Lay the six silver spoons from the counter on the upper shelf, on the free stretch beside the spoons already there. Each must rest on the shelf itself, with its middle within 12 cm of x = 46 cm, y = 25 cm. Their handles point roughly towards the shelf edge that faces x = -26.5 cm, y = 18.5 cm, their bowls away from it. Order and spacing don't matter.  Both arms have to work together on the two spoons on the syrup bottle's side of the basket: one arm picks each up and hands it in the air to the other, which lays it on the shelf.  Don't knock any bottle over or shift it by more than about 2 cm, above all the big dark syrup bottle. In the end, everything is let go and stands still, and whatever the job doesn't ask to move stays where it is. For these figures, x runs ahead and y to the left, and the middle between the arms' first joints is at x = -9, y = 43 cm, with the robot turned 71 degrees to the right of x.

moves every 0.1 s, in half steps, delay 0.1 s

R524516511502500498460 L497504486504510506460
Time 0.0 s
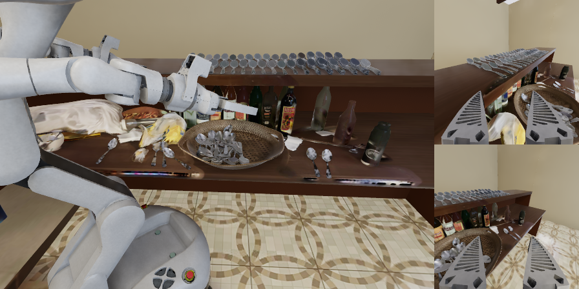C530 R519565419577537553558496419119e376516343 L430561519576533556559501419118e303490427

R547530522504498496460 L491510470510518510460
R557534529506498496460 L490510463512522511460
R557534529506498496477 L486518465511522513460
R557538527504498496485 L484522467511522513460
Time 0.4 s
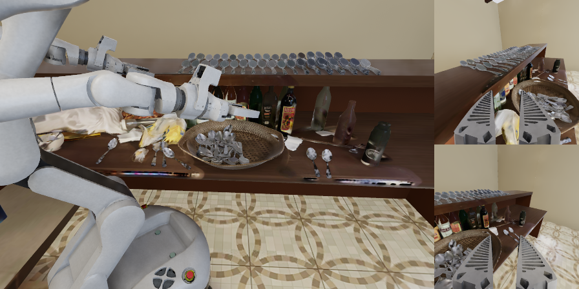C530 R527571422577534554559497419061e382527345 L428562515580535549549509413056e302486430

R555538525504496496500 L483524469511522513481
R555538525504496498500 L481526469511522513500
R559538525 L479528469511522513500
R557536525504496498500 L479528473511522513500
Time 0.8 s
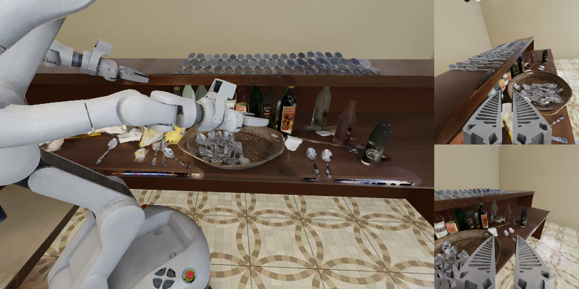C530 R537580427576532556560498420052e392539348 L424567509583539540534520408026e299482434

R557538523 L477528473511522513500
R559536523502498500500 L477530473511522513500
R557534525 L477530475511522513500
R557538523502498502500 L477532475511522513500
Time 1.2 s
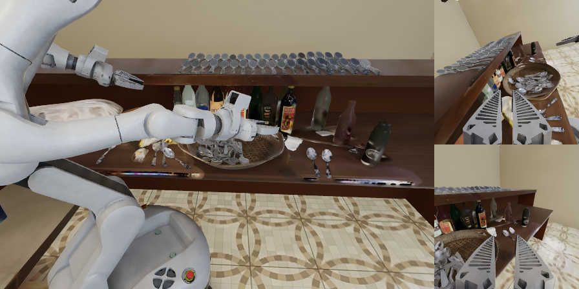C530 R547589431575532558561499421052e403548352 L420573504585544531518530407026e298480438

R557540523500496504500 L475532475511522515500
R557536521500498504500 L475532477509522514500
R557538523500498506500 L475532477509522512500
R559540523500498506500 L475534477509522514500
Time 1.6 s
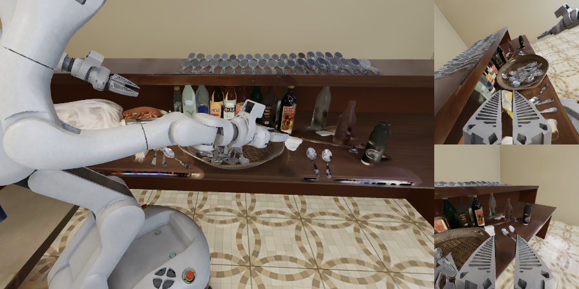C530 R557598435573535559563501422052e414555357 L415579500584550522501538408026e296478443

R559536521498500506500 L477532479509522514500
R559536523498500506500 L475532479509522514500
R559538525498500508500 L473534479509524514500
R555538529498500508500 L473534481509522512500
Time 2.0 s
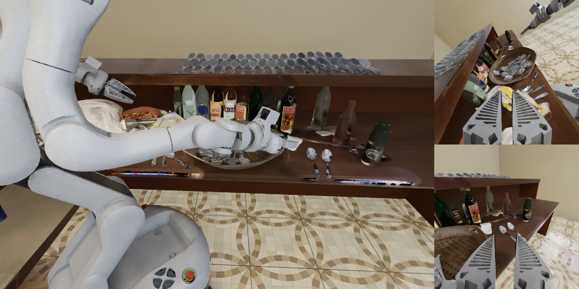C530 R568607438571539558563502422052e427559362 L410586497581557513483544412026e295477447

R555536531496500508500 L475534481509522514500
R557538531496502510500 L475534481509522514500
R557536527494502510500 L475532483507522514500
R557536527492504510500 L473534485507522516500
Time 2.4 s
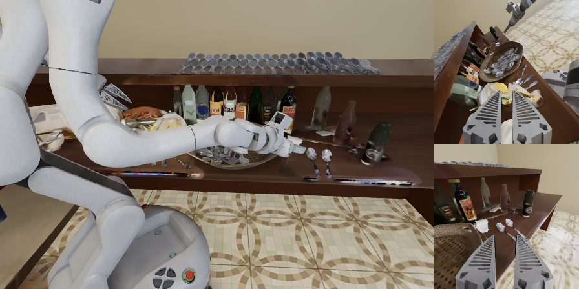C530 R578616443569546556562504421052e439562369 L404593494576564505466547418026e294477452

R559538527492504510500 L473534485509522516500
R557536527492504510500 L471534487507520514500
R559536525490506510500 L471534487507520516500
R561536529487506511500 L469536487507522516500
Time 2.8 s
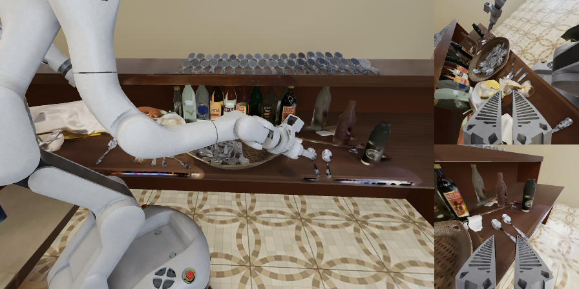C530 R588625447566554551559504419052e452561378 L399599491569572498450546427026e294476457

R559534529489506512500 L473534489507520516500
R557534529488508509500 L470536491507522516500
R555540529485510511500 L472534493509522516500
R551536532487508511500 L474532493507520516500
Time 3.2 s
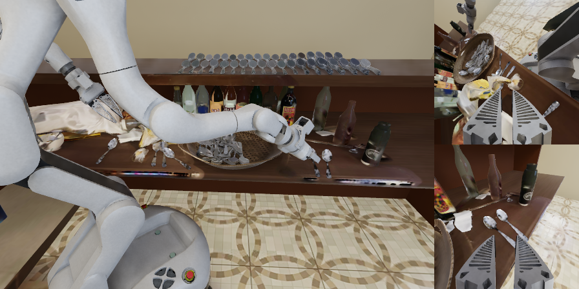C530 R598634451564564543554502416052e465557389 L393606488560580492434543438026e294477462

R533514524494504506500 L470538491507524518500
R517494513 L464544490511530523500
R508492504 L460548492511530525500
R504496502 L464546490509530524500
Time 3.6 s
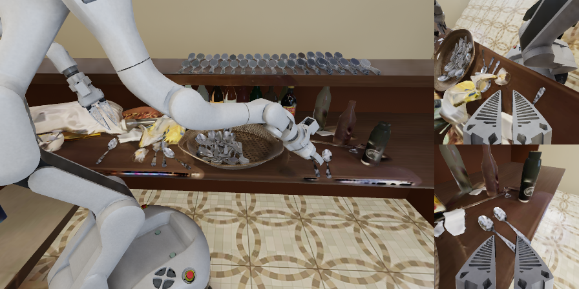C530 R603638455562569538552501415052e474552397 L385615486546588488419536454026e294478469

R504496502 L464546492509532524500
R504496502 L466546494511532523500
R502496502 L468546496511532523500
L470544497509530522500
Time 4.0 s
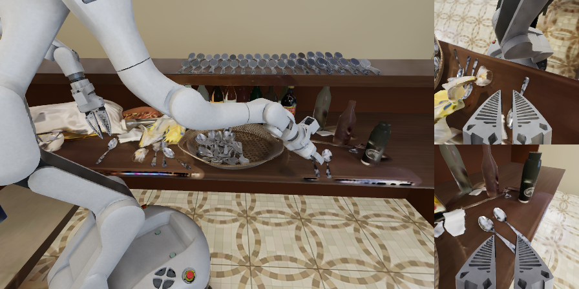C530 R603638455562568538552500415052e474552397 L377624484526595486406522475026e296483478

L488526501505518512500
L492524506506516510500
L482530503507520514500
L484530505507520514500
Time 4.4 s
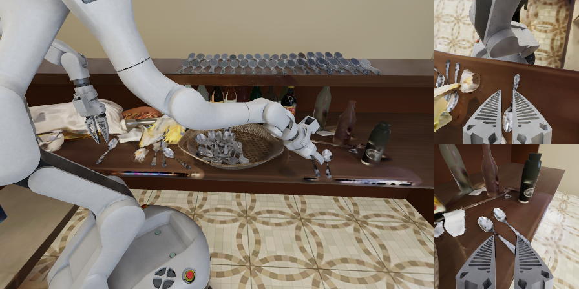C530 R603637455562568538552500415052e474552397 L373631483513598486401512490026e298488486

L492518506506512508500
L496516508504510506500
L494518504504510506500
L496516508506510506500
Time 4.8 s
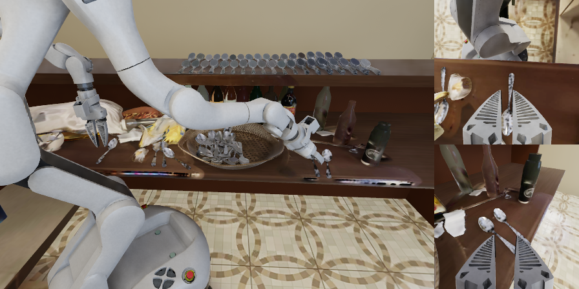C530 R603637455562568538552500415052e474552397 L370635482506599488400506500026e301493492

L498514506504508504500
L500512506504508504500
L496512506504508504500
L498510506504506504500
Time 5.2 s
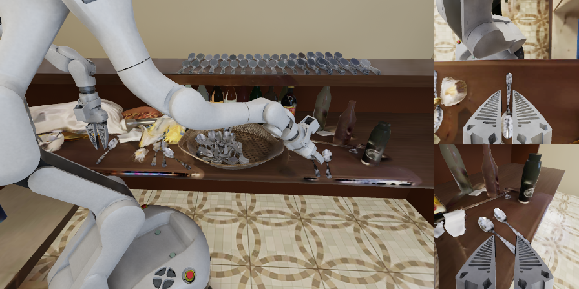C530 R603637455562568538552500415052e474552397 L370637482502599490400502506026e303496495

L496512506504506504500e517508527
L500508508e515502525
L500504508
L500500502
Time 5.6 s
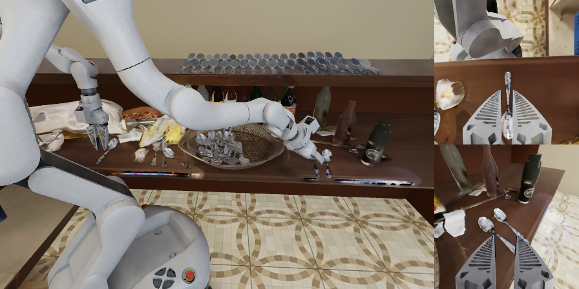C530 R603637455562568538552500415052e474552397 L369639483500600491400500510026e306497499

hold
hold
L498506500
L498510500
L500510504
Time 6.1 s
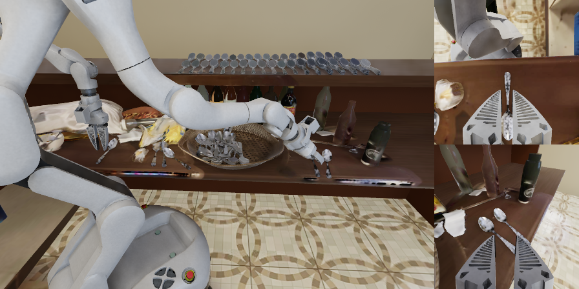C530 R603637455562568538552500415052e474552397 L369640482499600491400500510026e306497499

L502506506
L502508504
L500510502
L502512504
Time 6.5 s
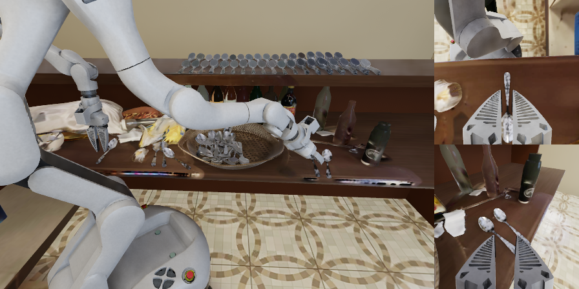C530 R603637455562568538552500415052e474552397 L369641482499600491400500510026e306498499

L502508506e509502512
L502508506500498500500e509502512
L498510500
L500510498
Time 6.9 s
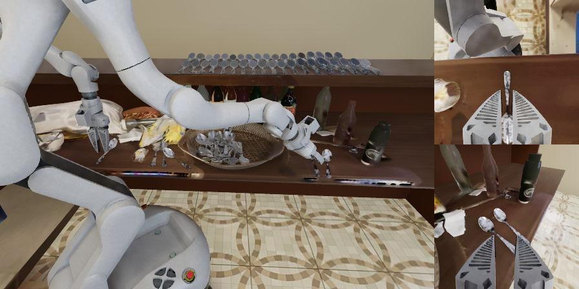C530 R603637455562568538552500415052e474552397 L369643483499600492400500509026e307499501

L502506500
L502508502
L500510500
L502510502
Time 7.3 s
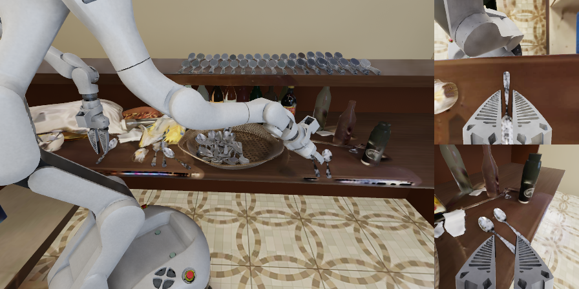C530 R603637455562568538552500415052e474552397 L368645483499600491400500509026e308500501

L502508502
L502508502
L502510502
L502510504
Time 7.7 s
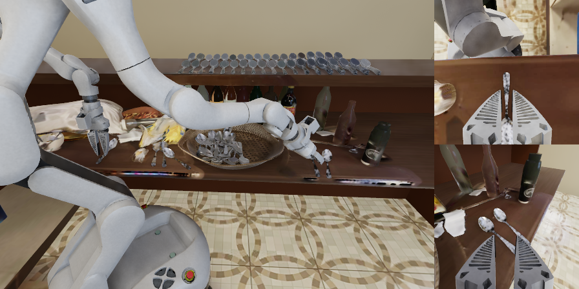C530 R603637455562568538552500415052e474552397 L368646482499600491400500509026e308501501

L502510504
L502508504
L504506504
L504506504
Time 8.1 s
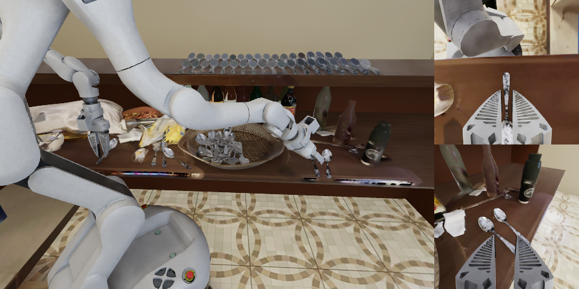C530 R603637455562568538552500415052e474552397 L368648482499600491400500509026e309502501

L502504504
L502504506
L502504504
L502504502
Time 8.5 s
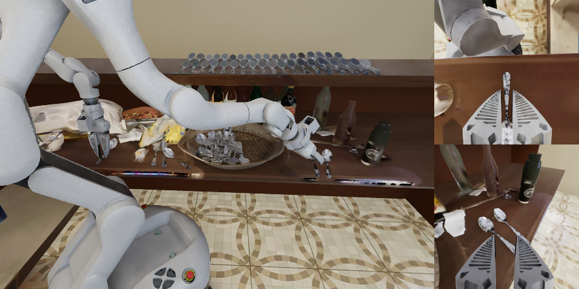C530 R603637455562568538552500415052e474552397 L368649483499600491400500509026e309503501

L502502502
L502502504
L502504504
L500504504
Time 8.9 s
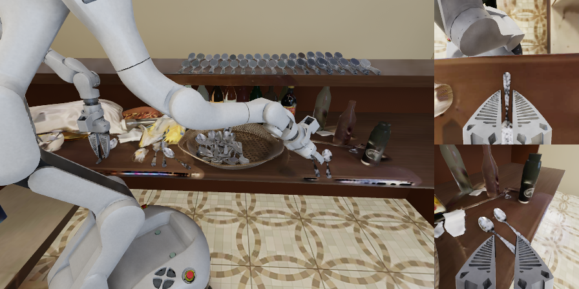C530 R603637455562568538552500415052e474552397 L368649483499600491400500509025e309503501

L500500500
L500500500
L496502492
hold
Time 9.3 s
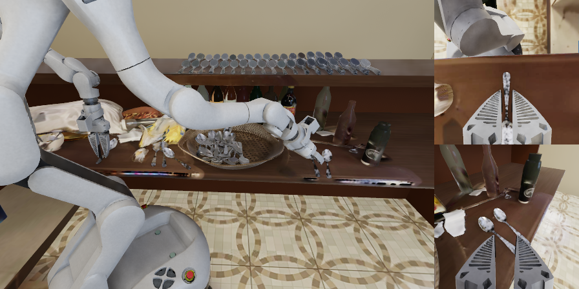C530 R603637455562568538552500415052e474552397 L368649482499600491400500509025e309503501

L502498504500500500475
L502498500500500500475
L502498498500500500489
L502498498500500500490
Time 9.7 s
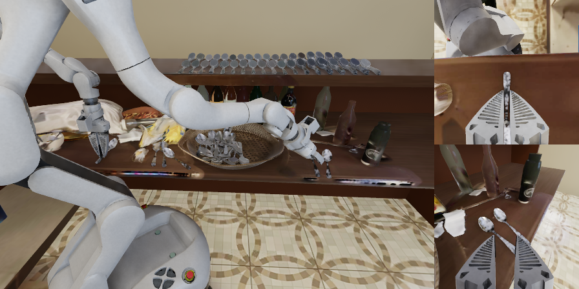C530 R603637455562568538552500415052e474552397 L368649483499600491400500509011e309503501

L502492498500500500489
L502484500
L500476500
L498470494
L496480490
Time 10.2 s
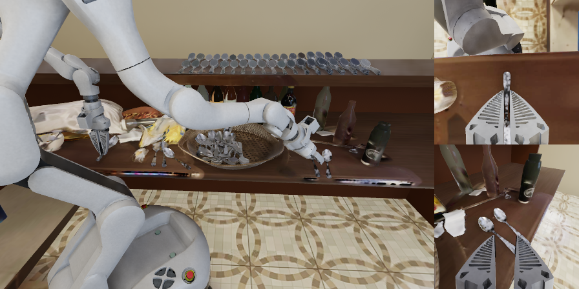C530 R603637455562568538552500415052e474552397 L369645484499600492400500509011e308501501

L495494488
L496498492
L498498494
L500498494
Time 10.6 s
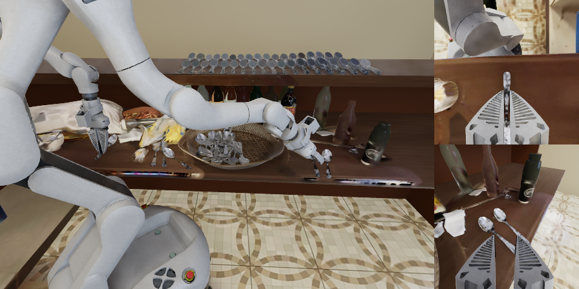C530 R603637455562568538552500415052e474552397 L368644483499600492400500509011e308499501

L500500494
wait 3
R502504502
R506508504
R510504506
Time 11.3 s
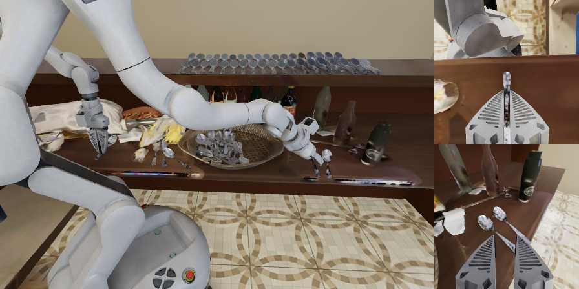C530 R603639454562569538552500415052e474552397 L368644483499600491400500509011e308499501

R512496509
R512496509
R514498509
R514498511
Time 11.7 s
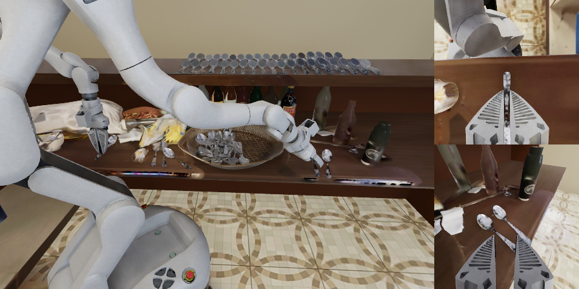C530 R604641455562569538552500414052e475551398 L368644483499600491400500509011e308499501

R512496509
R512496509
R512498511
R514498511
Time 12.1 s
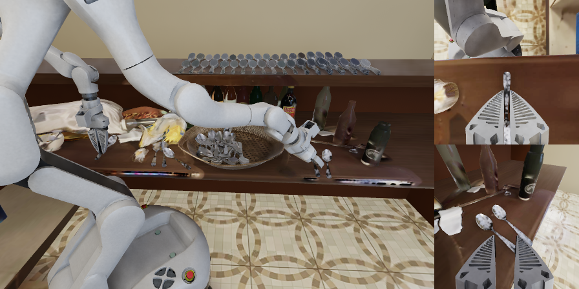C530 R604642455562569538552500414052e477550399 L368644483499600491400500509011e308499501

R512494511
R512494511
R512498511
R514500511
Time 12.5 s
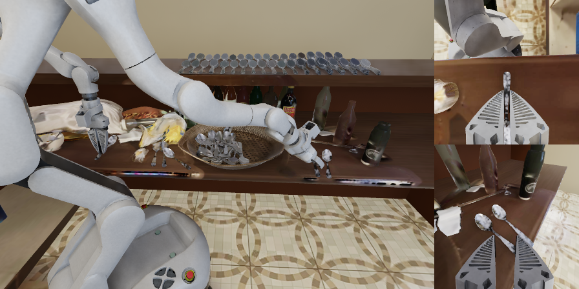C530 R605644456562569537552500414052e478549401 L368644483499600491400500509011e308499501

R512496511
R510494508
R508496508
R508498506
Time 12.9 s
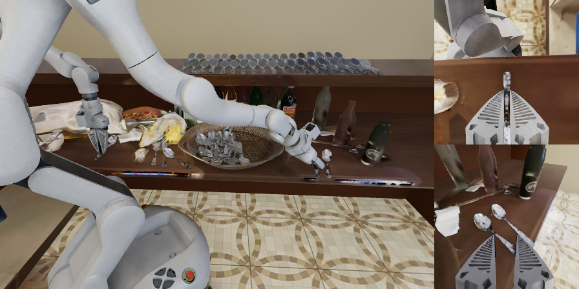C530 R606645456562569537552500414052e480547402 L368644483499600491400500509011e308499501

R508498506
R508496506
R508496508
R508494508
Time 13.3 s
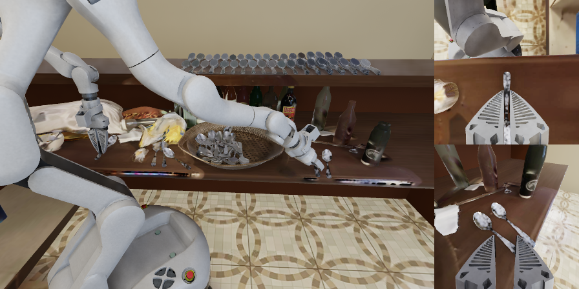C530 R606647456562569537552500414052e481547403 L368644483499600491400500509011e308499501

R506494506
R506492506
R506494506
R506496506
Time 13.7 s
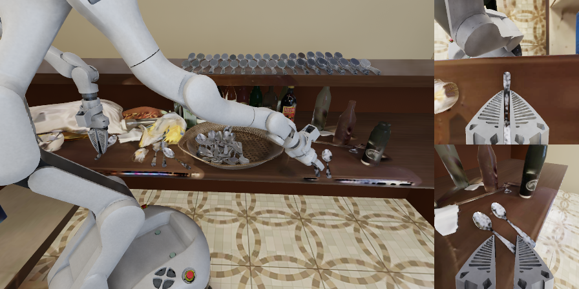C530 R606647456562569537552500414052e481546403 L368644483499600491400500509011e308499501

R506494506
R508492506
R506492506
R506492508
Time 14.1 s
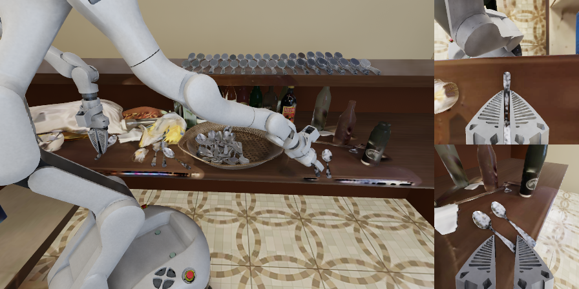C530 R606648456562569537552500414052e482546403 L368644483499600491400500509011e308499501

R500500500500500500500
hold
hold
hold
R496500504500496500493
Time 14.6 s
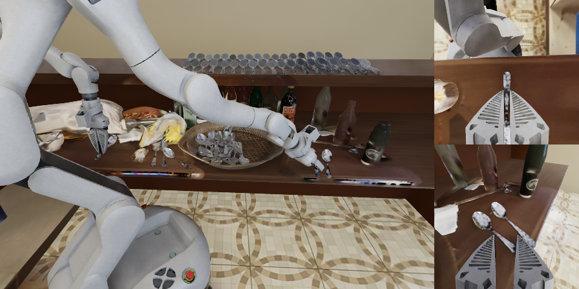C530 R606647457562569538552500414052e482546403 L368644483499600491400500509011e308499501

R494500508500490498493
R488502505500488498489
R488502499500490498494
R486502499500490500492
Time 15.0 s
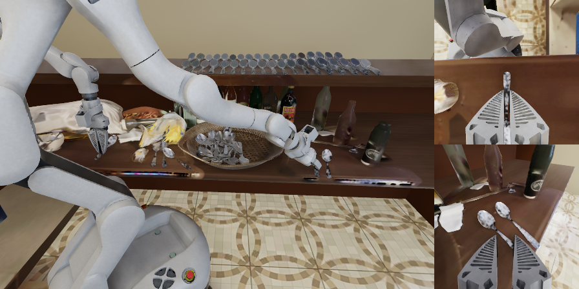C530 R605647458560568542557500418040e481547402 L368644483499600491400500509011e308499501

R486502501498490500500
R486504501498490500494
R484504501500490500500
R484502501500490500494
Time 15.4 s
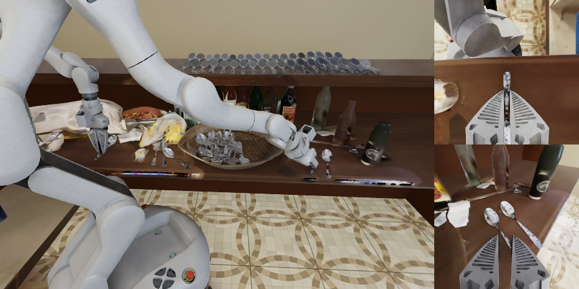C530 R602647459557568546562500422031e480548399 L368644483499600491400500509011e308499501

R486500503498490500500
R486502503498490500495
R486504501500490500500
R488504501500490500500
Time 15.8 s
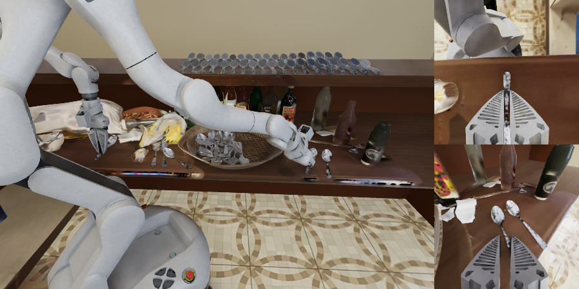C530 R599647461554568549567500426024e480549397 L368644483499600491400500509011e308499501

R492500504500492500500
R494500504500494500500
R494498506500494498500
R494498506500492498500
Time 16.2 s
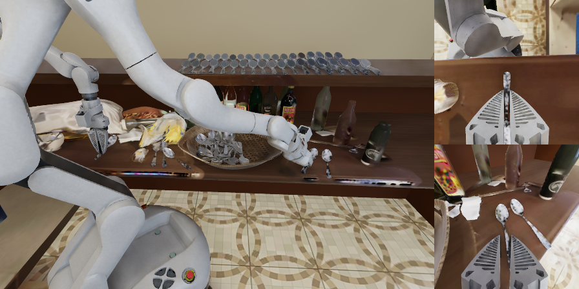C530 R597648462551569552571500429024e480549396 L368644483499600491400500509011e308499501

R492498506500492500500
hold
hold
hold
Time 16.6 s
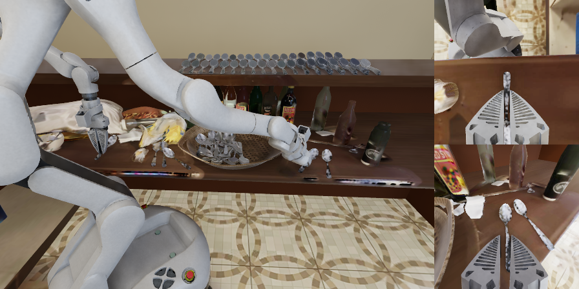C530 R596648462549568554573501432024e480550395 L368644483499600491400500509011e308499501

hold
R502500500
hold
R502500502
hold
R502502502
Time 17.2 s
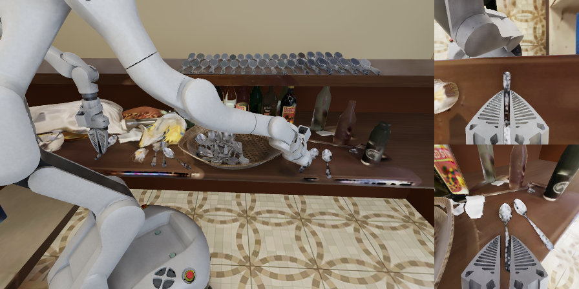C530 R596648462549569554574500432024e481549395 L368644483499600491400500509011e308499501

R502504500
hold
R500500500
hold
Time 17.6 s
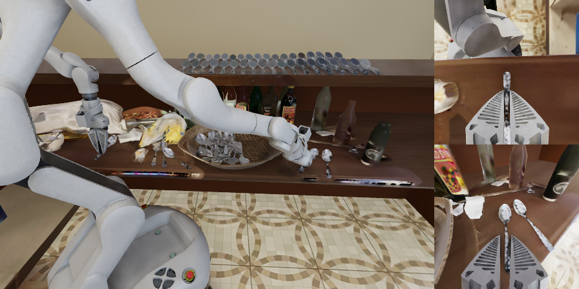C530 R596648462549568554574500432024e481549396 L368644483499600491400500509011e308499501

hold
R498504498
R498504498500500500476
R498504498500500500476
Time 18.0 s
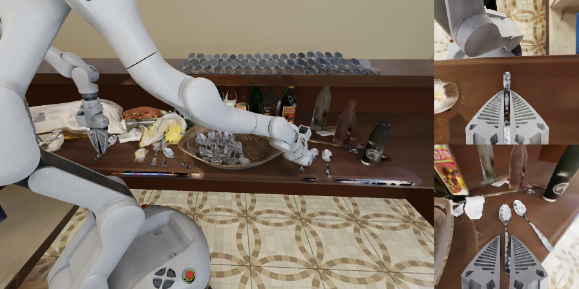C530 R596648462549568554574500432017e481549396 L368644483499600491400500509011e308499501

R500502498500500500490
R498502498500500500490
R500494500500500500490
R500486500
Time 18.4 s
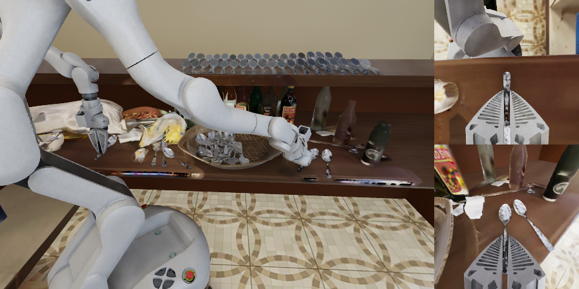C530 R596647463549568554574500433010e481549395 L368644483499600491400500509011e308499501

R498480498
R498476496
R498486494
R500496492
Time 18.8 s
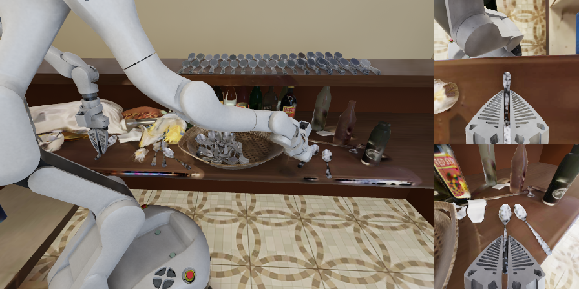C530 R596643463549568554574499433010e479550394 L368644483499600491400500509011e308499501

R498502494
R500500494
R500502496
R500502496
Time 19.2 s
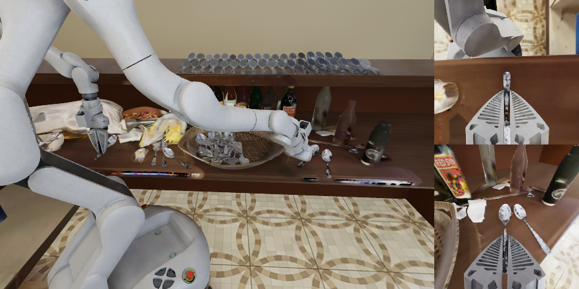C530 R596643463549568554574499433010e479551393 L368644483499600491400500509011e308499501

hold
hold
hold
hold
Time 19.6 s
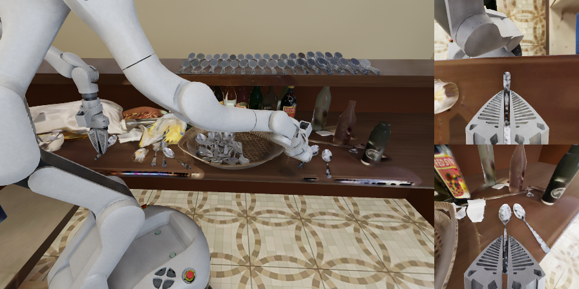C530 R596643462549568554574500433010e479551393 L368644483499600491400500509011e307499501

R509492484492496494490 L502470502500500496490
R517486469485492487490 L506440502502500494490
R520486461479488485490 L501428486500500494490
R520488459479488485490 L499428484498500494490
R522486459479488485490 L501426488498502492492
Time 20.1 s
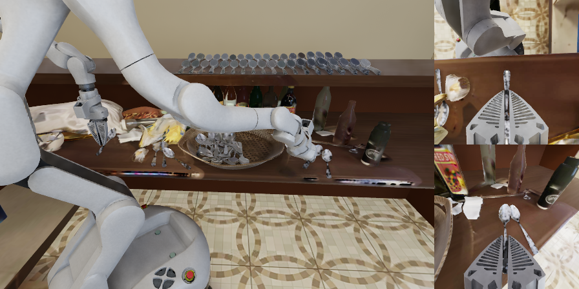C530 R600640457552569550577488437010e479552389 L371633485504600494400504509004e304490497

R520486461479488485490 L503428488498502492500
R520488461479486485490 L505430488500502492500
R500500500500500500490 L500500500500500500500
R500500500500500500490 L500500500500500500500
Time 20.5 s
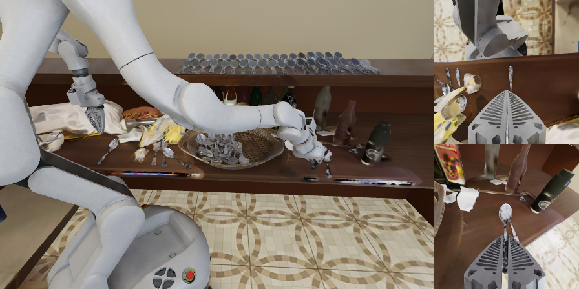C530 R603638451554570546579475444010e479552384 L372621485509599494401509510000e300479491

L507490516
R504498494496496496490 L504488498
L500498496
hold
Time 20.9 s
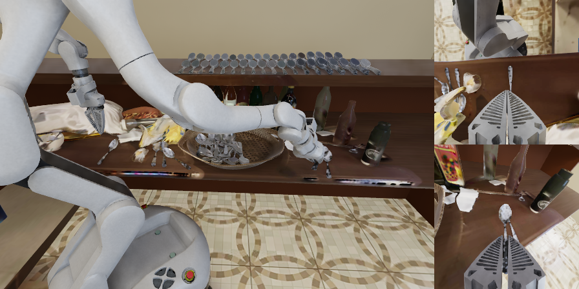C530 R603637450555570546579475444010e479552384 L372620486509599495401510510000e300479491

hold
hold
hold
hold
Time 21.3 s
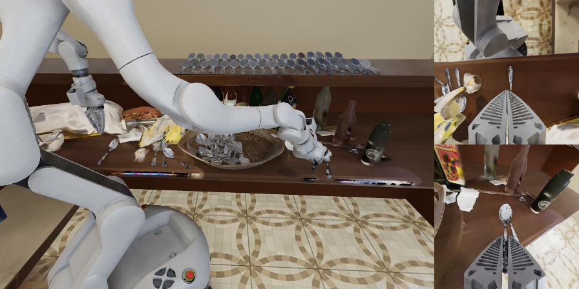C530 R603637451555570546579475444010e479552384 L372620486509599495401510510000e300479491

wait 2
L496530496500500504525
L494558492498498508525
L498544510502498506520
L501540516502500504500
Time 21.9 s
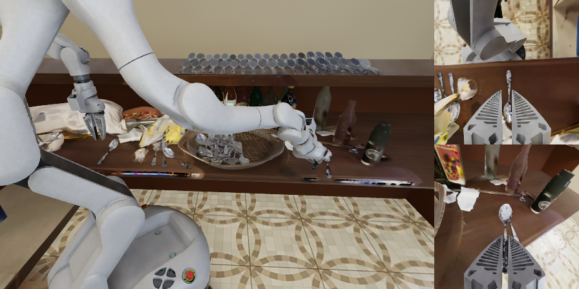C530 R603637451555570546579475445010e479552384 L371626483506600493401507510022e302485494

L496548504500498506500
L498548508502498506500
L503528512
L501522514502498502500
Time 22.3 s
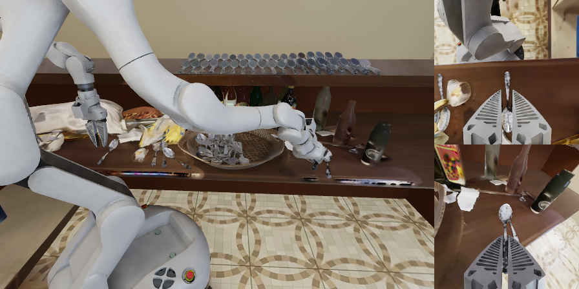C530 R603637451555570546579475445010e479552384 L371634482503600491401504509023e305492498

L496524508
L496524506500498504500
L498522506
L500518508
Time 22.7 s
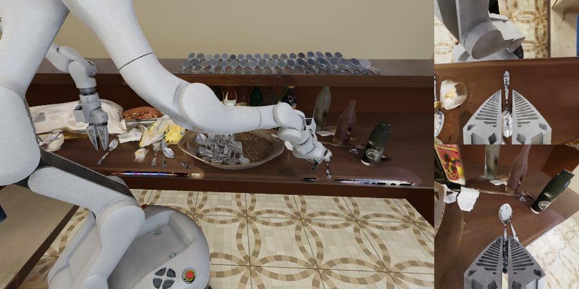C530 R603637451555570546579475445010e479552384 L370638482501600491400502509023e306495500

L500514506
L500512506502498502500
L500514508
L498514510
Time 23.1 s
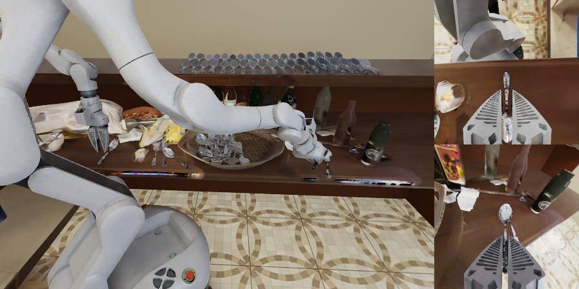C530 R603637451555570546579475445010e479552384 L370641481501600490400501509023e307498501

L498512510502500502500
L500506510e509504512
L500504510
L498502506
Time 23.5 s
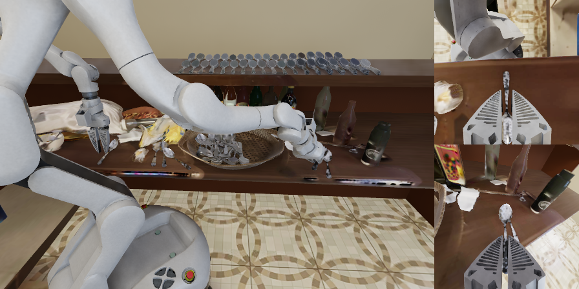C530 R603637451555570546579475445010e479552384 L370642482500600491400501510023e308499502

L496502504
L496502502
hold
hold
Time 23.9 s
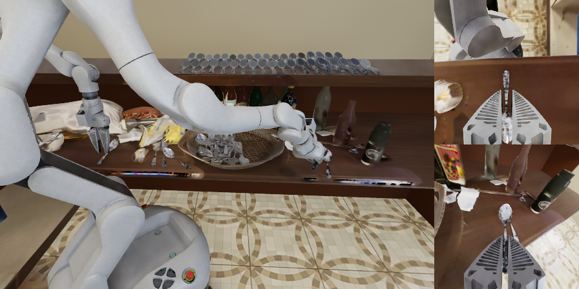C530 R603637451555570546579475445010e479552384 L370642482500600491400501509023e309499503

hold
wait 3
L502504498
L502508496
L506510500
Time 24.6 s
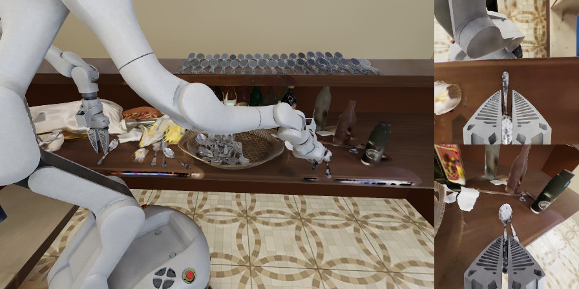C530 R603637451555570546579475445010e479552384 L369643481499600491400500509023e309499503

L506506506
L508506508502498500500
L506508504
L506510504
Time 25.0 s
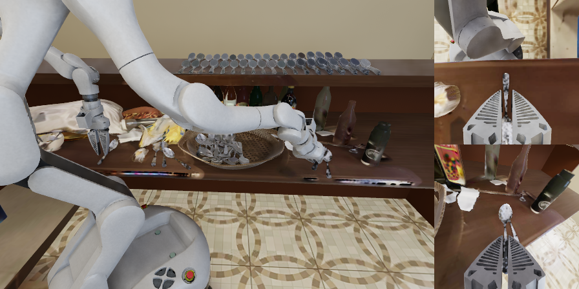C530 R603637451555570546579475445010e479552384 L370645480499600490400500508023e309501503

L506506506
L506506508
L504508508
L502510508
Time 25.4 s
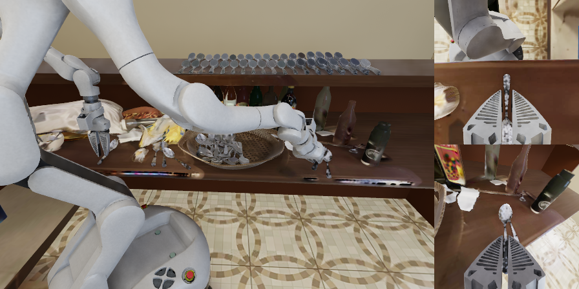C530 R603637451555570546579475445010e479552384 L370646480499599490400500507023e310502503

L504510508
L504510508
L506506510
L506504510
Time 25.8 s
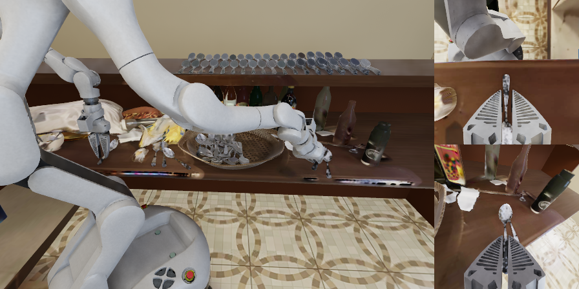C530 R603637451555570546579475445010e479552384 L370648480499600490400499507023e310504503

L504502508
L504502506
L504502506
L504502508
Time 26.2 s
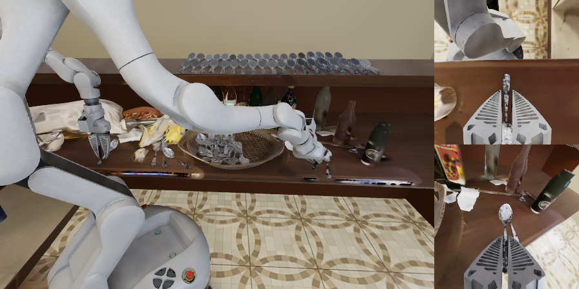C530 R603637451555570546579475445010e479552384 L370648480499600490400500507023e310504503

L502502504
hold
hold
hold
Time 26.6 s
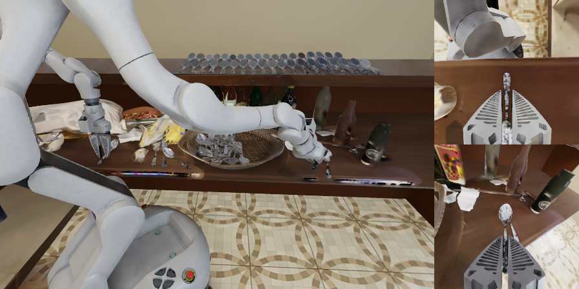C530 R603637451555570546579475445010e479552384 L370649481499600491400500507023e310504503

L500502500
hold
hold
L500502500
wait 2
L500502500
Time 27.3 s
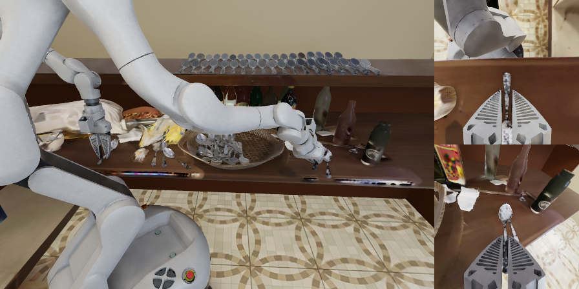C530 R603637451555570546579475445010e479552384 L370649481499600491400500507023e310505503

hold
hold
L500502500
hold
hold
L500500500
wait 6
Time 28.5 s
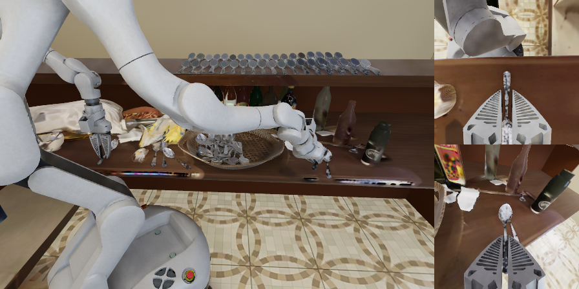C530 R603637451555570546579475445010e479552384 L370649481499600492400500507023e310504503

hold
L500502498
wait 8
L500502500
L500502500500500500476
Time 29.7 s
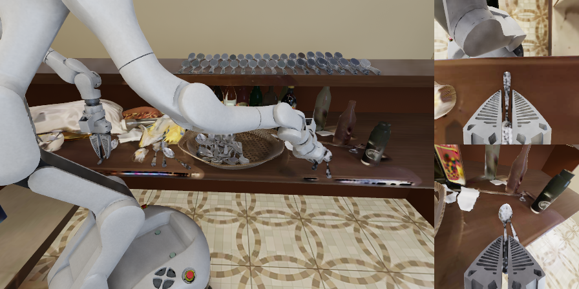C530 R603637451555570546579475445010e479552384 L370649481499600491400500507023e311505503

L500502500500500500476
L498500500500500500489
L498498498500500500489
L498490498500500500489
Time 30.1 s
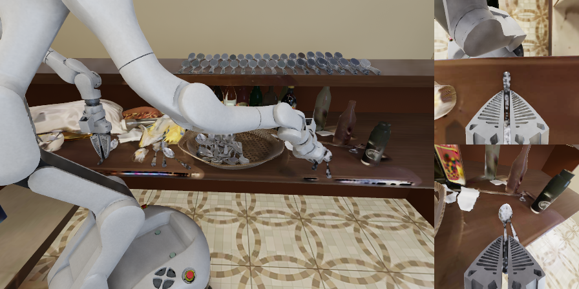C530 R603637451555570546579475445010e479552384 L371649481499600491400500507011e311505503

L500484500
L500476498
L498470498
L496480494
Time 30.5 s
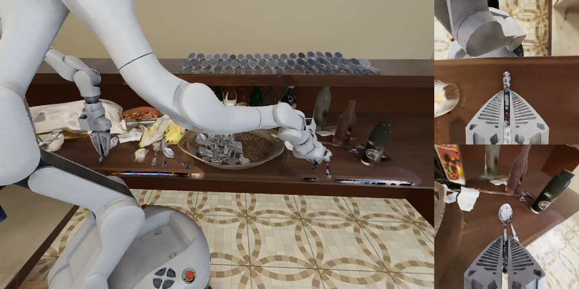C530 R603637451555570546579475445010e479552384 L371646482500600492400500507011e310503503

L496492492
L498498496
hold
hold
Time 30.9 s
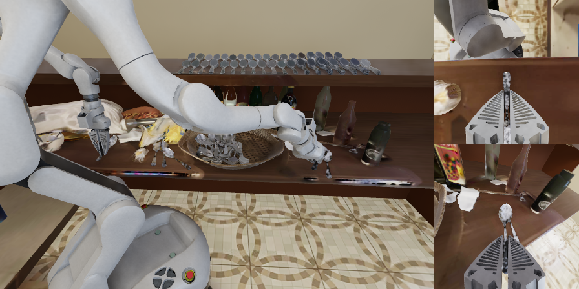C530 R603637451555570546579475445010e479552384 L370644481499600491400500508011e309501503

hold
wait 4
R509492486490496496490 L504470502502500498490
R517486473482492489490 L506440502502500494490
R524482465479490487490 L500428492
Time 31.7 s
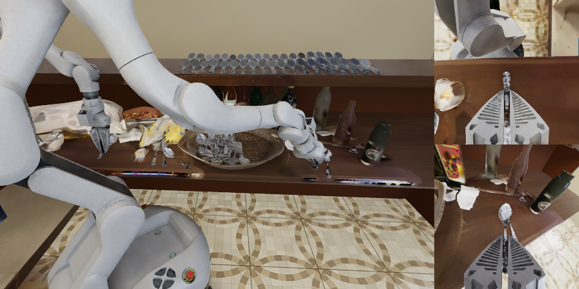C530 R604637449555570545580471447010e480552383 L372640483501600493400502507011e308498502

R524488463479490487490 L495430486498502496490
R524488461479490487490 L500428490500502492490
R524486463479490487490 L500430490500502492490
R524490465479488487490 L502430496500502492490
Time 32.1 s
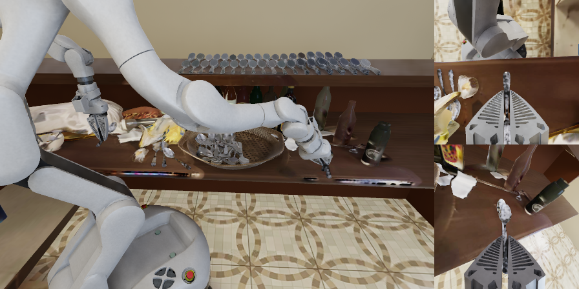C530 R608634442559571538580456459010e481551379 L374625483506600494401507508011e303485496

R524498465479488487490 L506430500500504490490
R528496467479490485490 L506432496498502490490
R530496467479490485490 L506432498498502492490
R529500469481490485490 L508430504500502490490
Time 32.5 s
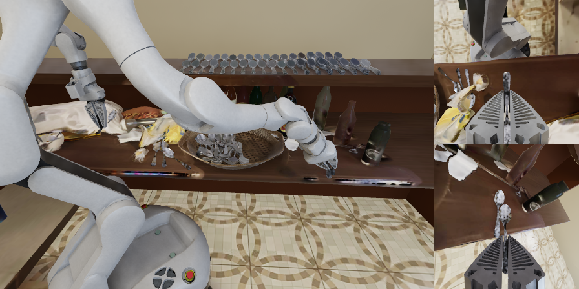C530 R612635435562572532578444473010e482551376 L376611485513599495402514511011e299472487

R529502469481490485490 L510432506500504490490e486446423
R521508481488492489490 L508434508500502490490e488458415
R514510493494496494490 L517432519503502488490
R510514496 L517434521503502486490
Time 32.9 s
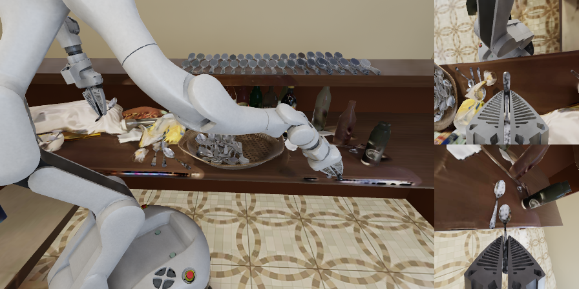C530 R615638430566570528575436484010e484550376 L379597488521598496403521514011e297461475

R508510504 L513436521503502488490e501474430
R508504506 L513436523501502488490e499490432
R506500508 L519436531503502486490
R506500506 L518442539503500488490
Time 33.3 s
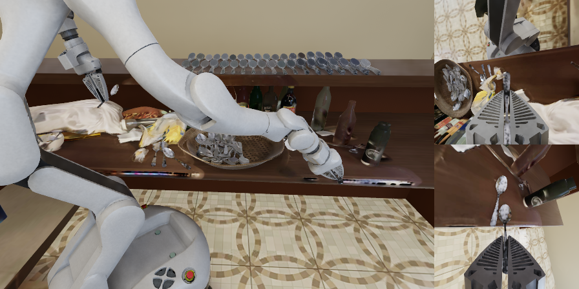C530 R616641429566570528575436484010e484550378 L383583492530595497406530516011e298454463

R504500506 L516444541502498490490
R504502506 L514446541502500490490e499506480
R502502506 L514448543503500488490e496514490
R502502506 L519450555503498488490
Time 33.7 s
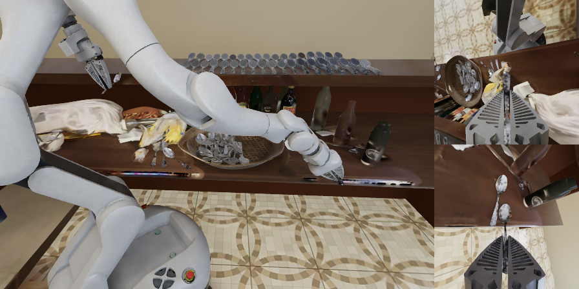C530 R616642429566570528575435484010e484549379 L386572500537593498408537517011e299451459

R502500508 L519452555500498490490
R496502506 L517458555500498492490
R492502504 L517462557500498492490e496508532
R488506499 L517462559500496494490e496512534
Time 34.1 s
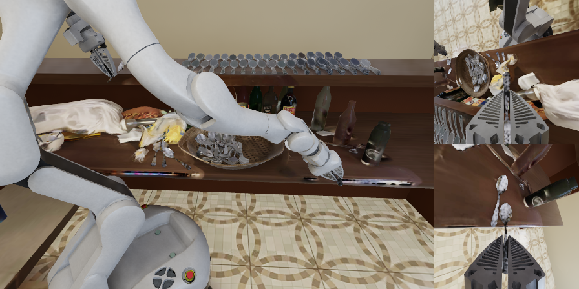C530 R616642430566570528575435484010e484550379 L390562511543590500411542515011e299451463

R488504491498504500490 L519466565502496494490
R489504487 L519470569502496496490
R489502487 L519472569500494496490
R486502489 L519478571500492498490
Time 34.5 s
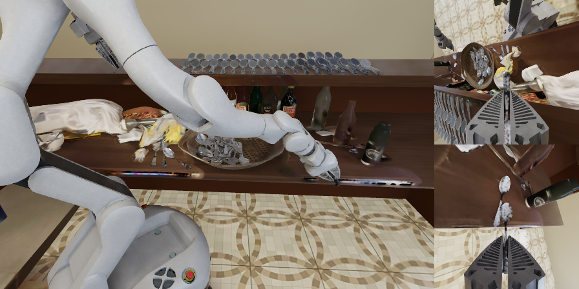C530 R613643430566570528575435484010e482551377 L393555523546589502412545513011e300451471

R486502489500504500490 L516482575500492500490e507510556
R486502491 L516484575500492500490e507516556
R484502497500506500490 L520484577500490500490
R482502501500506500490 L520486579500490500490
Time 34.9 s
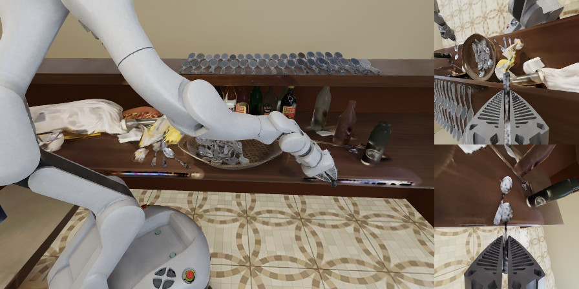C530 R610643429567570527574435483010e479552375 L396552537546589504411545509011e302452481

R482502503500506500490 L516490577498490502490e517516561
R482502495498506498490 L516494575498490504490e517524561
R478502491 L522494579500490502490
R476504489500506500490 L522494577500490502490
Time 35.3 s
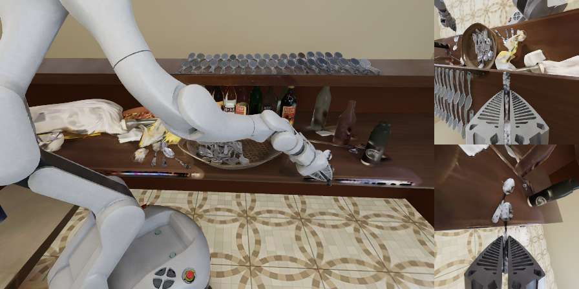C530 R606643430568569525574435481010e476554374 L399550552543590506410543502011e305454492

R478502491500506500490 L518506575498488504490
R478502495500506500490 L516516575498486506490e529526559
R478500495500506500490 L517518571498486504490e529530555
R476500501500508500490 L518534545498492500490
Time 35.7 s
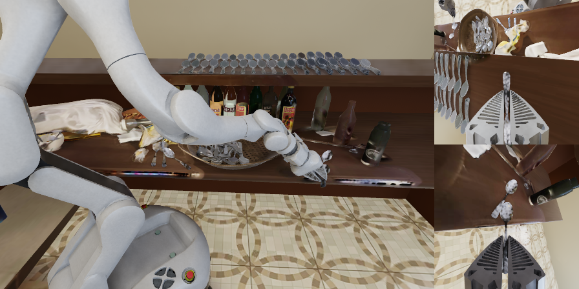C530 R602644430568569523573435479010e472556373 L401551566540591508409540495011e311456503

R474500509500510500490 L509562518
R471500515500510500490 L502556508
R469500517500510500490 L502534508
R469500519500508500490 L502520508e496520502
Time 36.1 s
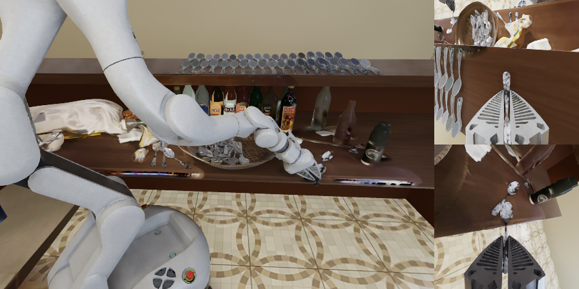C530 R597643432569569519572435475010e468557374 L403561569539592507409540492011e313460507

R469500523500508500490 L502514508e496520502
R473498525498508500490 L503502512504500498514
R475500529498510500490 L500502510502498500513
R491494514500506500490 L496494506502498500512
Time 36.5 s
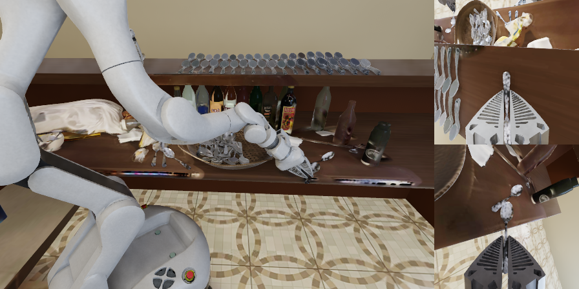C530 R591644436570570515570435471010e465559378 L403563569540591508409540493016e313462508

R506490498 L492486506
R511480488 L488468503
R509472486 L482458499
R507468486 L486474497
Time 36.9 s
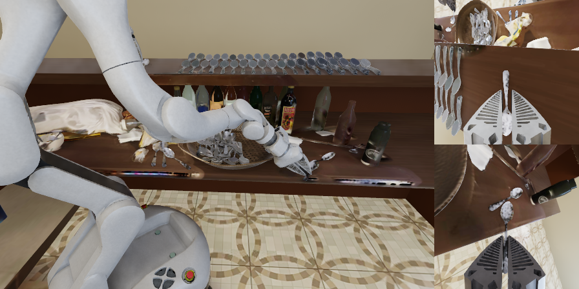C530 R590642437570570514570435470010e464559379 L401559570540591509409540492022e312461506

R507470488 L494492500
R504474490
R504480490
R504484492
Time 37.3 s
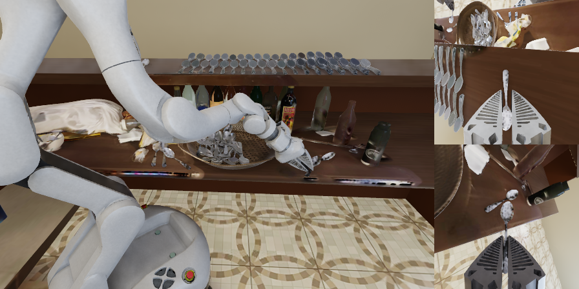C530 R591636436570570514570435470010e465559377 L400557569540591509409540492022e311461505

R502486492
R502486494
R502488494
R502488494
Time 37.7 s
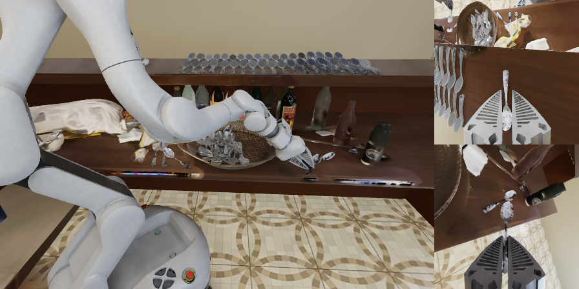C530 R591634436570570514570435470010e466558376 L400557569540591509409540492022e311461505

R502488494
R500494494
R500498494
R500500494
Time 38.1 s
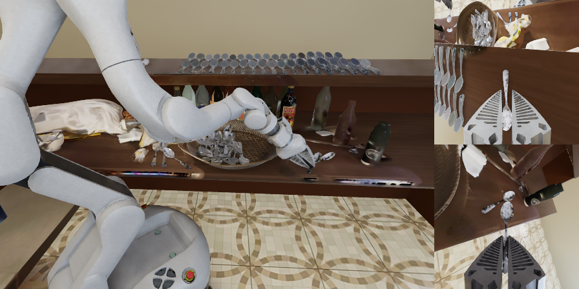C530 R591632436571569514570435470010e466558375 L400557569540591509409540492022e311461505

R500500496
R500500496
hold
hold
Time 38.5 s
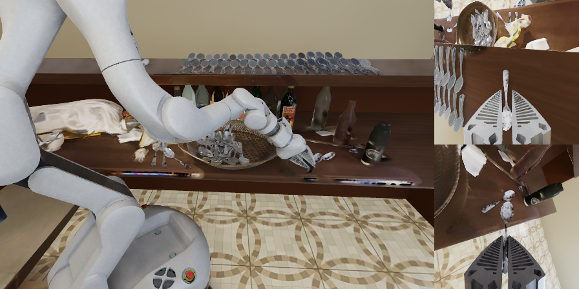C530 R591632435571570514570435470010e465558375 L400557569540591509409540492022e311461505

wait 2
R481480511504498498490
R461460522508496496491
R455454522510496496491
R453460524510496496491
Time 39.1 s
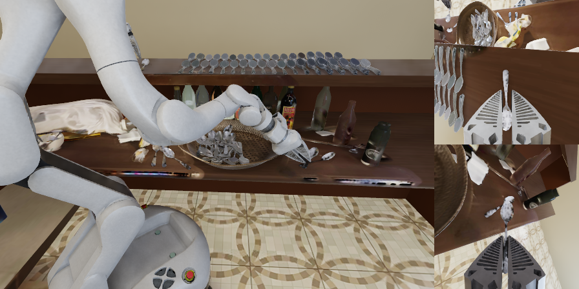C530 R587627439571568518569435469010e462559373 L400557569540591509409540492022e311461505

R449464530508496496490
R448468532508496496490
R446470537510496496490
R444472539510496496490
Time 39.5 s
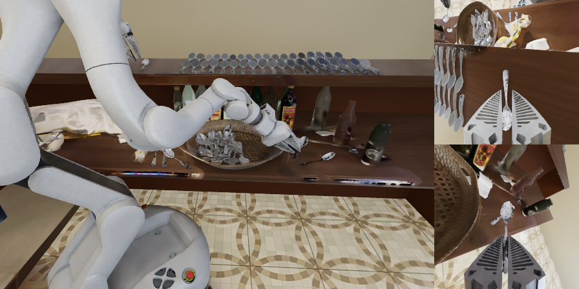C530 R577619445572565524569435467010e456560369 L400557569540591509409540492022e311461505

R444474541510496496490
R444472541510496496491
R444472541510494498491
R444472539508494498491
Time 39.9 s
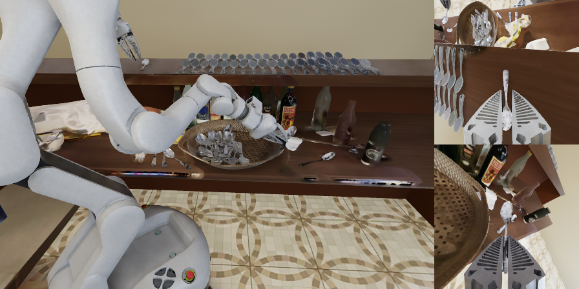C530 R566613454573561531568436464010e448561368 L400557569540591509409540492022e311461505

R446470539508494496490e450502506
R444470539510494496490e446502507
R440474545512494501490
R442470545512492501490
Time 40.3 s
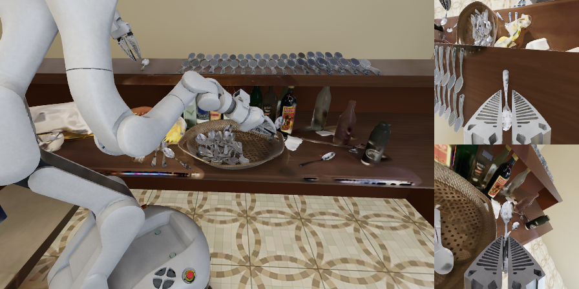C530 R556607461573558537569437463010e440562367 L400557569540591509409540492022e311461505

R444466543512492499491
R444466541510494496491
R444464541510492498490
R446464539512492501491
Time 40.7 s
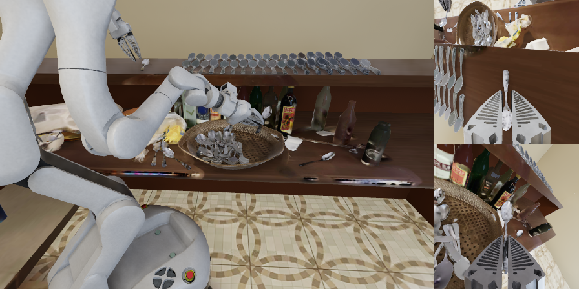C530 R545601469571554545570440462010e434561366 L400557569540591509409540492022e311461505

R446466537512492499490e460494498
R442464539512492499491e458494500 L523494485504504494510
R438466543512492501490 L548486468509508488510
R442464541510490500490 L554484466511508488507
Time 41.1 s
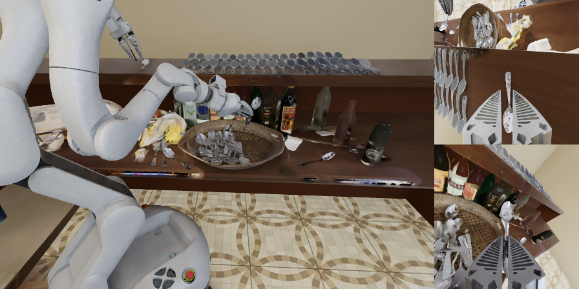C530 R534594476569550552572442461010e427560365 L404556567542590509410543495027e310461504

R446462539510490500490 L555486471511506488500
R444460537512490501490 L559492473511506488500
R442462537512492501491 L561492473511506486500
R442462537510492500490 L561492473513506487500
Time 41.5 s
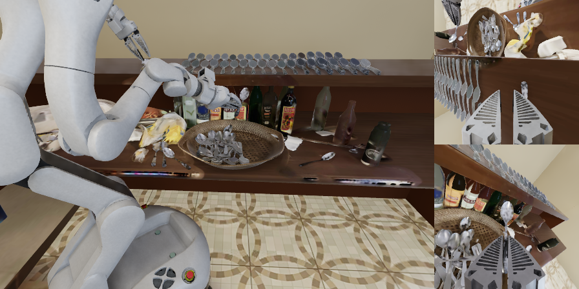C530 R523587483565547560575446461010e423559364 L416554560551585512414551503030e308463501

R444460537510490500490 L563492473515506489500
R446462534510490500491 L563492473515506489500
R444462535510490502490 L563492471515506489500
R442460537512490503491e476494499 L562490469515506489500
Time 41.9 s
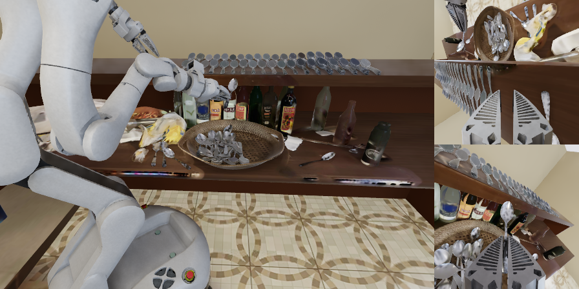C530 R512580490561543567578449463010e420558363 L428552553558580516419557512030e306466500

R444460535512492503491e476492501 L562488467515506489500
R440462537510490502490 L562486465515506489500
R444458535510490500491 L562486463517508489500
R448460534510490502491 L562484463517508489500
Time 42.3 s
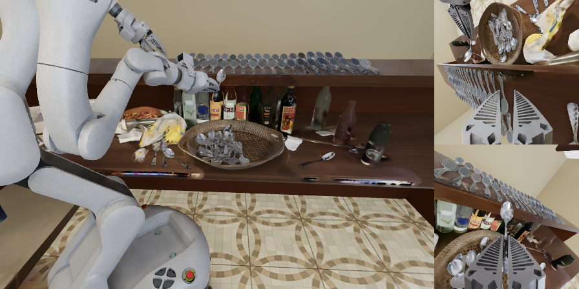C530 R500573497555540573581453464010e416557363 L440551546564574521424561522030e307468501

R446458537510490502491 L560482461515508489500
R444458539510490502491 L562480459514508491500
R448458538510490502491 L560478459514508491500
R450456538512490503491 L560478457514508491500
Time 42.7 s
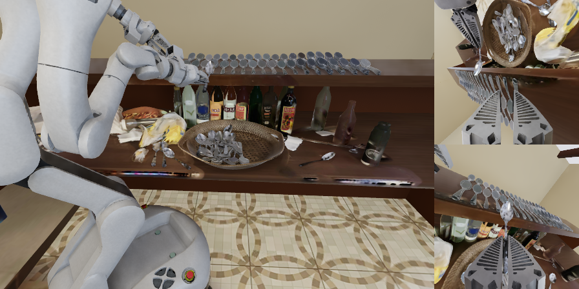C530 R489566504549537579584457467010e414557363 L451548538570567524429563532030e309470505

R450454542512490501491 L558478457512508491500
R452456542510490500491 L554478461512508493500
R473468529508494500491 L537484474508506494500
R483474525506496500491 L533488480506504494500
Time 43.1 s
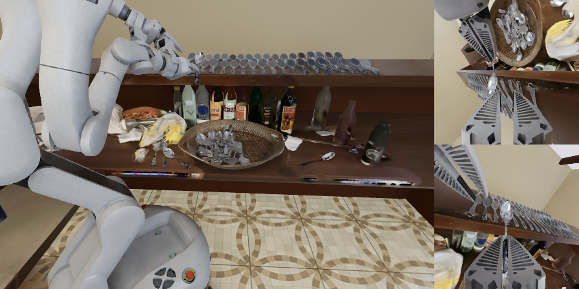C530 R480559510544532584587460470010e413556365 L461545531574562525434563541030e314472511

R481474527506494500491 L533490486506502494500
R483474527508494500491 L531492483506504496500
R485478523506496500491 L527492485506504496500
R487480521506496500490 L521494489504502496500
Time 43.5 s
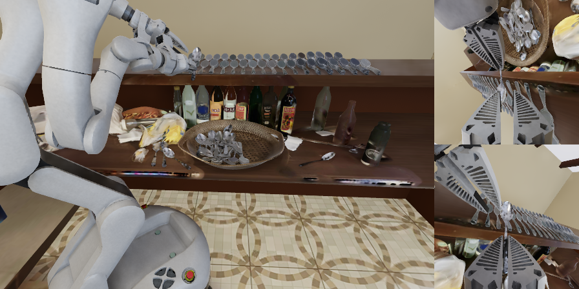C530 R477556514541530586588462471010e413557367 L467544527576559526436563545030e318473516

R491482518 L516494493
R493486516 L514496495502502498500
R491488514504496500491 L512494495
R493490512 L510494498504500496500
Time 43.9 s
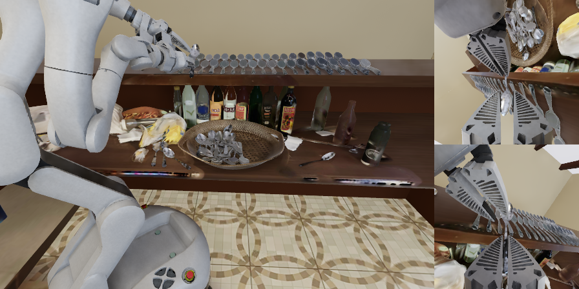C530 R475553517540528587588463472010e413557369 L470543525577558525438563547030e321473518

R493488512 L510494500
R493488512 L512496495
R494492508502498500491 L508496496
R498496506 L504496498e498510500
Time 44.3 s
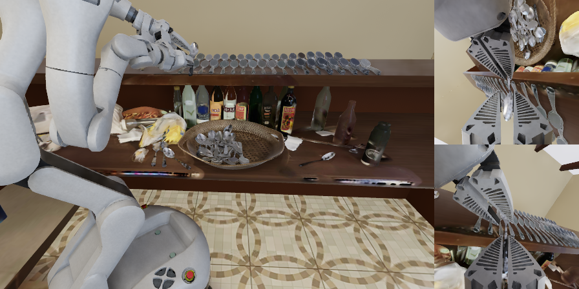C530 R474552518539528588589463472010e414557370 L472543525578557526438563548030e323474519

R498496504 L502496502e496510498
R500498504 L506488502
R500498504 L502494500
R500498504
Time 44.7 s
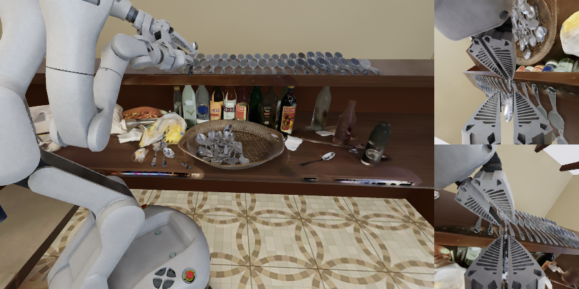C530 R474552518539527588589464472010e414557370 L472543525578557526438563547030e323475520

hold
hold
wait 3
L506514500
L510526500
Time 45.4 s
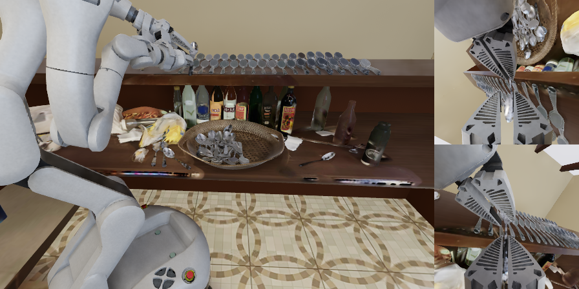C530 R474552519538527588589464473010e414557370 L472543525578556526439563548030e324475520

L510524504498498498500
L510520504
L508518506
L508514506
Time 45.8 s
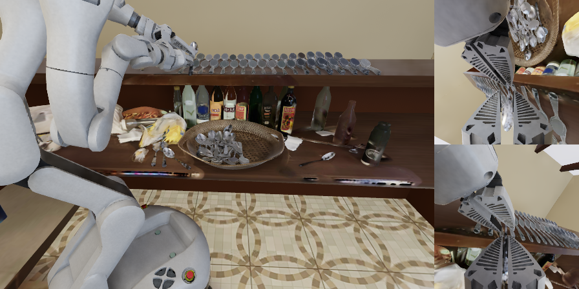C530 R474552519538527588589464473010e414557370 L474547524579556526439564548030e327476522

L508512506498496498500
L506508504
L506506504
L508506508
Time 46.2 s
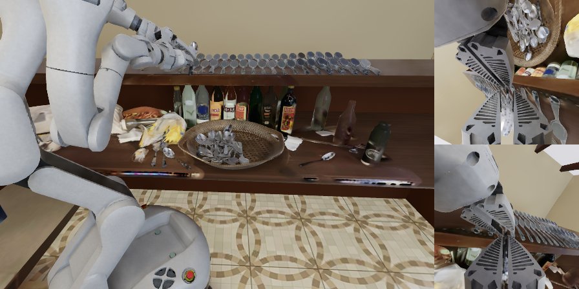C530 R474552519538527588589464473010e414557370 L475549524579555526439564546030e329477524

L510506508
L506504506
L504502506500500500469e500512500
L502502506500500500469e498512500
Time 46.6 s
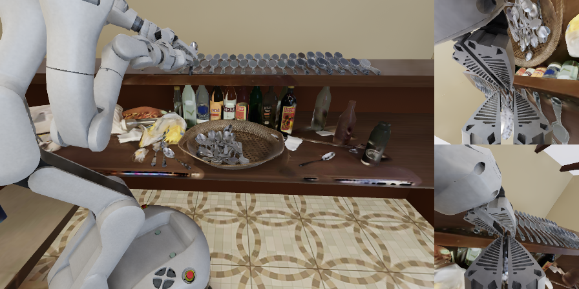C530 R474552519538527588589464473010e414557370 L476551524579556526439564546022e331477525

L506490510502498498486
L502494510500498500494
L502496510500498500494
L502496510500498498494
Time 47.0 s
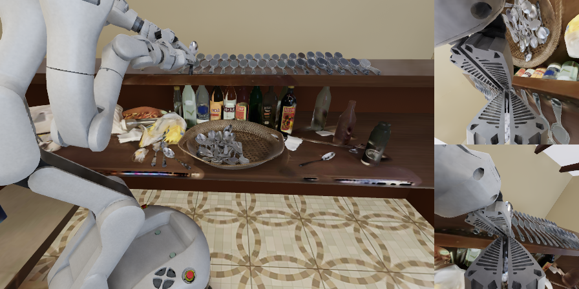C530 R474551519538526589589463472010e414557370 L476551524579556526439564547006e330478524

R498504498 L502496510
R498504498 L502496510
R498504498 L502496508
R498504498 L502496508
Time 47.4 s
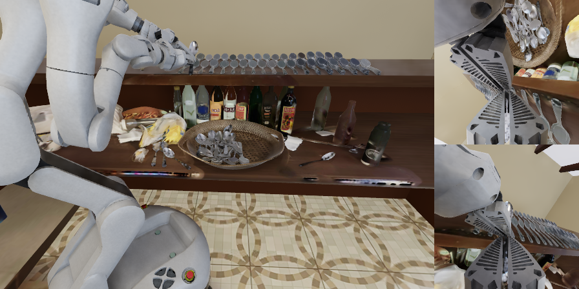C530 R474551519538526589589463472010e414557370 L476551524579556526439564547006e330478524

R498504498500500500521 L502496510
R498504498500500500521 L502496510
R489498477500500502518 L500496508
R482492459 L500498504
R506512456498506502500 L477494519496494504494
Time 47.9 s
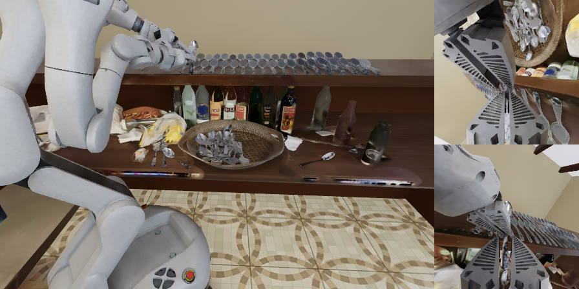C530 R473550517538526589589464472029e413557368 L477550525579555526439565546006e329478524

R536536462498512504500 L452490532494490508494
R550540466500514504500 L443494529492490510494
R547544472500512502500 L440500531490492510494e440510455
R549546478500510502500 L438508533488492509494e444514453
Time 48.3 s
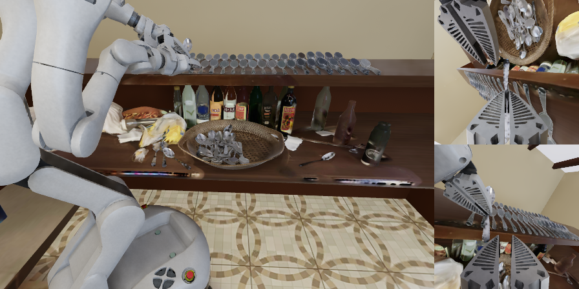C530 R481555510545527585587465465029e411555363 L468549531575560529434563540006e322477519

R549546480500510502500 L440504539490490508494
R551544482502510502500 L440506539490490510494
R553544482502508502500 L438510537488492509494
R553542482502508502500 L438510537488492509494
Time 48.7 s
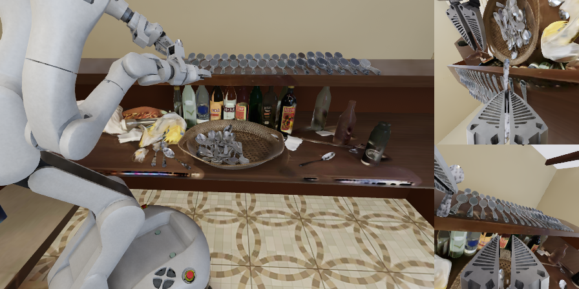C530 R492564506550527582585466459029e410554362 L457549539569566529428562531006e313479511

R553542484502510502500 L436510535486492509494
R553542484502510504500 L436510533485492511494
R553542484502510504500 L436510533485492511494
R555540483502510502500 L436508531486492509494
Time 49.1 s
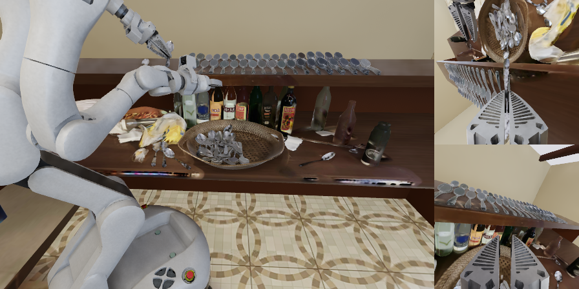C530 R504572502555527579582468453029e411555363 L445551547563573527422559521006e308478505

R557540485502510502500 L436506531486492509494
R557536487502510502500 L437506529486494509494
R559536487502510502500 L437504527486494509494
R561536485504510502500 L435504525486494509494
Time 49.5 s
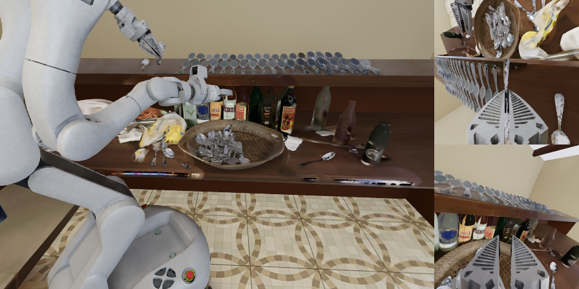C530 R515581499560528575580470447029e412556366 L432551554557579523418556511006e306476502

R559534485504510504500 L437502523486494507494
R559534487502510504500 L435502523488494507494
R561534485502510504500 L433500523488496507494
R561534485504510504500 L435500521488496507494
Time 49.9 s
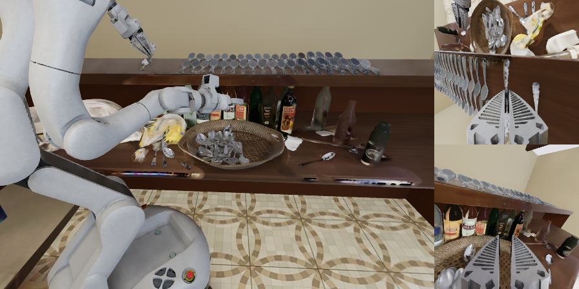C530 R527590495564529571577473442029e416558369 L419551561551584519414552502006e305474500

R559534485504512504500 L435498521490496506494
R559534485502512504500 L435498519490496506494e498464490
R559532485502510506500 L433498517490496506494e500456492
R561532483502510506500 L431506513490496506494
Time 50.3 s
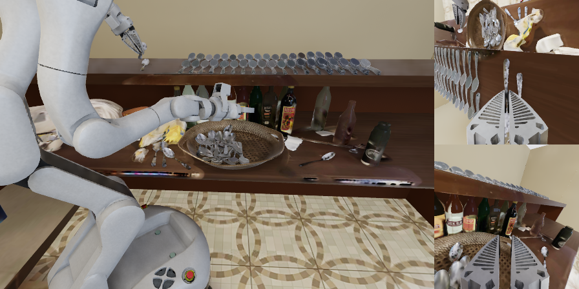C530 R539598491568531566573476436029e420559374 L407550566547587516413548496006e305471498

R561532483502510506500 L431504515492496504494
R559532485502510506500 L433500517492496504494
R559532483504512506500 L439508517492496504494e508466502
R561532481504512508500 L447518520492496504494e512462509
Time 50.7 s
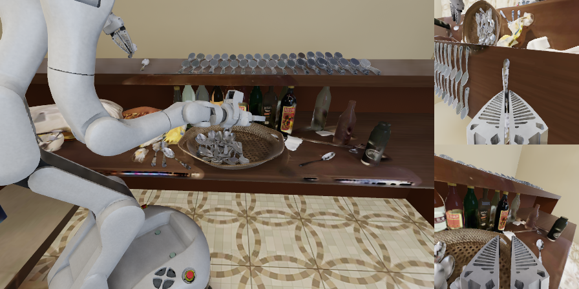C530 R550606487572534561569480430029e425560379 L393550571544589513412546490006e305466498

R559532481502510508500 L445526515492494508494
R559532481500510510500 L470534507496498504494
R557536481500510510500 L492540498
R557536481502510510500 L502542494
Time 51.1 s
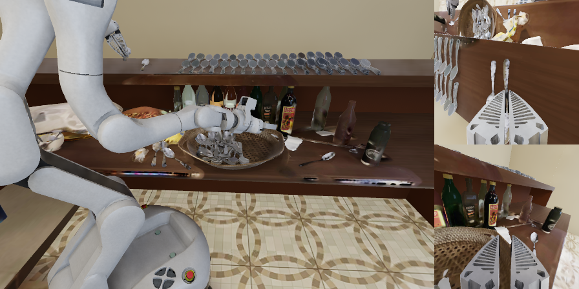C530 R562613481574538555564485425029e431561385 L385556574541590511411542485006e306463499

R557536481501510512500 L504530496e504502506
R557532481499510512500 L506520496e504498506
R555534479499510512500 L502520496
R555536479499510514500 L502516496
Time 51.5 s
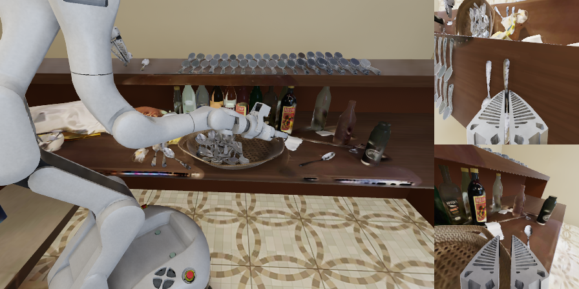C530 R574621476575544550559489420029e439560390 L385562574542590511411543486006e307464500

R557536477499508516500 L502508498
R555534479499508516500 L502506498
R557534475497510516500 L502504498500500500514
R557536477495510516500 L502502498500500500513
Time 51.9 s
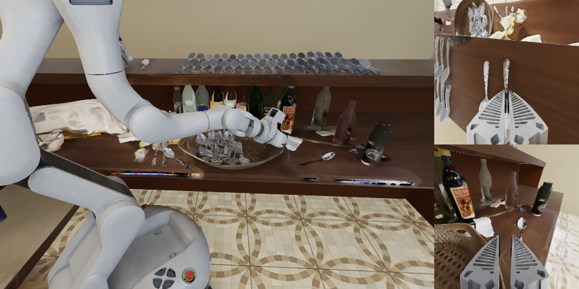C530 R585629470573552544554495416029e449559396 L385564574541590511411543486007e307464500

R557534477497510516500 L502502498500500500512
R553534482497510518500 L500496498
R545530488495510518500 L498492496
R538522494495510514500 L498490496
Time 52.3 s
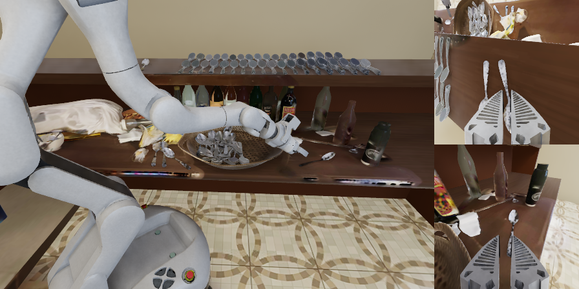C530 R594637465569562537549499413029e461555402 L385563574541590512411542486017e307464500

R532516494496508510500 L500492494
R524514495498506510500 L502492492
R514506497500504506500 L498488492
R508500498 L496484490
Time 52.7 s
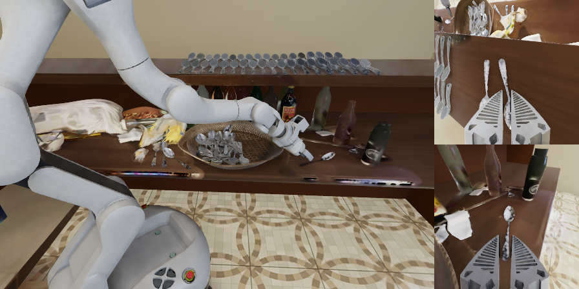C530 R600641464566568533544500410029e470550407 L384562574541590512411542485017e306464500

L496486490
L496488492
L498488492
L496488492
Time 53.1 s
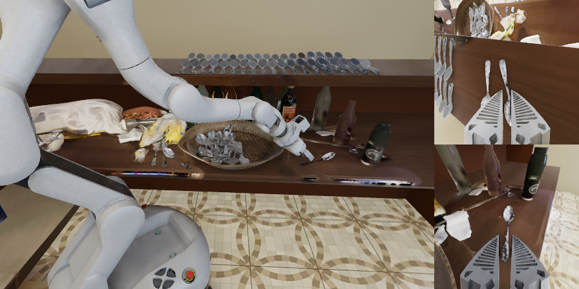C530 R600641464565568532544500410029e471549408 L383559574541590512411542486017e306463499

L496488492
L496490494
L498494494
L500498494
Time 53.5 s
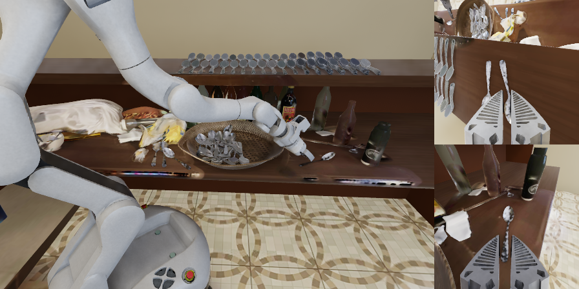C530 R600641464566568532544500410029e471549408 L382558574541590512411542486017e306462498

L502498494
L502498494
L502498496
hold
hold
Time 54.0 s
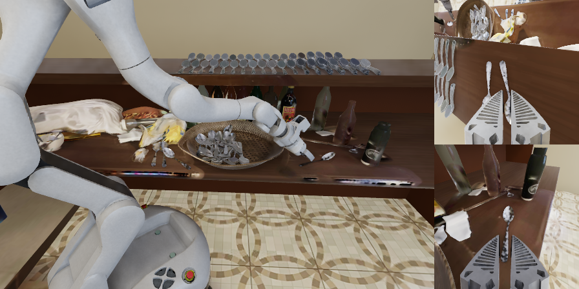C530 R600641464566568532544500410029e471549408 L382557573541590511411543486017e306462498

hold
R502502502
R506504504
R510504504
R510502504
R510502504
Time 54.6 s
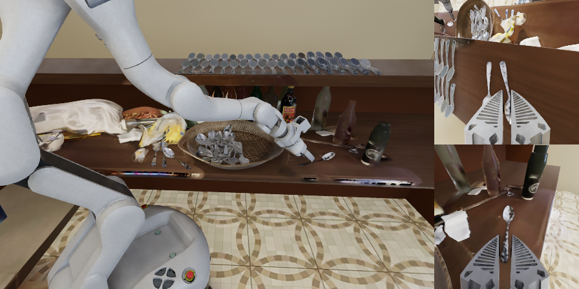C530 R601642464565569532544500410029e473548408 L382557573541590511411543486017e306462498

R510502504
R510502506
R508502506
R510502504
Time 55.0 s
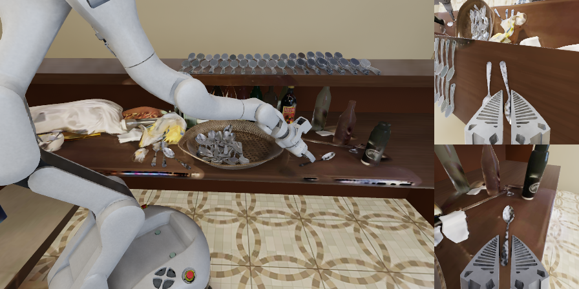C530 R602643465565569532544500410029e475546410 L382557573541590511411543486017e306462498

R510502504
R512502507500502498500
R510500506
R504502506
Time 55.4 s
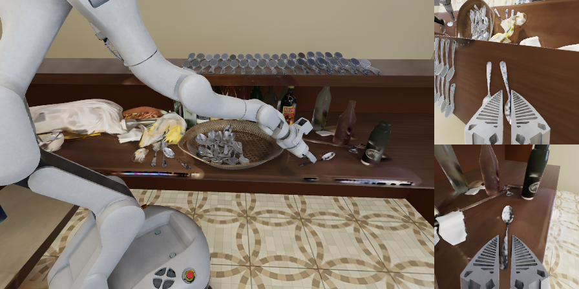C530 R604645465566568531543500410029e478544411 L383557573541590511411543486017e306462498

R502504504
R500506502
R502504502
R502504500
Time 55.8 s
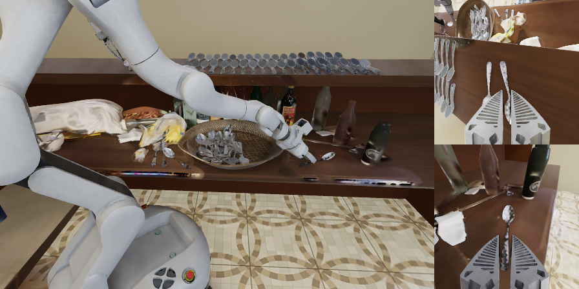C530 R604646466566568531543500410029e479543412 L383557573541590511411543486017e306462498

R502504500
R502502502
R502502502
hold
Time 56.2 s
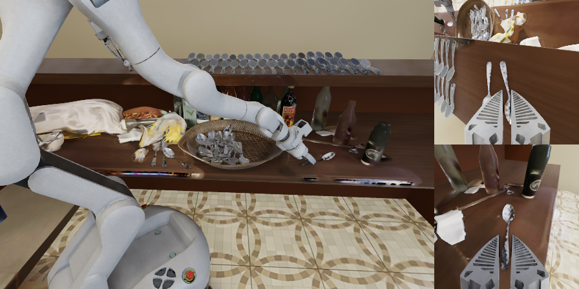C530 R604647466566568531543500410029e480542412 L383557573541590511411543486017e306462498

R502500500
R502500500
R502502500
hold
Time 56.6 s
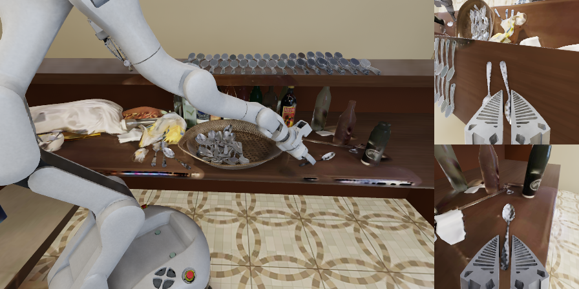C530 R604647466566568531543500410029e480542413 L383557573541590511411543486017e306462498

hold
R502500500
hold
R502502500
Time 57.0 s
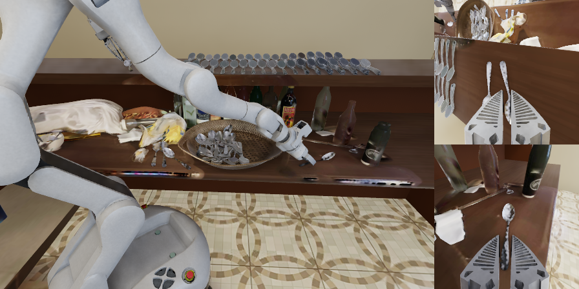C530 R604648466566568531543500410029e481541413 L383557573541590511411543486017e306462498

hold
R502502500
R500500500
hold
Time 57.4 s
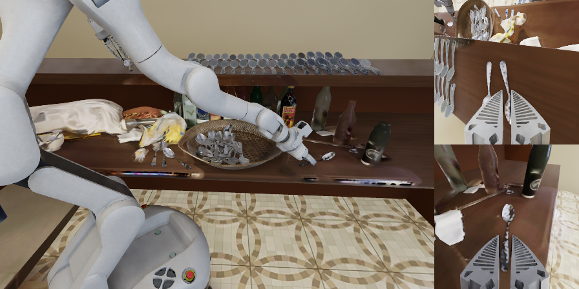C530 R605647466567568531543500410029e482541413 L383557573541590511411543486017e306462498

R496504498
R492512496
R492510498500500502470
R498502500500500500470
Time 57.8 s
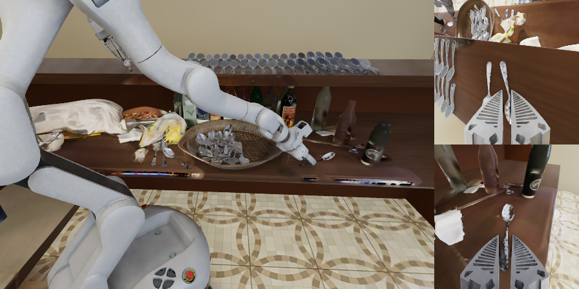C530 R605648466566568531543500410020e482541413 L383557573541590511411543486017e306462498

R498500502500500500488
R498502502500500500490
R498494502500500500490
R502484502500500500490
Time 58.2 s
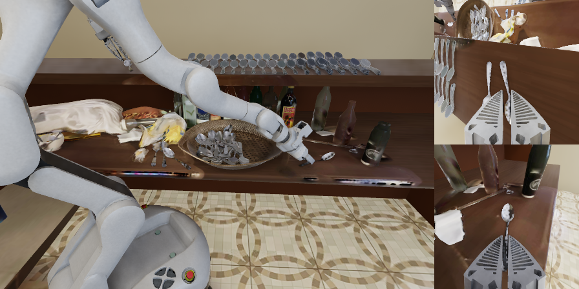C530 R605647466566568531543500409010e481541413 L383557573541590511411543486017e306462498

R498478500
R496476500
R494488500
R494500500
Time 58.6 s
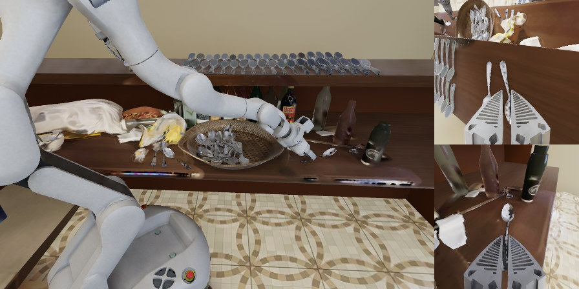C530 R605643466567568531543500410010e478544412 L383557573541590511411543486017e306462498

R496504500
hold
hold
L479500517500500500483
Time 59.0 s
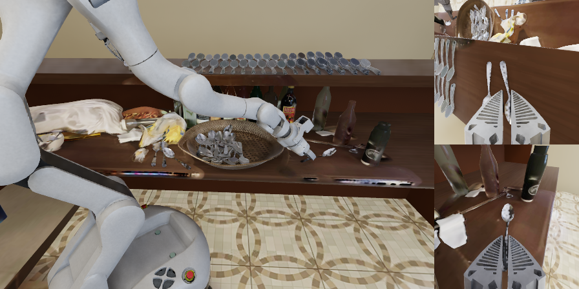C530 R605643466566568531543500410010e478544411 L383557573541590511411543486017e306462498

L458498536500500500483
L448498546500500500495
L448500548
L458512540
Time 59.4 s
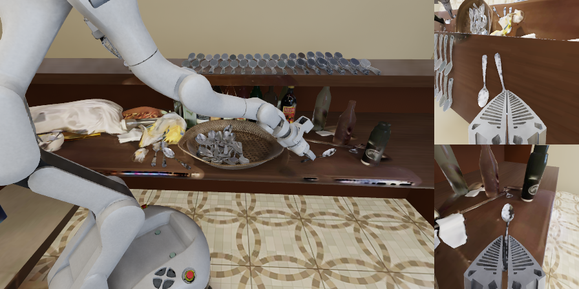C530 R605643466566568531542500409010e478544411 L375557579542590511411543485000e308463501

L471522531
L487532515
L500534506
L506528504
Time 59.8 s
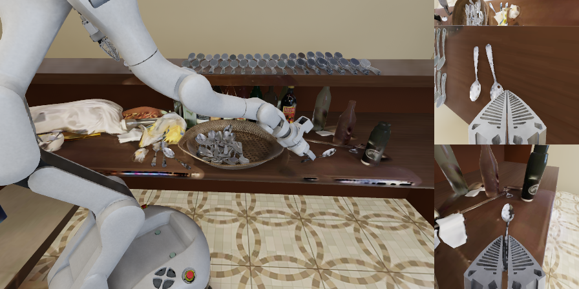C530 R605643466566568531543500409010e478544411 L370561584541590511411543486000e310465505

L506520506
L510512508
L516508511
L520504511
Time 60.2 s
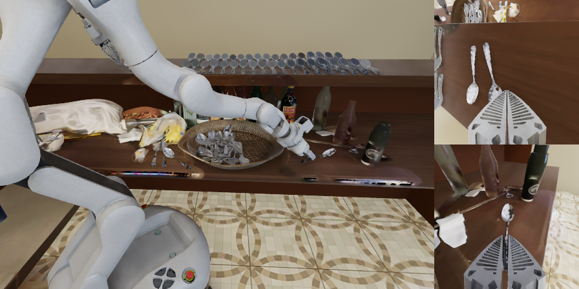C530 R605643466566568531543500409010e477544411 L372565585542590511411543486000e311466506

L520504509
L520502507
L522502507
L524500507
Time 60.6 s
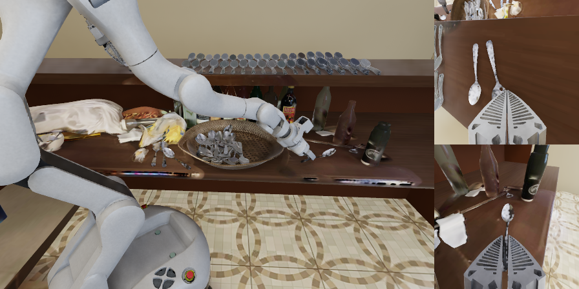C530 R605643466566568531543500409010e477544411 L375565586541590511411543486000e312467508

L524500509
L522500509
L522500509
L518500507
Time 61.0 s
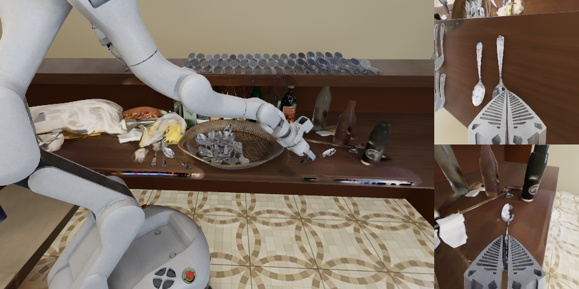C530 R605643466566568531543500409010e477544411 L379565587541590511411543486000e313467510

L514500507
L502490502
L492478500
L491466488
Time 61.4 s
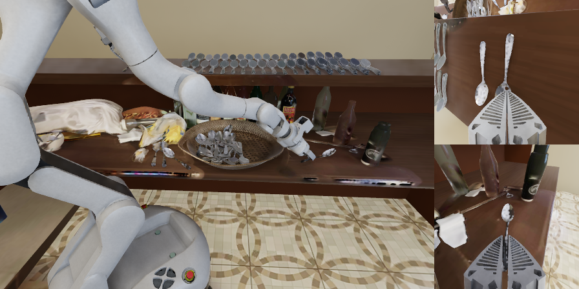C530 R605643466566568531543500409010e477544411 L381564588542590511411543486000e314466510

L497458476
L501468474500500500530
L501484478500498502530
L503492482500498502522e491482484
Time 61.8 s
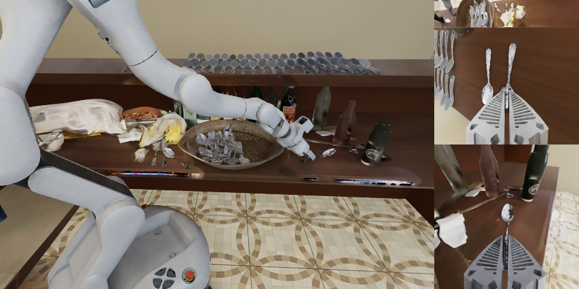C530 R605643466566568531543500409010e477544411 L381557583542590511411543487016e311464506

L503494484
L501498486
L502496490
L502494492
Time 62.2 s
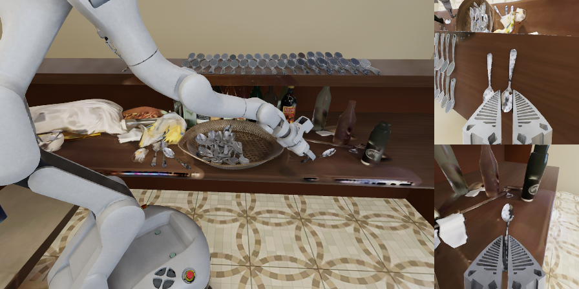C530 R605643466566568531543500409010e477544411 L382556580541591511410542487028e310462504

L500494492
L500496492
L502496494
hold
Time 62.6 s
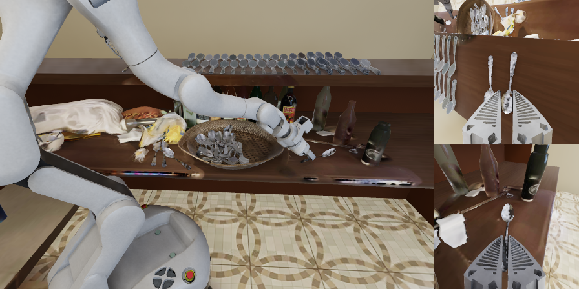C530 R605643466566568531543500409010e477544411 L382555578541591511410542487028e309461502

hold
hold
hold
hold
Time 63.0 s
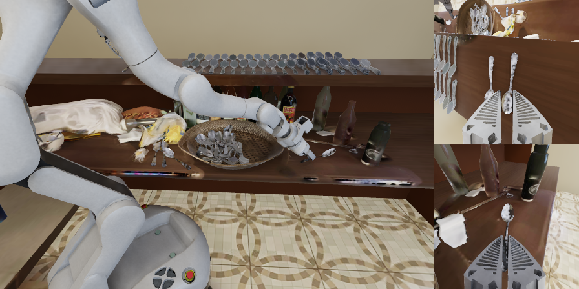C530 R605643466566568531543500409010e477545411 L382555578541591511410542486028e309461502

hold
R484476507500496494490
R465452516501492488490
R451460512499490488490
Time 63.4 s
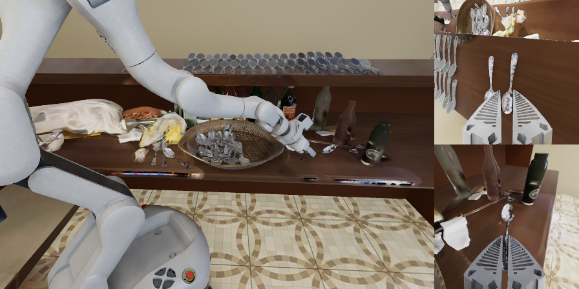C530 R604638468568565533544500410010e474547410 L382555578541591511410542486028e309461502

R445470509499490488490
R443466515499490486490
R443468519499490488490
R443470517499490488490
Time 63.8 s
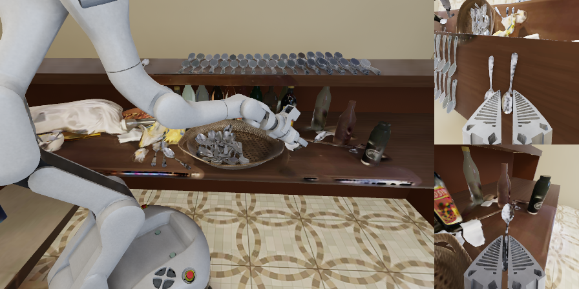C530 R595628473572558538550495413010e459555404 L382555578541591511410542486028e309461502

R443468517497490486490
R445470517499492486490
R447466518501492486490
R445464517499492486490
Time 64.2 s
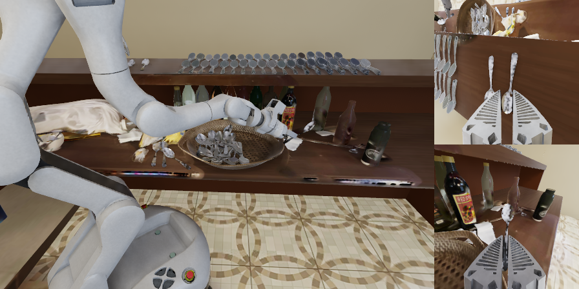C530 R584621478574551543555490417010e448558399 L382555578541591511410542486028e309461502

R447466518499492486490
R447466516499492486490
R445462515499490486490
R447464514501490488490
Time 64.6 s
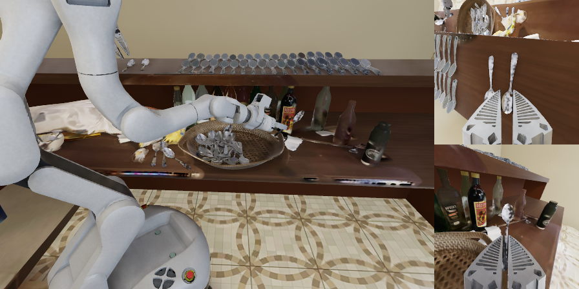C530 R573613483576543548559485421010e439560394 L382555578541591511410542486028e309461502

R447466512501492488490
R443464515499490488490
R445464513498490490490
R445464511498490490490 L523494485502504494500
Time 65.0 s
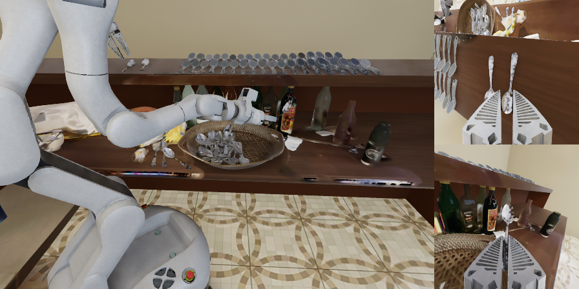C530 R562605487576537554563481425010e431560388 L382555578541591511410542486028e308461502

R441466513498490490490 L547488470504510490500
R443466511498490490490 L552486466506512490500
R445466509498490492490 L556492469506510490500
R443464511498490492490 L561496471506508490500
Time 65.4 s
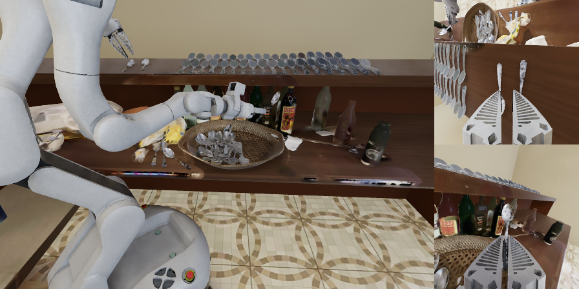C530 R551597491574532559567477429010e425560382 L391552572547588510413548493028e307462500

R443468511498490492490 L559496473506508492500
R441472509498490494490 L559496473508508492500
R440468509498490494490 L563496471508510492500
R441470509498490494490 L561496473508508492500
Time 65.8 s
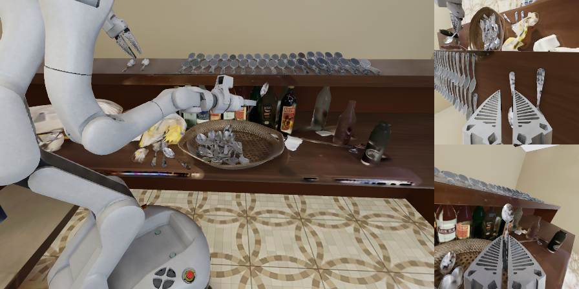C530 R540589494571528564570474434010e420559377 L404552566553584511415553500028e305465498

R441472509496490494490 L561496471508508494500
R440472509496490496490 L564496469508508492500
R441472509498490496490 L561496471508508492500
R441472509498490496490 L561494471508508492500
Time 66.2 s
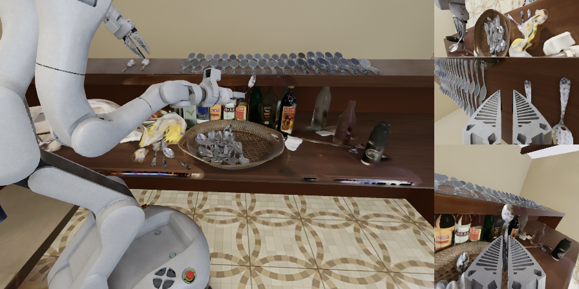C530 R528581498568525569574471439010e416558372 L416551560558581512418557507028e305467498

R440472509496488496490 L566494467510510494500
R441474509496490498490 L564494467510510494500
R443474509496490498490 L564492465510508492500
R439472511496490498490 L564492465510508492500
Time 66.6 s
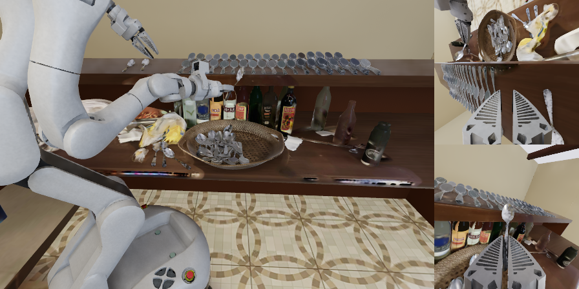C530 R516575501563524574577469444010e413556367 L428550553562577514421560515028e305469499

R443472509496490498490 L562490465510508492500
R443474509498490498490 L560488465510508494500
R441472511498488498490 L562488463512510495500
R441474511496490498490 L560490463510510494500
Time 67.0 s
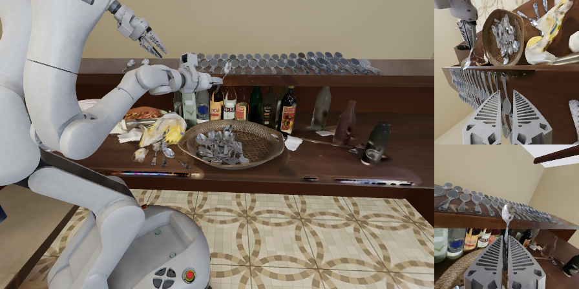C530 R503568504557524578581468451010e411555364 L440548546566574515425562523028e306471501

R445474513496490498490 L560486461510508492500
R443472515496490500490 L562486459512508493500
R447470516496490500490 L560486459510508492500
R451468518498490498490 L560484459510510492500
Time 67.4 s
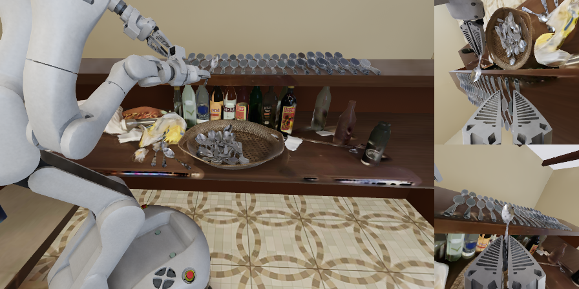C530 R491562508551525582585467458010e410555363 L451546538570570517429564531028e309472506

R453468520498490498490 L560484461510510492500
R455470520496490498490 L556486463510508494500
R475478511498494498490 L537490474506506496500
R487480511500496498490 L533494480506504496500
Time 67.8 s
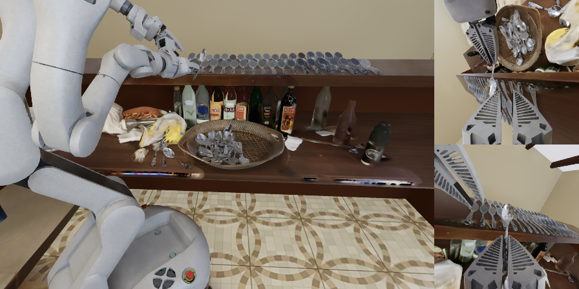C530 R480556512545526586587466465010e411555364 L461543531573566517433564538028e314473511

R487482515498494498490 L533496486506504496500
R487480517498494498490 L531498483506506496500
R493482514 L525498487506504496500
R496486510500498498490 L523498489504504496500
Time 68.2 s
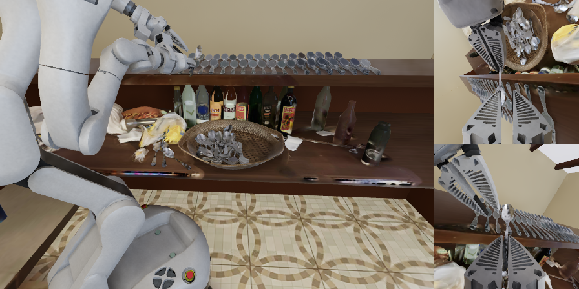C530 R476553515541526587588466468010e412556366 L467543528575564518436564541028e318473515

R498490508 L518498491
R498492506498498498490 L514500495504502498500
R498494504 L512500499
R500494504500498498490 L510502494502502498500
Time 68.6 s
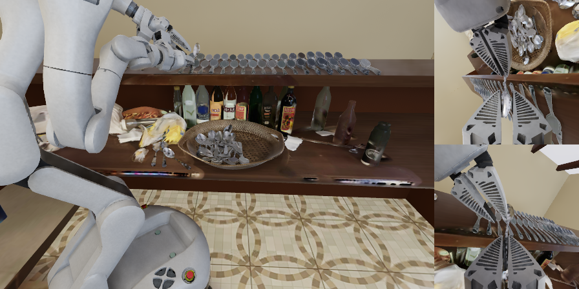C530 R475551517540526588589465470010e413557368 L470542527576562518437565543028e320473517

R500492504 L510500494
R498492506500498498490 L510500496504502498500
R498494504 L508500498
L504500496
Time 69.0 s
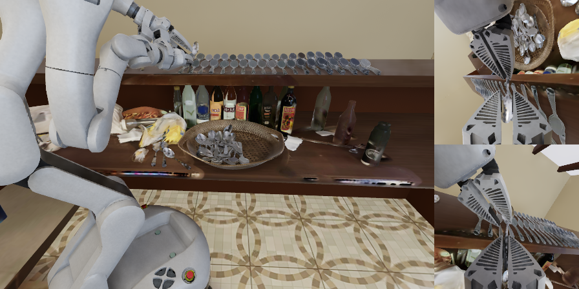C530 R473550518539525589589465471010e414557369 L472542526577561518438565545028e321473518

R504500498
R506500498
R506500498
R504500498
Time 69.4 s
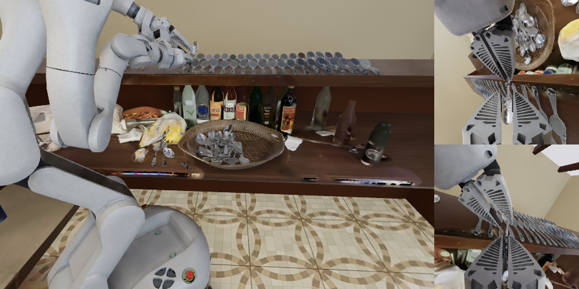C530 R473550518539526589589465471010e414557369 L472542525577561518439565545028e322473518

hold
hold
hold
L508512502498500502500
L516520505496500502500
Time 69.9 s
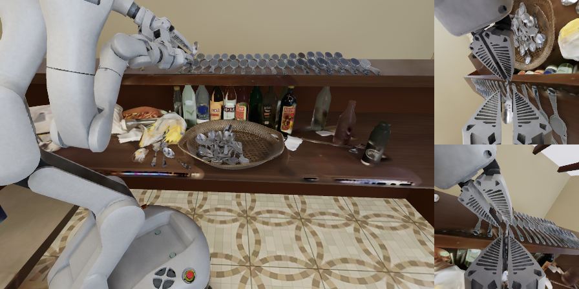C530 R474550518539526588589464471010e414557369 L472543525577561518439565545028e322473519

L516520507
L514516503496500500500
L512514505
L506508504
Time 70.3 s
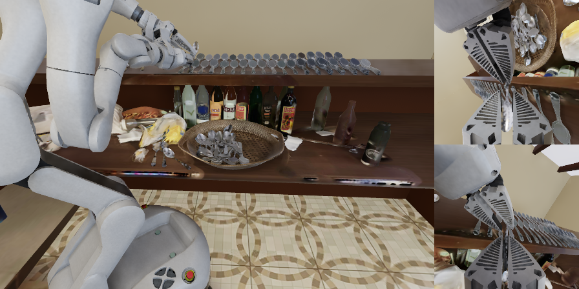C530 R474550518539526588589464471010e414557369 L475546526577562516438565544028e326474521

L506506504
L508506504
L510508504
L510506504
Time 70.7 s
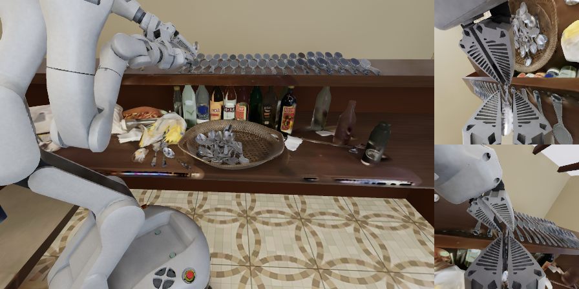C530 R474550518539526588589464471010e414557369 L476548526577562516438565544028e328474522

L508504504
L504502504498500500472
L502502504498500500472
L500502500500500500489
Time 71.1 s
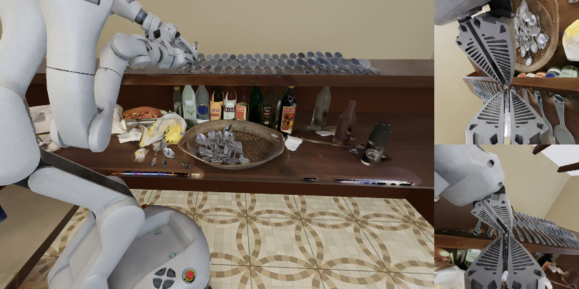C530 R474550518539526588589464471010e414557369 L478548527577562516438566544009e329474523

L500502500500500500494
L500502500500500500494
L500502500500500500494
R500500500500500500520
R500498500500500500520
R491492480500500500517
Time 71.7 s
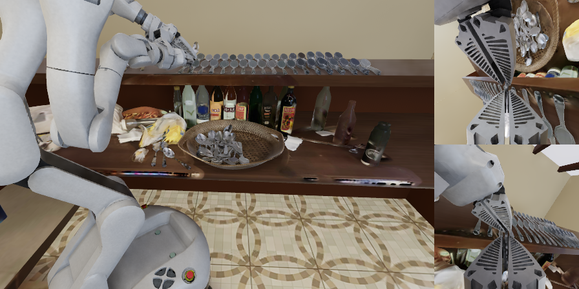C530 R474550518539526588589464471019e414557368 L478549526577562516438566544006e329474523

R482490461
R478524455498492506507 L475492515496496504494
R484556455500486508507 L449488526492492508494
R486562459500484508500 L441486529492492508494
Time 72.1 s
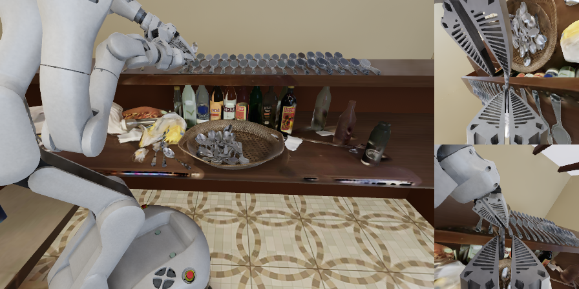C530 R473550512536526590590466473032e414556361 L475548528576564516436565541006e327473522

R486570459498486508500 L440492533494492508494
R486572461500488510500 L436500533492490508494
R482570465500486510500 L436504533492490508494
R482570463500486510500 L434506533492490510494
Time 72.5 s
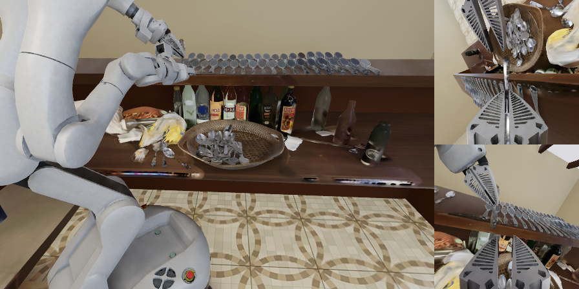C530 R472562504527527592594471481035e415553348 L463547534571568517431564534006e318473515

R484570461500486510500 L432506535489492512495e467508468
R484568463499486512500 L436506533490492510495e471508471
R484566461501486512500 L440500535490490508495
R484566457501486512500 L434502533490490510495
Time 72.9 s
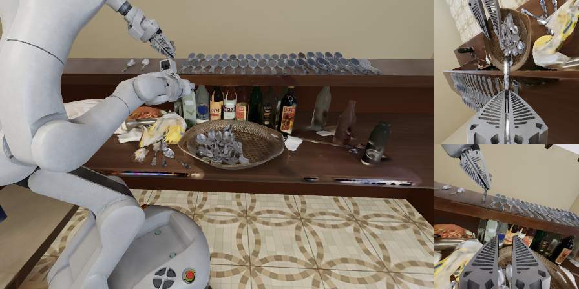C530 R471575497517528595597477489035e417550340 L450549541565574516425561525006e312473509

R484564457500486510500 L436504531490492510495
R484562455500486510500 L437504529489492512495
R486560451501486512500 L433504529487492511495
R488558451501486512500 L437504527488492509495
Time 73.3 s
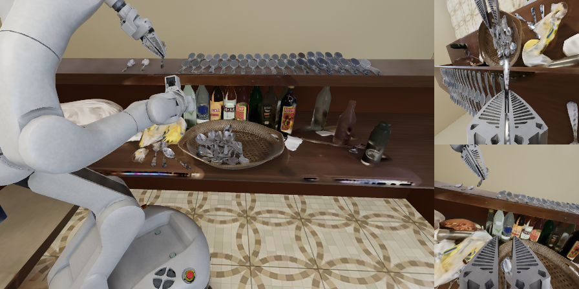C530 R470586489506528596599484498035e421547334 L438549547558580515419556516006e309472505

R488556451502486510500 L435502527490492510495
R488556449502486510500 L433500527490492510495
R492554450500486510500 L435500525490492508495
R496552450500486508500 L435500525492492508495
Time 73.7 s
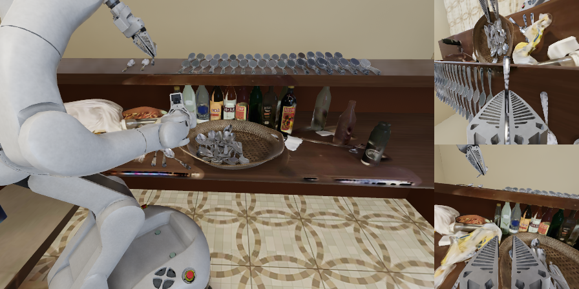C530 R467598479494527596599491508035e425546331 L425550553552584512415552507006e308470503

R498550450502486506500 L431498523492494508495
R500546452502486506500 L435498521492494506495
R504546450502486506500 L435500523492494506495e497468486
R506548450500486506500 L431502523494494506495e499462488
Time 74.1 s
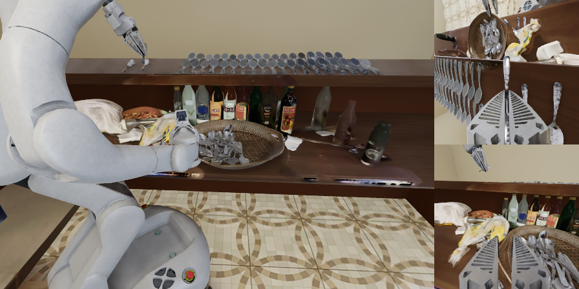C530 R465608469483527595598496519035e431547331 L412550559548587510412548500006e306468501

R506546452500488506500 L431508517492494508495
R504548456500486504500 L439514517492494506495
R506552456500486504500 L447522522494494506495
R512548461500488502500 L451524520494494506495e508476502
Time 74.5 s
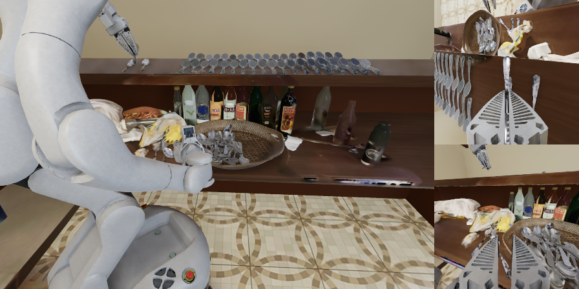C530 R466619459472527592596500529035e437550334 L400552563543590508410544494006e306464499

R517552469498488500500 L471532511e508480504
R519558475496486498500 L486544499
R525554481498488496500 L498542496
R524556497496488496500 L502528498
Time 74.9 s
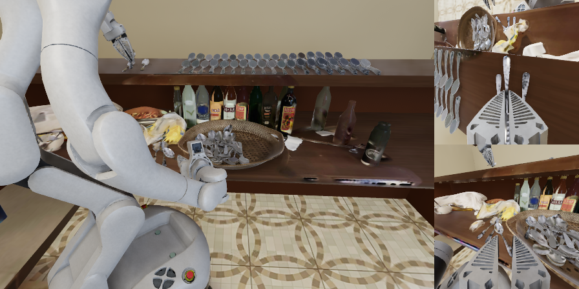C530 R468631452464530588593501538035e445554343 L394559565541591507410542491006e307462500

R521562513494486494500 L504520500
R521556521494486494500 L504514502
R517526517498492496500 L504510502
R509502512 L502508502
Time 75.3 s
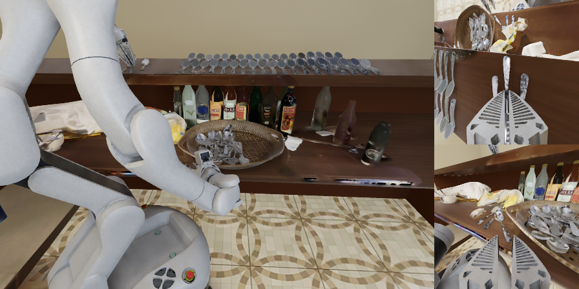C530 R471643452457535584589501545035e454558356 L395564565541591506410542491006e308463501

R498498504e512494491 L500504502502500500514
R494500500e513494487 L500502502502500500512
R510496498 L496492502500498500511
R508496500 L494484500
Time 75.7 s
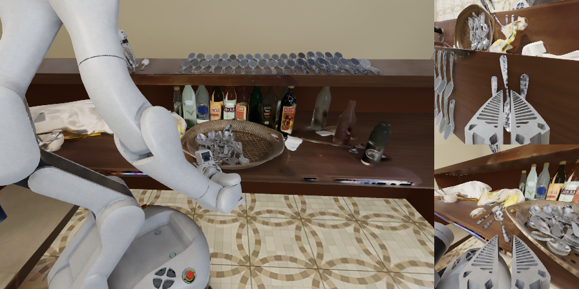C530 R471643453456535583589500546035e456558357 L395565565541591507409542492015e307463501

L488468497
L482458495
L464456502
L445458513
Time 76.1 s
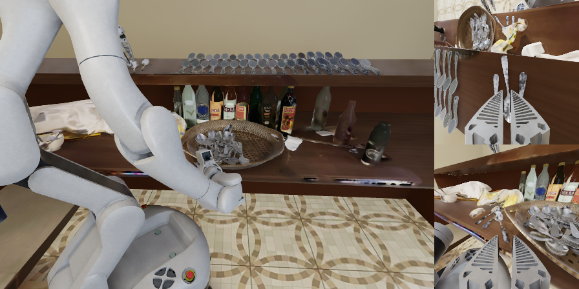C530 R472643453456535583589500547035e456558357 L392558565541591507410542491016e307462499

Re511494488 L457472512
Re511494488 L461474510
R506500498 L459470510
L457470512e502478494
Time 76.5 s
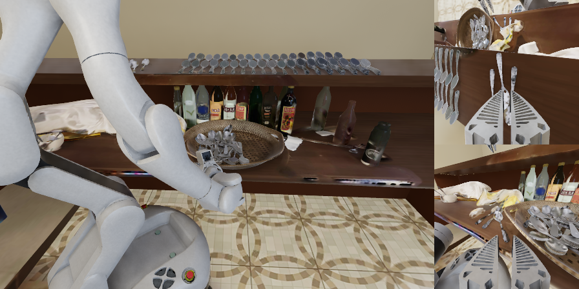C530 R472643453457535583589500546035e458557356 L383552568541591507410542491016e306459497

L476482507e504482496
R496502498 L480486503
R496502498 L482484503
L482484503
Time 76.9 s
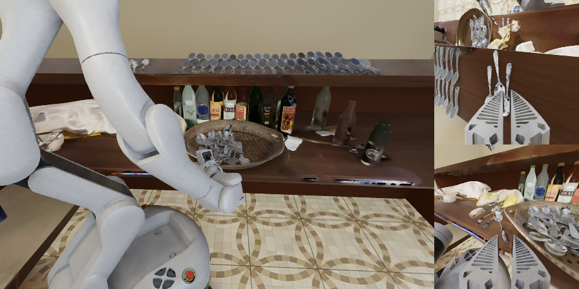C530 R472643453457535583589500546035e458557356 L377549570541591507410542490016e307457497

L486486503
L488486503
L490488502
Re510496492 L494490500
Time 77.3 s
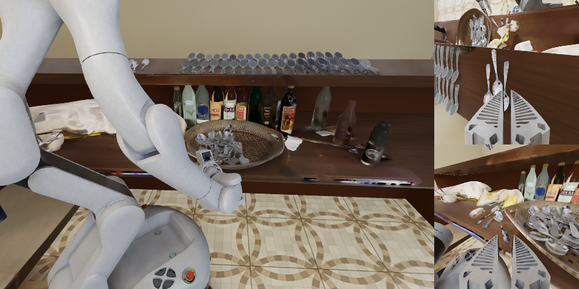C530 R472643453457535583589500546035e458557355 L374547572541591507410541490016e307456497

Re510496492 L494490500
R508498500 L494490500
L494490500
L498492498
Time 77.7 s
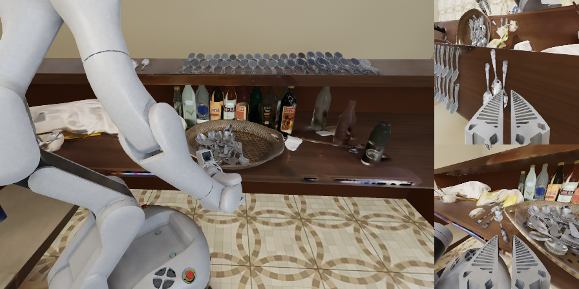C530 R472643453457535583589500546035e459557354 L372546572541591507410541490016e307455497

L502496498
L504496498
L504496496
L504496496
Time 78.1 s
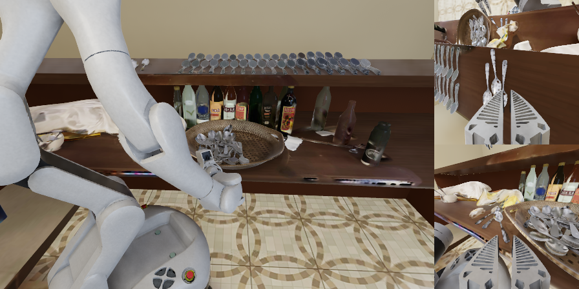C530 R472643453457535583589500546035e459557355 L372545572541591507410541490016e307455497

L504496496
L502496498
hold
hold
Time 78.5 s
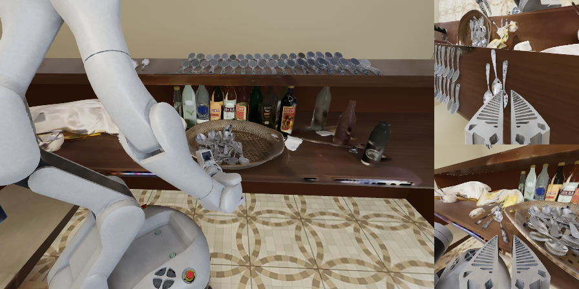C530 R472643453457535583589500546035e459557354 L372545572541591507410542491016e307455497

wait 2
R498500502
R494500506500502500500
R490502508
R486508501
R484508501498502502500
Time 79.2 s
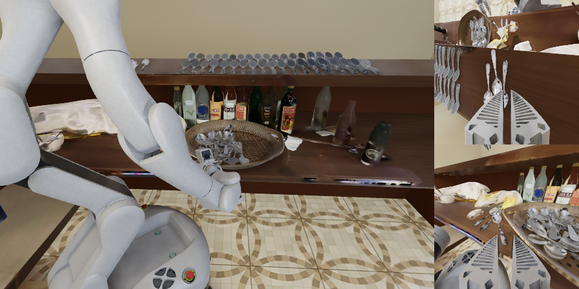C530 R472642455458534584589499545035e458557354 L372545572541591507410542491016e307455497

R482508503
R482510501
R486510501
R484508503498502500500
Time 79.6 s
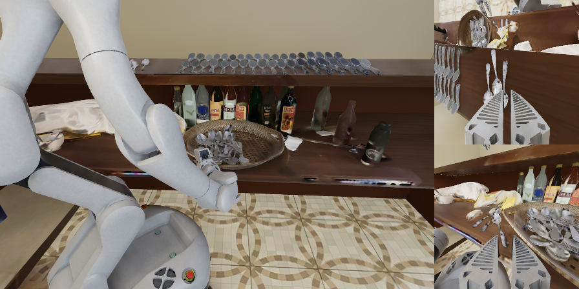C530 R471642456459534585590499544035e457557353 L372545572541591507410542491016e307455497

R482508505
R482510501
R486510499
R486508501498502502500
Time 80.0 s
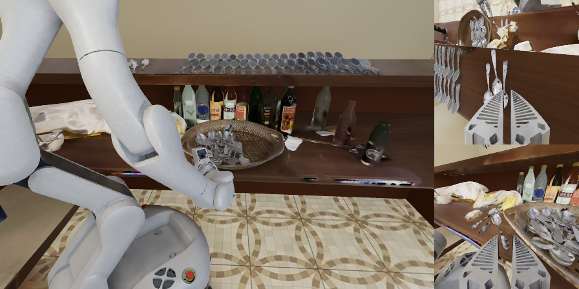C530 R469642458460534585590499543035e456557352 L372545572541591507410542491016e307455497

R484508503
R482508503
R484508503
R484508503498502500500
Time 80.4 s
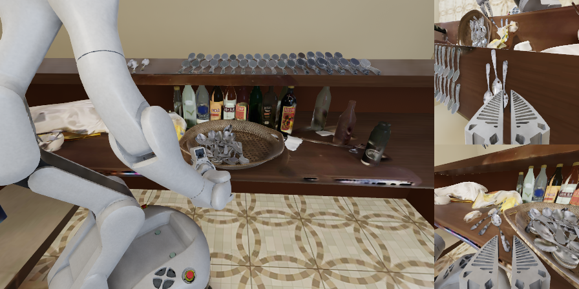C530 R468642459461533586591499542035e455557352 L372545572541591507410542491016e307455497

R484508503
R482510501
R488510501498502502500
R486508503
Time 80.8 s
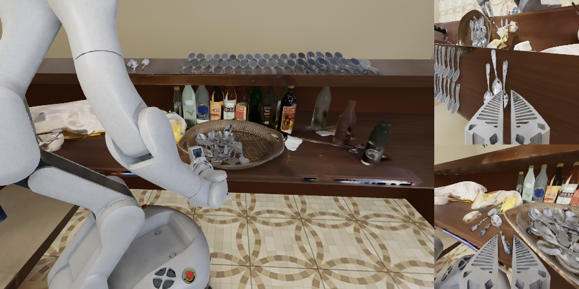C530 R466642461462533586592499540035e454557351 L372545572541591507410542491016e307455497

R484508503
R484508505498502500500
R484508503
R482508501
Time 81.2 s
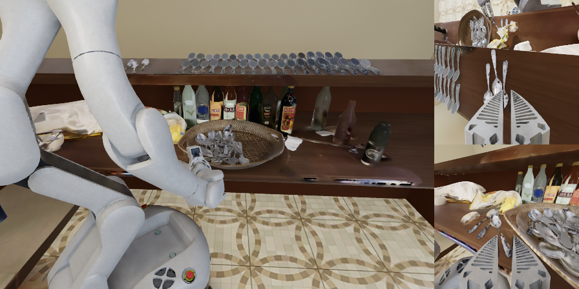C530 R465643463464533587592499539035e452557351 L372545572541591507410542491016e307455497

R486510503
R486510505
R488510503
R490510504
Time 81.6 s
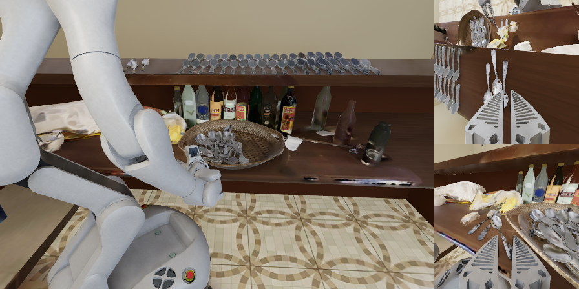C530 R463643464464533587592499538035e451557351 L372545572541591507410542491016e307455497

R490510506
R492510506
R494510508
R494510508
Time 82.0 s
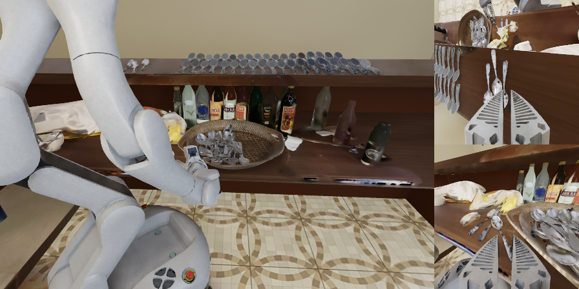C530 R462644465464533587592499538035e451557352 L372545572541591507410542491016e307455497

R494508508
R492508508
R492510508
R492510508
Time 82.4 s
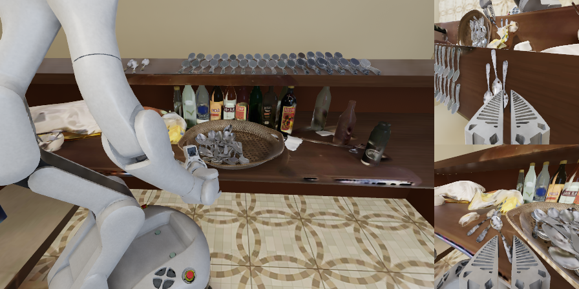C530 R462644467464533587592499538035e451558353 L372545572541591507410542491016e307455497

R494508508
R494506508
R494508508
R494508506
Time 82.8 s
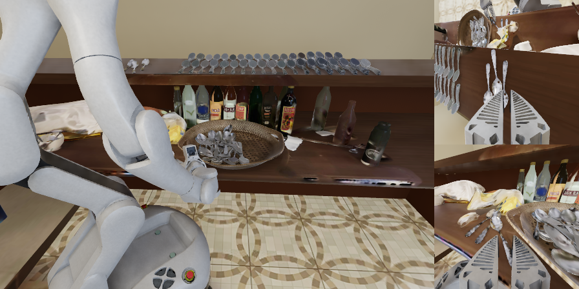C530 R461645468464533587592499538035e451558354 L372545572541591507410542491016e307455497

R494508506
R494508504
R494510504
R496510502
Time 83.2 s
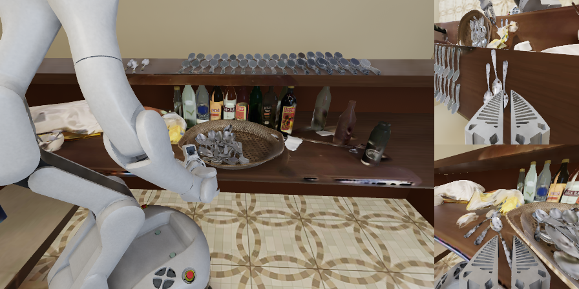C530 R460645470464533587592499538035e450559355 L372545572541591507410542491016e307455497

R496508502
R496506500
R494506500
R494504500
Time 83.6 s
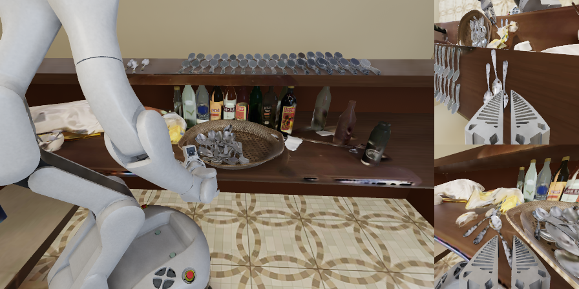C530 R461646470464534587593500538035e450559356 L372545572541591507410542491016e307455497

R496502500
R496502500
R496504500
R496504500
hold
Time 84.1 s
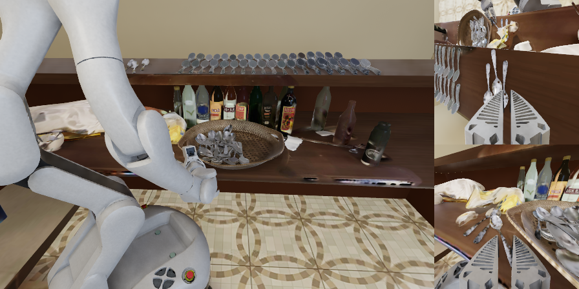C530 R460647470464534587592500538035e450559356 L372545572541591507410542491016e307455497

hold
R498502500
hold
R498504500
R500500500
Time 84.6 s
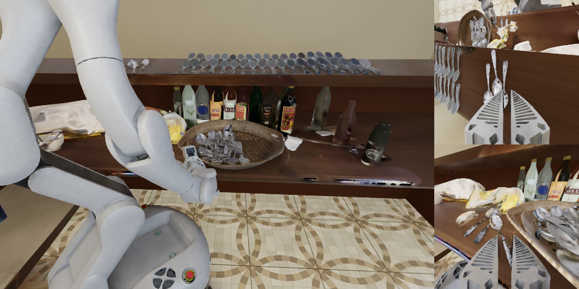C530 R460647470464534587592499538035e450559357 L372545572541591507410542491016e307455497

hold
hold
R500504496
R496504490498502502494
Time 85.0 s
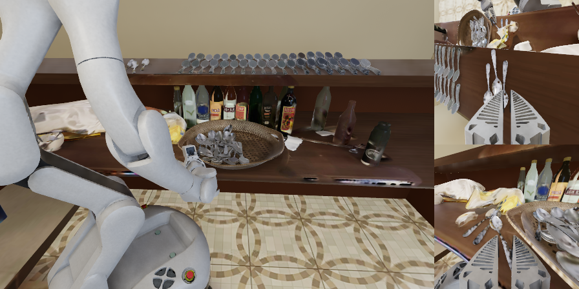C530 R460646470464534587592499539035e450559357 L372545572541591507410542491016e307455497

R491502484498502502494
R489502483498502500494
R495502488
R495504488
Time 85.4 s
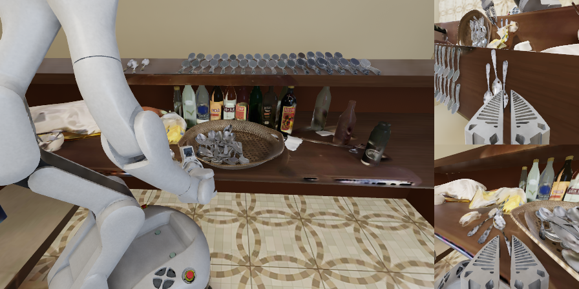C530 R458646468464534587592500539027e449558354 L372545572541591507410542491016e307455497

R493504488
R496502490
R496502492498502500494
R496502492500502500494
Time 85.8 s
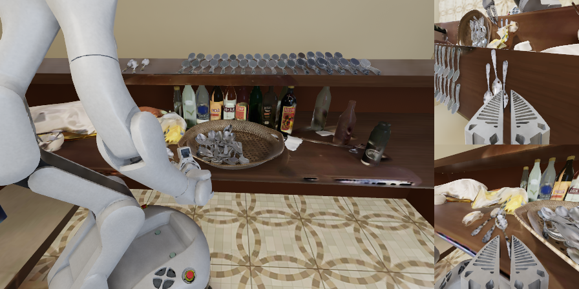C530 R456646467464534587592500539025e448558352 L372545572541591507410542491016e307455497

R496504492
R496502494
R492498496
R492498496
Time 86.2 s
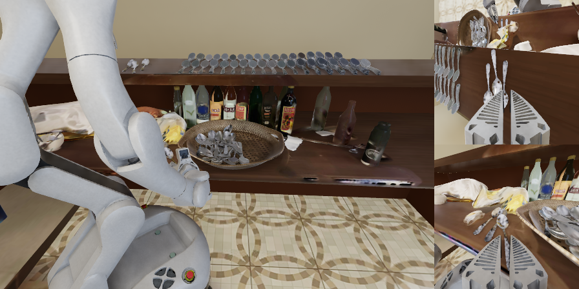C530 R454647466464534587592500538021e448558351 L372545572541591507410542491016e307455497

R498500496
R504502496
R506502498
R506500498
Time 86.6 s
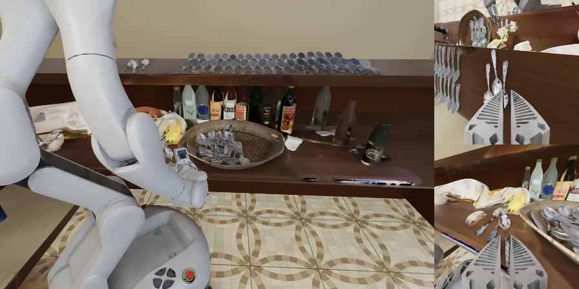C530 R453647465464534587592500539021e447558350 L372545572541591507410542491016e307455497

R504498500
hold
R502502500
hold
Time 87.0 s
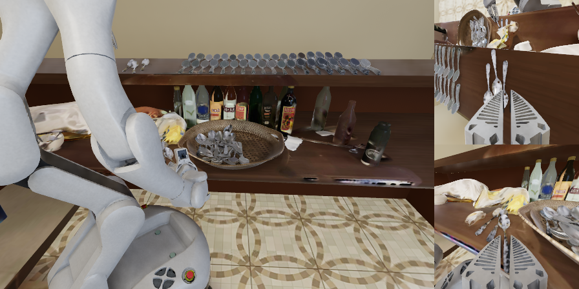C530 R453647465464534587593500538021e447558350 L372545572541591507410542491016e307455497

R502502500
hold
R500502502
R500500500
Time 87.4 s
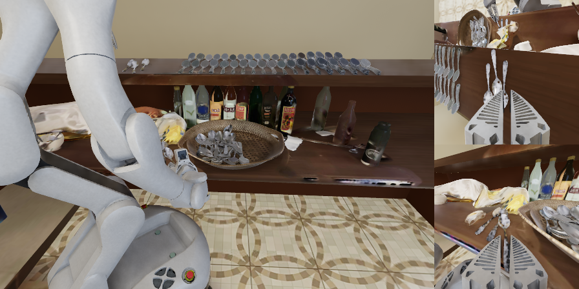C530 R454647465465534587593500538021e447558350 L372545572541591507410542491016e307455497

hold
hold
hold
R500502498500500500479
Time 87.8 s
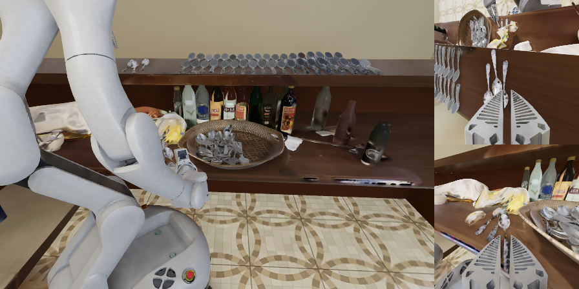C530 R453647465464534587593500538021e447558350 L372545572541591507410542491016e307455497

R500502498500500500479
R500500500500500500489
R500500500500500500489
R500492500500500500489
R500484502
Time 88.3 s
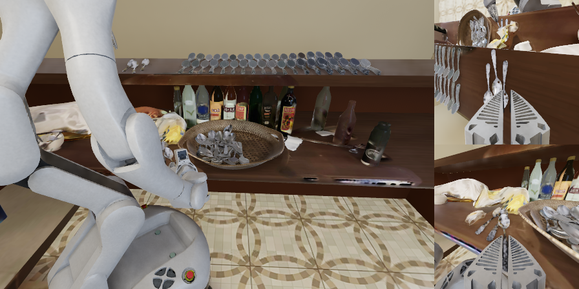C530 R454647465464534587593500538011e447557350 L372545572541591507410542491016e307455497

R500476500
R500472498
R500482496
R498494496
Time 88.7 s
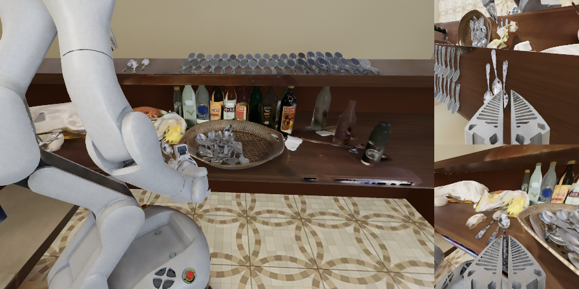C530 R454643465464534587592499539011e447556346 L372545572541591507410542491016e307455497

hold
hold
hold
hold
hold
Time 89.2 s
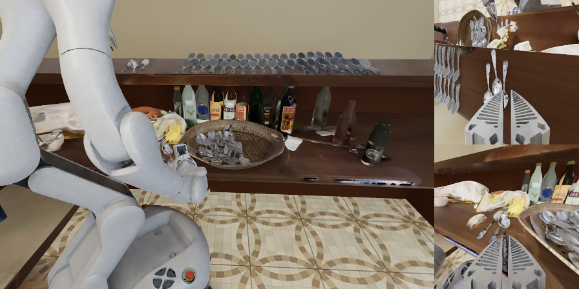C530 R453642465464534587592499538011e447555345 L372545572541591507410542491016e307455497

hold
hold
R511462482502500504490
R520426465506502508490
R512408463505498512490
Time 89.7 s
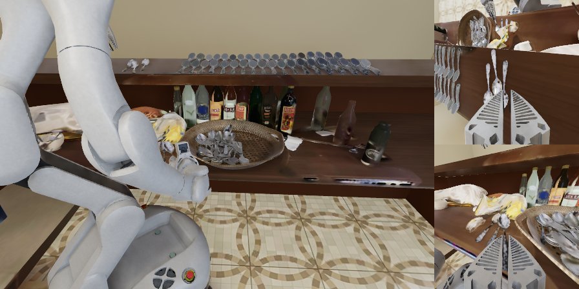C530 R456636464465532588593501537011e447554342 L372545572541591507410542491016e307455497

R499406474505494514490
R494402498507494516490
R489404514507494518490
R484408533507494518490
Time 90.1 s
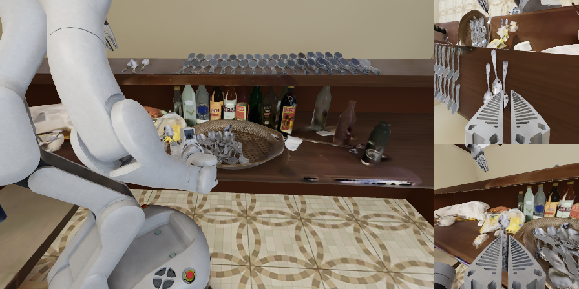C530 R458617462461523589592509538011e451548332 L372545572541591507410542491016e307455497

R482412545507496518490
R479414557509496516490e496508510
R479414563509496514490e493514518
R475418573509500512490
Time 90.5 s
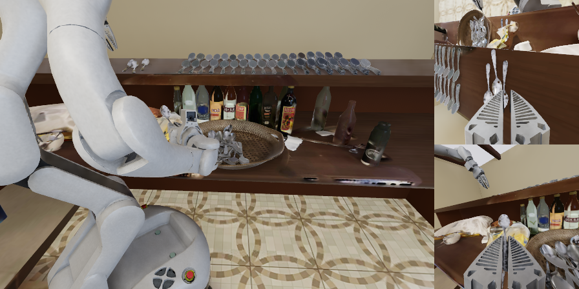C530 R454600471457513589589518541011e452547332 L372545572541591507410542491016e307455497

R474422577508500510490
R474424581506502510490
R470428583506502510490
R468432583506502508490
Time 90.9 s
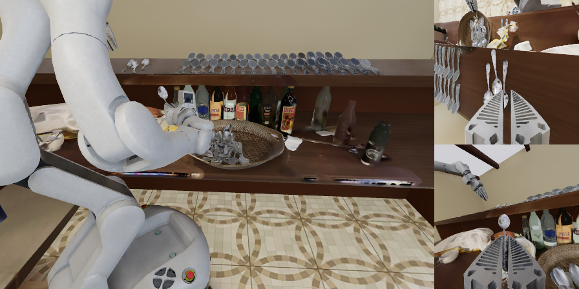C530 R450585486457507590588524540011e451550337 L372545572541591507410542491016e307455497

R468432587506502506490
R468434589504504504490
R468438591502504502490
R470448581502504500490e481526555
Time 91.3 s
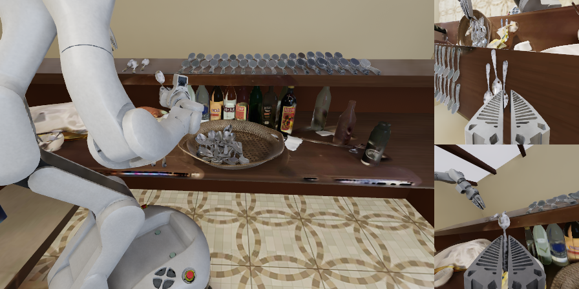C530 R444573502460503592588527538011e449555345 L372545572541591507410542491016e307455497

R475456573500504498490e479522555
R475462563
R475462563500504498490
R477464567498506496490
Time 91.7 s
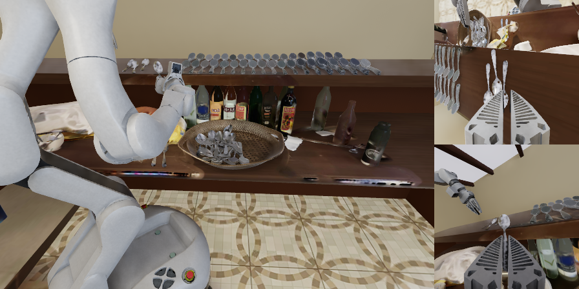C530 R440566516463504593590528535011e446559355 L372545572541591507410542491016e307455497

R475464565498504496490
R477464565498504496490
R477466569496504494490
R477466567496504494490
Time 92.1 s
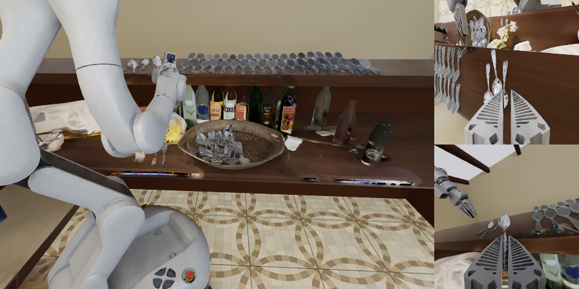C530 R436561528467507594591527530011e445561365 L372545572541591507410542491016e307455497

R477466567496506494490
R477468569494506494490
R477468567494504492490
R479470569494504492490
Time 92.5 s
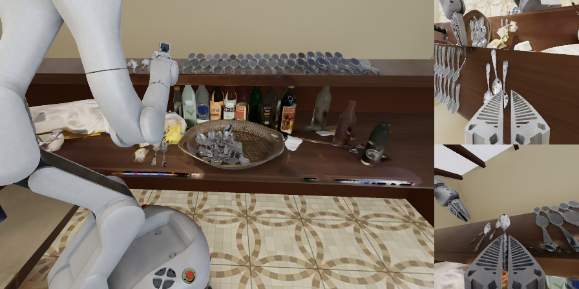C530 R432556541471513595593526525011e442562378 L372545572541591507410542491016e307455497

R479474573492506492490e476488587
R479474571492506492490e474484587
R475474571490506492490
R477478573488506489490
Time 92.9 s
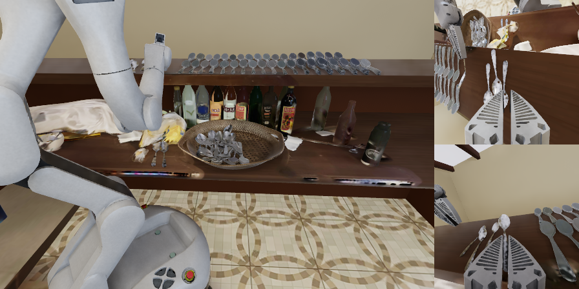C530 R429553554477521595596522519011e439560394 L372545572541591507410542491016e307455497

R477478571491506488490
R479488573489506487490
R481500573485506487490
R483500561486504489490
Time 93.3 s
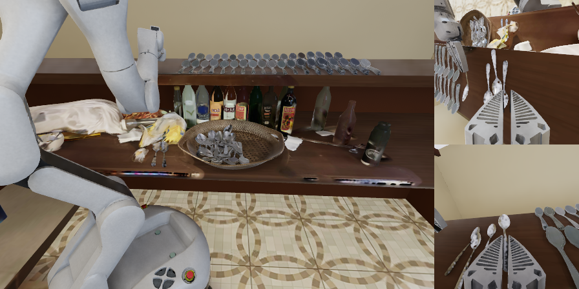C530 R425553567483531593598517512011e435554409 L372545572541591507410542491016e307455497

R486518533494502494490
R493544512e520506493
R498534504e527512487
R504524502
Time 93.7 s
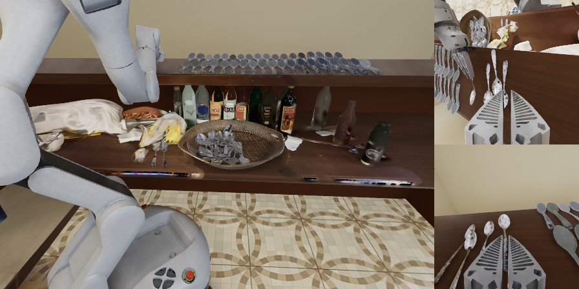C530 R423559573486537592598515509011e435550415 L372545572541591507410542491016e307455497

R498516504
R494516504
R492508502
R492502502502498500514e518504497
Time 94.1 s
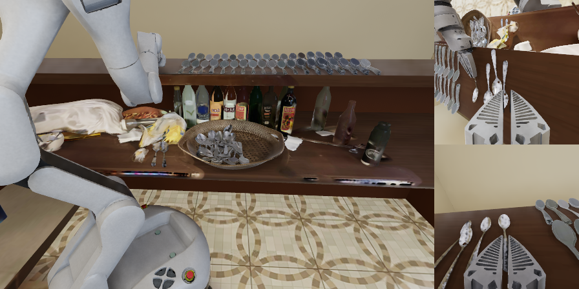C530 R425563573487537592599514508011e437551414 L372545572541591507410542491016e307455497

R492500502502498500514e522502499
R500486502502500498513
R498476500
R497456488
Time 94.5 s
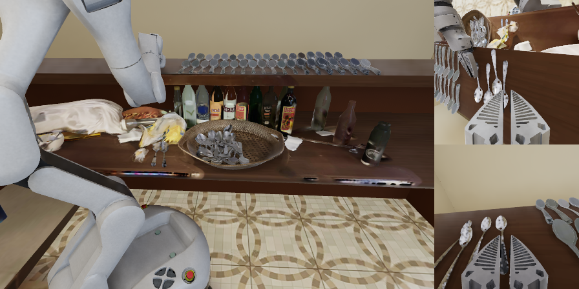C530 R424563573487536592599515508023e439551414 L372545572541591507410542491016e307455497

R499440478
R503456486e514498505
R498484496e512500503
hold
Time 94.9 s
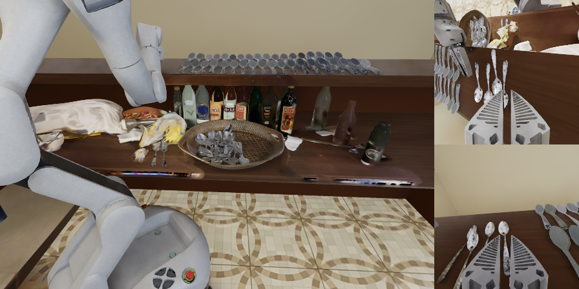C530 R424555570486536592598515509023e440551414 L372545572541591507410542491016e307455497

R494496502
R494496502
R494496502
R498496502
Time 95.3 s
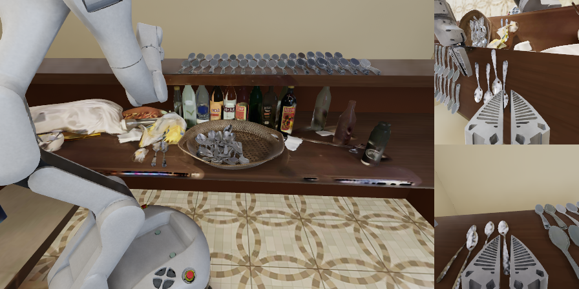C530 R424555570486536592598515509023e440551414 L372545572541591507410542491016e307455497

hold
hold
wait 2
R501496470502498498500
R501492440502498496500
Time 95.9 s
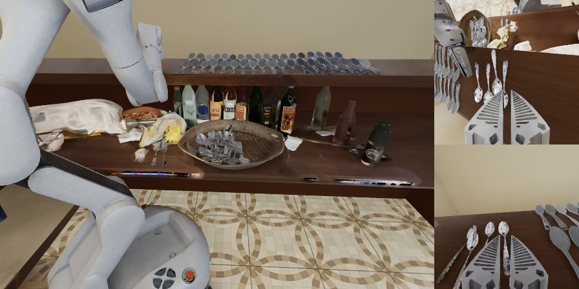C530 R424554569486535593599514509023e441552413 L372545572541591507410542491016e307455497

R498502426
R500514424498498498500
R500520422
R502524424498498498500
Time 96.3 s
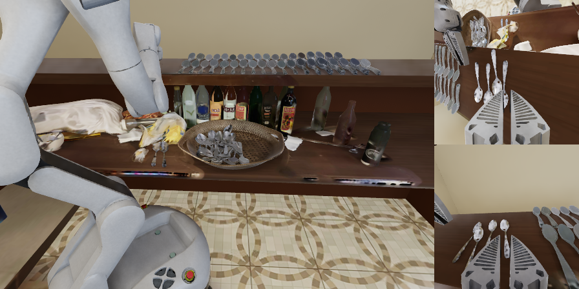C530 R425552557486534593599511511023e442556404 L372545572541591507410542491016e307455497

R503528426496500498500
R504534424496500498500
R501536426496500498500
R503544430494500498500
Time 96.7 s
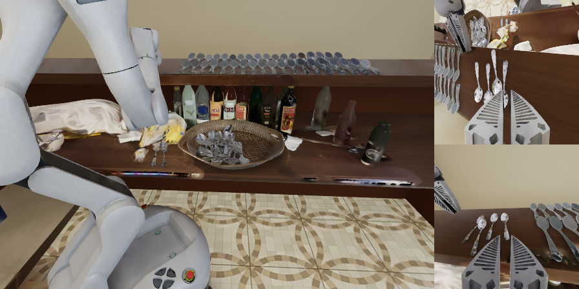C530 R426556543487534593599509511023e444560391 L372545572541591507410542491016e307455497

R507546432494502498500
R509544434494502496500
R509548438494502496500
R509552440494504498500
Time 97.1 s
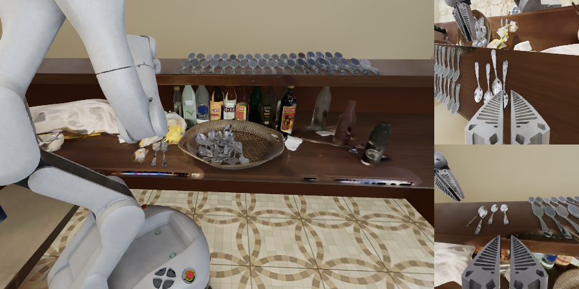C530 R427563530488537592599507510023e445562378 L372545572541591507410542491016e307455497

R509552442494504498500
R507556442492502498500
R509560444492502498500
R508558448492502498500
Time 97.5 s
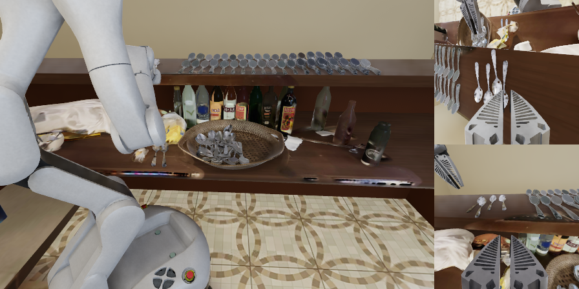C530 R429573520491541591600505508023e446561365 L372545572541591507410542491016e307455497

R506560448492502498500
R504562450492502498500
R504560450492500498500
R506562452492500498500
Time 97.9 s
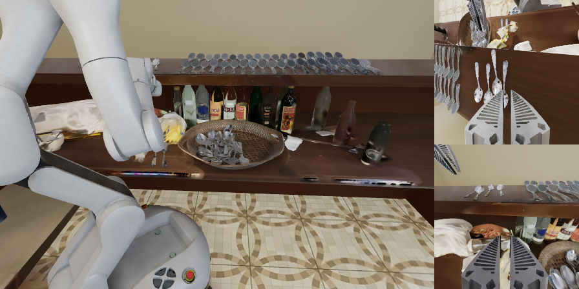C530 R432584511493545589600503506023e448559354 L372545572541591507410542491016e307455497

R508566452492500498500
R506566452492500498500
R506564452492500498500
R506566452490500500500
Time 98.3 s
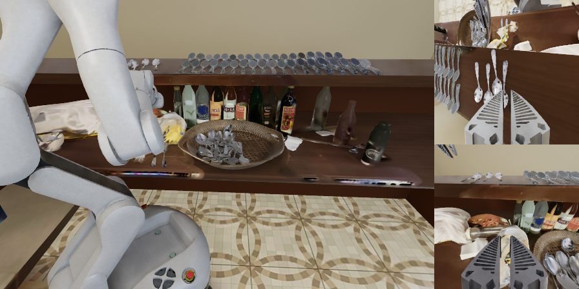C530 R434595503495549587600501506023e450555346 L372545572541591507410542491016e307455497

R504564454492498500500
R508564456492498500500
R512566455492498498500e496482468
R512562457492498498500e493484472
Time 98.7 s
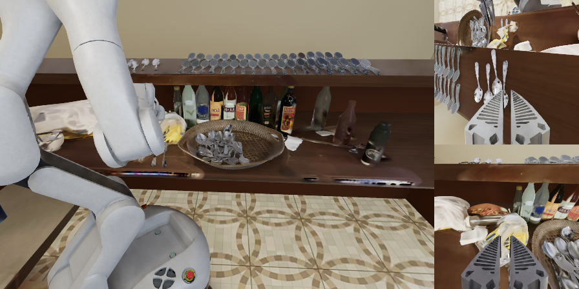C530 R435607494494554584600500507023e451552339 L372545572541591507410542491016e307455497

R510562454492498500500
R514564455494498500500
R518562457494498498500
R518562457492496498500
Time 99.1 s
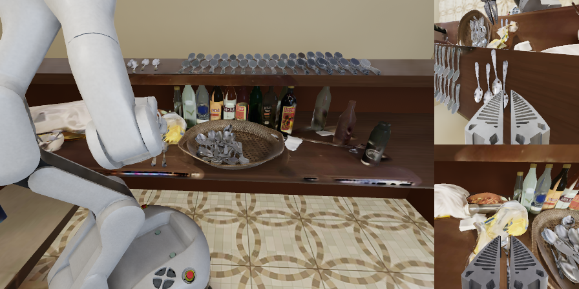C530 R437619486493557582600500509023e452549335 L372545572541591507410542491016e307455497

R516560459494496498500
R516556463494496498500
R509538474
R505532482496498500500
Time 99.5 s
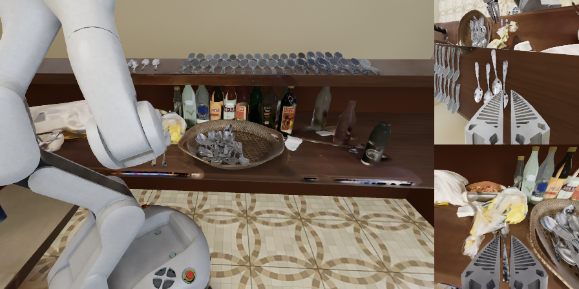C530 R440630479492561579599499511023e454547332 L372545572541591507410542491016e307455497

R503530484496496500500
R503530486
R504524490498496500500
R502520492
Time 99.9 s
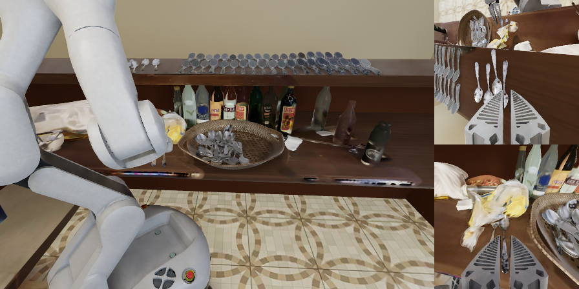C530 R441636476490563577599499513023e454547332 L372545572541591507410542491016e307455497

R504514494498498498500e492502502
R502512494
R502514494
R502514492498498500500
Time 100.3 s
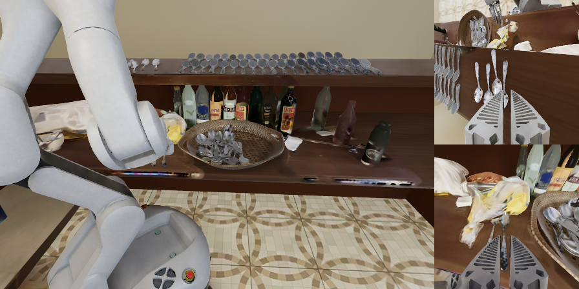C530 R442639475489563577599499515023e454547333 L372545572541591507410542491016e307455497

R500510496
R504510496
R504506498
hold
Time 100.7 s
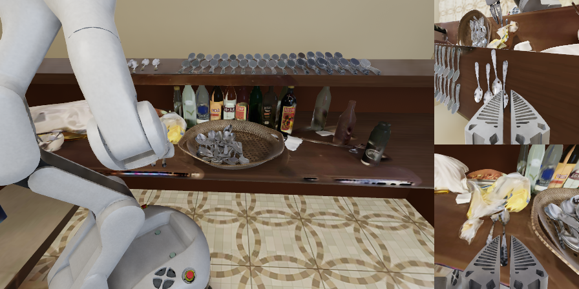C530 R442641474489564576599499515023e454547333 L372545572541591507410542491016e307455497

hold
hold
R498502504498500500500
R498506506
R498510506
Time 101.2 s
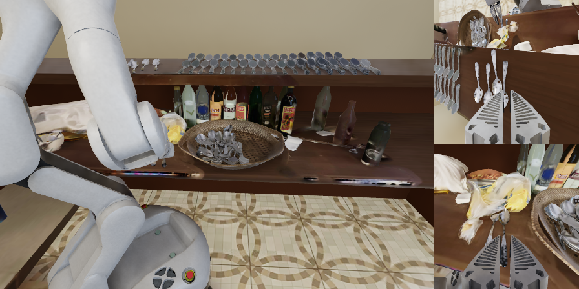C530 R442641475489564576599499515023e454547333 L372545572541591507410542491016e307455497

R496512504498498502500
R494512504
R496510504
R494510504
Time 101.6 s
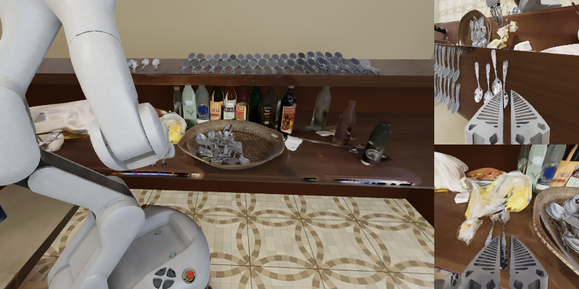C530 R441643476488564576599499516023e453549335 L372545572541591507410542491016e307455497

R494510506
R494510506
R496508508
R496508508
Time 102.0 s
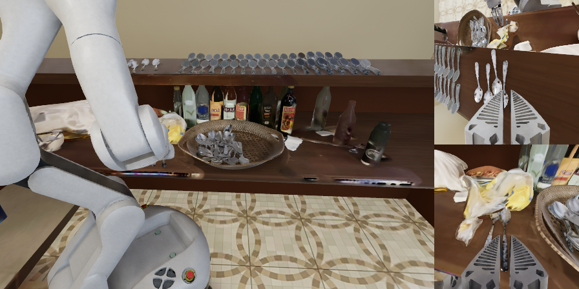C530 R441645477488565575599500516023e453550336 L372545572541591507410542491016e307455497

R496506506
R496506506
R498506506
R498504504
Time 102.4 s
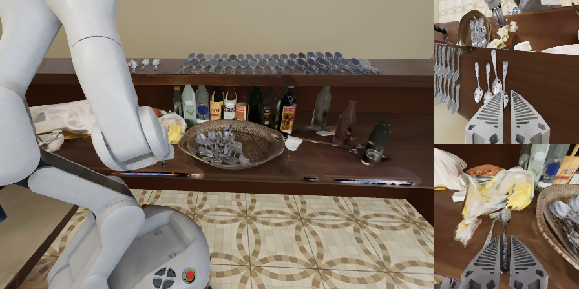C530 R440646478488565575599500516023e452551338 L372545572541591507410542491016e307455497

R498504500
R496504500
R496504500
R496502500
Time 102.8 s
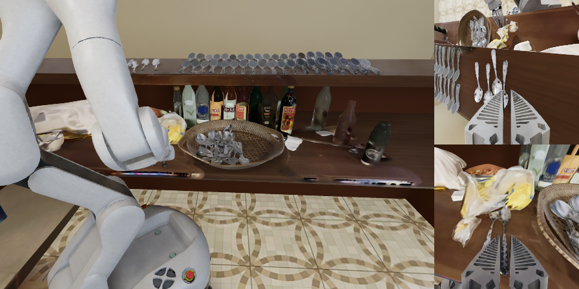C530 R441647478488565575599500516023e452551338 L372545572541591507410542491016e307455497

hold
R498502500
R498504500
R498504498
R500500500
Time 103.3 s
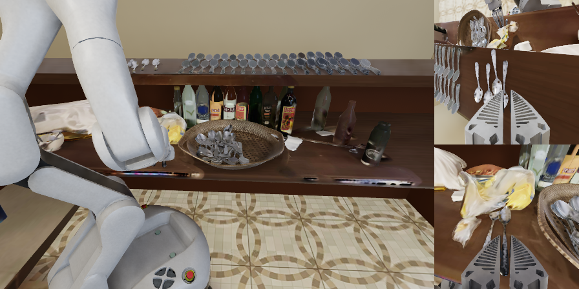C530 R440647479488564576599500516023e452551338 L372545572541591507410542491016e307455497

hold
hold
hold
R500502498500500500476
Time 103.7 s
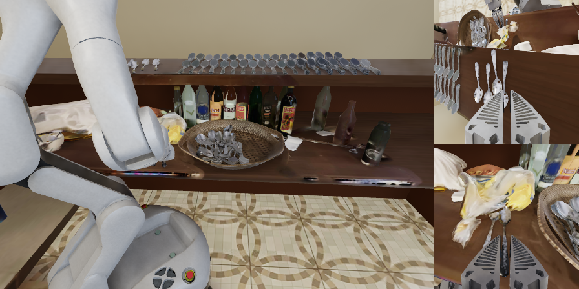C530 R440647479488564576599500516023e452551338 L372545572541591507410542491016e307455497

R500502498500500500476
R500502498500500500491
R500502498500500500491
R502496492500500500491
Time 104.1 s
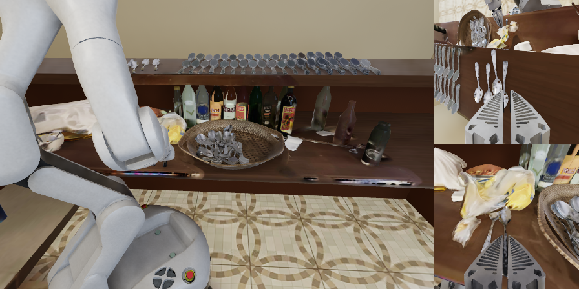C530 R440647479488564576599500516009e452551338 L372545572541591507410542491016e307455497

R505490486
R512484467
R520484453
R516490463
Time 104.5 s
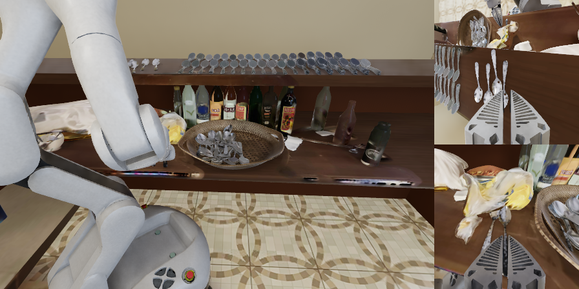C530 R442645475488564576599499517009e453549335 L372545572541591507410542491016e307455497

R513492469
R513490471
R513492471
R511494475
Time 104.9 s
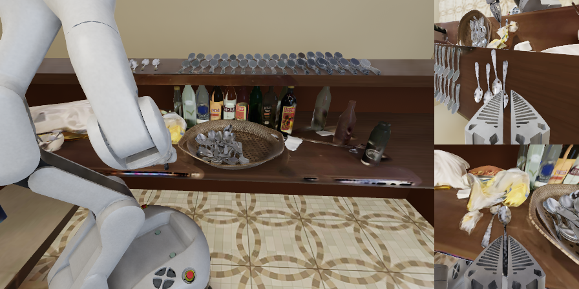C530 R444644468487564575599499517009e456544330 L372545572541591507410542491016e307455497

R511494480
R509494486
R508494490
R508494490
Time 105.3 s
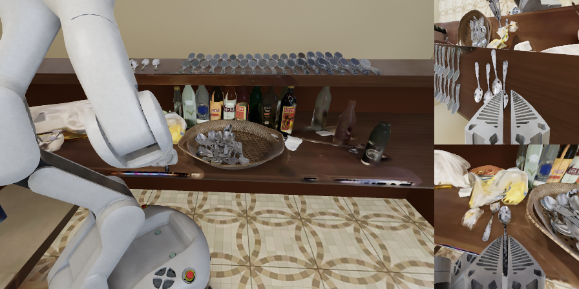C530 R445643464487565575598499517009e457542327 L372545572541591507410542491016e307455497

R508494490
R508494490
R506494492
R506496496
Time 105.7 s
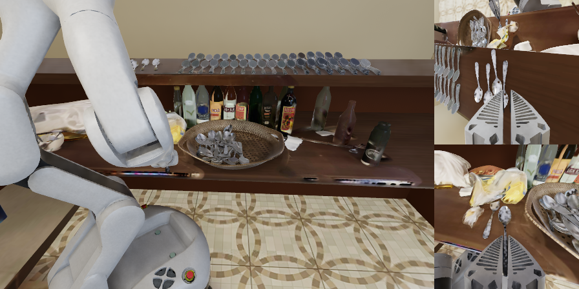C530 R446643462487565575598499517009e458540326 L372545572541591507410542491016e307455497

R506496500
R506496502
R506498502
R504498502
R504496502
R504498502
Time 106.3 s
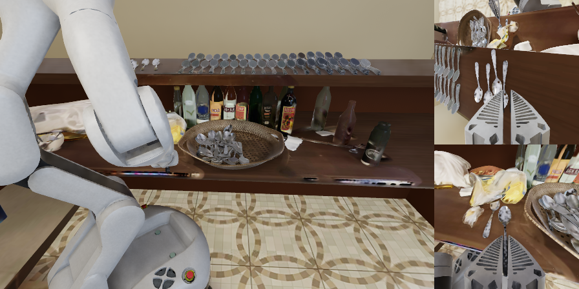C530 R447643462487564575599499517009e458540325 L372545572541591507410542491016e307455497

hold
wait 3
R503462484500504504491
R508424466500506506491
R499408470498502508491
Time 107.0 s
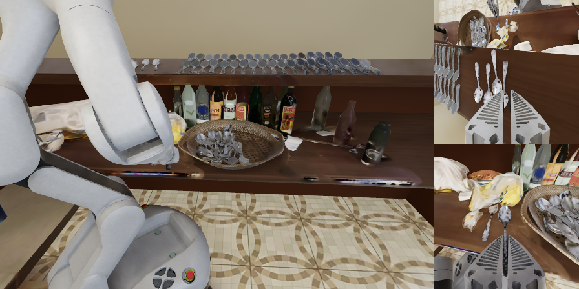C530 R448636461488563577599501514009e460537324 L372545572541591507410542491016e307455497

R493408486497500512491
R489406512499498512491
R487410525499496512491e518484499
R486412539501494512491e510506510
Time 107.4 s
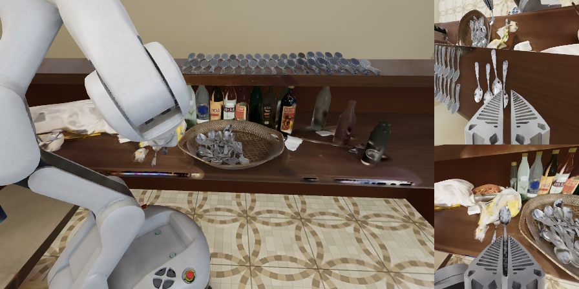C530 R448617462484562577599509513009e467527319 L372545572541591507410542491016e307455497

R470418541501492514491
R472420551501492514491
R481416561504492510491
R483416567504490508491
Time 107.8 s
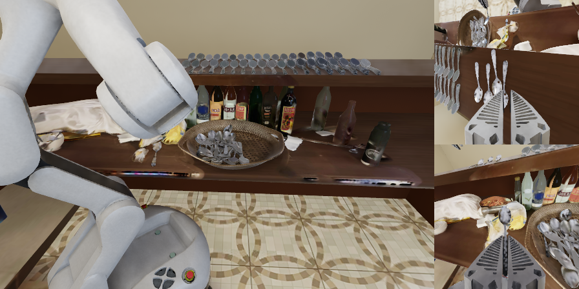C530 R444600471475559577597519517009e469531324 L372545572541591507410542491016e307455497

R481416571506490508491
R482416577506490506491e508574592
R480418577506490506491e507574606
R476420579506490506491
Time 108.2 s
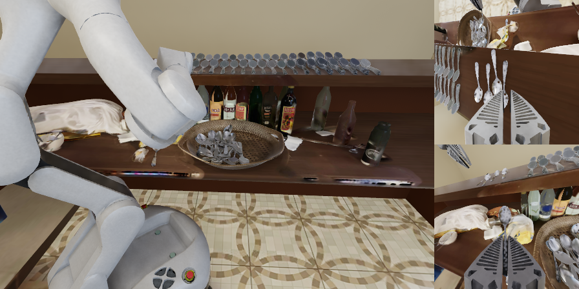C530 R439585484466555576594526523009e472543338 L372545572541591507410542491016e307455497

R480424581504492504491
R474428583504492502491
R472430585504492500491
R470434587502494500491
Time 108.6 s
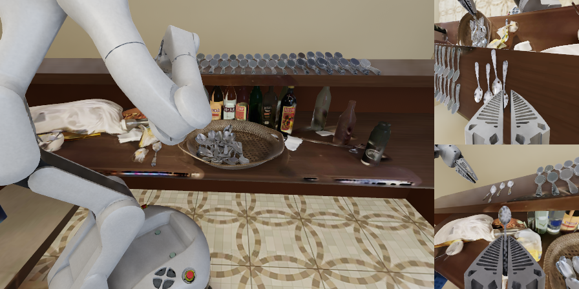C530 R435571500461552576592529527009e474553363 L372545572541591507410542491016e307455497

R468436589e524494637
R468446581502496496491e533480614
R486452575502498494491
R483458563
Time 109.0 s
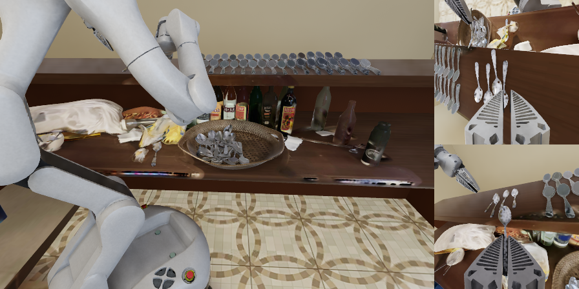C530 R429561516460552575591529529009e476553387 L372545572541591507410542491016e307455497

R477468561500498494491
R473472563498500494491e522464577
R473472559498500494491e533456570
R491468570500504492491
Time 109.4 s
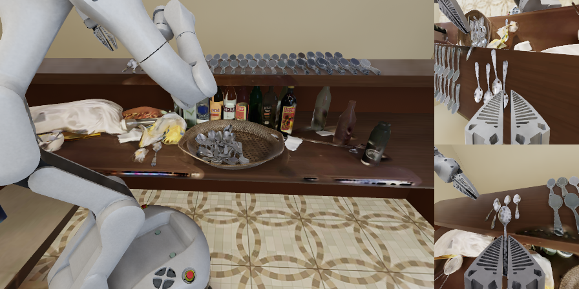C530 R425556527461554575592527528009e476549403 L372545572541591507410542491016e307455497

R485472571498504490491
R475476565498504492491
R473480565498506492491e505450568
R475486569496508490491e505442570
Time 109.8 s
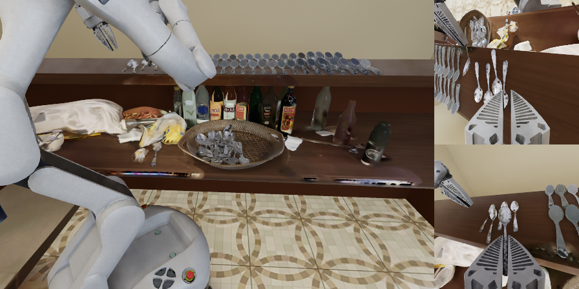C530 R422552541467557575594523524009e476542417 L372545572541591507410542491016e307455497

R489484572497508488491
R483498569497510488491
R481514567495514488491
R485514555495512488491e472462547
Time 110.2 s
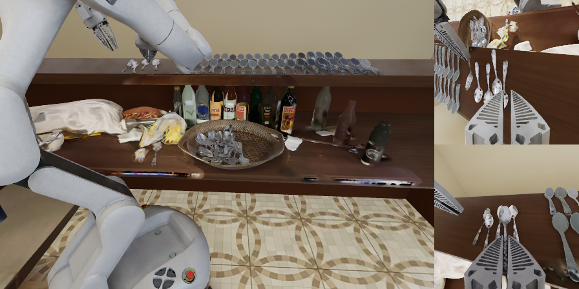C530 R419552554477562575597518516009e473534428 L372545572541591507410542491016e307455497

R491530528498504492491e495484516
R500548510
R504550502
R502542498
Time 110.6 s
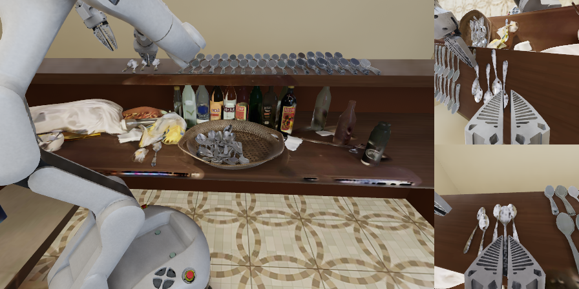C530 R417558559482564575598514512009e470531432 L372545572541591507410542491016e307455497

R500528498
R500520498
R500512498500500500514
R500510498500500498514
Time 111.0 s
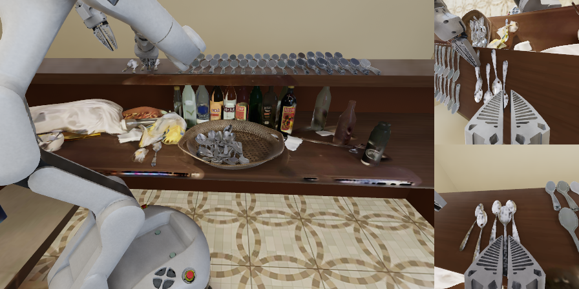C530 R417562559482564575598514512010e470533430 L372545572541591507410542491016e307455497

R500498498500498498513e512492501
R500486496e514488505
R505458488
R507440482
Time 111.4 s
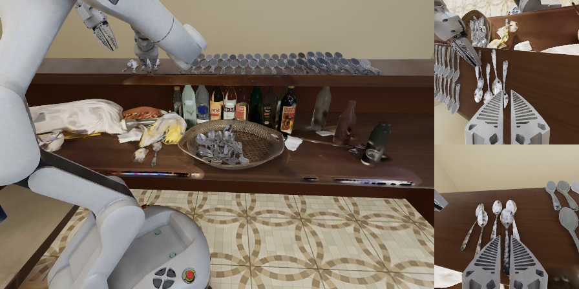C530 R417561558481564575598515512022e471532430 L372545572541591507410542491016e307455497

R507458488
R502486496
hold
hold
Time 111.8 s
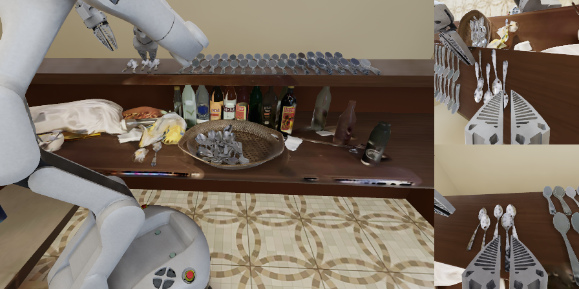C530 R418554557481564575598515512022e473531431 L372545572541591507410542491016e307455497

R500500468504492498500
R497502438510484498500
R501512430510482500500
R507528432506486500500
R509536432506490500500
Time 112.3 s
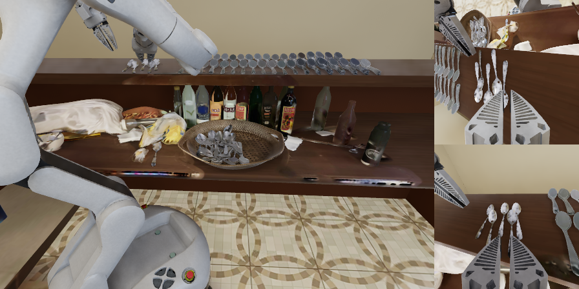C530 R417554546474559576596514522022e479536422 L372545572541591507410542491016e307455497

R507538436504492500500
R505546436502494500500
R505550436
R503550438500498500500
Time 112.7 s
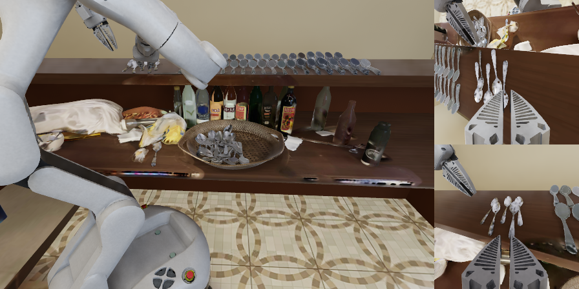C530 R418560534470556577595513528022e484542408 L372545572541591507410542491016e307455497

R503552442
R505556442500502500500e490534419
R505556444e484532421
R501558442498506500500
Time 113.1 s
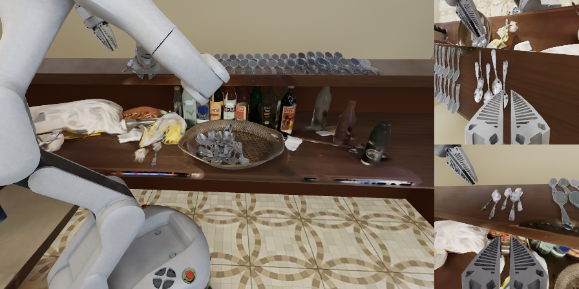C530 R420569524470556578595512528022e485547394 L372545572541591507410542491016e307455497

R505560442498508498500
R503558446496506500500
R506558448496506500500
R504560448498508498500
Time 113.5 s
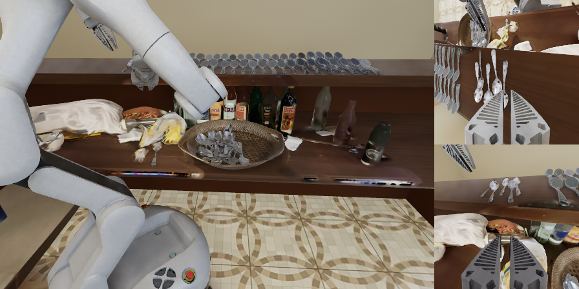C530 R421579514475557578597511523022e482551380 L372545572541591507410542491016e307455497

R502558448496508500500
R502558450496508500500
R506560450496508498500
R502560450496508498500
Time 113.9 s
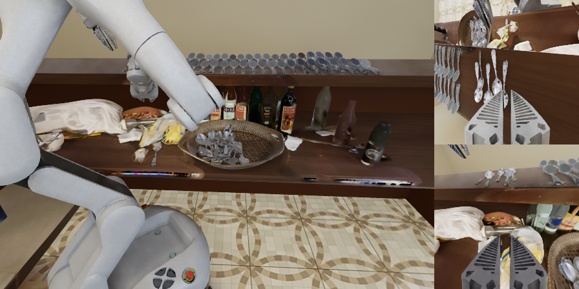C530 R423590505480558579598510517022e480551367 L372545572541591507410542491016e307455497

R502560452496508500500e471500437
R504562450496508500500e469498436
R502562452496506500500
R500564452496506498500
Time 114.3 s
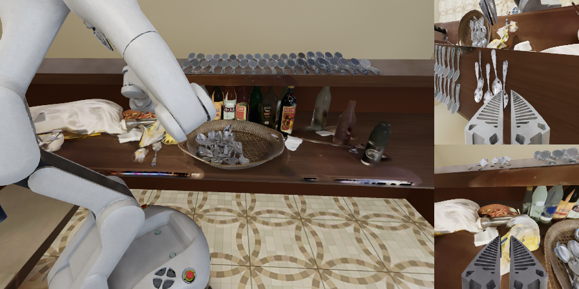C530 R426601497486560579599509511022e475551356 L372545572541591507410542491016e307455497

R504564452496506498500
R502562454496504498500
R504564454
R502566454498502498500
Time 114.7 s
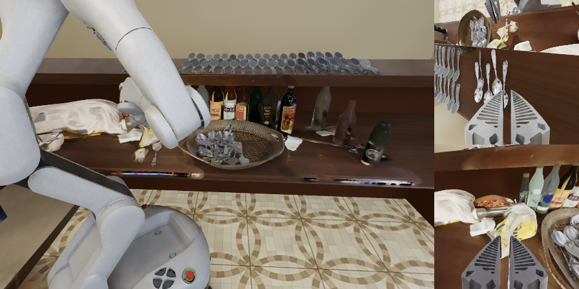C530 R427612489490562578600507507022e472549347 L372545572541591507410542491016e307455497

R504564456496502496500e478492463
R500564458
R502562460498500496500
R502558462
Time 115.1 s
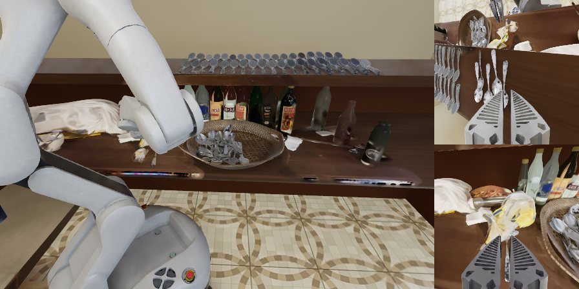C530 R429624481493563577600504506022e470547341 L372545572541591507410542491016e307455497

R493540472
R495534482498498498500
R495534488
R492532490
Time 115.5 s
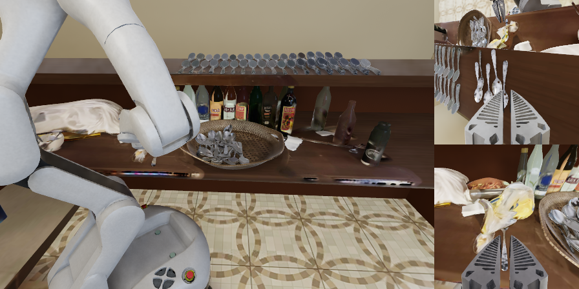C530 R431633477495564577600502505022e468546339 L372545572541591507410542491016e307455497

R490524492500498498500
R488520491
R490516494
R492514494
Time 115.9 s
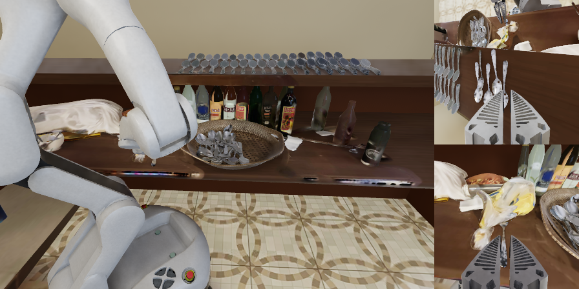C530 R431637476495564577600501505022e467547339 L372545572541591507410542491016e307455497

R488512495500498498500
R488512493e486504497
R490512494
R494512496
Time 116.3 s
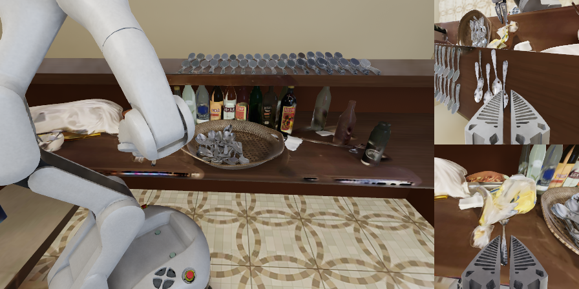C530 R431640475496564577600500506022e466547339 L372545572541591507410542491016e307455497

R494504500
R496500500
R496498500
R496498500
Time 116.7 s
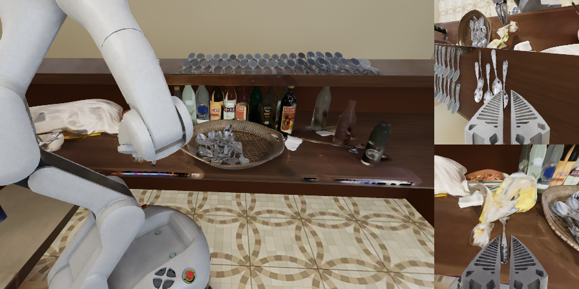C530 R430641475496564577600500506022e465548339 L372545572541591507410542491016e307455497

R496498500
R496498500
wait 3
R498502504
R498506506
R500508508
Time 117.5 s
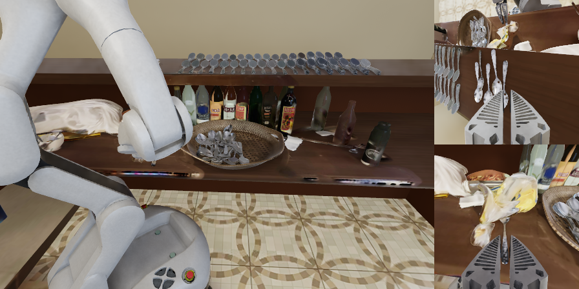C530 R430641475495564577600500506022e465548339 L372545572541591507410542491016e307455497

R500506508
R502506510
R501506512
R503506512500498500500
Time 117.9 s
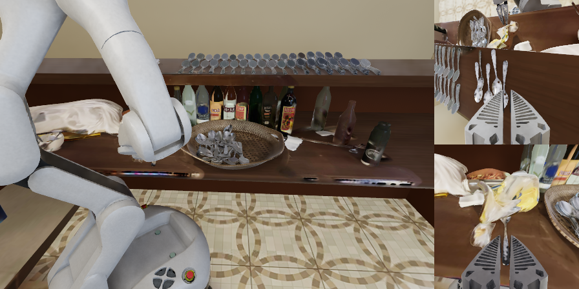C530 R429643476495564576600500506022e464549341 L372545572541591507410542491016e307455497

R504504510
R507504512
R505506512
R505508514
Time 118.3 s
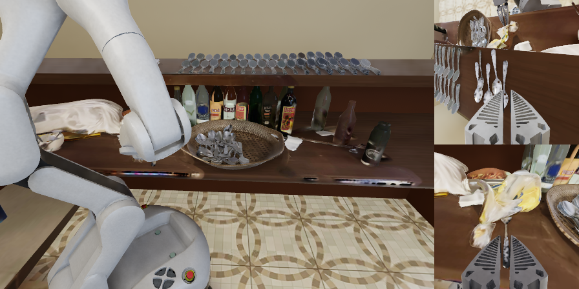C530 R429644478494564576600500507022e464550342 L372545572541591507410542491016e307455497

R506506510
R505504512
R505506512
R505506512
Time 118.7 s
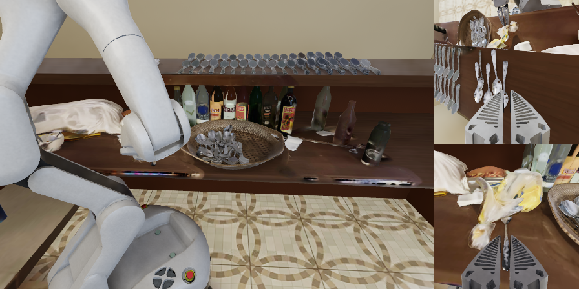C530 R429645479494564576600500508022e463551343 L372545572541591507410542491016e307455497

R506504510
R506504510
R506504508
R506502506
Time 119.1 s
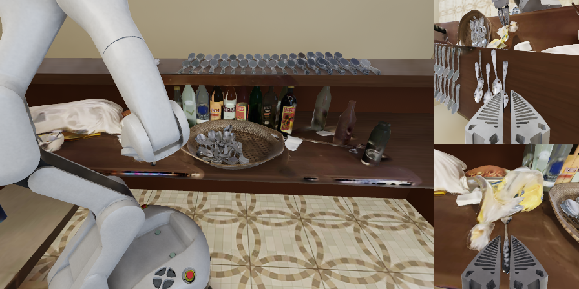C530 R429647480494564576600500508022e463551344 L372545572541591507410542491016e307455497

R506502506
R506502504
R506502504
R506502504
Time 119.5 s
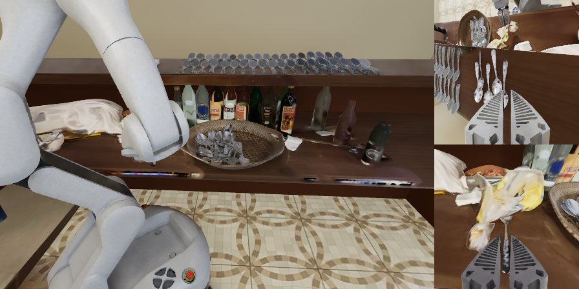C530 R429647480494564576600501507022e463552345 L372545572541591507410542491016e307455497

R506502504
R500500500
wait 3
R500502498500500500478
R500502498500500500478
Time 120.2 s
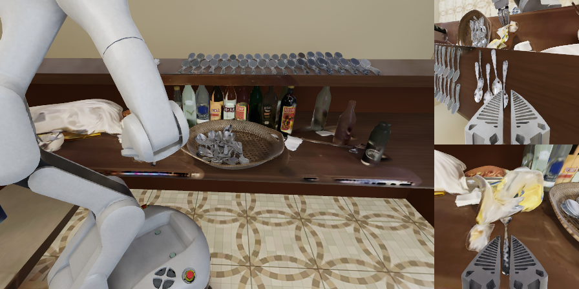C530 R429647480494564577600501507016e462552345 L372545572541591507410542491016e307455497

R500502498500500500490
R500502498500500500491
R502496492500500500491
R503490486
R508484464
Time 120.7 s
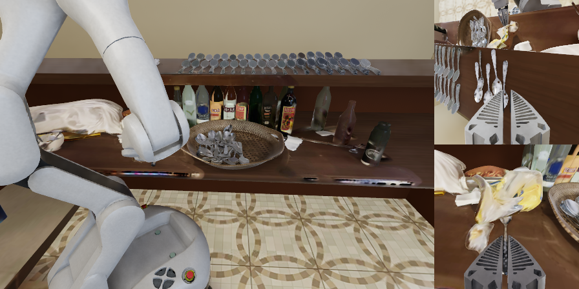C530 R429646480494564577600500507010e463551344 L372545572541591507410542491016e307455497

R510486448
R508490460
R506492466
R504492468
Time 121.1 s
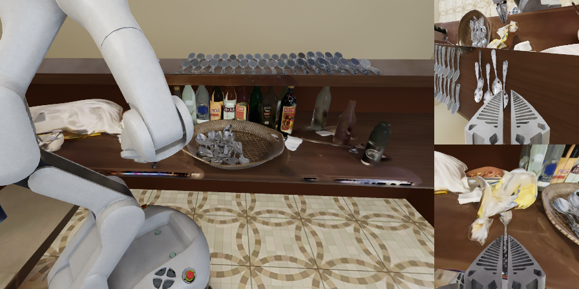C530 R432644473495564577600500507010e465547338 L372545572541591507410542491016e307455497

R504496468
R503496474
R499494478
R497494482
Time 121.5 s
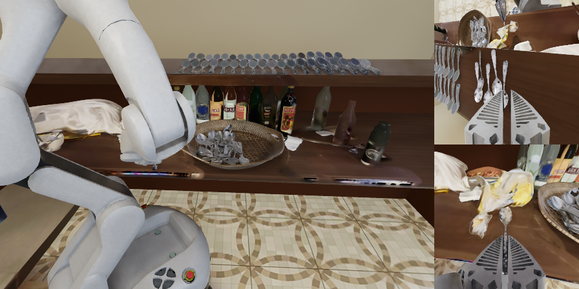C530 R434643467495564577600500507010e467543334 L372545572541591507410542491016e307455497

R495496486
R495496488
R495496488
R495496488
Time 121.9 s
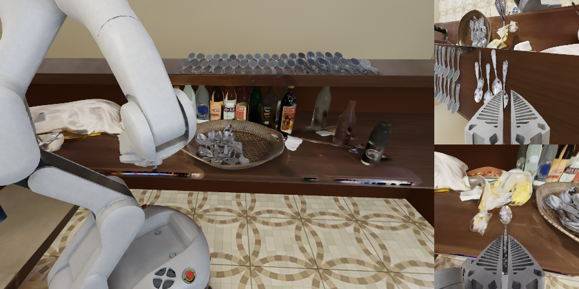C530 R434643465495564577600499507010e467542333 L372545572541591507410542491016e307455497

R494496490
R492498494
R492498498e490498494
R492498498
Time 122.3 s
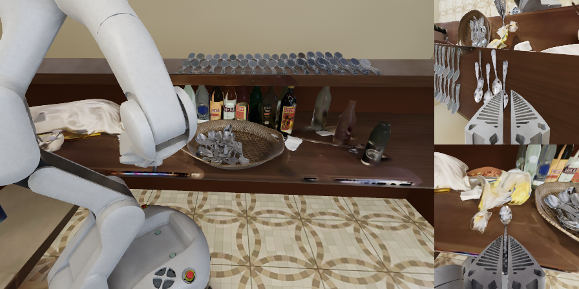C530 R435642463495564577600500507010e468541332 L372545572541591507410542491016e307455497

R496500498
R496500498
hold
hold
hold
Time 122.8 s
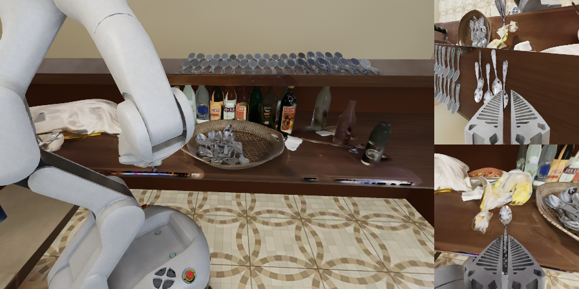C530 R434642463494564577600500507010e467541331 L372545572541591507410542491016e307455497

hold
hold
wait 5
R501462480504500502491
R502422458506500504491
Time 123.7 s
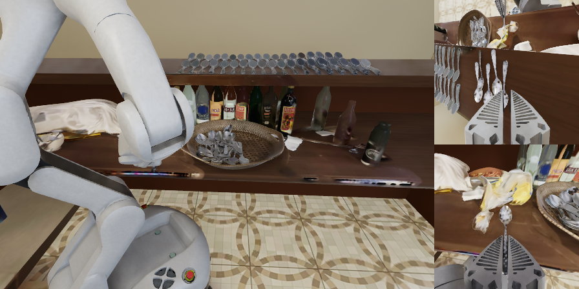C530 R434641463494564577600500507010e467539330 L372545572541591507410542491016e307455497

R502400460510500506491
R499396472512498509491
R494394498514496511491
R491394518513494513491
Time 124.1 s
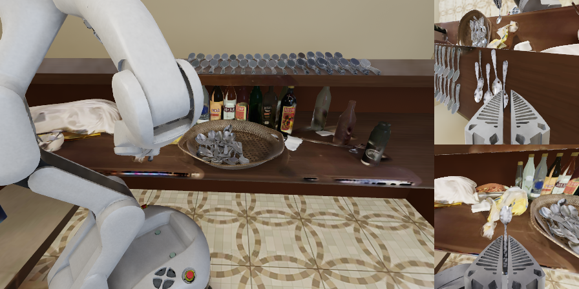C530 R434622457490558581600504509010e471527322 L372545572541591507410542491016e307455497

R496398544513494513491
R501402560514494511491e512492503
R499408570514490511491e511510513
R485422565509488514491
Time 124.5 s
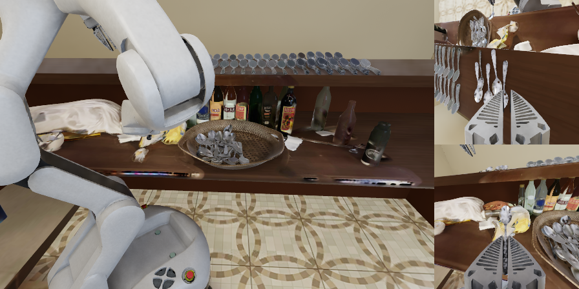C530 R433601467482548586598511515010e475523321 L372545572541591507410542491016e307455497

R488424576509490512491
R496420588510490508491
R498422592508488506491
R498424594508488506491
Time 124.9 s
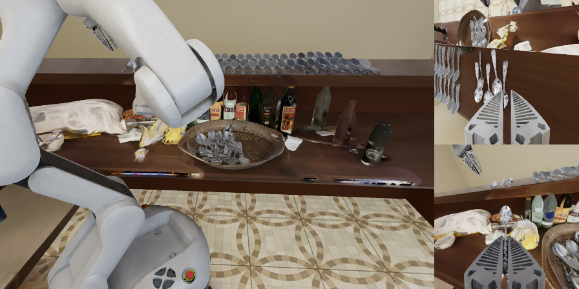C530 R430588481471542586596518523010e479529329 L372545572541591507410542491016e307455497

R497426596506488506491
R499428596504488504491
R501428598502490502491e523556613
R501430600500490500491e518552627
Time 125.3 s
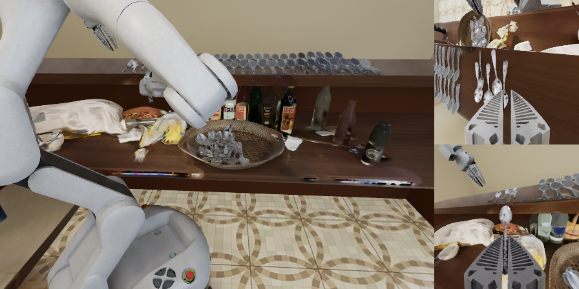C530 R430574499463539584593521531010e486538346 L372545572541591507410542491016e307455497

R492444586498492502491
R496450576498496500491
R503456570496498498491
R503456572494498496491
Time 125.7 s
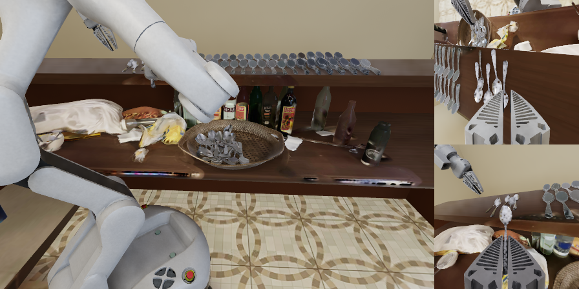C530 R430565514459541582591522534010e488545368 L372545572541591507410542491016e307455497

R502456574494500496491
R503456572494500496491
R503460572494502496491
R502464574492504494491e485482615
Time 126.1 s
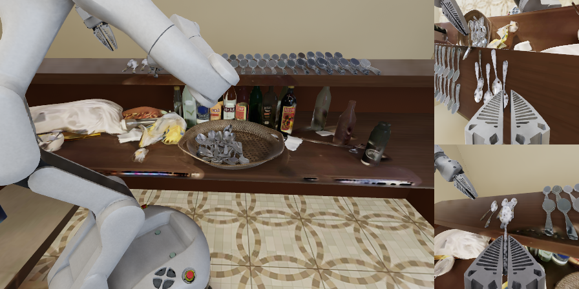C530 R431559528461547579592522532010e490544389 L372545572541591507410542491016e307455497

R499464572490504494491e479476613
R495468572490504494491
R498470576490506492491
R498472576490508492491
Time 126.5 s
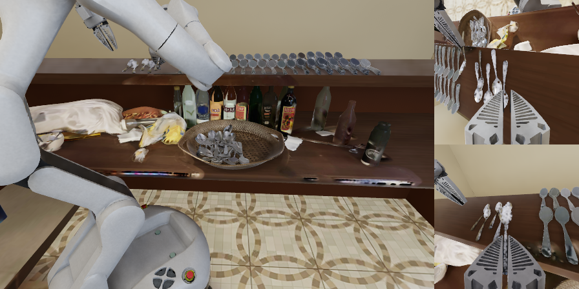C530 R433554542467554577594520527010e486540409 L372545572541591507410542491016e307455497

R493484574490510492491
R491498572488512491491
R491502568488510491491e473446573
R490528542494504494491e488474531
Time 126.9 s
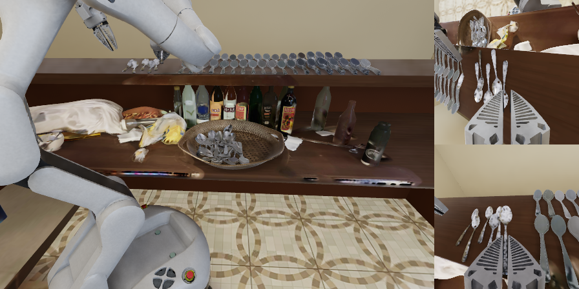C530 R434553556477562575597516517010e480532425 L372545572541591507410542491016e307455497

R495548520
R498552504
R498542498
R498526500
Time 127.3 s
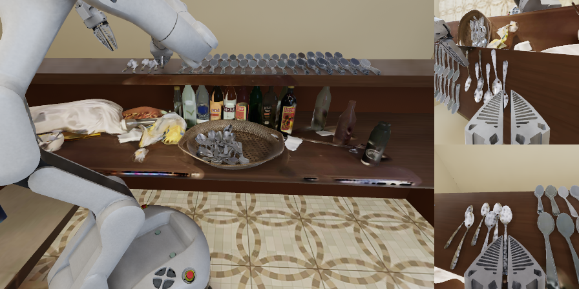C530 R433561560479563575598514516010e479531428 L372545572541591507410542491016e307455497

R498518500
R498510500500502500514
R498508500500502500514
R498496500500500500513
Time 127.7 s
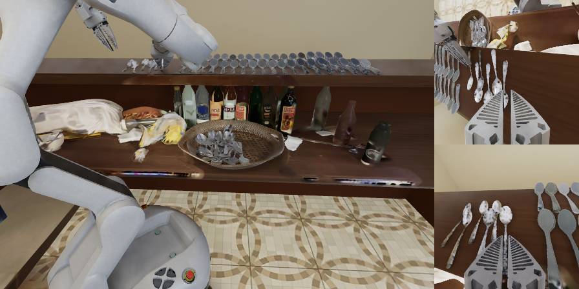C530 R433563560479563575598514515015e479532427 L372545572541591507410542491016e307455497

R498484498
R501458488
R503436482
R500432458
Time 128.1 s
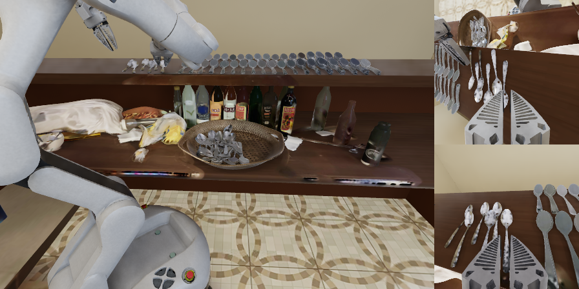C530 R434558558479563575598514515022e479531427 L372545572541591507410542491016e307455497

R495438436
R494446426
R494450424e549486476
R496470454e543482482
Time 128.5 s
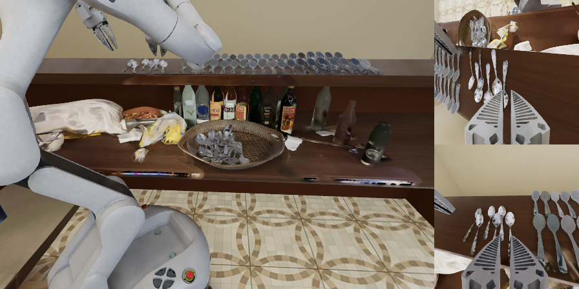C530 R432546546479563575598515516022e482531425 L372545572541591507410542491016e307455497

R509488488
hold
hold
hold
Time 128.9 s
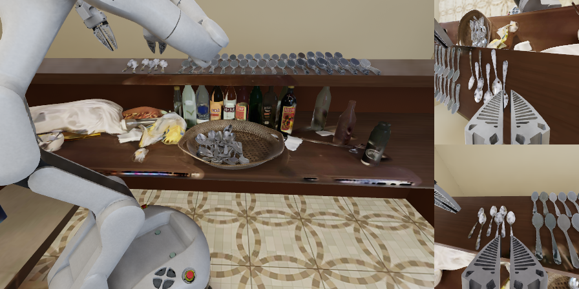C530 R433543543479563575598514516022e486529423 L372545572541591507410542491016e307455497

hold
hold
hold
hold
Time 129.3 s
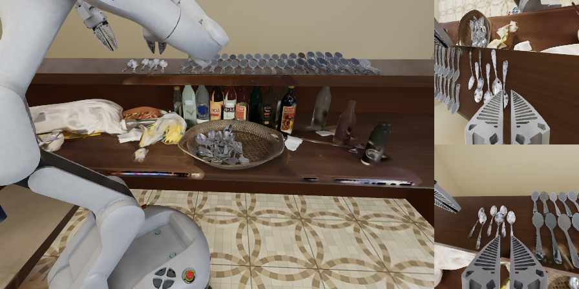C530 R433543543479563575598514516022e487529424 L372545572541591507410542491016e307455497

hold
hold
hold
hold
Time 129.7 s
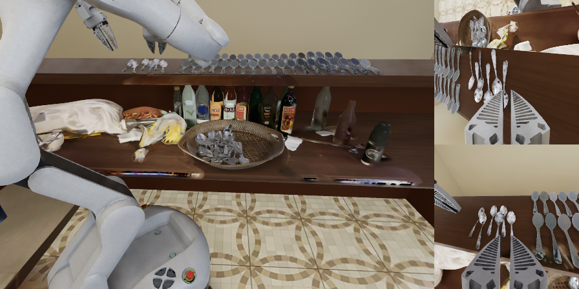C530 R433543543479563575598514516022e487529424 L372545572541591507410542491016e307455497

hold
hold
hold
hold
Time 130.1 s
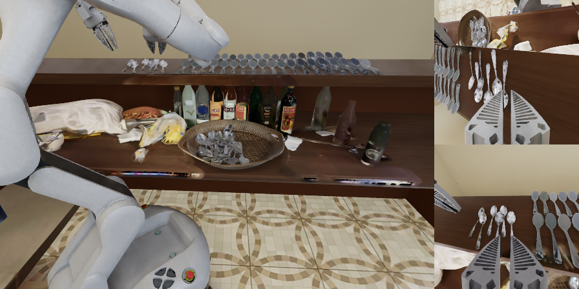C530 R433543543479563575598514516022e487529424 L372545572541591507410542491016e307455497

hold
hold
hold
hold
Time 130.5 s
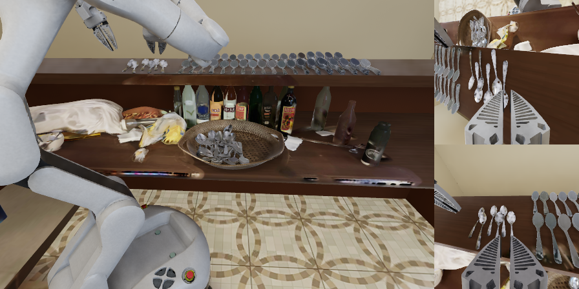C530 R433543543479563575598514516022e487529424 L372545572541591507410542491016e307455497

done
